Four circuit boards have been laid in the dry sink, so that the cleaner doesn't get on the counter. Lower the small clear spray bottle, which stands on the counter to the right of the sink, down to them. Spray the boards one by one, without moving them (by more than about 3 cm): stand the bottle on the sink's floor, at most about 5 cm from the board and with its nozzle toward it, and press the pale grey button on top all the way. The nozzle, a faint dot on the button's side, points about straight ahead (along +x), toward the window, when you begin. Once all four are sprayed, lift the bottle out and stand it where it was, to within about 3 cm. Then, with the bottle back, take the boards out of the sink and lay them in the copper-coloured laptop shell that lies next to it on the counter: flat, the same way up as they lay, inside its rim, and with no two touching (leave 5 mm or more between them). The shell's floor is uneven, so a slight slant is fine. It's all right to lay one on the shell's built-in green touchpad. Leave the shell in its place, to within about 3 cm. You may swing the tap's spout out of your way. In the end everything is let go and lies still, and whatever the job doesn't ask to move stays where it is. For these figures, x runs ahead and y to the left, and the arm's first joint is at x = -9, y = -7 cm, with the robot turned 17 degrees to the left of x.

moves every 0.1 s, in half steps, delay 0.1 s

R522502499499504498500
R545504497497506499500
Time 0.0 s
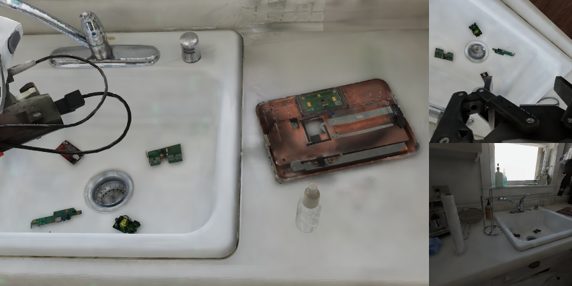C556 R411652353484598508416490447084e457567234

R587508494496512498500
R620510489495516496500
R650512481494518494500
R667510474494520494500
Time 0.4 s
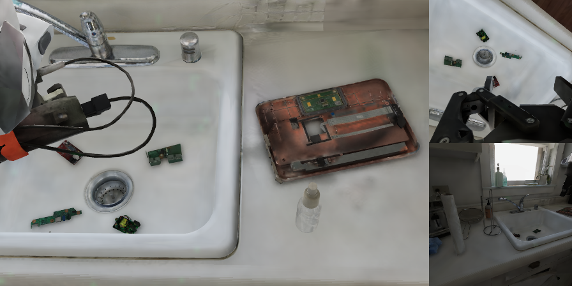C556 R422654354485599507412490454084e457567233

R674510470494522494500
R676510469493522492500
R674510470493520492500
R670512472493520492500
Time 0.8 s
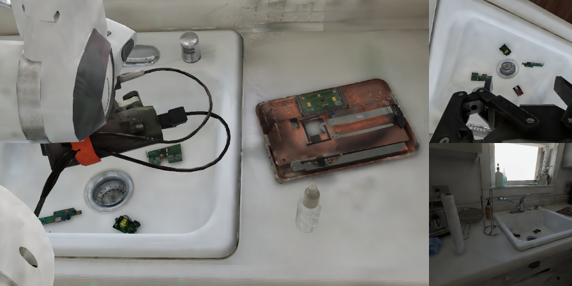C556 R448656352488599506406491467084e458568230

R670512474493520492500
R670514474492522493500
R672514478492522493500
R675512483491522492500
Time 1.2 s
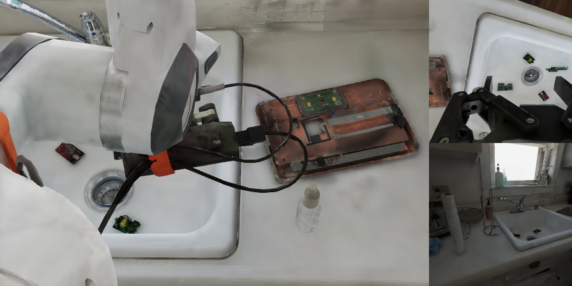C556 R474659348492599505402493480084e457568229

R679512490491522492500
R679514494492520491500
R669518498492520491500
R658522502492518491500
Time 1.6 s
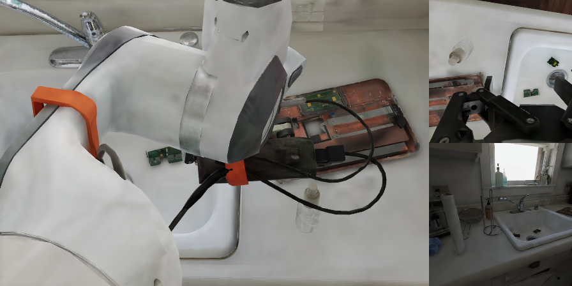C556 R499662345494600503400494494084e458567234

R638524504492514491500
R623526506494512490500
R595522505495508491500
R572516505496506493500
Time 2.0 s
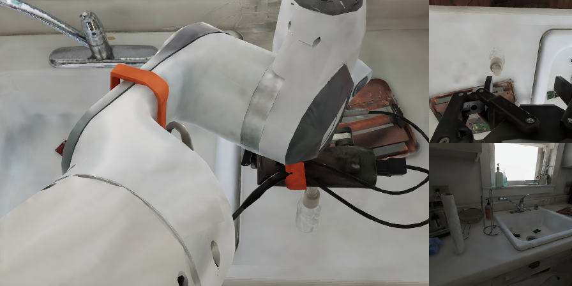C556 R518666344497600501400497504084e459566244

R545506506497502495500
R530500508
R520494507
R516494507
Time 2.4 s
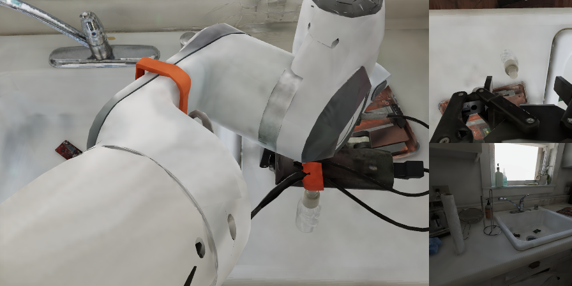C556 R523668344499600500400499506084e460565248

R515494505
R515494505
R514494504
R511498503
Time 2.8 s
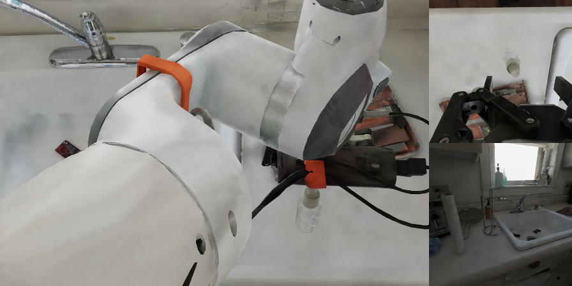C556 R524668344499600500400499506084e460565249

R505500501
hold
hold
hold
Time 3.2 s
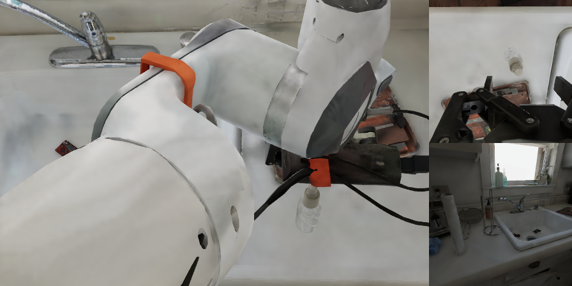C556 R525667344500600500400500505084e460565250

hold
R501516502500500500472
R501536502500500500472
R501558502500500500474
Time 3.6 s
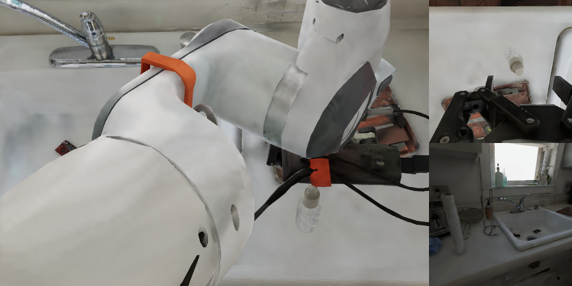C556 R526668345500600500400500505077e460565251

R498574501501500502484
R494578501501500502494
R489576501
R487564501
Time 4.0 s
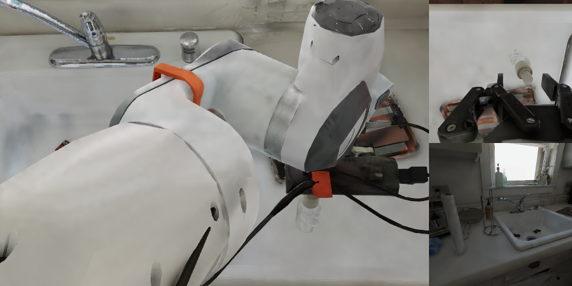C556 R527677345502600499400502505055e461566255

R485552502
R485538502503502505500
R485530502503502505500
R485518502503502505500
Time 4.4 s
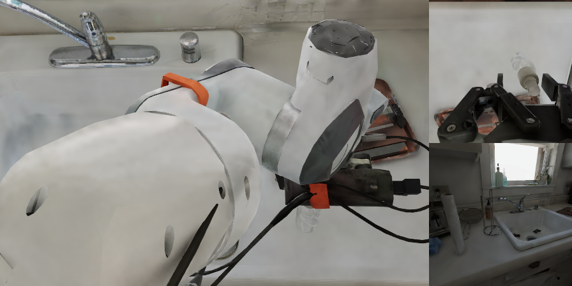C556 R528684345502600498400502505056e462566260

R482512501503502505500
R482508501505500504500
R482506501505500504500
R482506501505502504460
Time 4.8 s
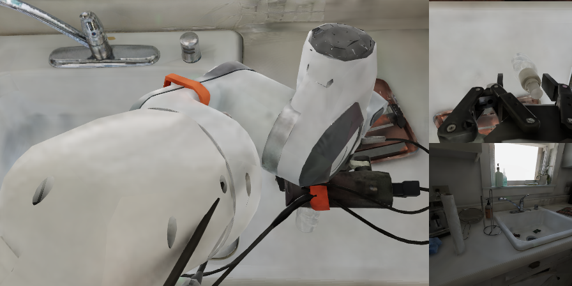C556 R528686345502600498400502504056e462566261

R482506501503502505460
R484504500503502505460
R487500501502500503460
R491498501504500502465
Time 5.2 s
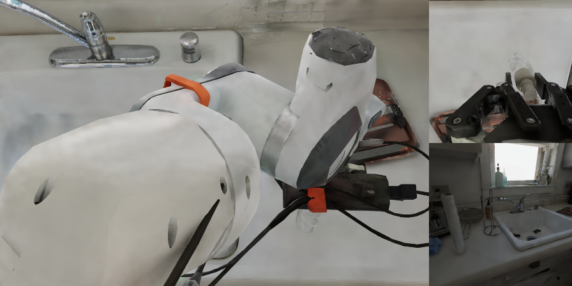C556 R526687345501600499400501505031e462566261

R493498500503500501472
R495472499501500502472
R496446500501500502472
R469420513
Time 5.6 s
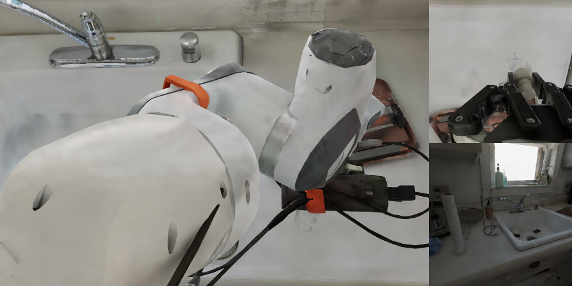C556 R526686345500600500400500505028e462566259

R443400526
R399420549
R368448567494502494490
R351478574491504492490
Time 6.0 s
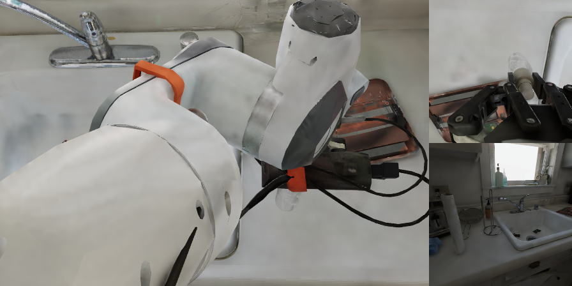C556 R515675351497600504400497503028e460565253

R345500575491504492490
R348514573491506492490
R355522576491506492490
R361538584492508493490
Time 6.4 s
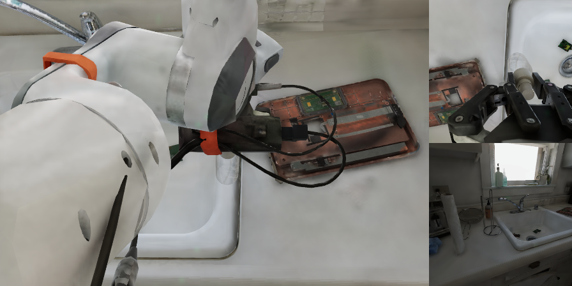C556 R489674364499600503400499502028e457565255

R366552595493508492490
R379578606494508494490
R389600612496508493490
R409628610494508494490
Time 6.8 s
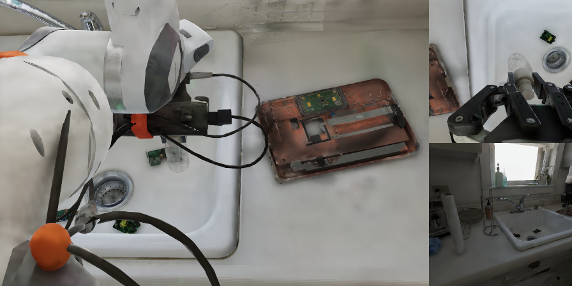C556 R466681375500600502400500502028e453566265

R421648607494508494490
R440656597494508494490
R452654585494506494490
R467650567495506496490
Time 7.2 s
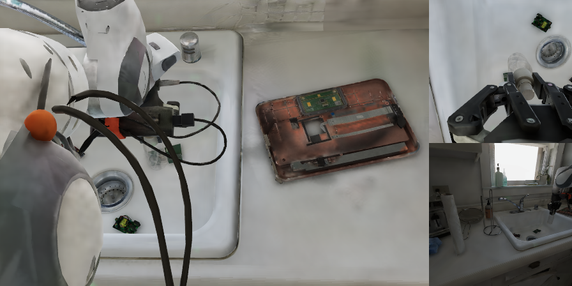C556 R454700387502600502400502502028e447572284

R474644556496506498490
R479636544496506498490
R482630538497506499490
R486606531497506499490
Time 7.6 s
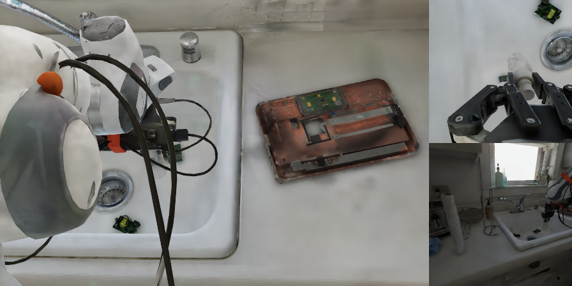C556 R450720393503600501400503503028e443581300

R488584528496506500490
R490552522497504502490
R490530519
R493518516
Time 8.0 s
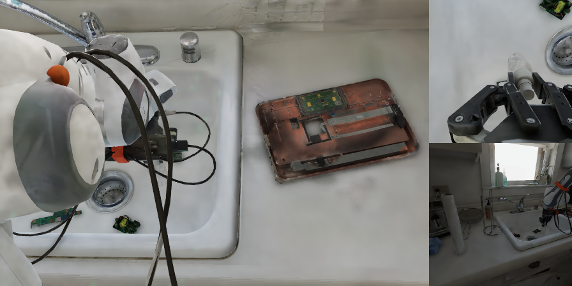C556 R449730395504600501400504503028e441587307

R494514513
R494516510
R494516506
R497514502
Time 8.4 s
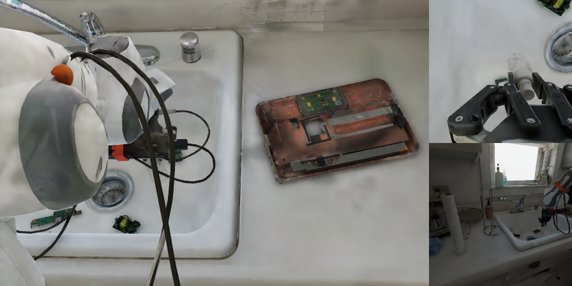C556 R449731396503600501400503503028e442588308

R497508499
hold
R498498497
R500496496
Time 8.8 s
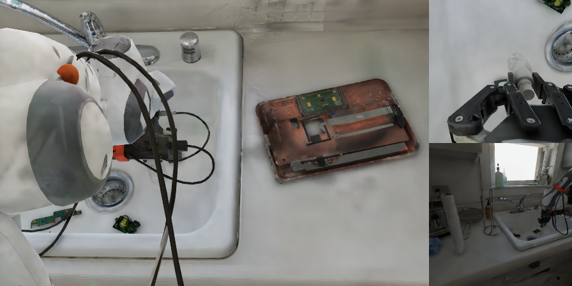C556 R448733397503600500400503505028e442589310

R500496496
R501496497
R501496497
R501496497
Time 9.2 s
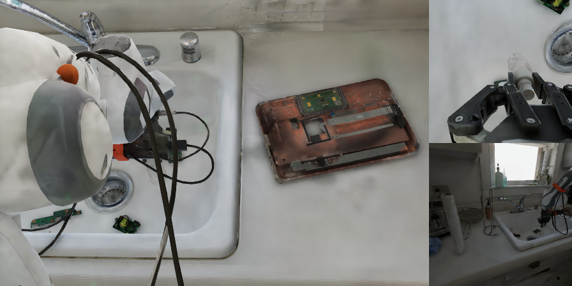C556 R448733397503600500400503505028e442589310

R501496497
R501496497
R501496497
R501496497
R501496497
R501496497
R501496497
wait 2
R502500496
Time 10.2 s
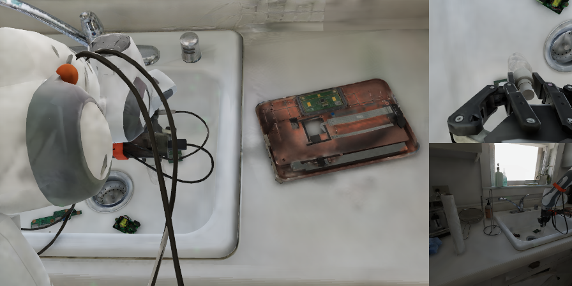C556 R448732397503600500400503505028e442589309

R502502496
R502502496
R502508496
R501512497
R502512499
R501510502502500499532
R500508504502500499532
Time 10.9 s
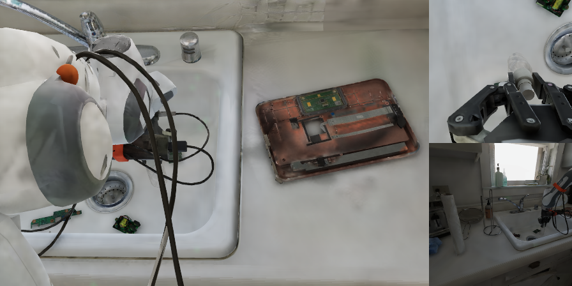C556 R448733396503600499400503505028e442589309

R501508506502500499532
R501508506502500499524
R501514506502500499515
R500520507502500499506
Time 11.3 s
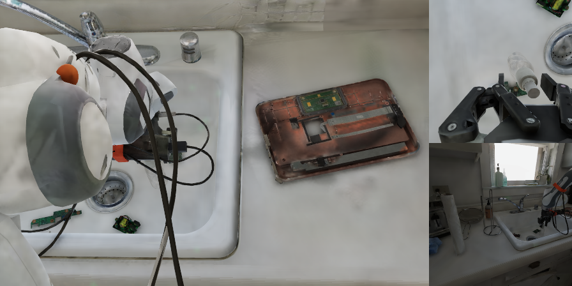C556 R448733396503600499400503505057e442589309

R501522509
R501526509
R500530512
R499528514
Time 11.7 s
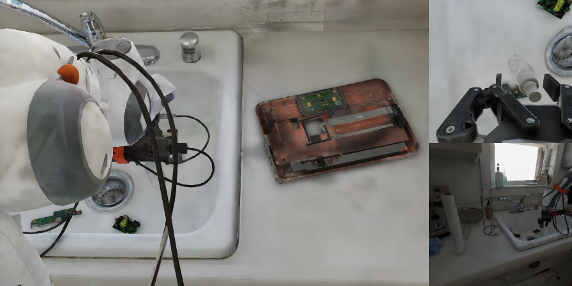C556 R448734395503600498400503505059e442590310

R497530515
R498530517
R497528518
R497528518
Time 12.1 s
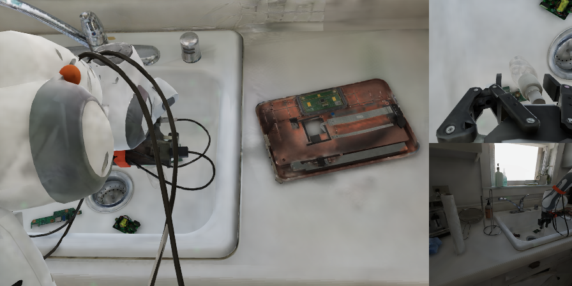C556 R449737395503600498400503505059e442591311

R495530519
R495528519
R493530520
R494530522
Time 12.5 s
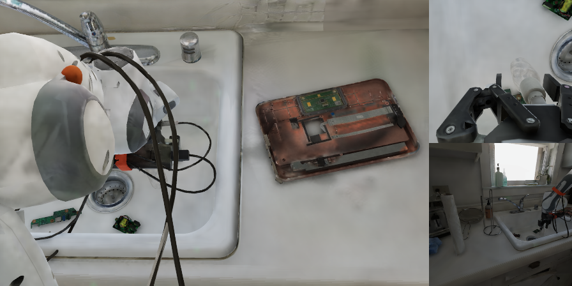C556 R449739394504600498400504505059e441592312

R492528523
R493530520
R492530518
R493530516
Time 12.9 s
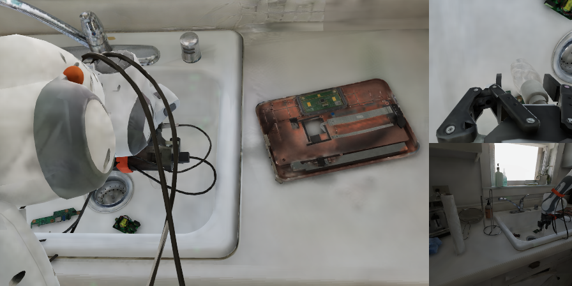C556 R449741394504600498400504504059e441593313

R494534513
R493538511
R493538508
R492540507
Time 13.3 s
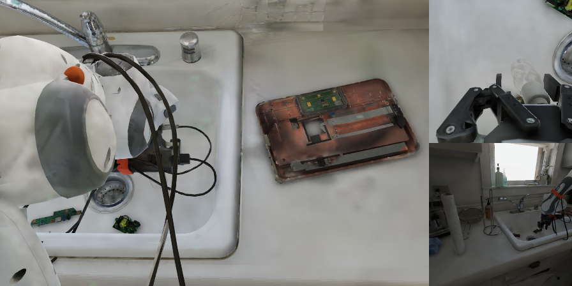C556 R449742395504600499400504504059e441594314

R493544504
R492548502
R500500500500500500500
hold
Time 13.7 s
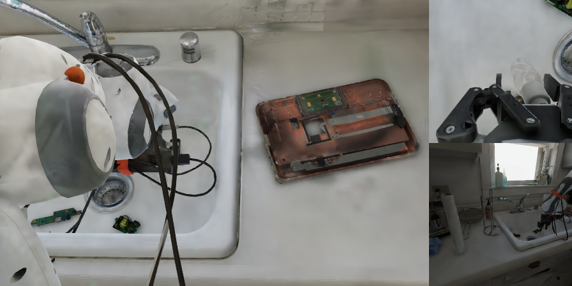C556 R449742395504600499400504505059e441594314

hold
hold
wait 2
R496482498500500500490
R494460497498500501490
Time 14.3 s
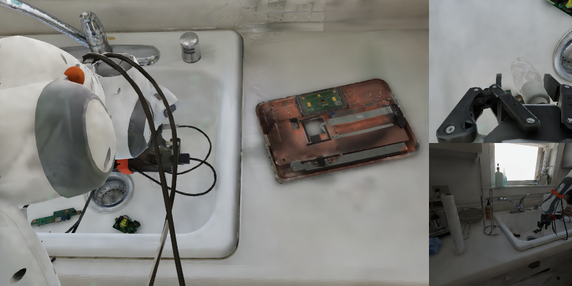C556 R449742395504600500400504505058e441594314

R491450496499500503493
R491446496
R493458495
R496472493
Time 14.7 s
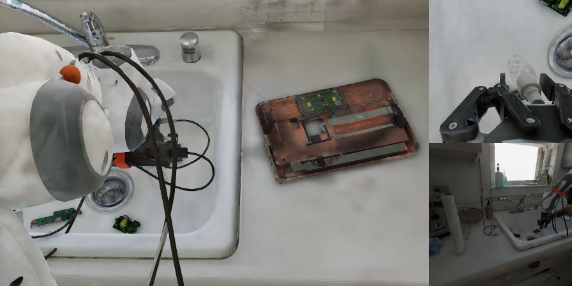C556 R448737396503600499400503505050e441591312

R496484493
R497492495
R498492497500500500460
R499492498500500500460
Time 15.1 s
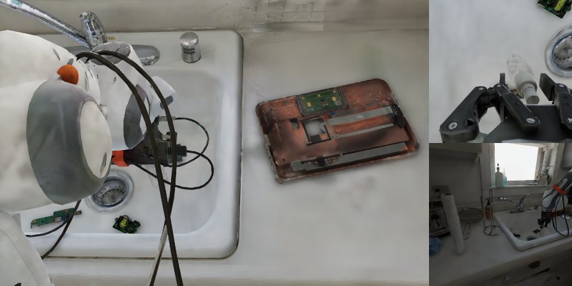C556 R448735395503600499400503505049e442590310

R499492498500500500460
R499494498500502500462
R496476500500484500472
R494460501500468500472
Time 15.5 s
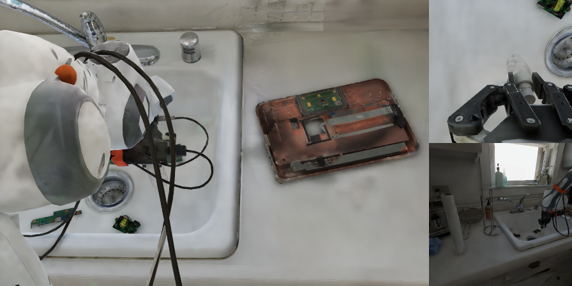C556 R448734395503600499400503504028e441589309

R470448512500440500472
R450444522501418502490
R418460538501402502490
R398478551501394502490
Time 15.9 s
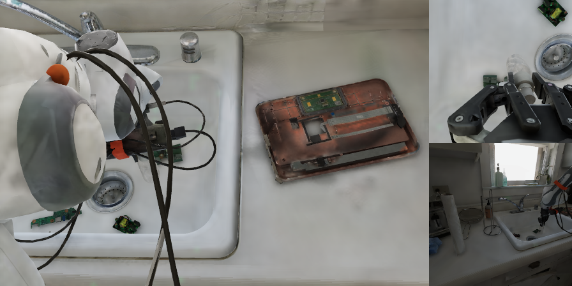C556 R442728396503600500403503477028e441587307

R389494564502392499490
R387506572502390499490
R392516578502394499490
R396524580502398499490
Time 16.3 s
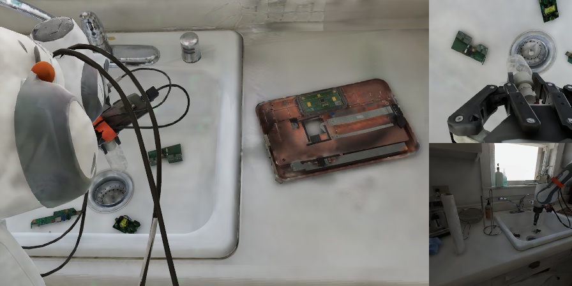C556 R424723401502600502428503431028e439587307

R418542574503416501490
R437558566503434501490
R466566554503456501490
R484564544503472501490
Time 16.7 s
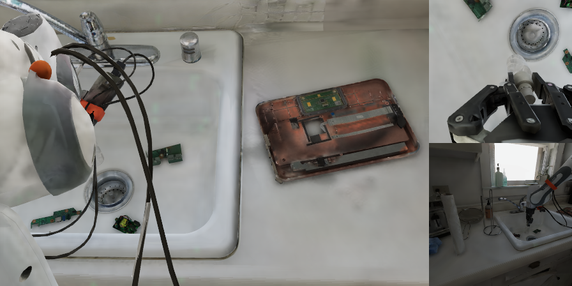C556 R411726407501600503460503408028e437593312

R495548540503484501490
R496532537504490502490
R498518536504492502490
R497514534505492504490
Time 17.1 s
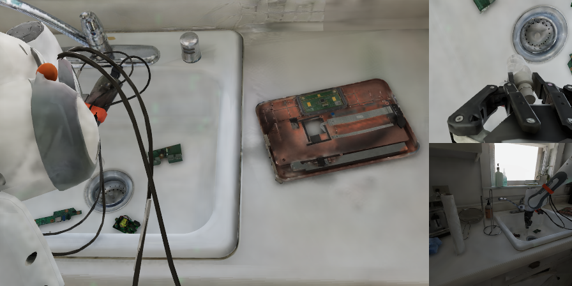C556 R410732408502600502466503406028e436597315

R497512532504492502490
R497514527504494502490
R498514524504496502490
R498512517
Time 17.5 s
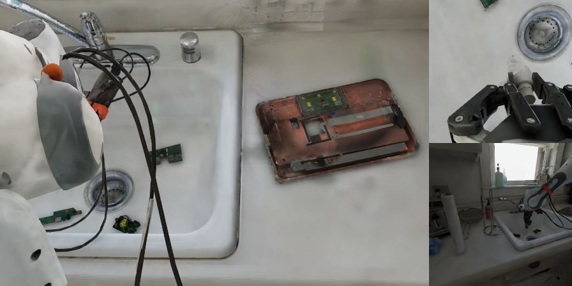C556 R410732410502600503468503405028e437598316

R497508511
R497502506
R497498502
R499496498
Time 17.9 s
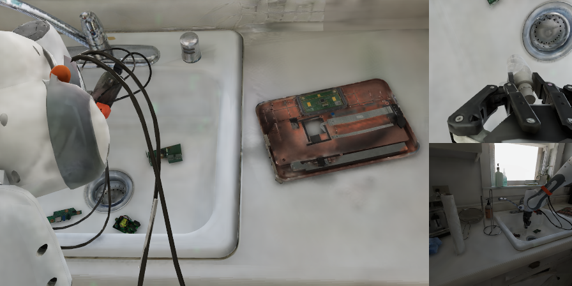C556 R409734412501600504469504405028e437600318

R501496497
R502498496
R501498495
R501498495
R501498495
R501498495
R501498495
R501498495
R501498495
R501498495
R502496496
R502496496
R501496497
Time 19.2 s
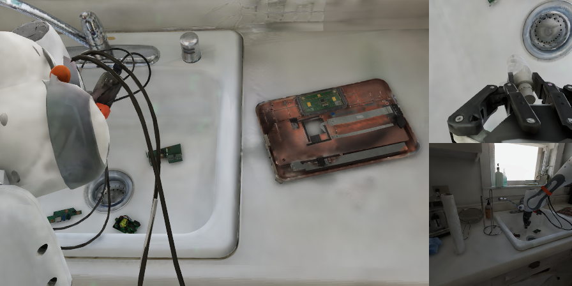C556 R409734412500600504469504405028e437600318

hold
hold
hold
hold
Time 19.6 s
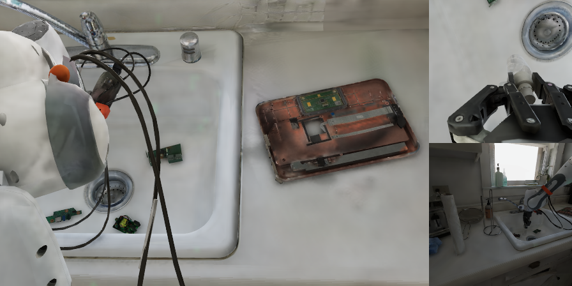C556 R409734412500600504469504405028e437600318

R501504502
R501508502
R501508502500500500532
R499508503500500500532
R499506503500500500532
R499506503500500500524
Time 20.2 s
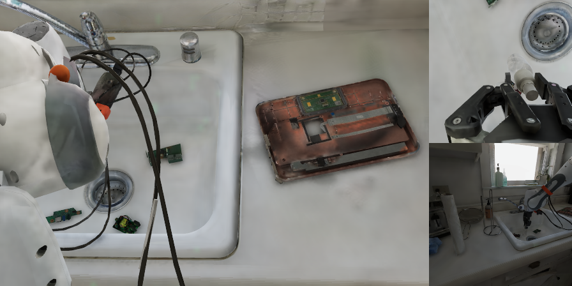C556 R410734412501600504469504405040e437600318

R498512504500500500515
R496518505500500500506
R494520506
R492526507
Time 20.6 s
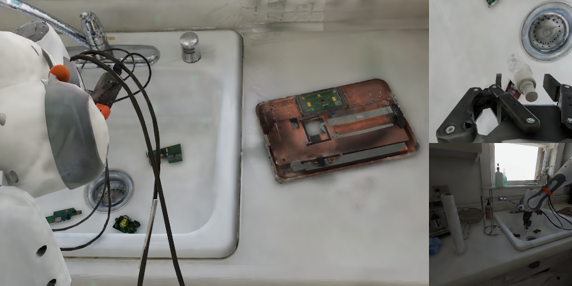C556 R409734412501600504469504405060e437600318

R492530509
R493530511
R495530512
R495530512
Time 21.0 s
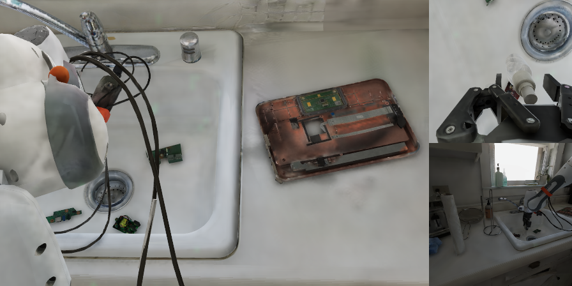C556 R409736411500600504470504405060e437601318

R496528514
R495528515
R496530516
R496528516
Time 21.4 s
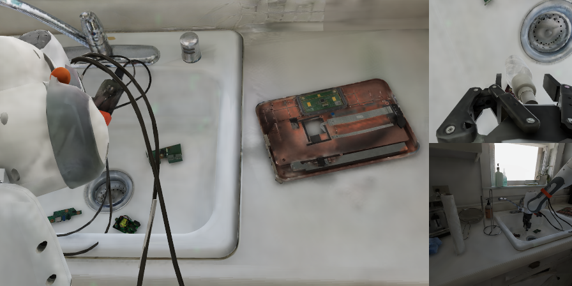C556 R409738411500600504470504405060e436602319

R496530516
R494530517
R495528519
R496530516
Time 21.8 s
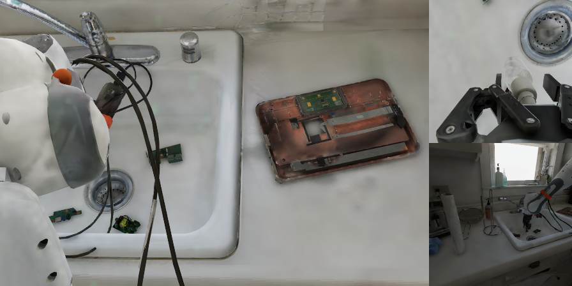C556 R409741410500600504470504405060e436603320

R496532516
R496532514
R497538511
R498540508
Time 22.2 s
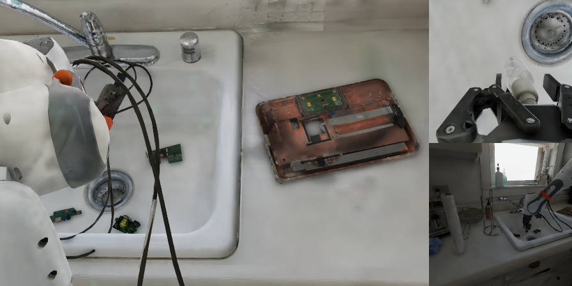C556 R409742411500600504470504405060e436604320

R498540508
R499542505
R501546502
R500550500
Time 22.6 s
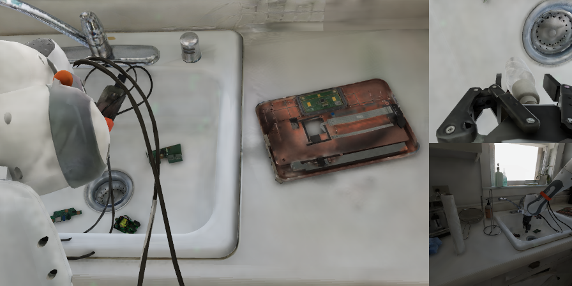C556 R409743411500600505470505405060e436604320

R501556497
R500560496
R500500500500500500500
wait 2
R501504497
R501506497
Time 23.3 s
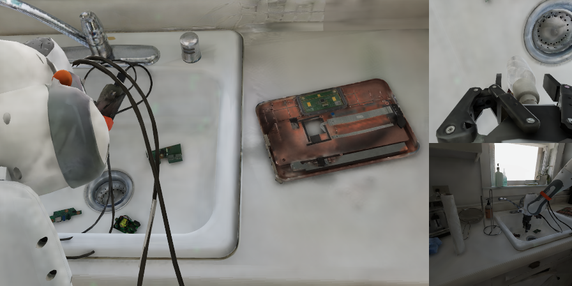C556 R409742412500600506470505405060e436604320

R500506496
R501484495497500499490
R501462495497502499490
R501452495496502500493
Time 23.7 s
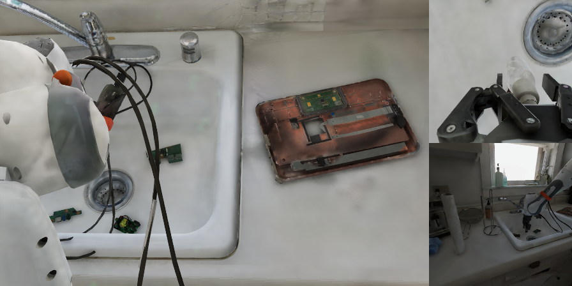C556 R409742412500600506470506405053e436603320

R501446490
R501458490
R500472488
R499482489
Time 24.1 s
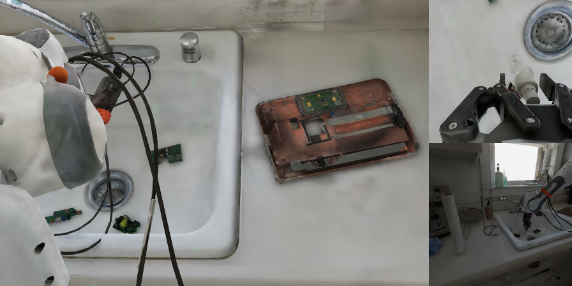C556 R409736412501600506470506405050e436601318

R499488489
R497490490496502500460
R498490492496502500460
R497490495497502502460
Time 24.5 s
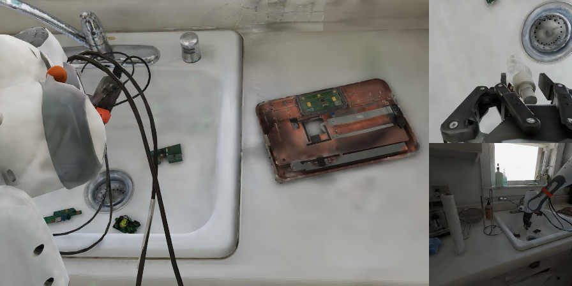C556 R409736411501600505470505405042e436600318

R498490497498502501462
R499482498498484501471
R497474499498464501472
R494464494497436499472
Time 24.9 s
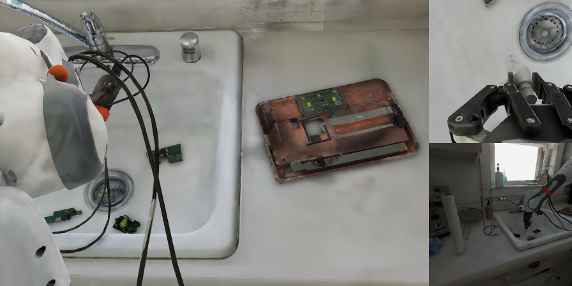C556 R409734410500600504472504404028e437599317

R494458490499418498490
R490462478499406498490
R485468469499402498490
R478482457499398498490
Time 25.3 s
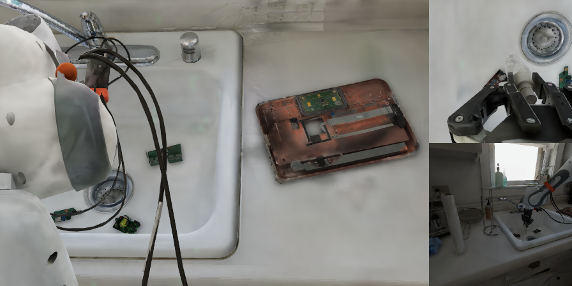C556 R407728408499600502510502400028e440596315

R474492450500398500490
R471498445502398499490
R469500446502398499490
R467504447503398501490
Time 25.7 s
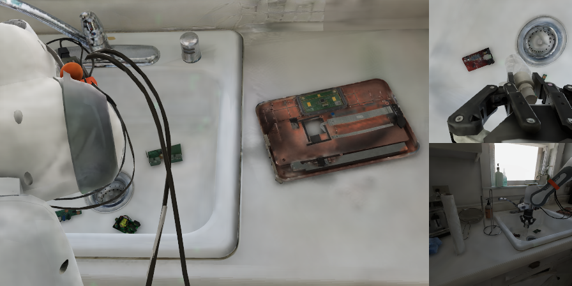C556 R402726401499600500556501417028e443593313

R467506450504398502490
R472522459505410504490
R477538467505422504490
R485544486505448504490
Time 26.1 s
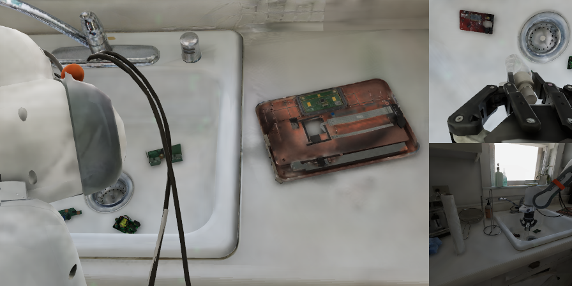C556 R397728392499600498588500452028e444591312

R487544498506468506490
R490534510506482506490
R490526515506488506490
R492518518506490506490
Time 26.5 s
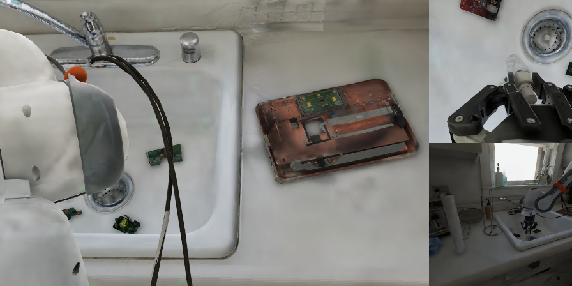C556 R396732388500600498594499465028e445592312

R490514519506492506490
R490514519506492506490
R492514518506492506490
R493514516505494504490
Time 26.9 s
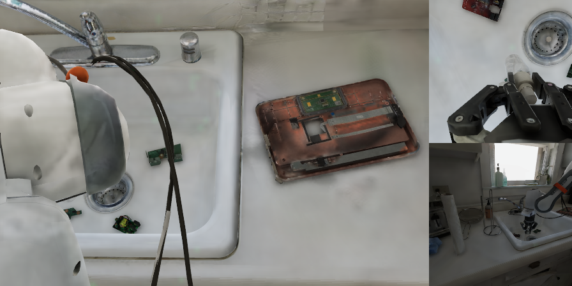C556 R396732389499600499595501467028e445592313

R497512511
R498506508
R500502507
R500498507
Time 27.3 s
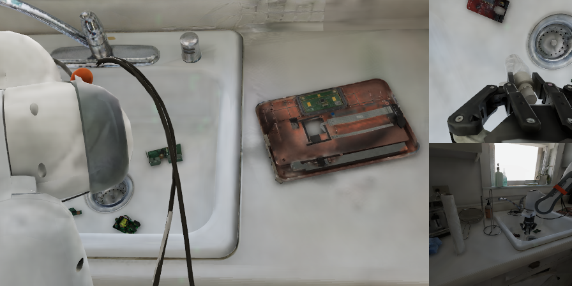C556 R395734390497600500595503469028e445593314

R501498506
R500498504
hold
hold
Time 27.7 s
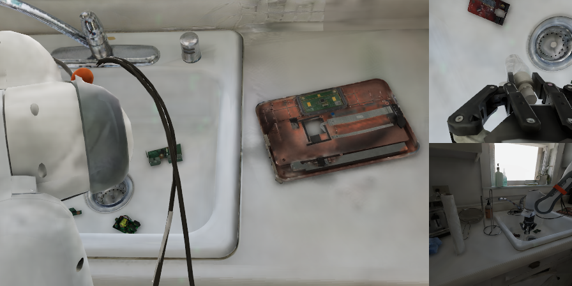C556 R395734391497600501595503469028e445593314

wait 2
R499506498
R499510498
R499508498499500498532
R500506500499502498532
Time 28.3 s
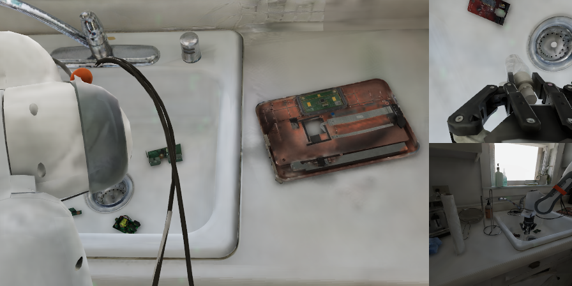C556 R395734391497600501595503470028e445594314

R500502500500502500532
R500500500500502500524
R502506499500502500515
R501512497500502500506
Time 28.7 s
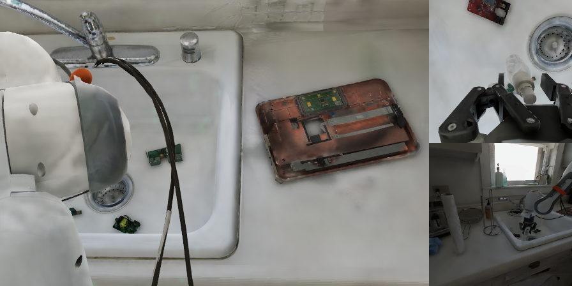C556 R395735391497600500595503470057e445594314

R501514497
R498518497
R497518499
R497516499
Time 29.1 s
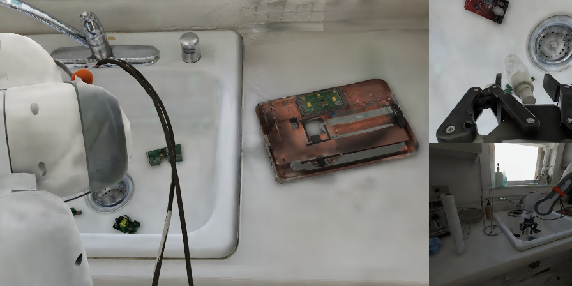C556 R396737390498600500595502470060e444595315

R497518502
R497518502
R497516502
R497518502
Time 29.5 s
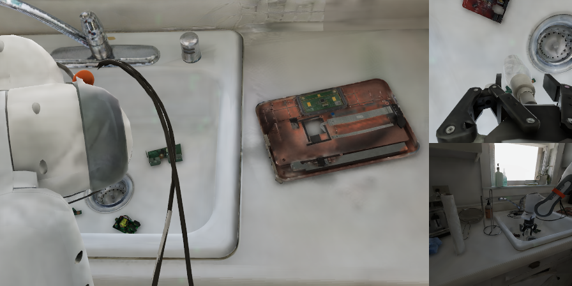C556 R396739390498600500596502471060e444596316

R497520502
R497516502
R495518503
R495518503
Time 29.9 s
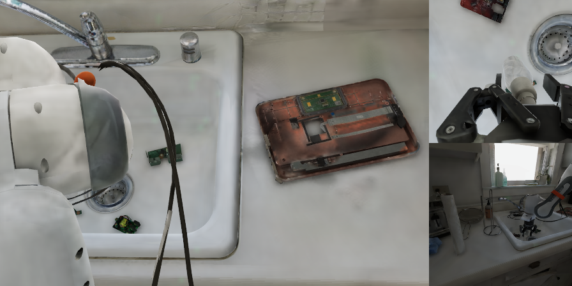C556 R396741390498600500596502471060e444598317

R496520500
R496524498
R497528495
R497526495
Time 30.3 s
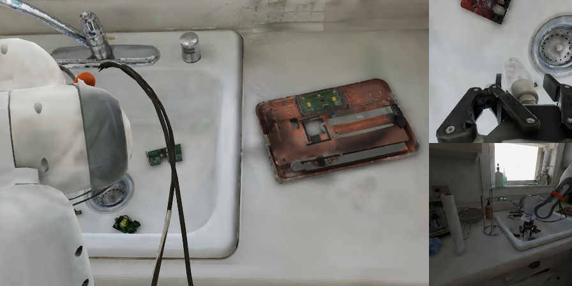C556 R396743390498600500596502471060e444598318

R499530491
R500534488
R501538486
R502544483498506501500
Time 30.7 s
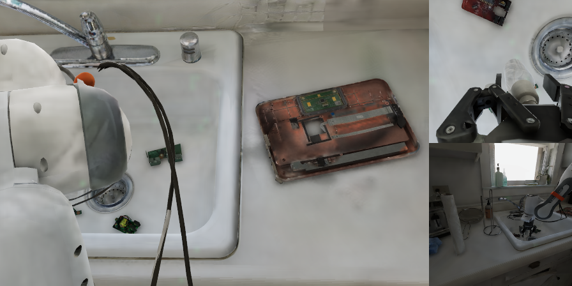C556 R396743391498600501596503472060e443599318

R500500500500500500500
hold
hold
R500502496
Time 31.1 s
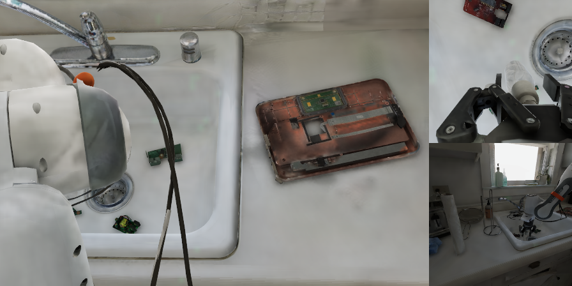C556 R396742392498600502596503472060e443599318

R501502495
R501504495
R501482486498502501490
R499460478497504502490
R500450472494506501493
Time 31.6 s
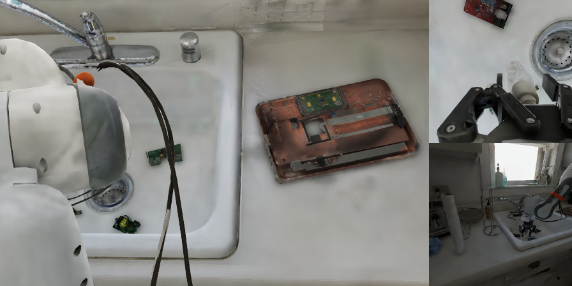C556 R395742392498600502596503472053e443598317

R503442466494506501500
R505452469494508501500
R505462472497506502500
R504472475497506502500
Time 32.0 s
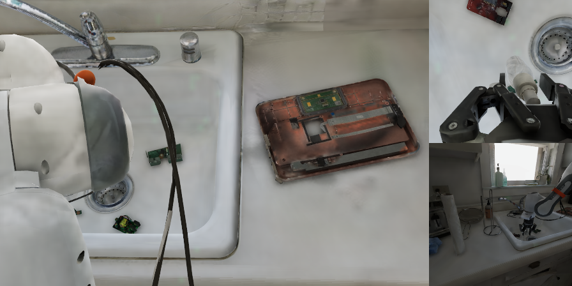C556 R395738391498600501596502471050e445596316

R503478477497506502500
R503480477497506502460
R502480480497506502460
R503480482497504502460
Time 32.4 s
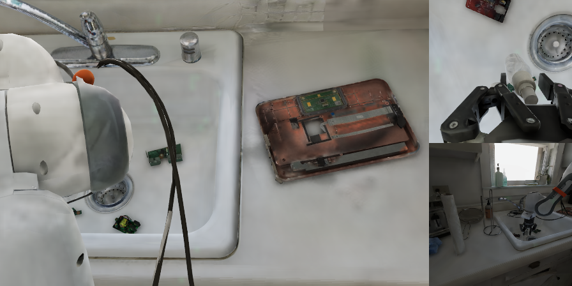C556 R395737389497600500595503470043e445595315

R503484489498502501462
R505470493500506500471
R508456498499510498472
R540450493499520498472
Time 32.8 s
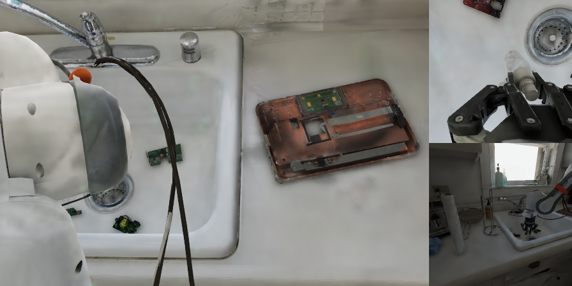C556 R396733387497600499595503468028e446592312

R569448488498528497490
R613464479499534494490
R641480472499538494490
R655492469500540493490
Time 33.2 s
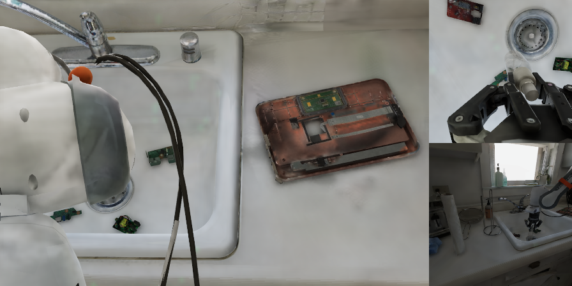C556 R406727386498600498590501456028e448586307

R659498467501540495490
R637504474504536495490
R618506481505534497490
R580522491506526499490
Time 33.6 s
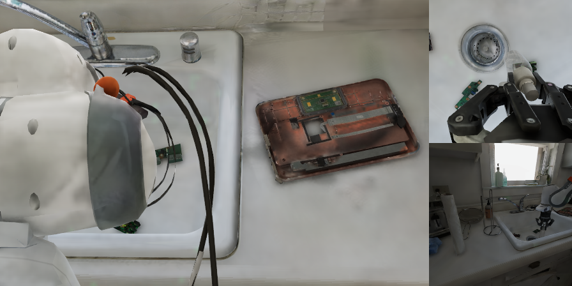C556 R431726379501600495580496440028e454581301

R553536500506518499490
R523542508506512499490
R506544515507506500490
R497536523507502500490
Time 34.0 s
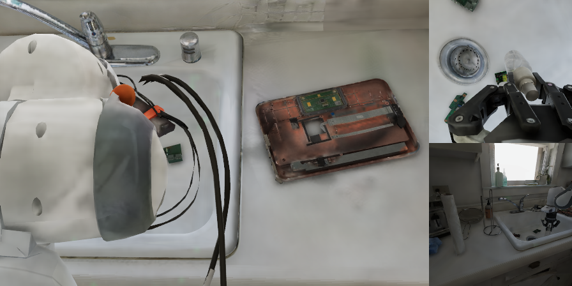C556 R441730376502600495574495432028e456580299

R495528524506500499490
R496520525506500499490
R495516528508500498490
R495516528508500498490
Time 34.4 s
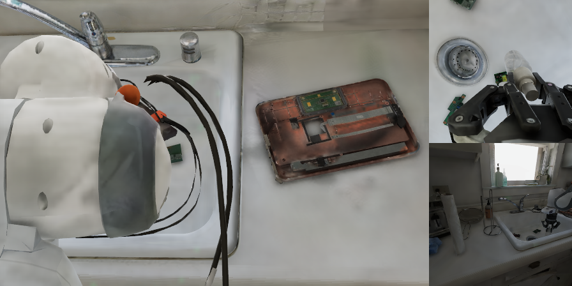C556 R441732375501600495573496432028e456581301

R497516527508500498490
R497516523
R499512519
R501506513
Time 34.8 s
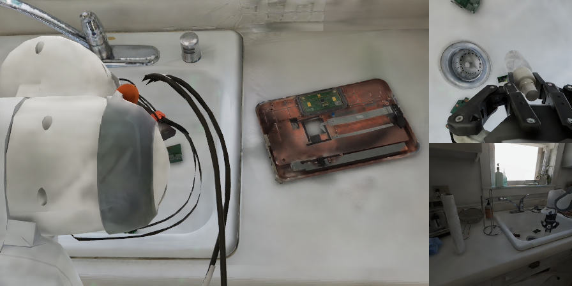C556 R440733377501600498573497432028e456582302

R501502511
R501500506
hold
hold
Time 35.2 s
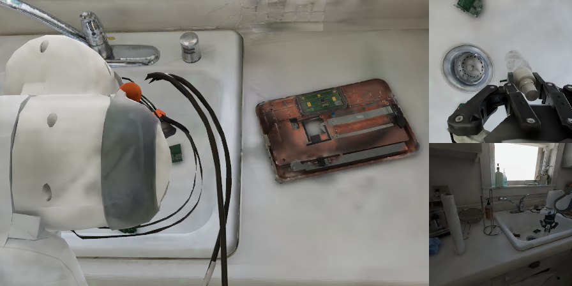C556 R440734379502600498573498432028e456583303

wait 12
R501502497
R501506497
R501506497497500499532
R501506497497500499532
R501506497499500498532
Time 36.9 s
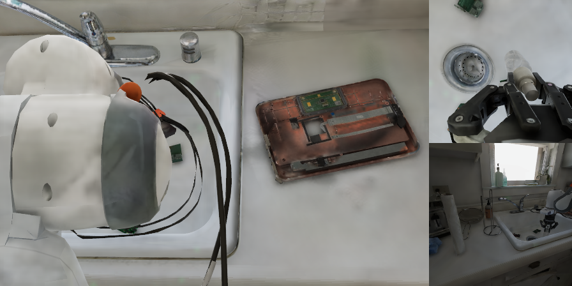C556 R440734379502600498573498432032e456583303

R501504497499500498524
R502510499500500500515
R504516500498500501506
R505518501
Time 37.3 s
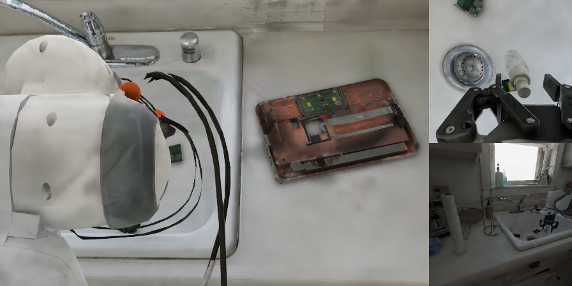C556 R440734379502600498573497432060e456583303

R506520506
R503520510
R503518514
R502520515
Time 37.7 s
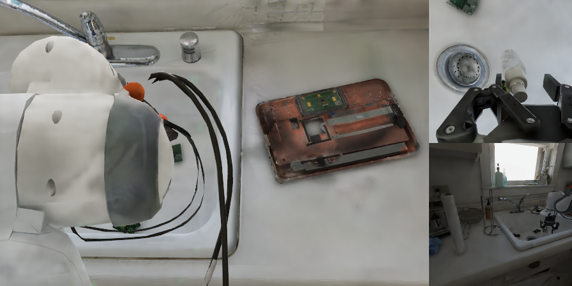C556 R441737377502600496573496431060e456585305

R500522516
R497520515
R496522516
R496522516
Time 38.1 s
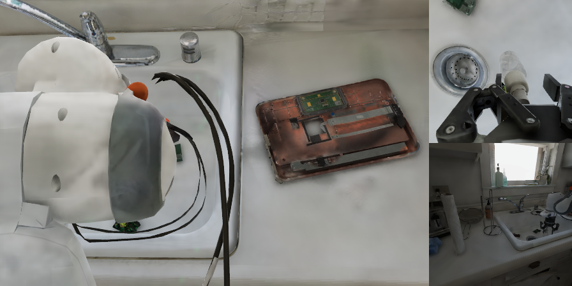C556 R442739377502600496573496432060e457586306

R497520515
R497522515
R497524515
R497522515
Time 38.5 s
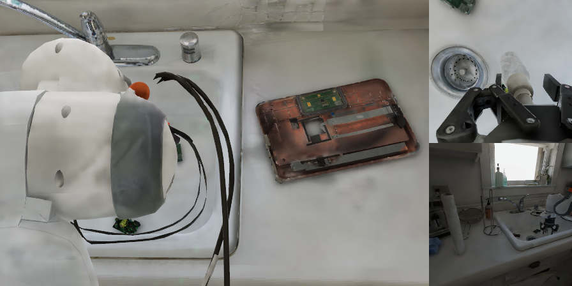C556 R441741377502600496573496432060e457587308

R498524513
R499528510
R498528508
R499530505
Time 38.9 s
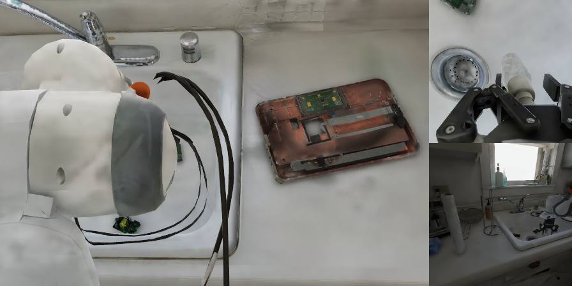C556 R441742378502600497573496432060e456588308

R499534503
R500536500
R500500500500500500500
hold
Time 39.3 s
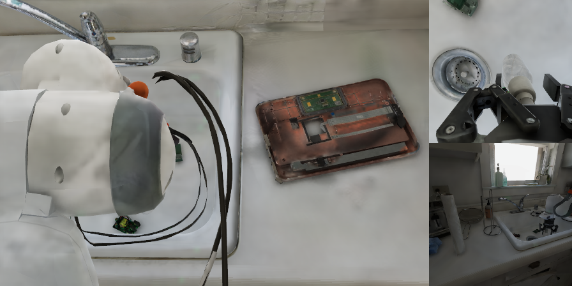C556 R441743378503600498573496432060e456588309

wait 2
R499480503500500500490
R496458505502500499490
R497448506503500501493
R496442505
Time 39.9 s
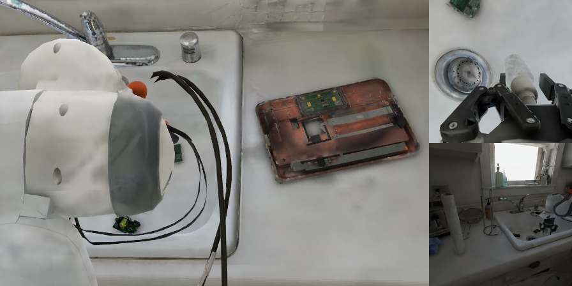C556 R441741379503600499573497432049e456587308

R496456498
R496470493
R496480489
R495486487
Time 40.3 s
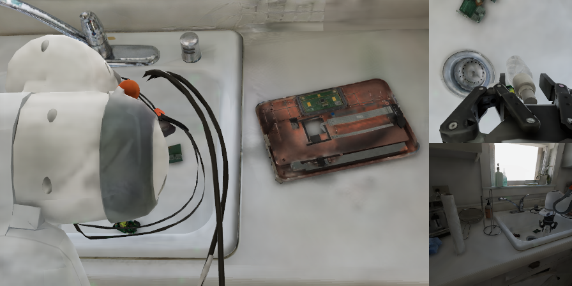C556 R441736381505600500574497432050e455585305

R496488489498502504460
R496488489498502504460
R498488492498500504460
R499490494499498503462
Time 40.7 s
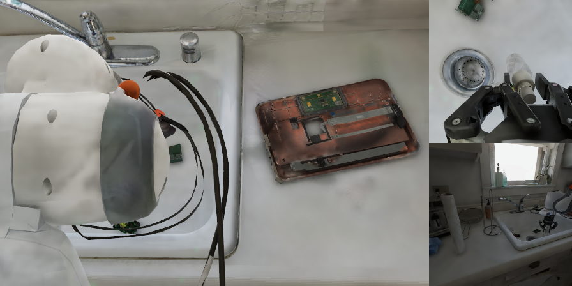C556 R441735380504600499573497431033e456584305

R502470496501498502471
R506452499500500500472
R520416498500506500472
R531386498502510499490
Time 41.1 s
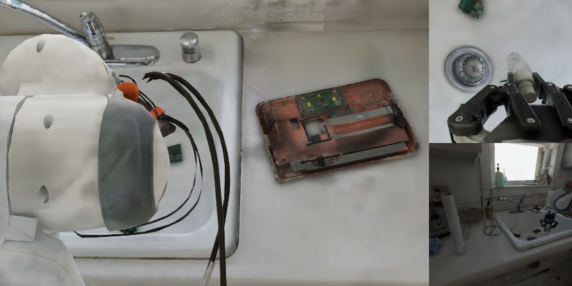C556 R441731379502600498572497431028e456582301

R549358497502516499490
R562342495502520499490
R568336491502524499490
R572336489503526498490
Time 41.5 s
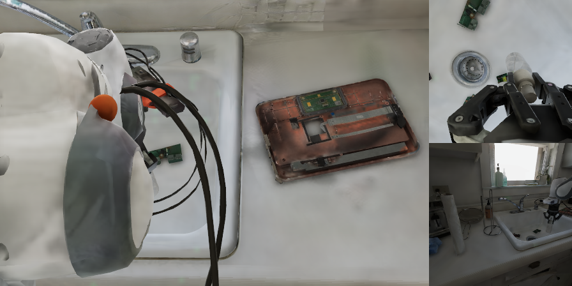C556 R448712380502600498565497424028e454574288

R585348479504528500490
R598358474504528500490
R621382461503530501490
R636402452503532501490
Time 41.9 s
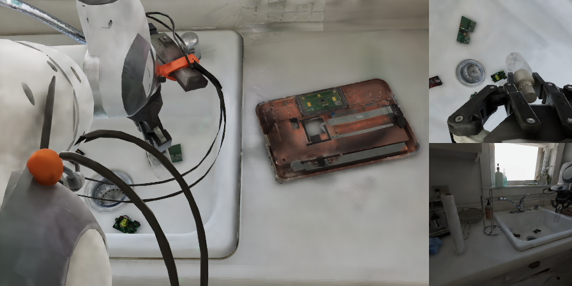C556 R460688376502600498553498415028e451567272

R646430442503532501490
R651452437503530501490
R652472431503530501490
R653486429504528502490
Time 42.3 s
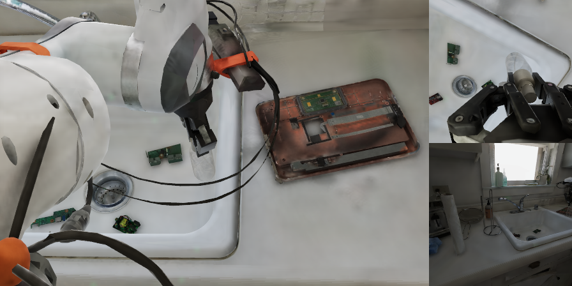C556 R482677366501600498538498408028e450565262

R654494426504528502490
R654498426503528501490
R647506430503526501490
R644514434502524499490
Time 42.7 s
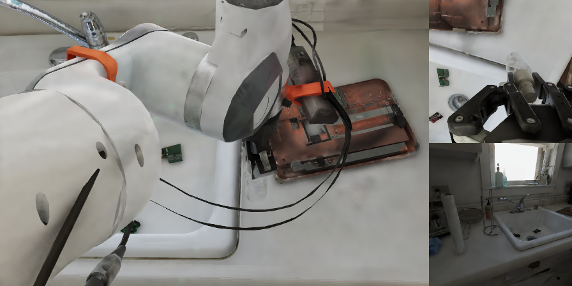C556 R505676354500600499523499403028e451565258

R619534450502518499490
R598554467501514497490
R567560492500508496490
R545560506501504495490
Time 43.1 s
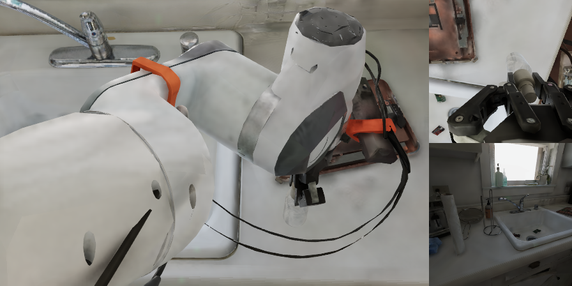C556 R520679343498600499513500401028e454565257

R534542515
R530524515501500495490
R530512515501500495490
R530506515503500494490
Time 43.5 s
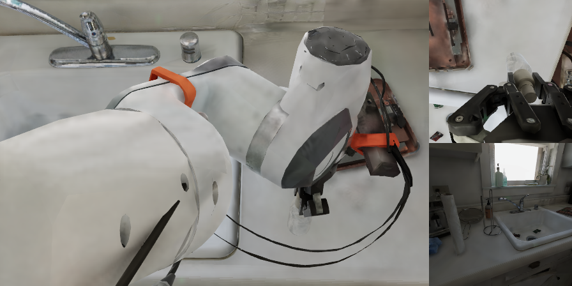C556 R522685343497600499512499401028e456565260

R530506515503500494490
R530506515503500494490
R525508511
R517506509
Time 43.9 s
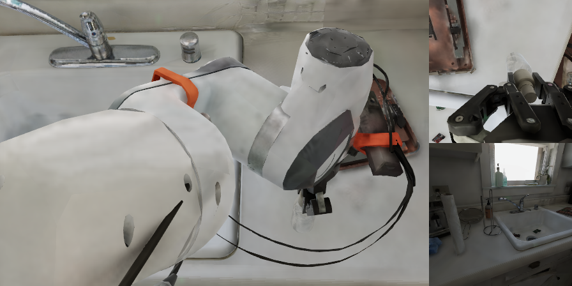C556 R523685344498600501511501401028e457565261

R511504507
R507500508
R505498504
hold
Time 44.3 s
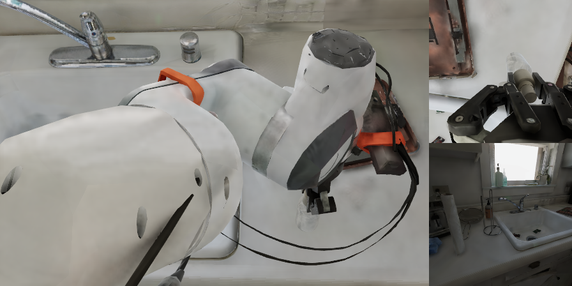C556 R525686345500600501512501401028e458566262

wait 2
R498498497
R496498498
R496498498
R496498498
R496498498
R496498498
R496498498
R496498498
R496498498
R496498498
R498498497
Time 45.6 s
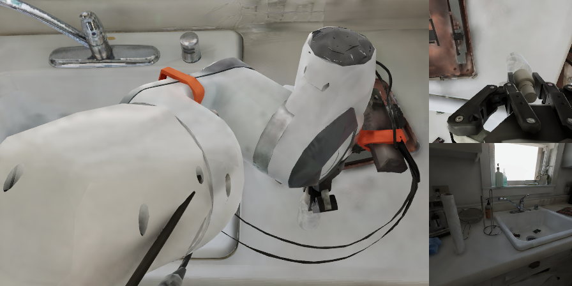C556 R526686345500600501512501401028e458566262

R499504498
R499510498
R500512500
R500514500
R500514500498500501538
R500514500498500501538
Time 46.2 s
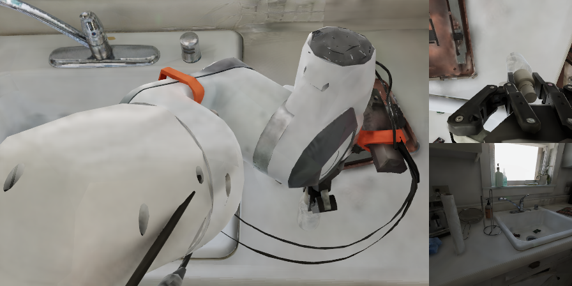C556 R525686345500600500512500401028e458566262

R501512502500500500538
R501512502500500500530
R503510501500500500521
R503510501500500500512
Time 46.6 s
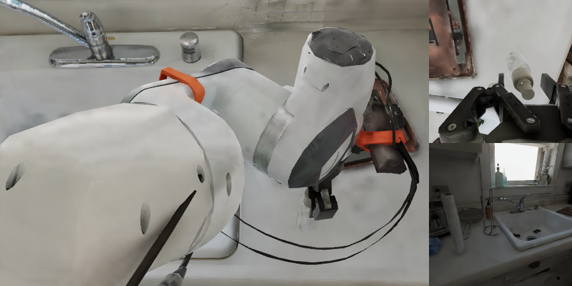C556 R525686345500600500512500401058e458566263

R484494500
R467476498
R427460501499502498500
R393446499498504497500
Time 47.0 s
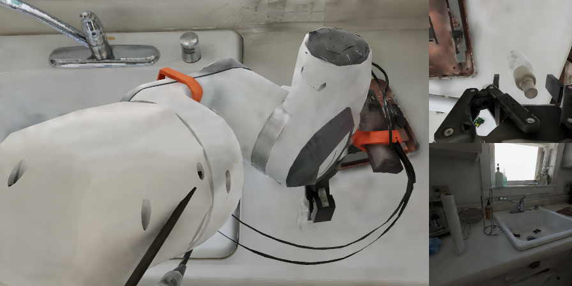C556 R523687346499600500512500401065e458566262

R355458509496512493496
R335476518497518490500
R328498525496522489500
R332516529493524488500
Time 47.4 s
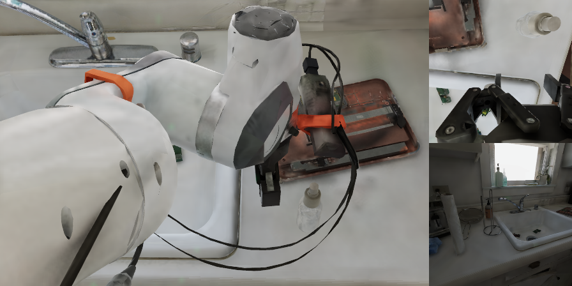C556 R503682350502600498505498400061e451565257

R342536530494528485500
R351550534494530485500
R361574536496530484500
R371592540497530486500
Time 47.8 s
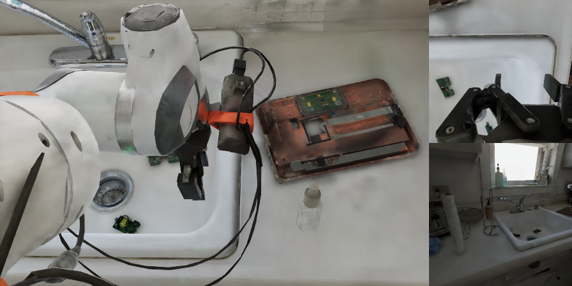C556 R477687355509599492491493401061e448565258

R380614541497528486500
R386628542498528488500
R393638543498528488500
R395644546499528489500
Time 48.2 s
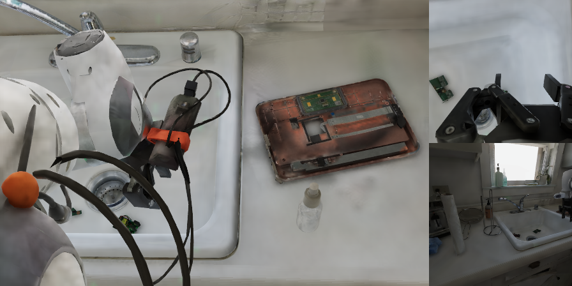C556 R458703359517598488476493403061e449567271

R399648549499528489500
R399652549499530489500
R403652548499528489500
R408650548499528489500
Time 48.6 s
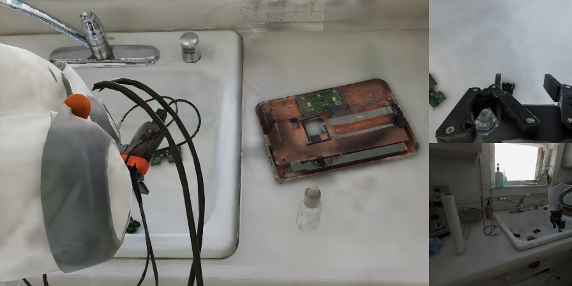C556 R443724362522596484463494407061e451576292

R428636543500522493500
R447624540501516495500
R470592533501510497500
R486566529502506499500
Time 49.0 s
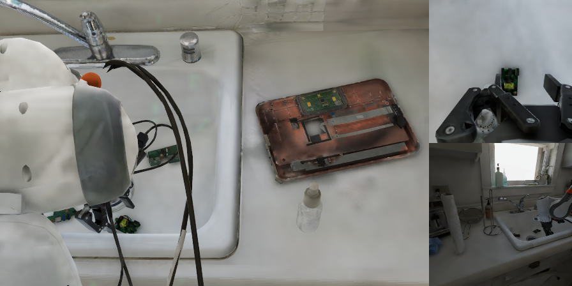C556 R432743364525595481453494412061e448588309

R494536526
R498516524
R498504520
R497500515
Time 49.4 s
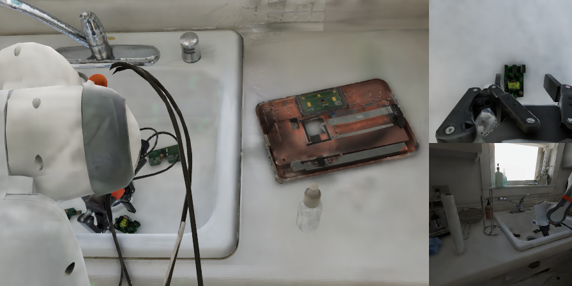C556 R431750366525595480451494413061e447594314

R496500514
R497500511
R497500511
R500500507
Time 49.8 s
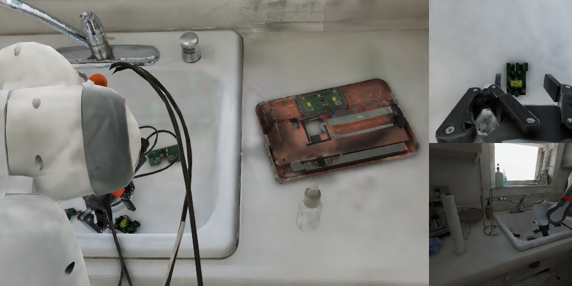C556 R431749367525595481451495413061e447594314

R499502503
hold
hold
hold
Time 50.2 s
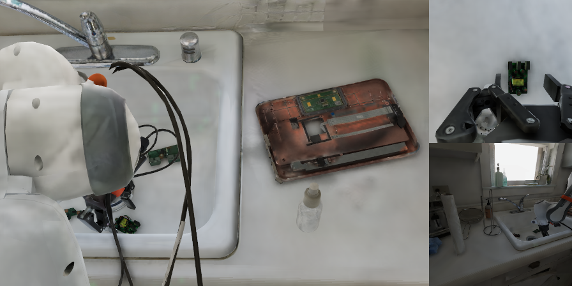C556 R431750368525595481451496413061e447594315

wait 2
R500512504
R501526506
R501536506
R501540506
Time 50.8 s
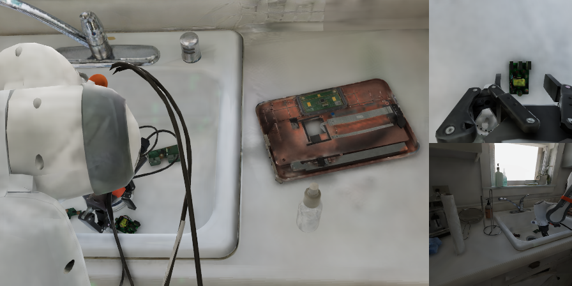C556 R431751368525595481451496413061e446595315

R499534505
R499526505
R498514504
R499506503
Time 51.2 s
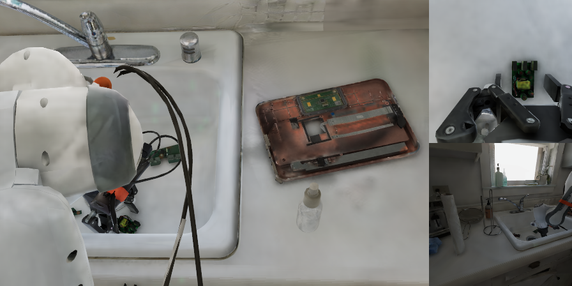C556 R431756368525595481451495413061e446599318

hold
hold
R500498500500500500460
R500498500500500500460
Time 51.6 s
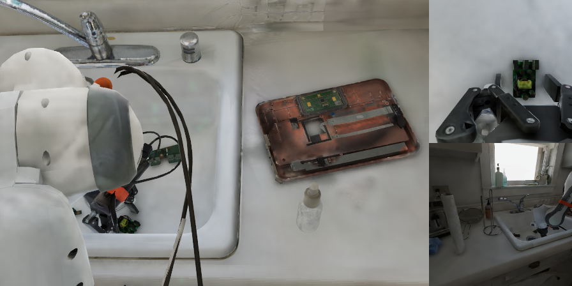C556 R431757369525595481451495413060e446599319

R500498500500500500460
R500498500500500500460
R499496498500500500460
R500494496500500500469
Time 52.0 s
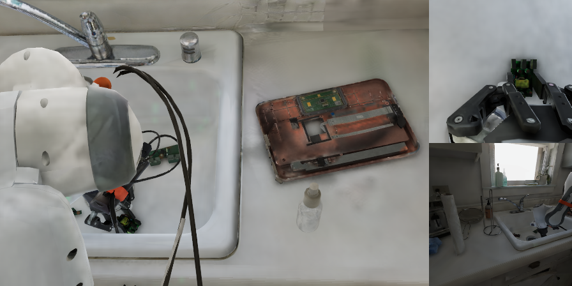C556 R431756369525595481451496413029e446599318

R501490495500500500471
R501490495500500500471
R501490495500500500471
R501490495
R501490495
R501490495
R501490495
R500492493
R500494493
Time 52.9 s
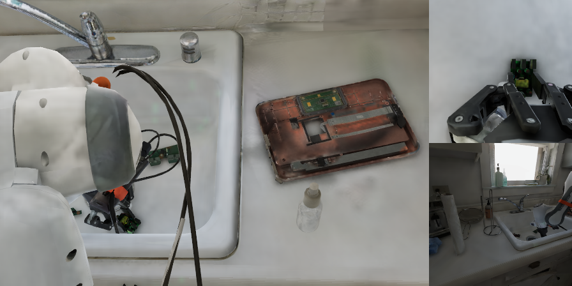C556 R431756369525595482451496413029e446599318

R500496493
R500498496
R502476496
R506456499
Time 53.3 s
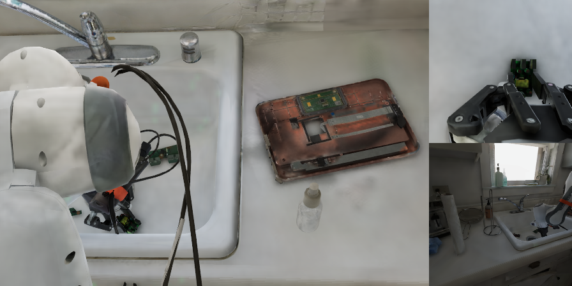C556 R431755369525595482452496413029e446597317

R524420502500494500490
R544392500498488501490
R568366498497480502490
R585350495496474505490
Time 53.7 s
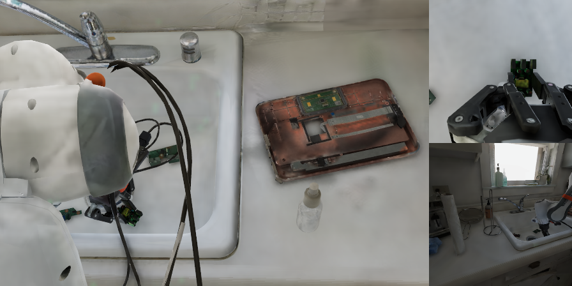C556 R435745371527595485454499411029e447591312

R595342492496472505490
R595342489496470505490
R598346490496468505490
R598352490496468505490
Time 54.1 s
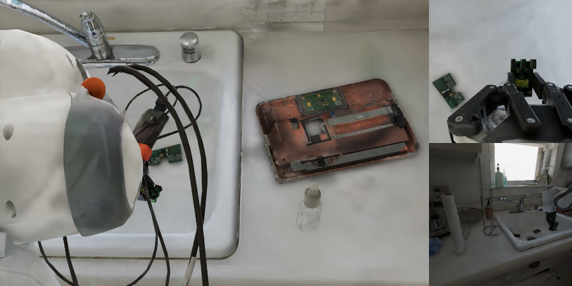C556 R450723373528595489466499406029e451578297

R606364492498466504490
R614376494498466504490
R630396497498466504490
R641412500496466505490
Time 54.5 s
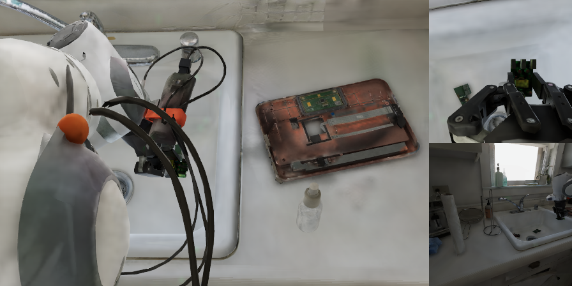C556 R467703374530595495482501402029e452570281

R651436506496466505490
R656456510496464505490
R659478520498464504490
R662492529500466504490
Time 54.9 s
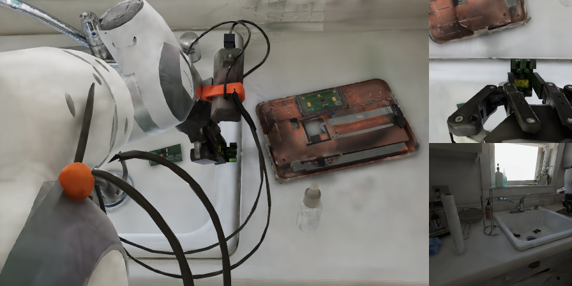C556 R491692373531595499497499400029e455568274

R661510535501468502490
R656526540501468502490
R627552540498472501490
R601572539498478501490
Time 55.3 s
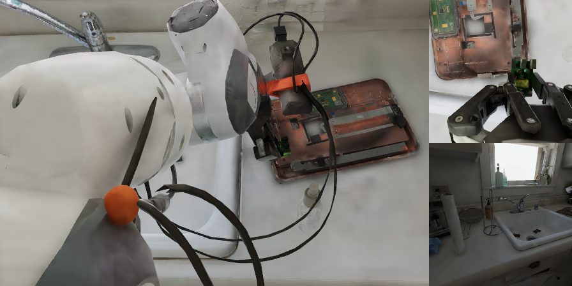C556 R514691373531595504511501401029e460569275

R563572538498484501490
R539564535498488501490
R525542532499490498490
R521522529499492498490
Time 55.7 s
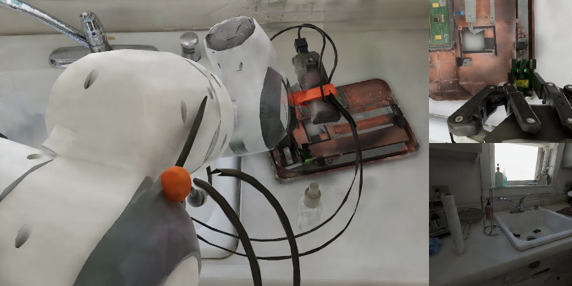C556 R522700374530595505516500401029e465572282

R520510528499494498490
R521506525
R520506523
R519508521
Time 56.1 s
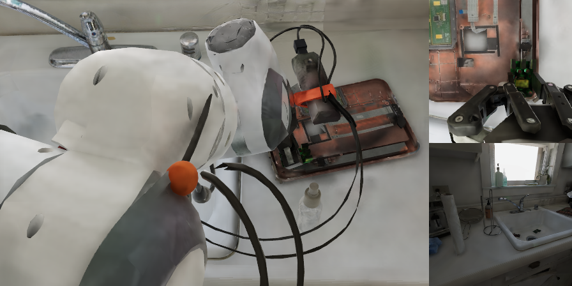C556 R523701376530595505517500401029e466573283

R517510518
R511510512
R507506508
hold
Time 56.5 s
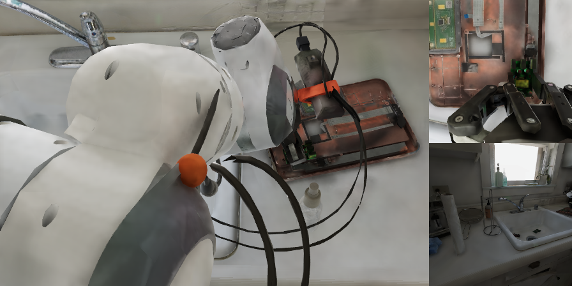C556 R525702378530595505519500402029e467574285

hold
R498496497
R497496495
R497496495
R497496495
R497496495
R497496495
R497496495
R497496495
R497496495
R497498495
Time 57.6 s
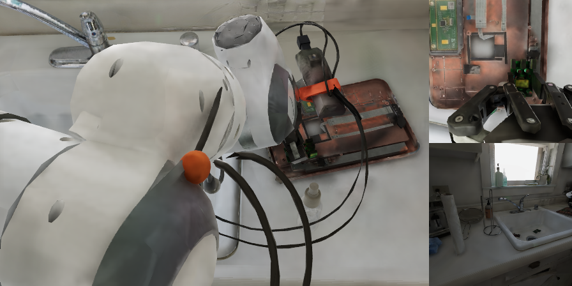C556 R525702379530595506519500402029e467574286

R497500495
R497502495
R497502495
R498500497
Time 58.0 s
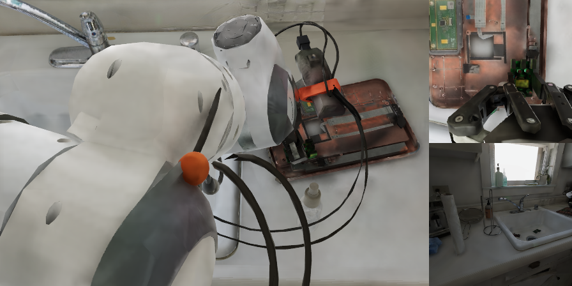C556 R525702378530595506519500402029e467574286

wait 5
R503508501
R503514501
R503518501
R504522502
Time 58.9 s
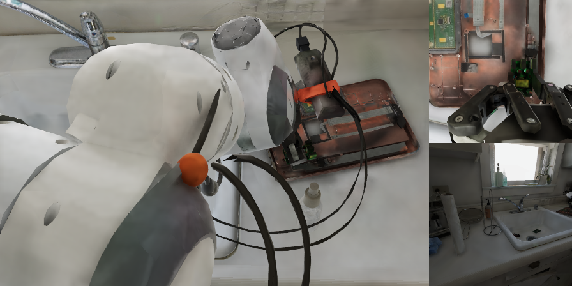C556 R524702377530595505519499402029e467574285

R506518506502500499514
R507516508502500499514
R508514509503500501514
R506514510503500501508
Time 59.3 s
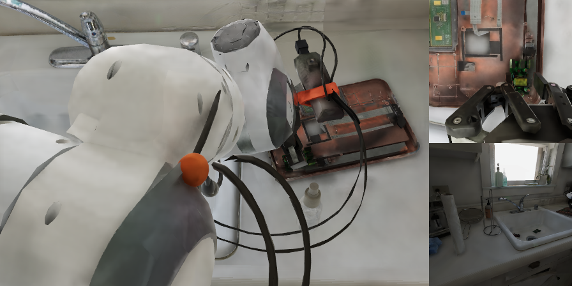C556 R524703377530595504520498402038e467574285

R506514510
R504514511
R504512511
R506510510
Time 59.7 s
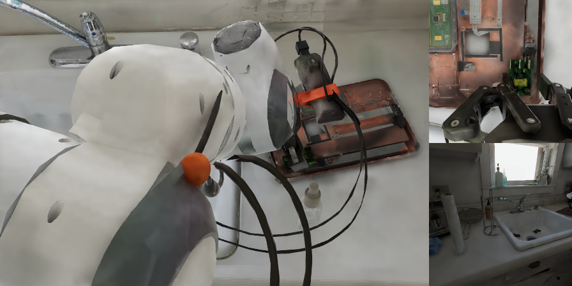C556 R524704377530595505520499402043e467574286

R505504509
R504500507
R504496507
R503496505
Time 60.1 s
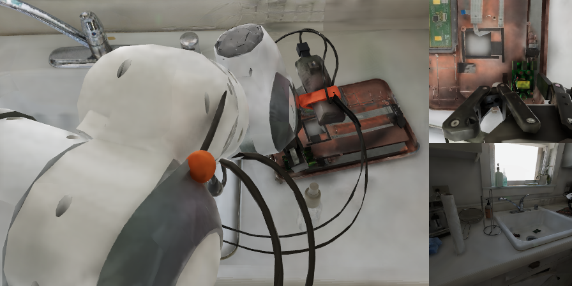C556 R525705377530595506520500402043e468575287

hold
R488478500
R478458499
R433446495498500504514
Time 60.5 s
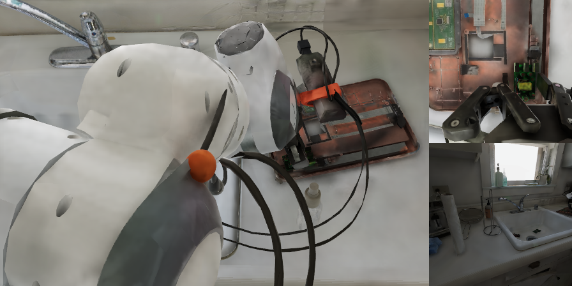C556 R525704379530595506520500402043e468575287

R386440489497500506514
R336452483494502510512
R303468474494504513500
R292482467495504515500
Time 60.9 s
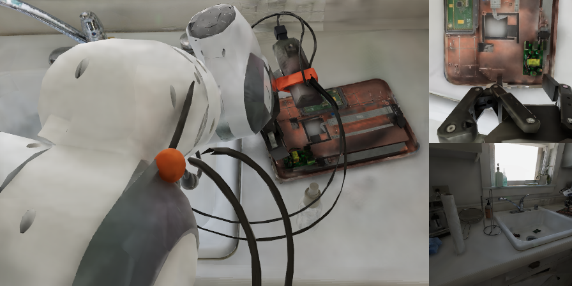C556 R512698382529596507522501402057e463572283

R294488461495504515500
R302494459495504515500
R306496459495504515500
R309506460494504513500
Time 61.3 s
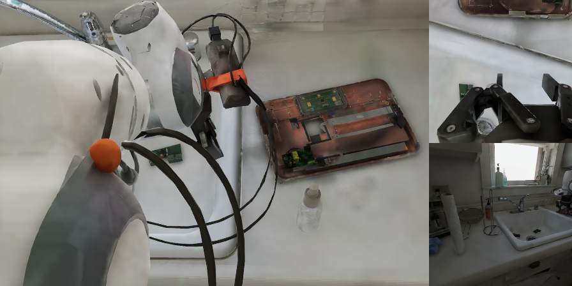C556 R482698382522597506523501403057e456570280

R311516460494506513500
R315534463492506514500
R321548464492506514500
R327568468492504514500
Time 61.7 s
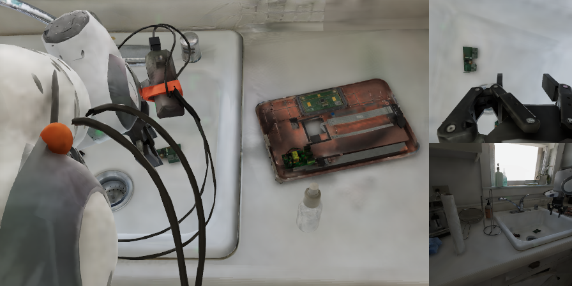C556 R453701380517598506523502403057e450570280

R331584475492504514500
R338602482495504515500
R343614488495504515500
R349622494495504515500
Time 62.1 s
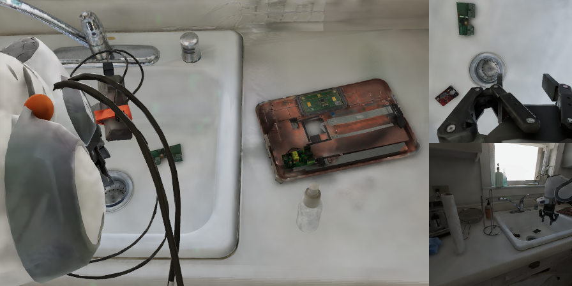C556 R428713377511599503524500403057e447573288

R355628500496504514500
R359630503495502512500
R362630505497502511500
R388622506498502508500
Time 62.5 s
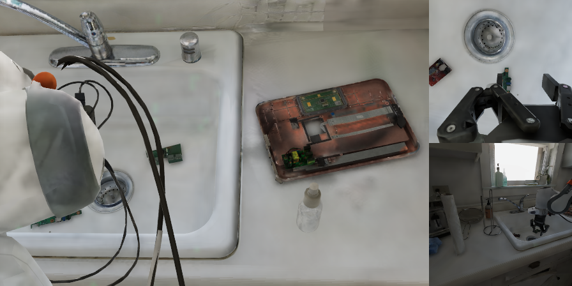C556 R406731375503600501523500403057e442583302

R413614508
R449588511
R474566510
R490536510
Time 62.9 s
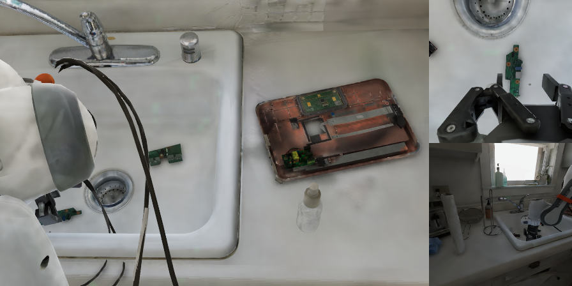C556 R393747375500600499523500403057e436594313

R496514509
R497502506
R498496504
R497496499
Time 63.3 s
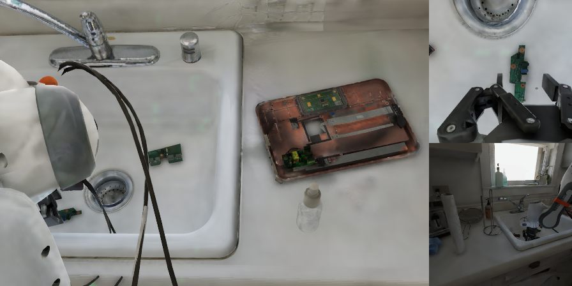C556 R392751376499600500523500403057e435597316

R499498498
R498498497
R499496498
R502496499
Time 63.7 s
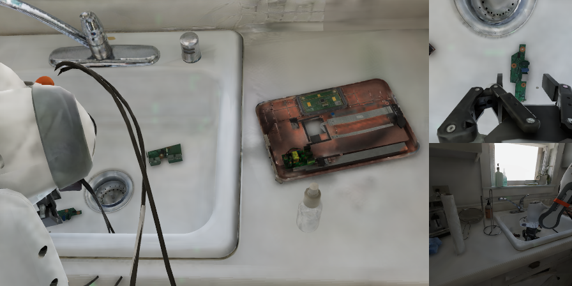C556 R392751376500600500522500403057e435597315

R503496501
R504496500
R502496499
R502496499
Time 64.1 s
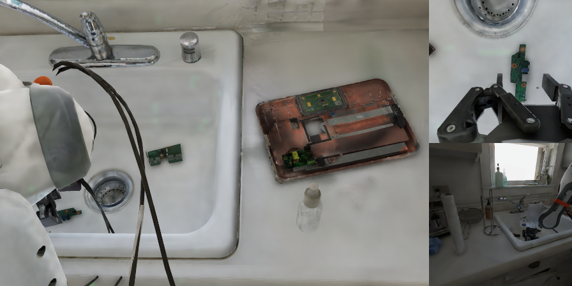C556 R392751376501600500522500402057e434597315

R501496497
R501496497
R501496497
R501498497
R501498495
R501500495
R501500495
R501500495
R501500495
hold
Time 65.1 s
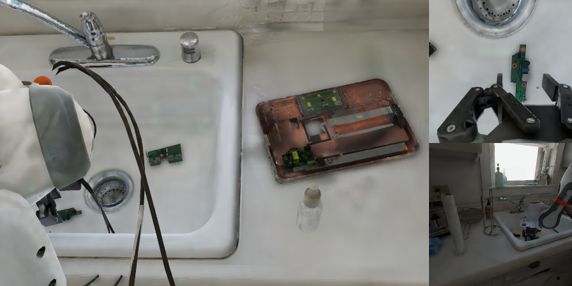C556 R392750376501600500522500403057e434597315

hold
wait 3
R499514503498496501500
R498528504498492501500
R496538505498490501500
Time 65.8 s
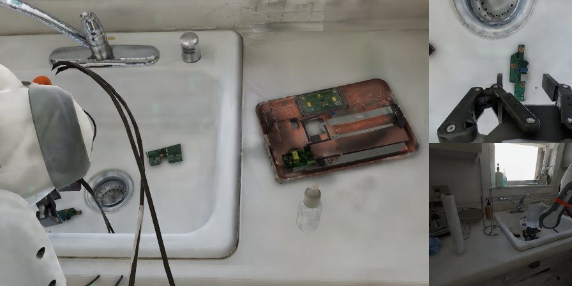C556 R392750376501600500523500403057e434597315

R497546506498488501500
R494544510499490503500
R493540516502492503500
R493532520502494503500
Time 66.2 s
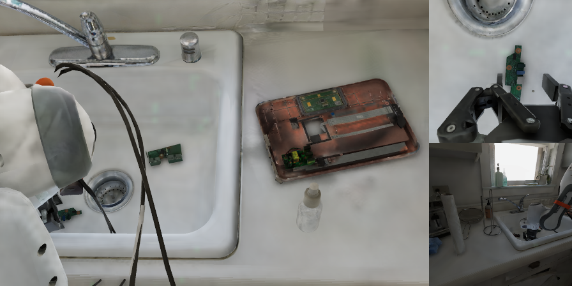C556 R393753374501600499525499403057e434598316

R493526520502494503500
R493522520501494502500
R493520520501494502500
R493518520501494502460
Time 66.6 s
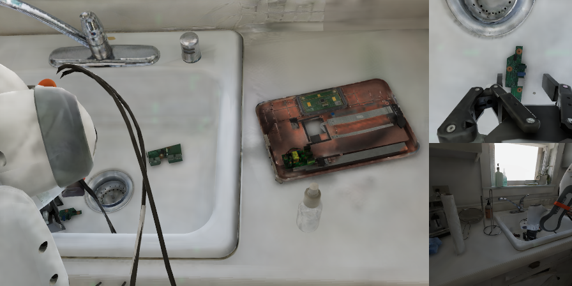C556 R392755374501600499525499403057e434600317

R495518519501494502460
R496518516501496502460
R497514511501498502460
R497508506501498502465
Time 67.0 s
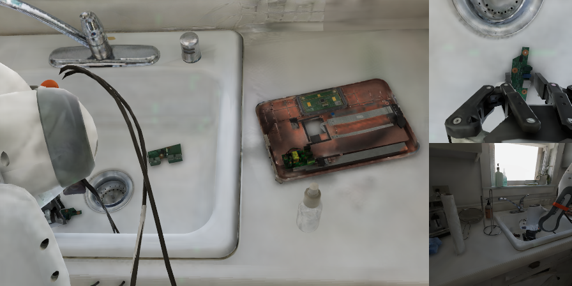C556 R392756376501600500527500404031e434601318

R497504502500500500472
R497504499500500500472
R499504498500500500472
R499504498
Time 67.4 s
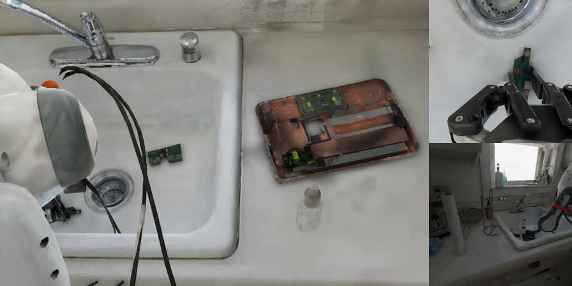C556 R392756377500600500528500404028e434602318

R498504497
R498504497
R500504496
R498504497
R500504496
R500504496
R500504496
R508482498
R517458497
R534416499
R552374498
R579340489
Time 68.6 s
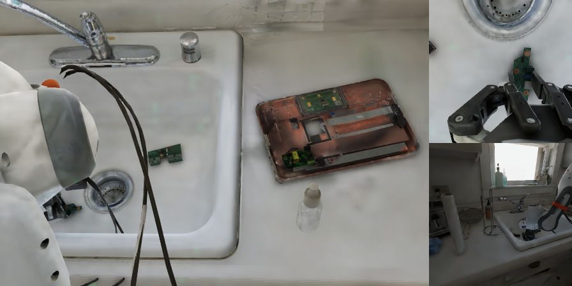C556 R393754379500600502529502404028e435600317

R602320476495504499490
R631328467495504499490
R650344460495504499490
R661364456494504497490
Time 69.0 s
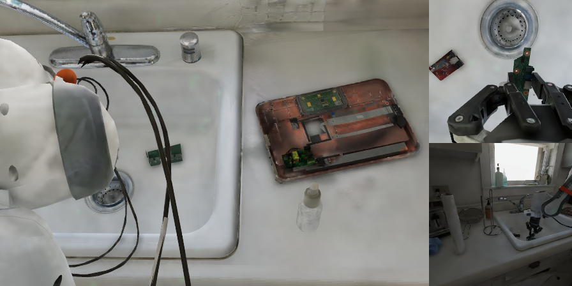C556 R406733384499600503528503404028e444587307

R665376454494504497490
R660384454495504499490
R657388456495504499490
R658396458495504499490
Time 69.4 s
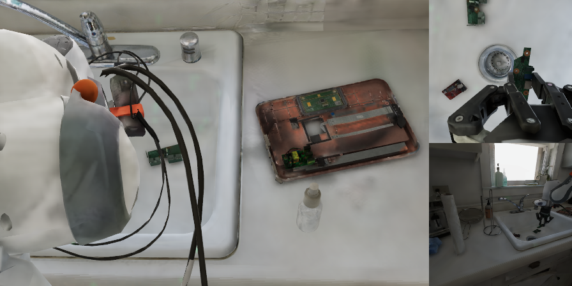C556 R431716384500600503526503403028e452577294

R659404460495502499490
R664418461496504500490
R665428463494504501490
R665442466495504503490
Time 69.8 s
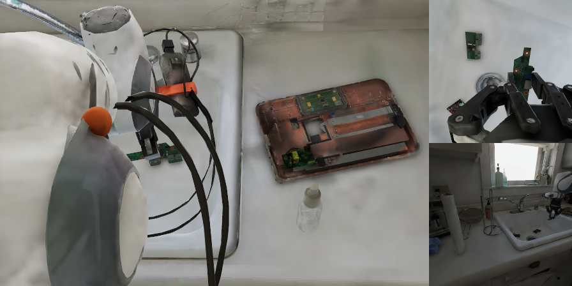C556 R457704384501600503525502403028e455572285

R664450473495504503490
R661462479496504505490
R661470484494504506490
R660480489494504506490
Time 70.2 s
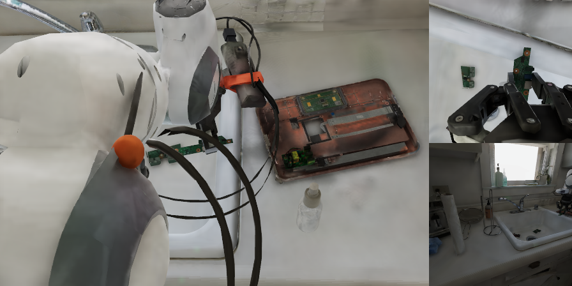C556 R486698383503600503524502403028e460571282

R661490495495504507490
R661496500495504507490
R661498503496504509490
R661498504496504509490
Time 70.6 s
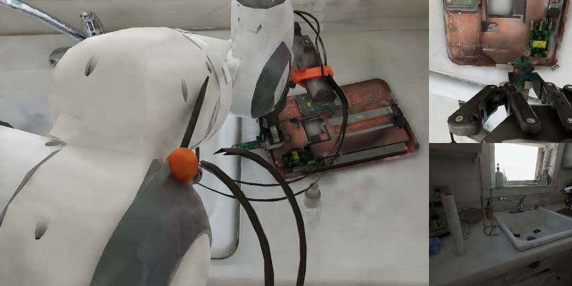C556 R513697382504600503522502403028e467574285

R661498507496504509490
R657500509497504511490
R655504513497504511490
R630520513497504511490
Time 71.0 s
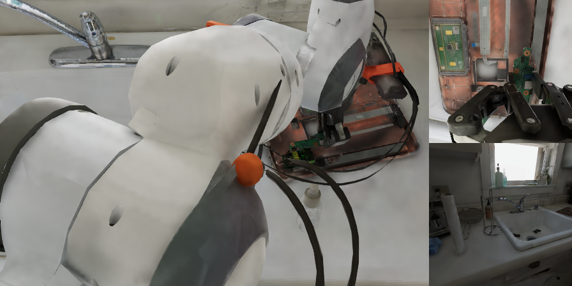C556 R540697382505600502521501402028e477581291

R605534514499502510490
R558538513500502512490
R524536509500502512490
R501518506500502512490
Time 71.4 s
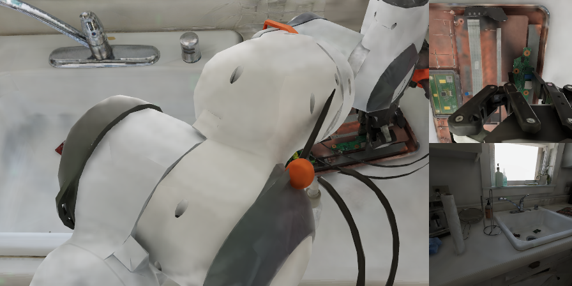C556 R558703383504600501520500402028e486589297

R492500502501502509490
R488488500501502509490
R487486498501502509490
R486488496501502509490
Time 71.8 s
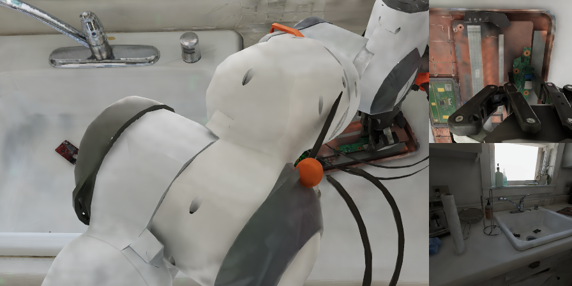C556 R559706384504600501521500402028e488592298

R486488496501502509490
R486490496501502509490
R491490496501502506490
R494492494
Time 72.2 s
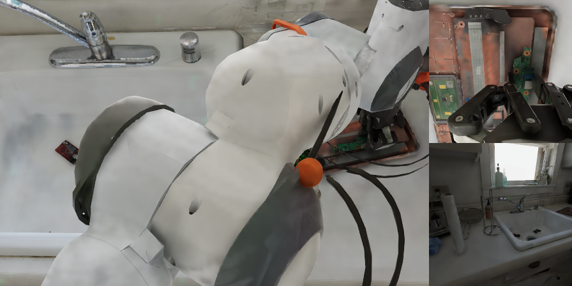C556 R558705384501600501520500402028e488592298

R495494496
R495496496
R496496498
R496496498
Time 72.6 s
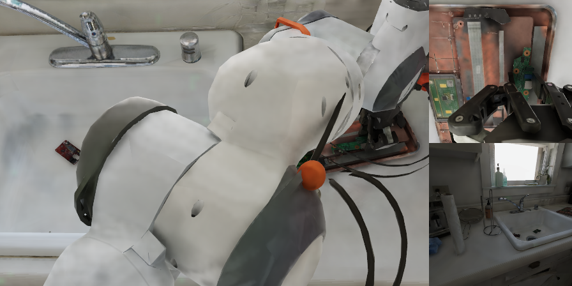C556 R558705384500600501519501402028e488592298

R496498498
R497498495
R497500495
R497502495
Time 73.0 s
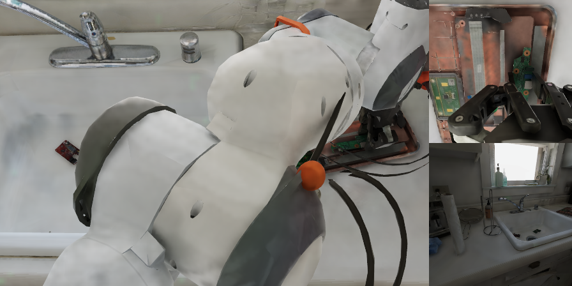C556 R557704384500600501519501402028e488591298

R497502495
hold
hold
hold
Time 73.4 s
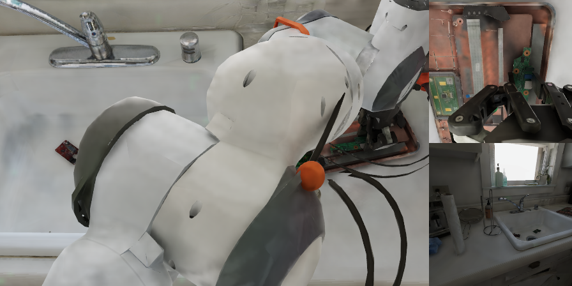C556 R557704384499600501519501402028e488591298

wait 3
R504502502
R506506506
R509510508
R509514508
R510516510
R510516510500500500514
R509516511500500500514
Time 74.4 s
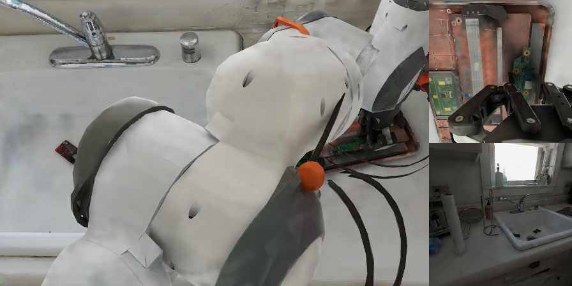C556 R557704383499600501519501402028e488591297

R509514511500500500514
R509512511502500499508
R509512511
R509512511
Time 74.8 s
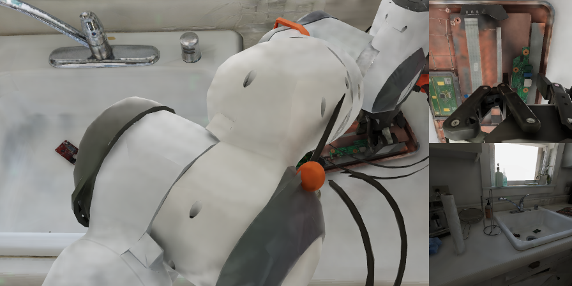C556 R557705383499600501519501402041e488591297

R509512511
R509508511
R508504509
R507500508
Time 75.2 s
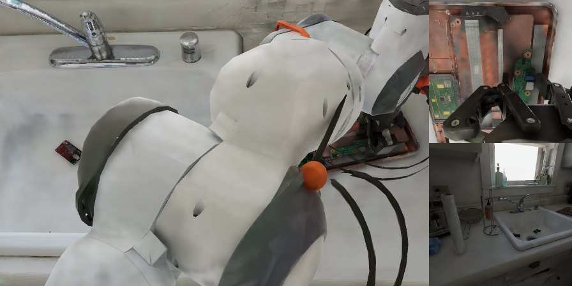C556 R557706384500600501519501402041e489592298

R505498504
hold
hold
R490476499
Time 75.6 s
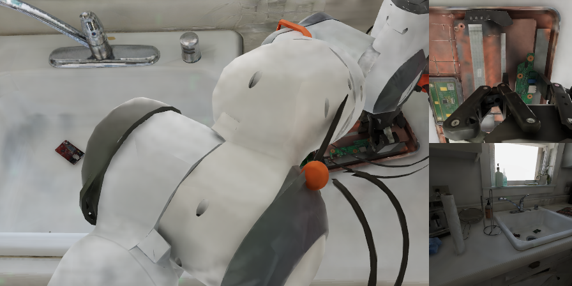C556 R558706385500600502519502402041e489593299

R479454500498502501500
R435442507498508501523
R387434512499514503523
R338448514498522504521
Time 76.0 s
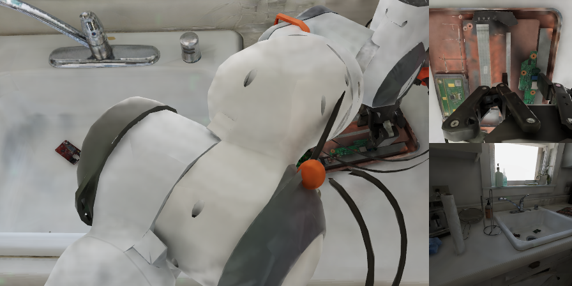C556 R556702388500600503519503402048e487591298

R304464508498526504512
R293480501497530502500
R294488498498532501500
R301492499500532500500
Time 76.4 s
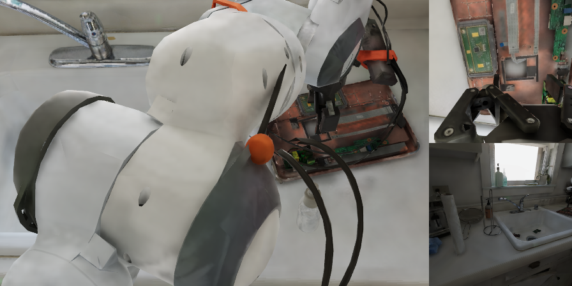C556 R530698395498600503509503400065e478585297

R307492497500534500500
R310492498500534500500
R313492499500534500500
R314500501503532501500
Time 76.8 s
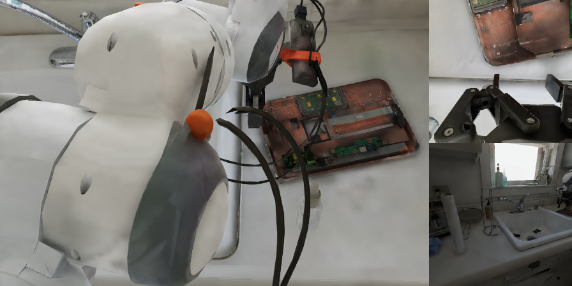C556 R501698400497600503495503400065e468580296

R317506503503534501500
R322520503503534501500
R325530504502534499500
R328546506502534499500
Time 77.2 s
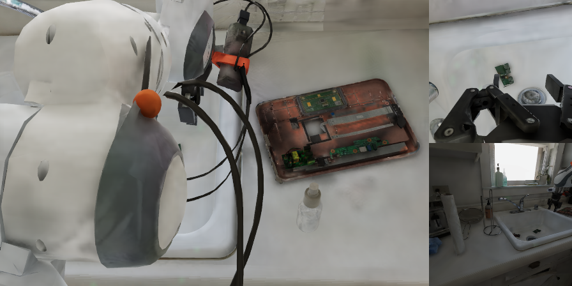C556 R472700404495600505481504402065e460579297

R333560510502534499500
R340578513502532499500
R348592516502532499500
R354602519501530497500
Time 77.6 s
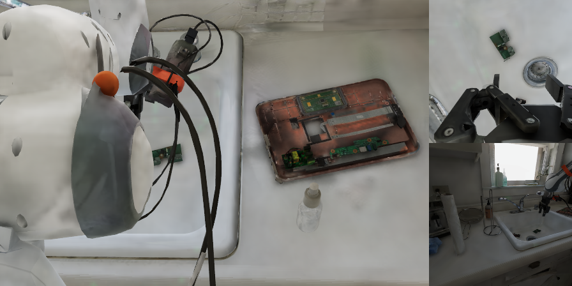C556 R444708407494600507466504406065e452582302

R360608525501530497500
R362610533501530497500
R364612536502530496500
R368612539502528496500
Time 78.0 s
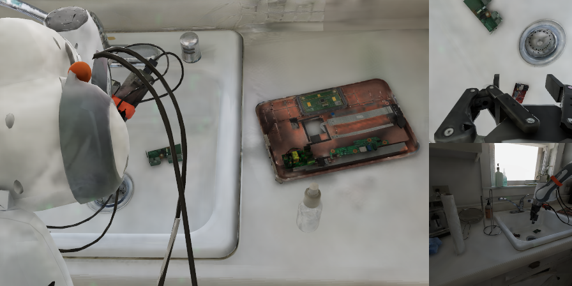C556 R420724409492599507453502412065e444590311

R369612540502528496500
R395606537503524494500
R418602533503520494500
R454582529503512494500
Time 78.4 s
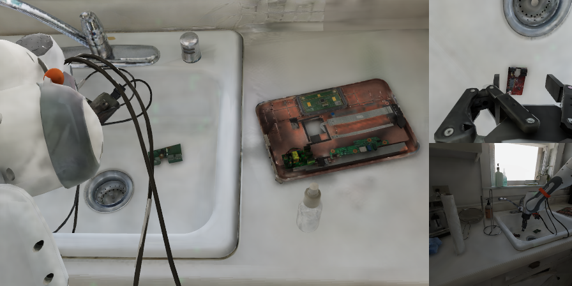C556 R400740412491599508442501419065e434603319

R481564523503508494500
R499536519503506494500
R506514515503504494500
R505502509503502494500
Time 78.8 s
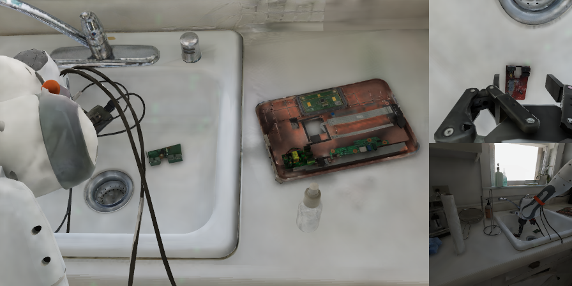C556 R395750415492599508439501421065e430612323

R503496505503502494500
R503496501503502494500
R503498498502502492500
R503500498501502495500
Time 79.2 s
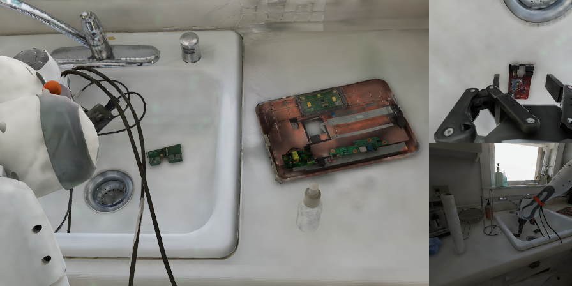C556 R395750416492599509439502421065e430613324

hold
hold
R503498498
hold
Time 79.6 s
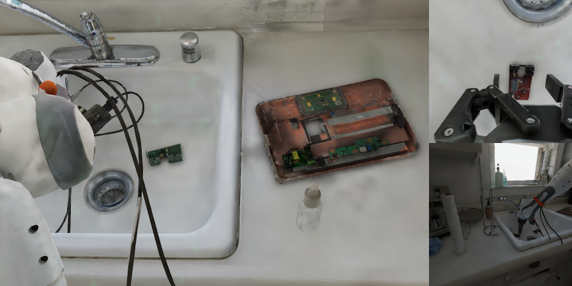C556 R395750416494599509438504421065e429613323

hold
hold
hold
hold
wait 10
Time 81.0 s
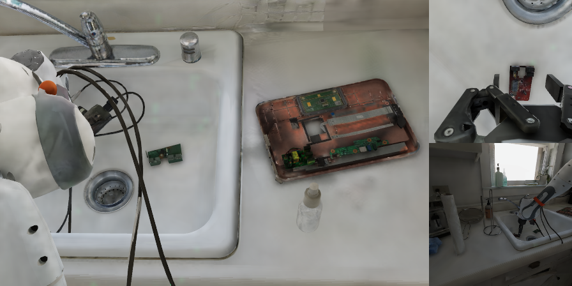C556 R396750416494599510438504421065e429612323

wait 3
R497514502
R494526501500502500500
R493536504
R490542506
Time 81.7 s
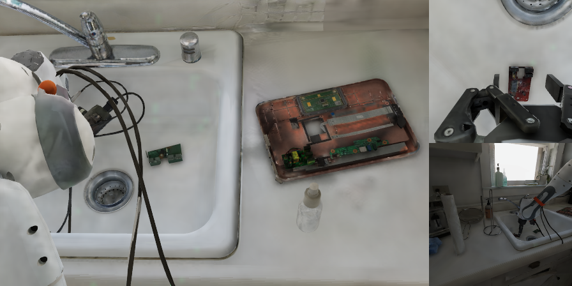C556 R396750415494599509438504422065e429612323

R492542509
R494536513
R494528517
R495520519
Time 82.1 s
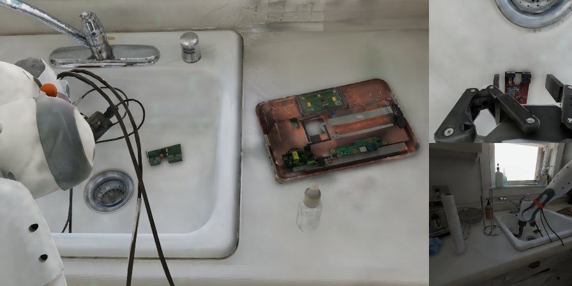C556 R395754413494599509438503422065e429614324

R493516520
R495514519
R495514519502504499460
R496514516502502499460
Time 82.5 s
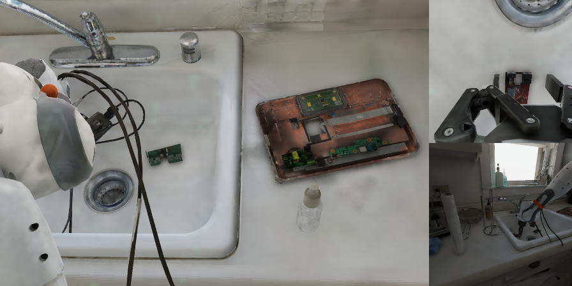C556 R395755414494599509438504422064e429615324

R498512513502502499460
R498508508500500500460
R500502504500500500460
R501500502500500500464
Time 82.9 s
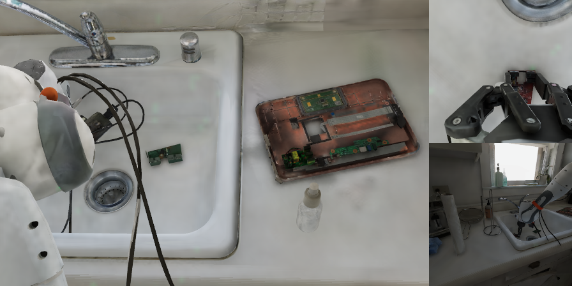C556 R394756416495599510437504422036e428617325

R502500496499500498464
R502500496499500498464
R501500495
R501500495
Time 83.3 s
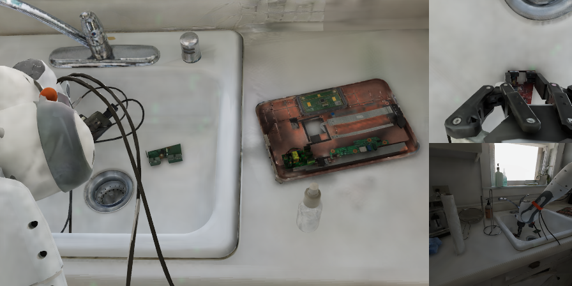C556 R394756417495599510437505422036e428617325

R501500495
R501500495
R501500495
R501500495
R501500495
R501500495
R508476493
R512454493498498501490
R541420491497492499490
R567388485497486499490
R599362476497476499490
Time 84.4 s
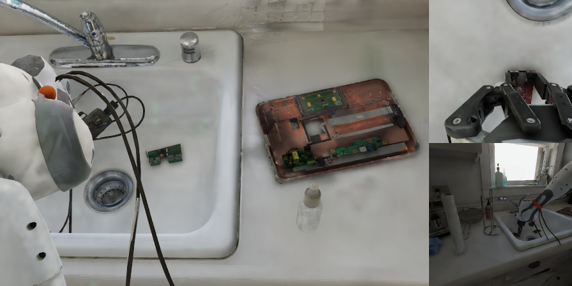C556 R396753417496599510437505422036e429615324

R622350467497470502490
R630346458497466502490
R629348452497464502490
R627352448497462502490
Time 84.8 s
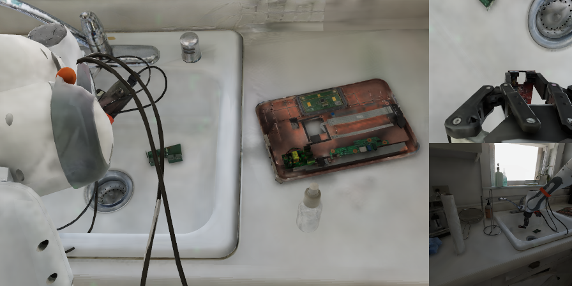C556 R414734417496600509446505416036e439601319

R623358448497462502490
R625368449498460504490
R629376452498460504490
R634390453499462505490
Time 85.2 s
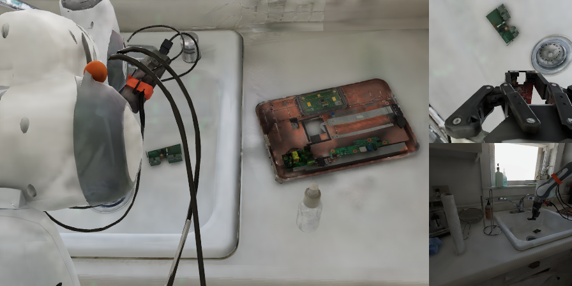C556 R436715414496600506460504408036e449588309

R637402454500462507490
R641420456501462509490
R644432457501462509490
R646448460501462509490
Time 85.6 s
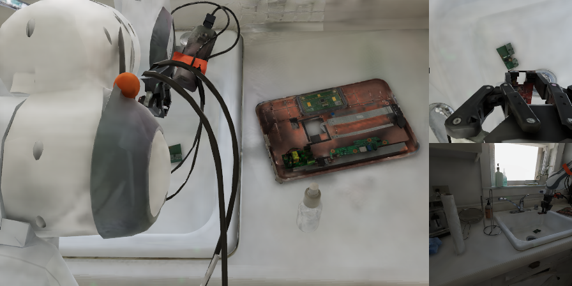C556 R461702409495600503475502403036e457582301

R648460464501462509490
R651470469502462508490
R653476477503462510490
R656480482503464510490
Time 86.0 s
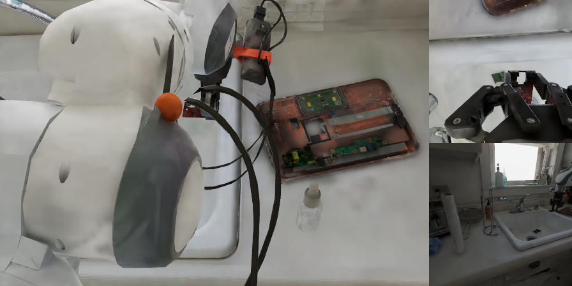C556 R487698402495600501491500400036e465580297

R657484489503464510490
R654494495504464511490
R651502499504464511490
R625518505504470511490
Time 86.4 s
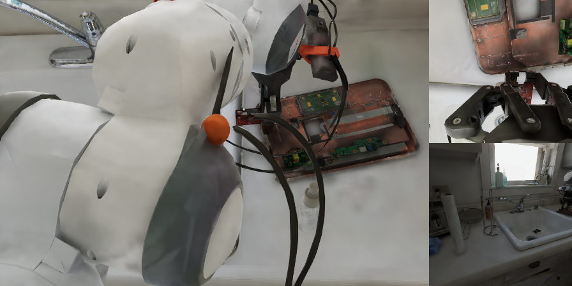C556 R513697396494600498506499400036e472583297

R601532511506474510490
R559538519505480509490
R527536524505484509490
R505520525507488508490
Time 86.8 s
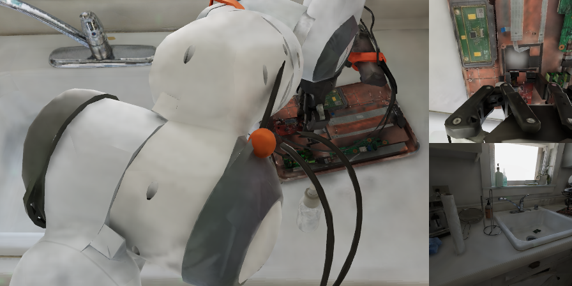C556 R529702394492600497515498401036e480588300

R498504524507490508490
R499492522507492505490
R499488522507494505490
R498488520507494505490
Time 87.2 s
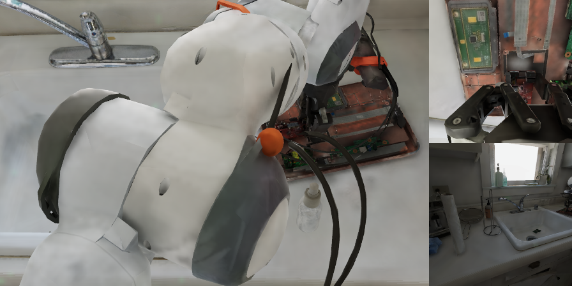C556 R530705394492600496517498401036e481590302

R497490518507494505490
R495492515506494506490
R494496510505496504490
R497500506
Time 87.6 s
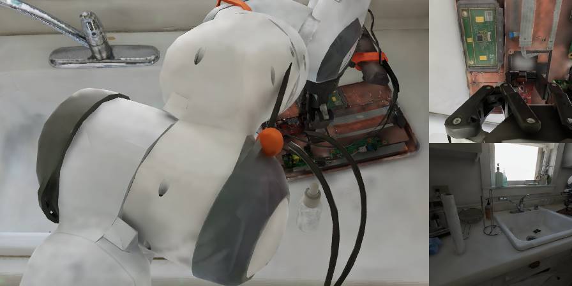C556 R530703396491600498519500402036e481590302

hold
hold
hold
hold
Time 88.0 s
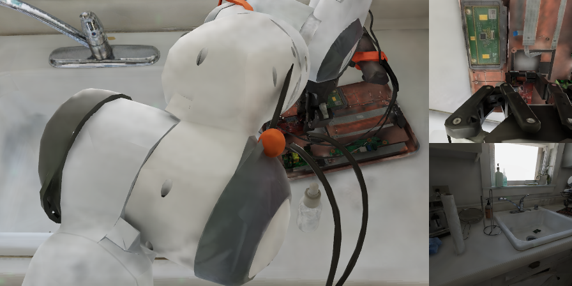C556 R529703397490599499520501402036e481590302

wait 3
R499504503
R499508505
R497512506
R499512505
R500510504500502500514
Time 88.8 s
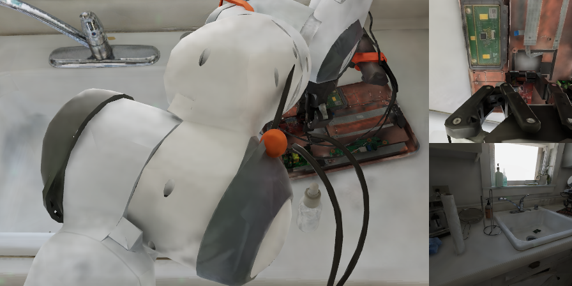C556 R529704397489599499520501402036e482591302

R500506504502502499514
R503502505502502499514
R502500503502500499509
R502500503
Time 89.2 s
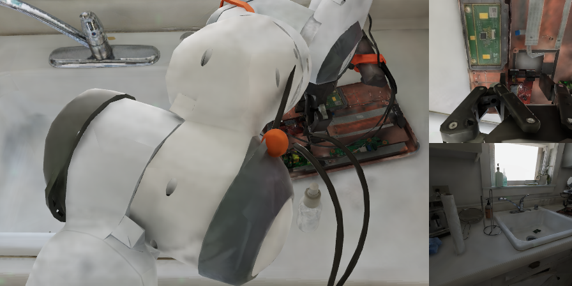C556 R529705397489599499520501402049e482591302

R502502503
R502502503
hold
hold
hold
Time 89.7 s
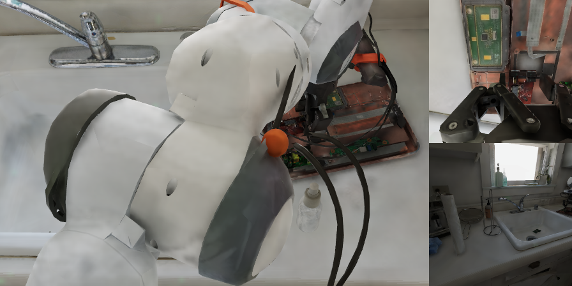C556 R529705398489599500520502402050e482591302

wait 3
R491480501499508498500
R483460503497516499500
R454450508495542499525
R424442509492566498525
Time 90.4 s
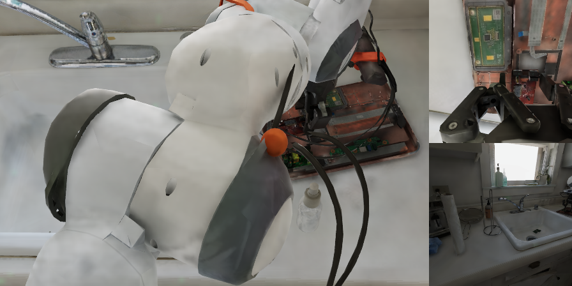C556 R529704399489599501516503401051e481591303

R399452505487586498523
R385464497485596497514
R381478490484602496505
R384486486484604496500
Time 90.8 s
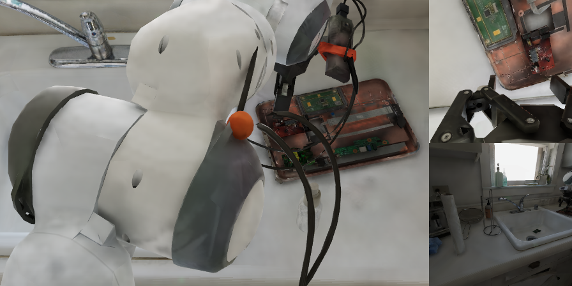C556 R515698405490599502476499403075e475588303

R389490487487606494500
R393492490490606494500
R396492491492608493500
R398492491492608493500
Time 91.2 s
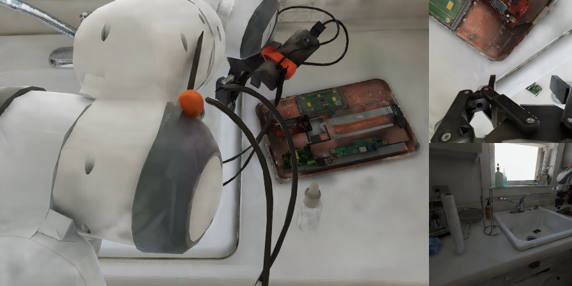C556 R497698408492600500431494428075e466586304

R401494492492608493500
R402496494493608495500
R406502494493608495500
R411506493494606494500
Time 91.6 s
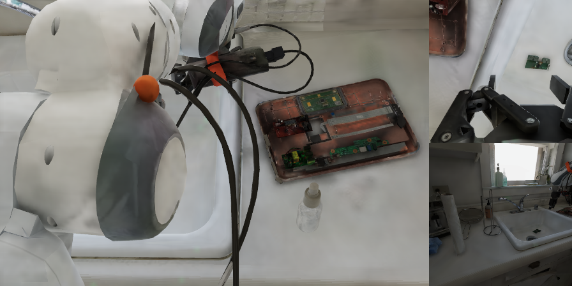C556 R480699411493600500404493473075e459584304

R415514493494606494500
R420520493494606494500
R427532493494608494500
R434542497494608494500
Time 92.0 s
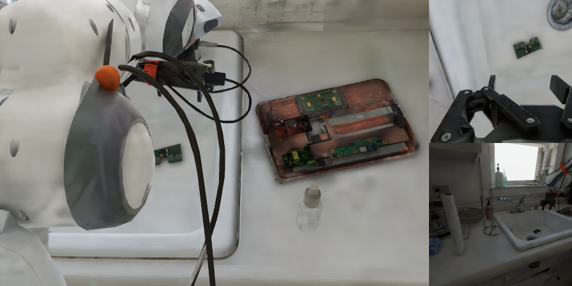C556 R466701413495600500403495525075e452585305

R445562497494608494500
R455576498496608493500
R468594496496606493500
R475608496496606493500
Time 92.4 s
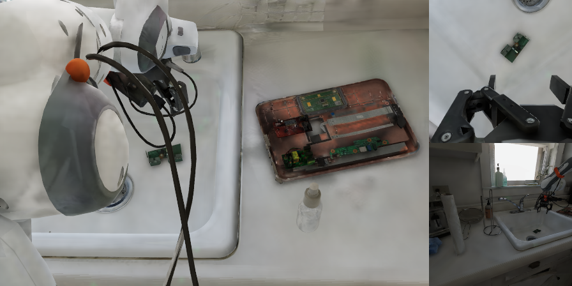C556 R455709414496600501430497571075e446588309

R481618495496594493500
R486624496496582493500
R492626498497556495500
R496624500500536496500
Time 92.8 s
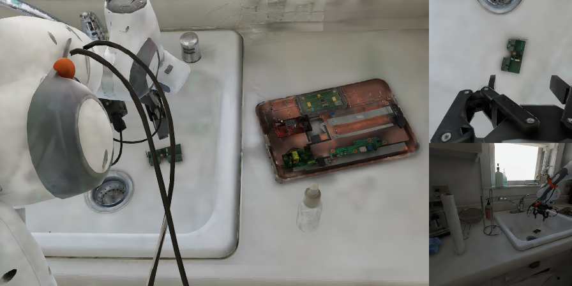C556 R451727413498600500467499594075e440596315

R500618504500522496500
R500610504498514497500
R497584506499508498500
R493562508499506498500
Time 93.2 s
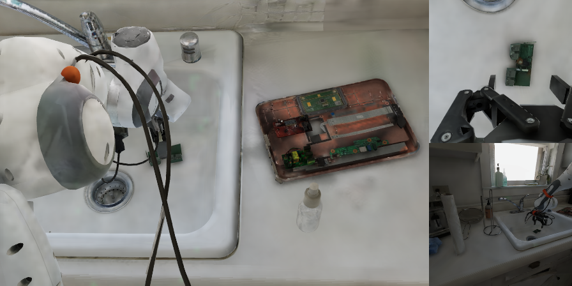C556 R451745413500600500476500597075e438605321

R495532507
R497512506500506500500
R496500505498506501500
R497498502498506501500
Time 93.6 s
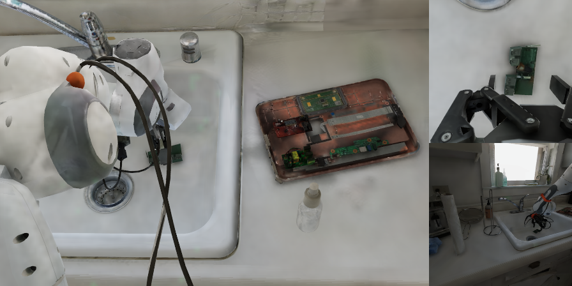C556 R451751414501600500476500597075e437610324

R496498498498506501500
R497500495498506501500
R497500495
R499500494
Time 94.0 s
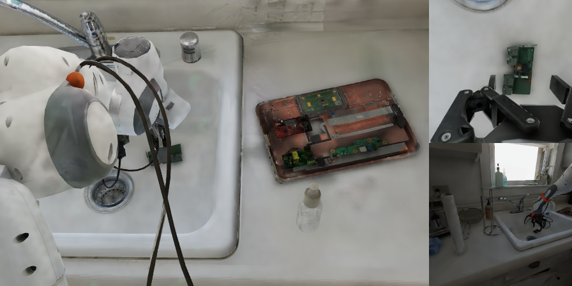C556 R450751414500600501478499598075e437610324

R499500494
R501500495
R501500495
R500500496
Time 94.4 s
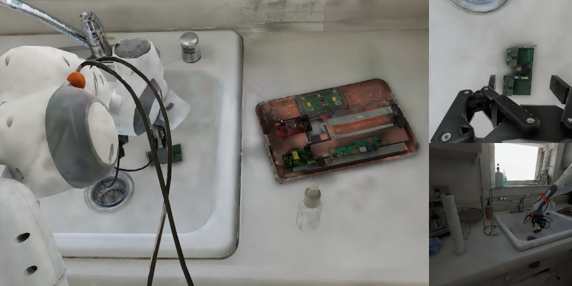C556 R450751414500600501479500598075e437610324

R500500496
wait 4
R500512500
R500524500
R501532502
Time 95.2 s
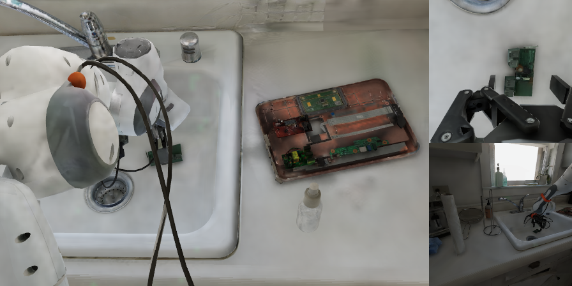C556 R450751413500600500479500598075e437611324

R502538503
R501532511
R502526515
R502516520
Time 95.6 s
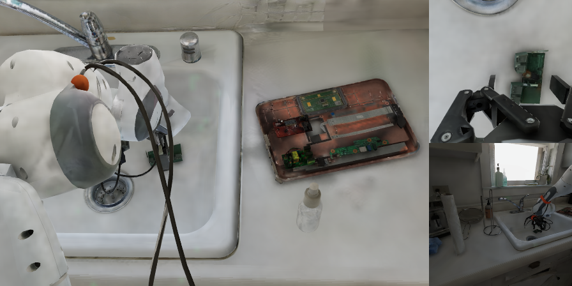C556 R450756411500600497479502598075e437613325

R502510520
R502506520
R502506520
R503506517504500500460
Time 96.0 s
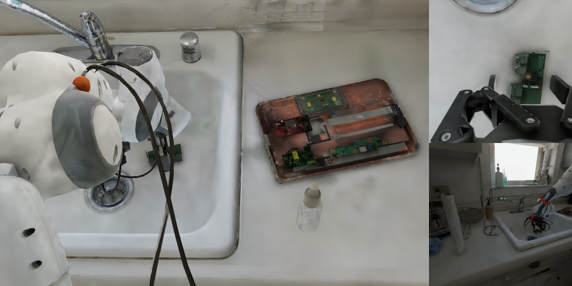C556 R450757412500600497479503598075e437614326

R503506517504500500460
R502506515504500500460
R501504511504500500460
R499502505503500501460
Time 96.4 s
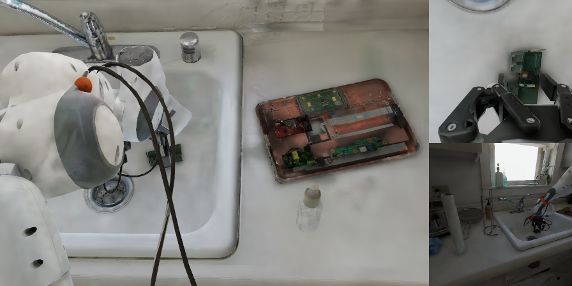C556 R450757413500600499479501598050e437615326

R500502500500500500460
R499502498500500500460
R499502498500500500460
hold
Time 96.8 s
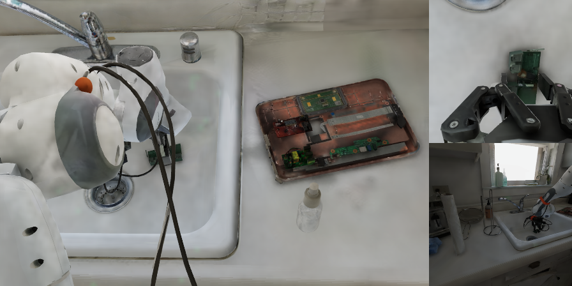C556 R450757414500600500479500598046e437614326

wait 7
R502476499
R503452498
R508404498
R511358496
R519314485
R523290471
R534282460493498500490
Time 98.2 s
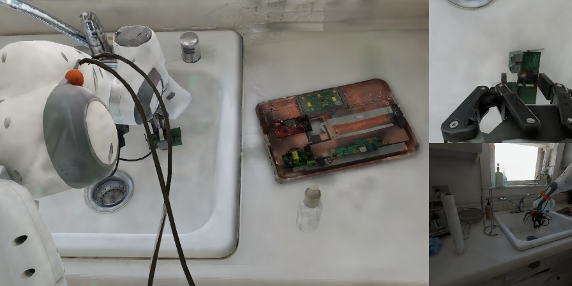C556 R452742419500600503480497598046e438607322

R544284452493498500490
R569302444492498498490
R591318441492498498490
R625354436492498498490
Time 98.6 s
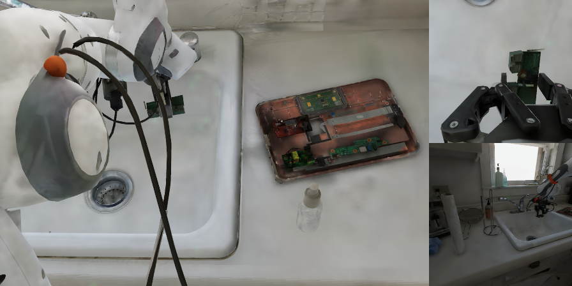C556 R458713418499600503481497598046e441592312

R650382435492496498490
R672420434492496498490
R682444435492496498490
R682464440492496498490
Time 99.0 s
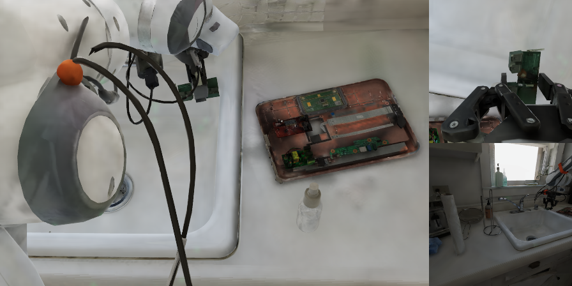C556 R480697414499600503482497598046e448586306

R681474445492496498490
R678476453493496500490
R678480460493496500490
R679486467494496501490
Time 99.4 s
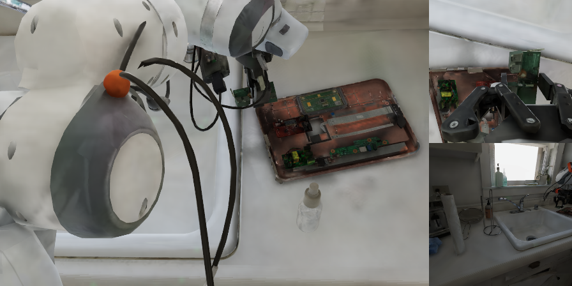C556 R509695407500600502482498598046e457586306

R679488471494496501490
R672500475494496501490
R667510478
R632534485
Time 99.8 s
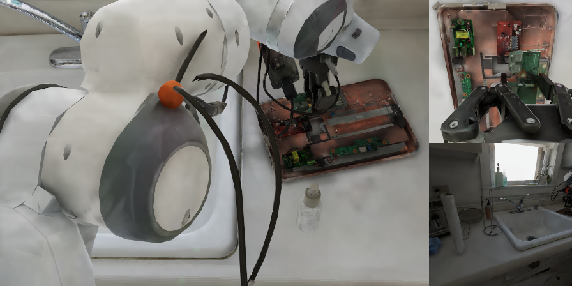C556 R536695402501600501482499598046e467591309

R601554491
R556554498
R525544504
R508518507
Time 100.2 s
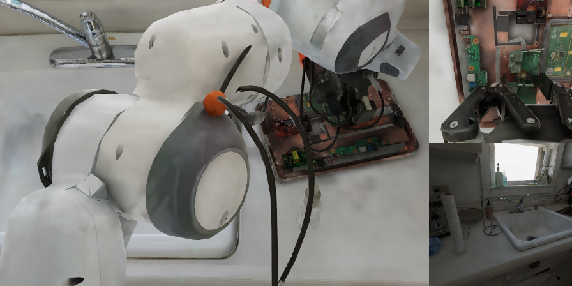C556 R551704399501600499482501598046e474600314

R506496506
R506482503
R507482500
R506484499
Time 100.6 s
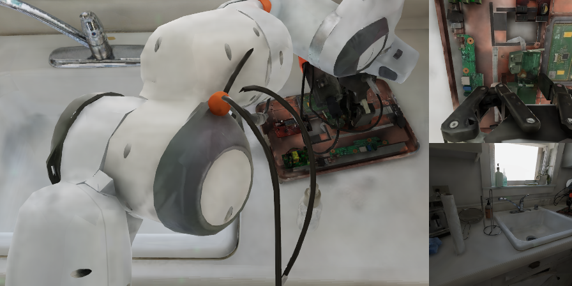C556 R551707400501600499481502598046e475602315

R505486497
R501490495
R497494495
R495496496
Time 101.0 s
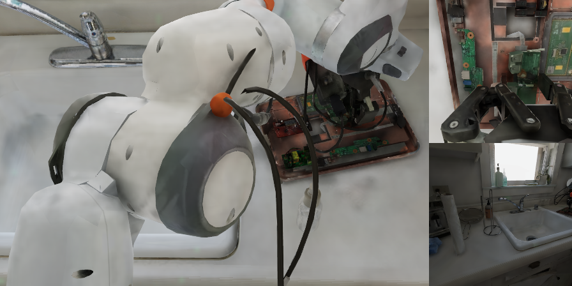C556 R552705400501600499480501598046e476602315

R495496496
R496498498
R498498497
R498498497
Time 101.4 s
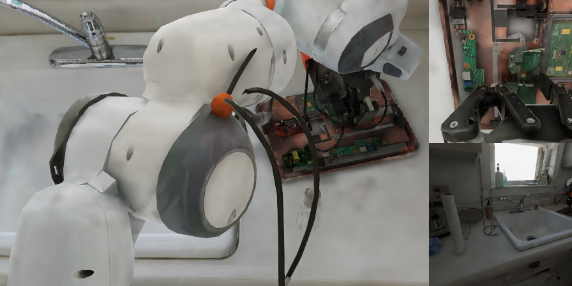C556 R552705400500600499480501598046e476602315

hold
hold
hold
hold
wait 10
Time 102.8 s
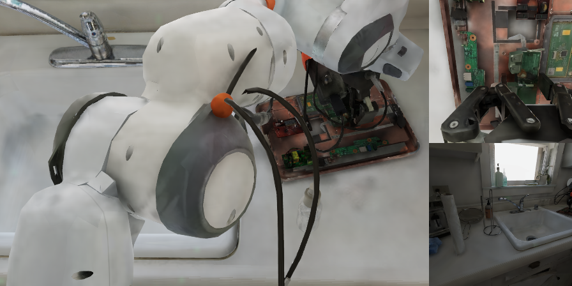C556 R552705400500600499480501598046e476602315

hold
R505504504
R508508509
R510512510
R510514510
R512514509502502499514
R512512509501502497514
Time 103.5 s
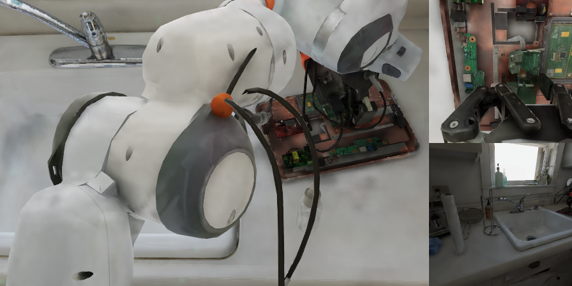C556 R551705400499600499480501598046e476602315

R512512509501502497514
R513512511501500497509
R513512511
R513512511
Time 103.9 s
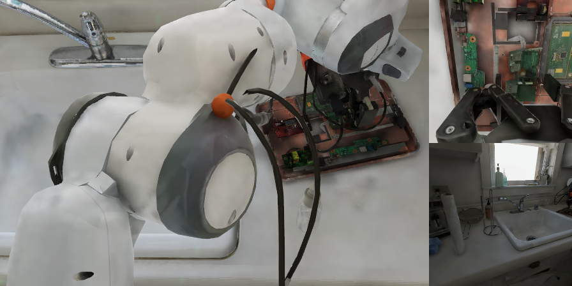C556 R551705400499600499480501598060e476602315

R511508512
R509506511
R506502510
R504500507
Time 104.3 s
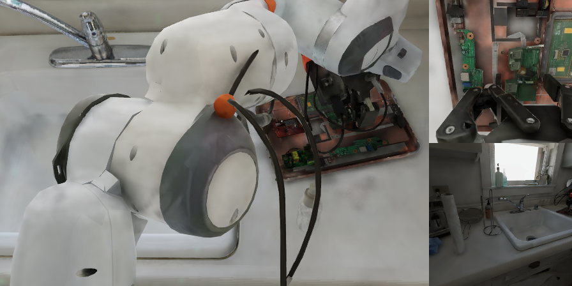C556 R552707400500600499480501598060e476603316

R502498503
hold
hold
R495474499
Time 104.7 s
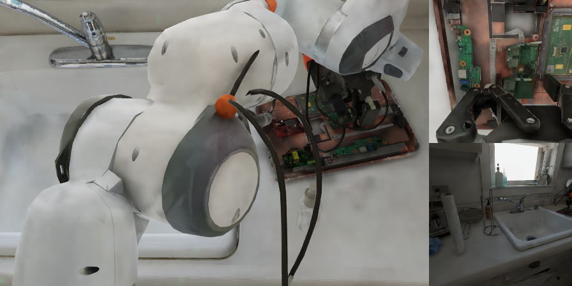C556 R553707401501600499480501598060e477604316

R495450499
R483410498
R470376492
R450352485498502504524
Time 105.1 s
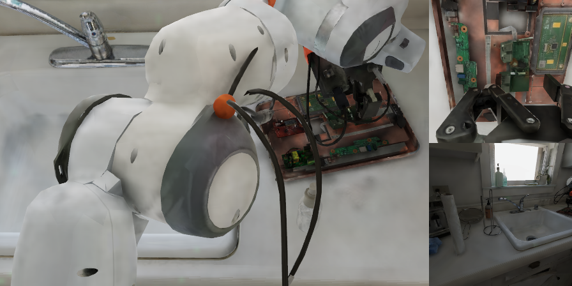C556 R553701404501600501479499598060e476602315

R435344482495504503524
R426360480495504503522
R428378479494504501513
R442414475494504501500
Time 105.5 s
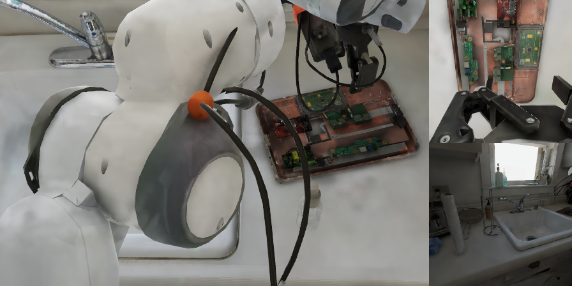C556 R546679405500600503479497598082e473594310

R456444472493504500500
R473472469493504500500
R482490469491504501500
R485498469492504502500
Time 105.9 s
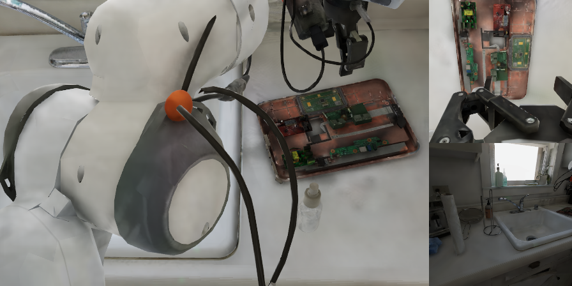C556 R541670406500600503479497598084e470590307

R488500470494504501500
R489498472494502501500
R487498473494502501500
R486496476
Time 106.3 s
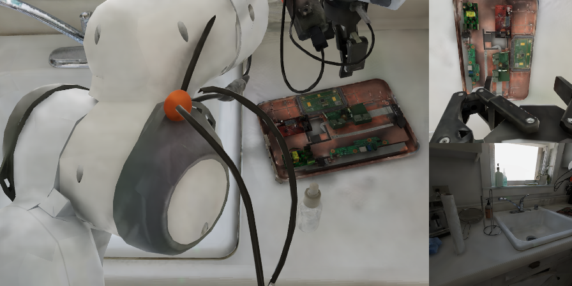C556 R541670405500600502480498598084e470590307

R487494482
R491494489
R496498493
R499500498
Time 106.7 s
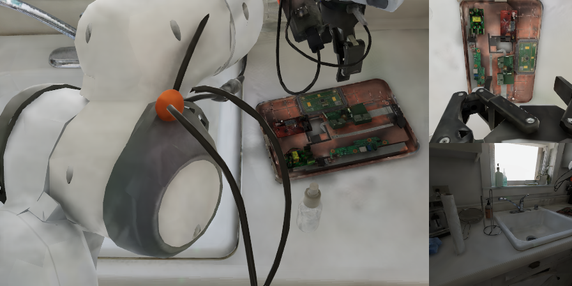C556 R539670402500600500480500598084e468589306

hold
R502502503
R503502505
R503502505
R503502505
R503502505
R503502505
R503502505
R503502505
R503502505
R503502505
R503500505
R503500505
R503500505
R503500505
R503500505
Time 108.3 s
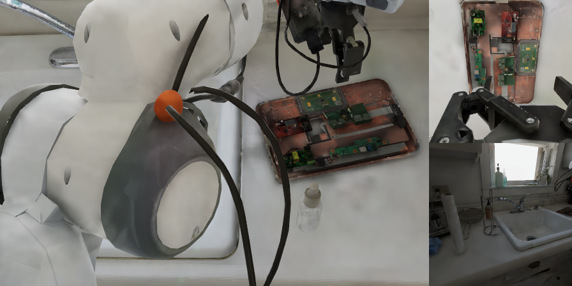C556 R539670402499600500480500598084e468588306

R502500503
hold
hold
hold
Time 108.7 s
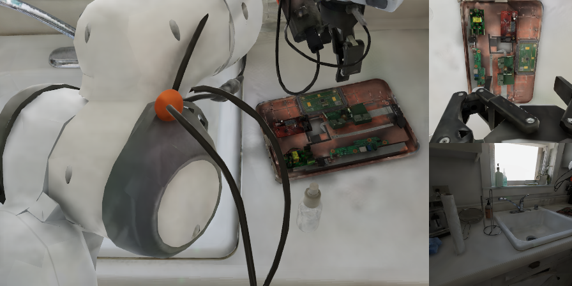C556 R539670402500600500480500598084e468588306

hold
hold
hold
hold
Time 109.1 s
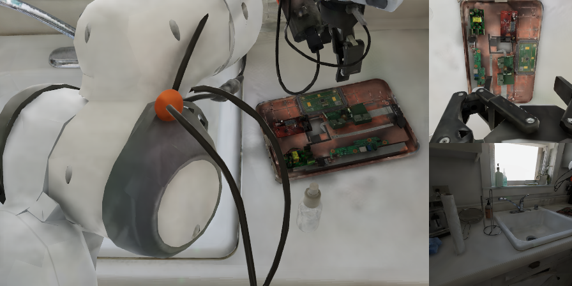C556 R539670402500600500480500598084e468588306

done
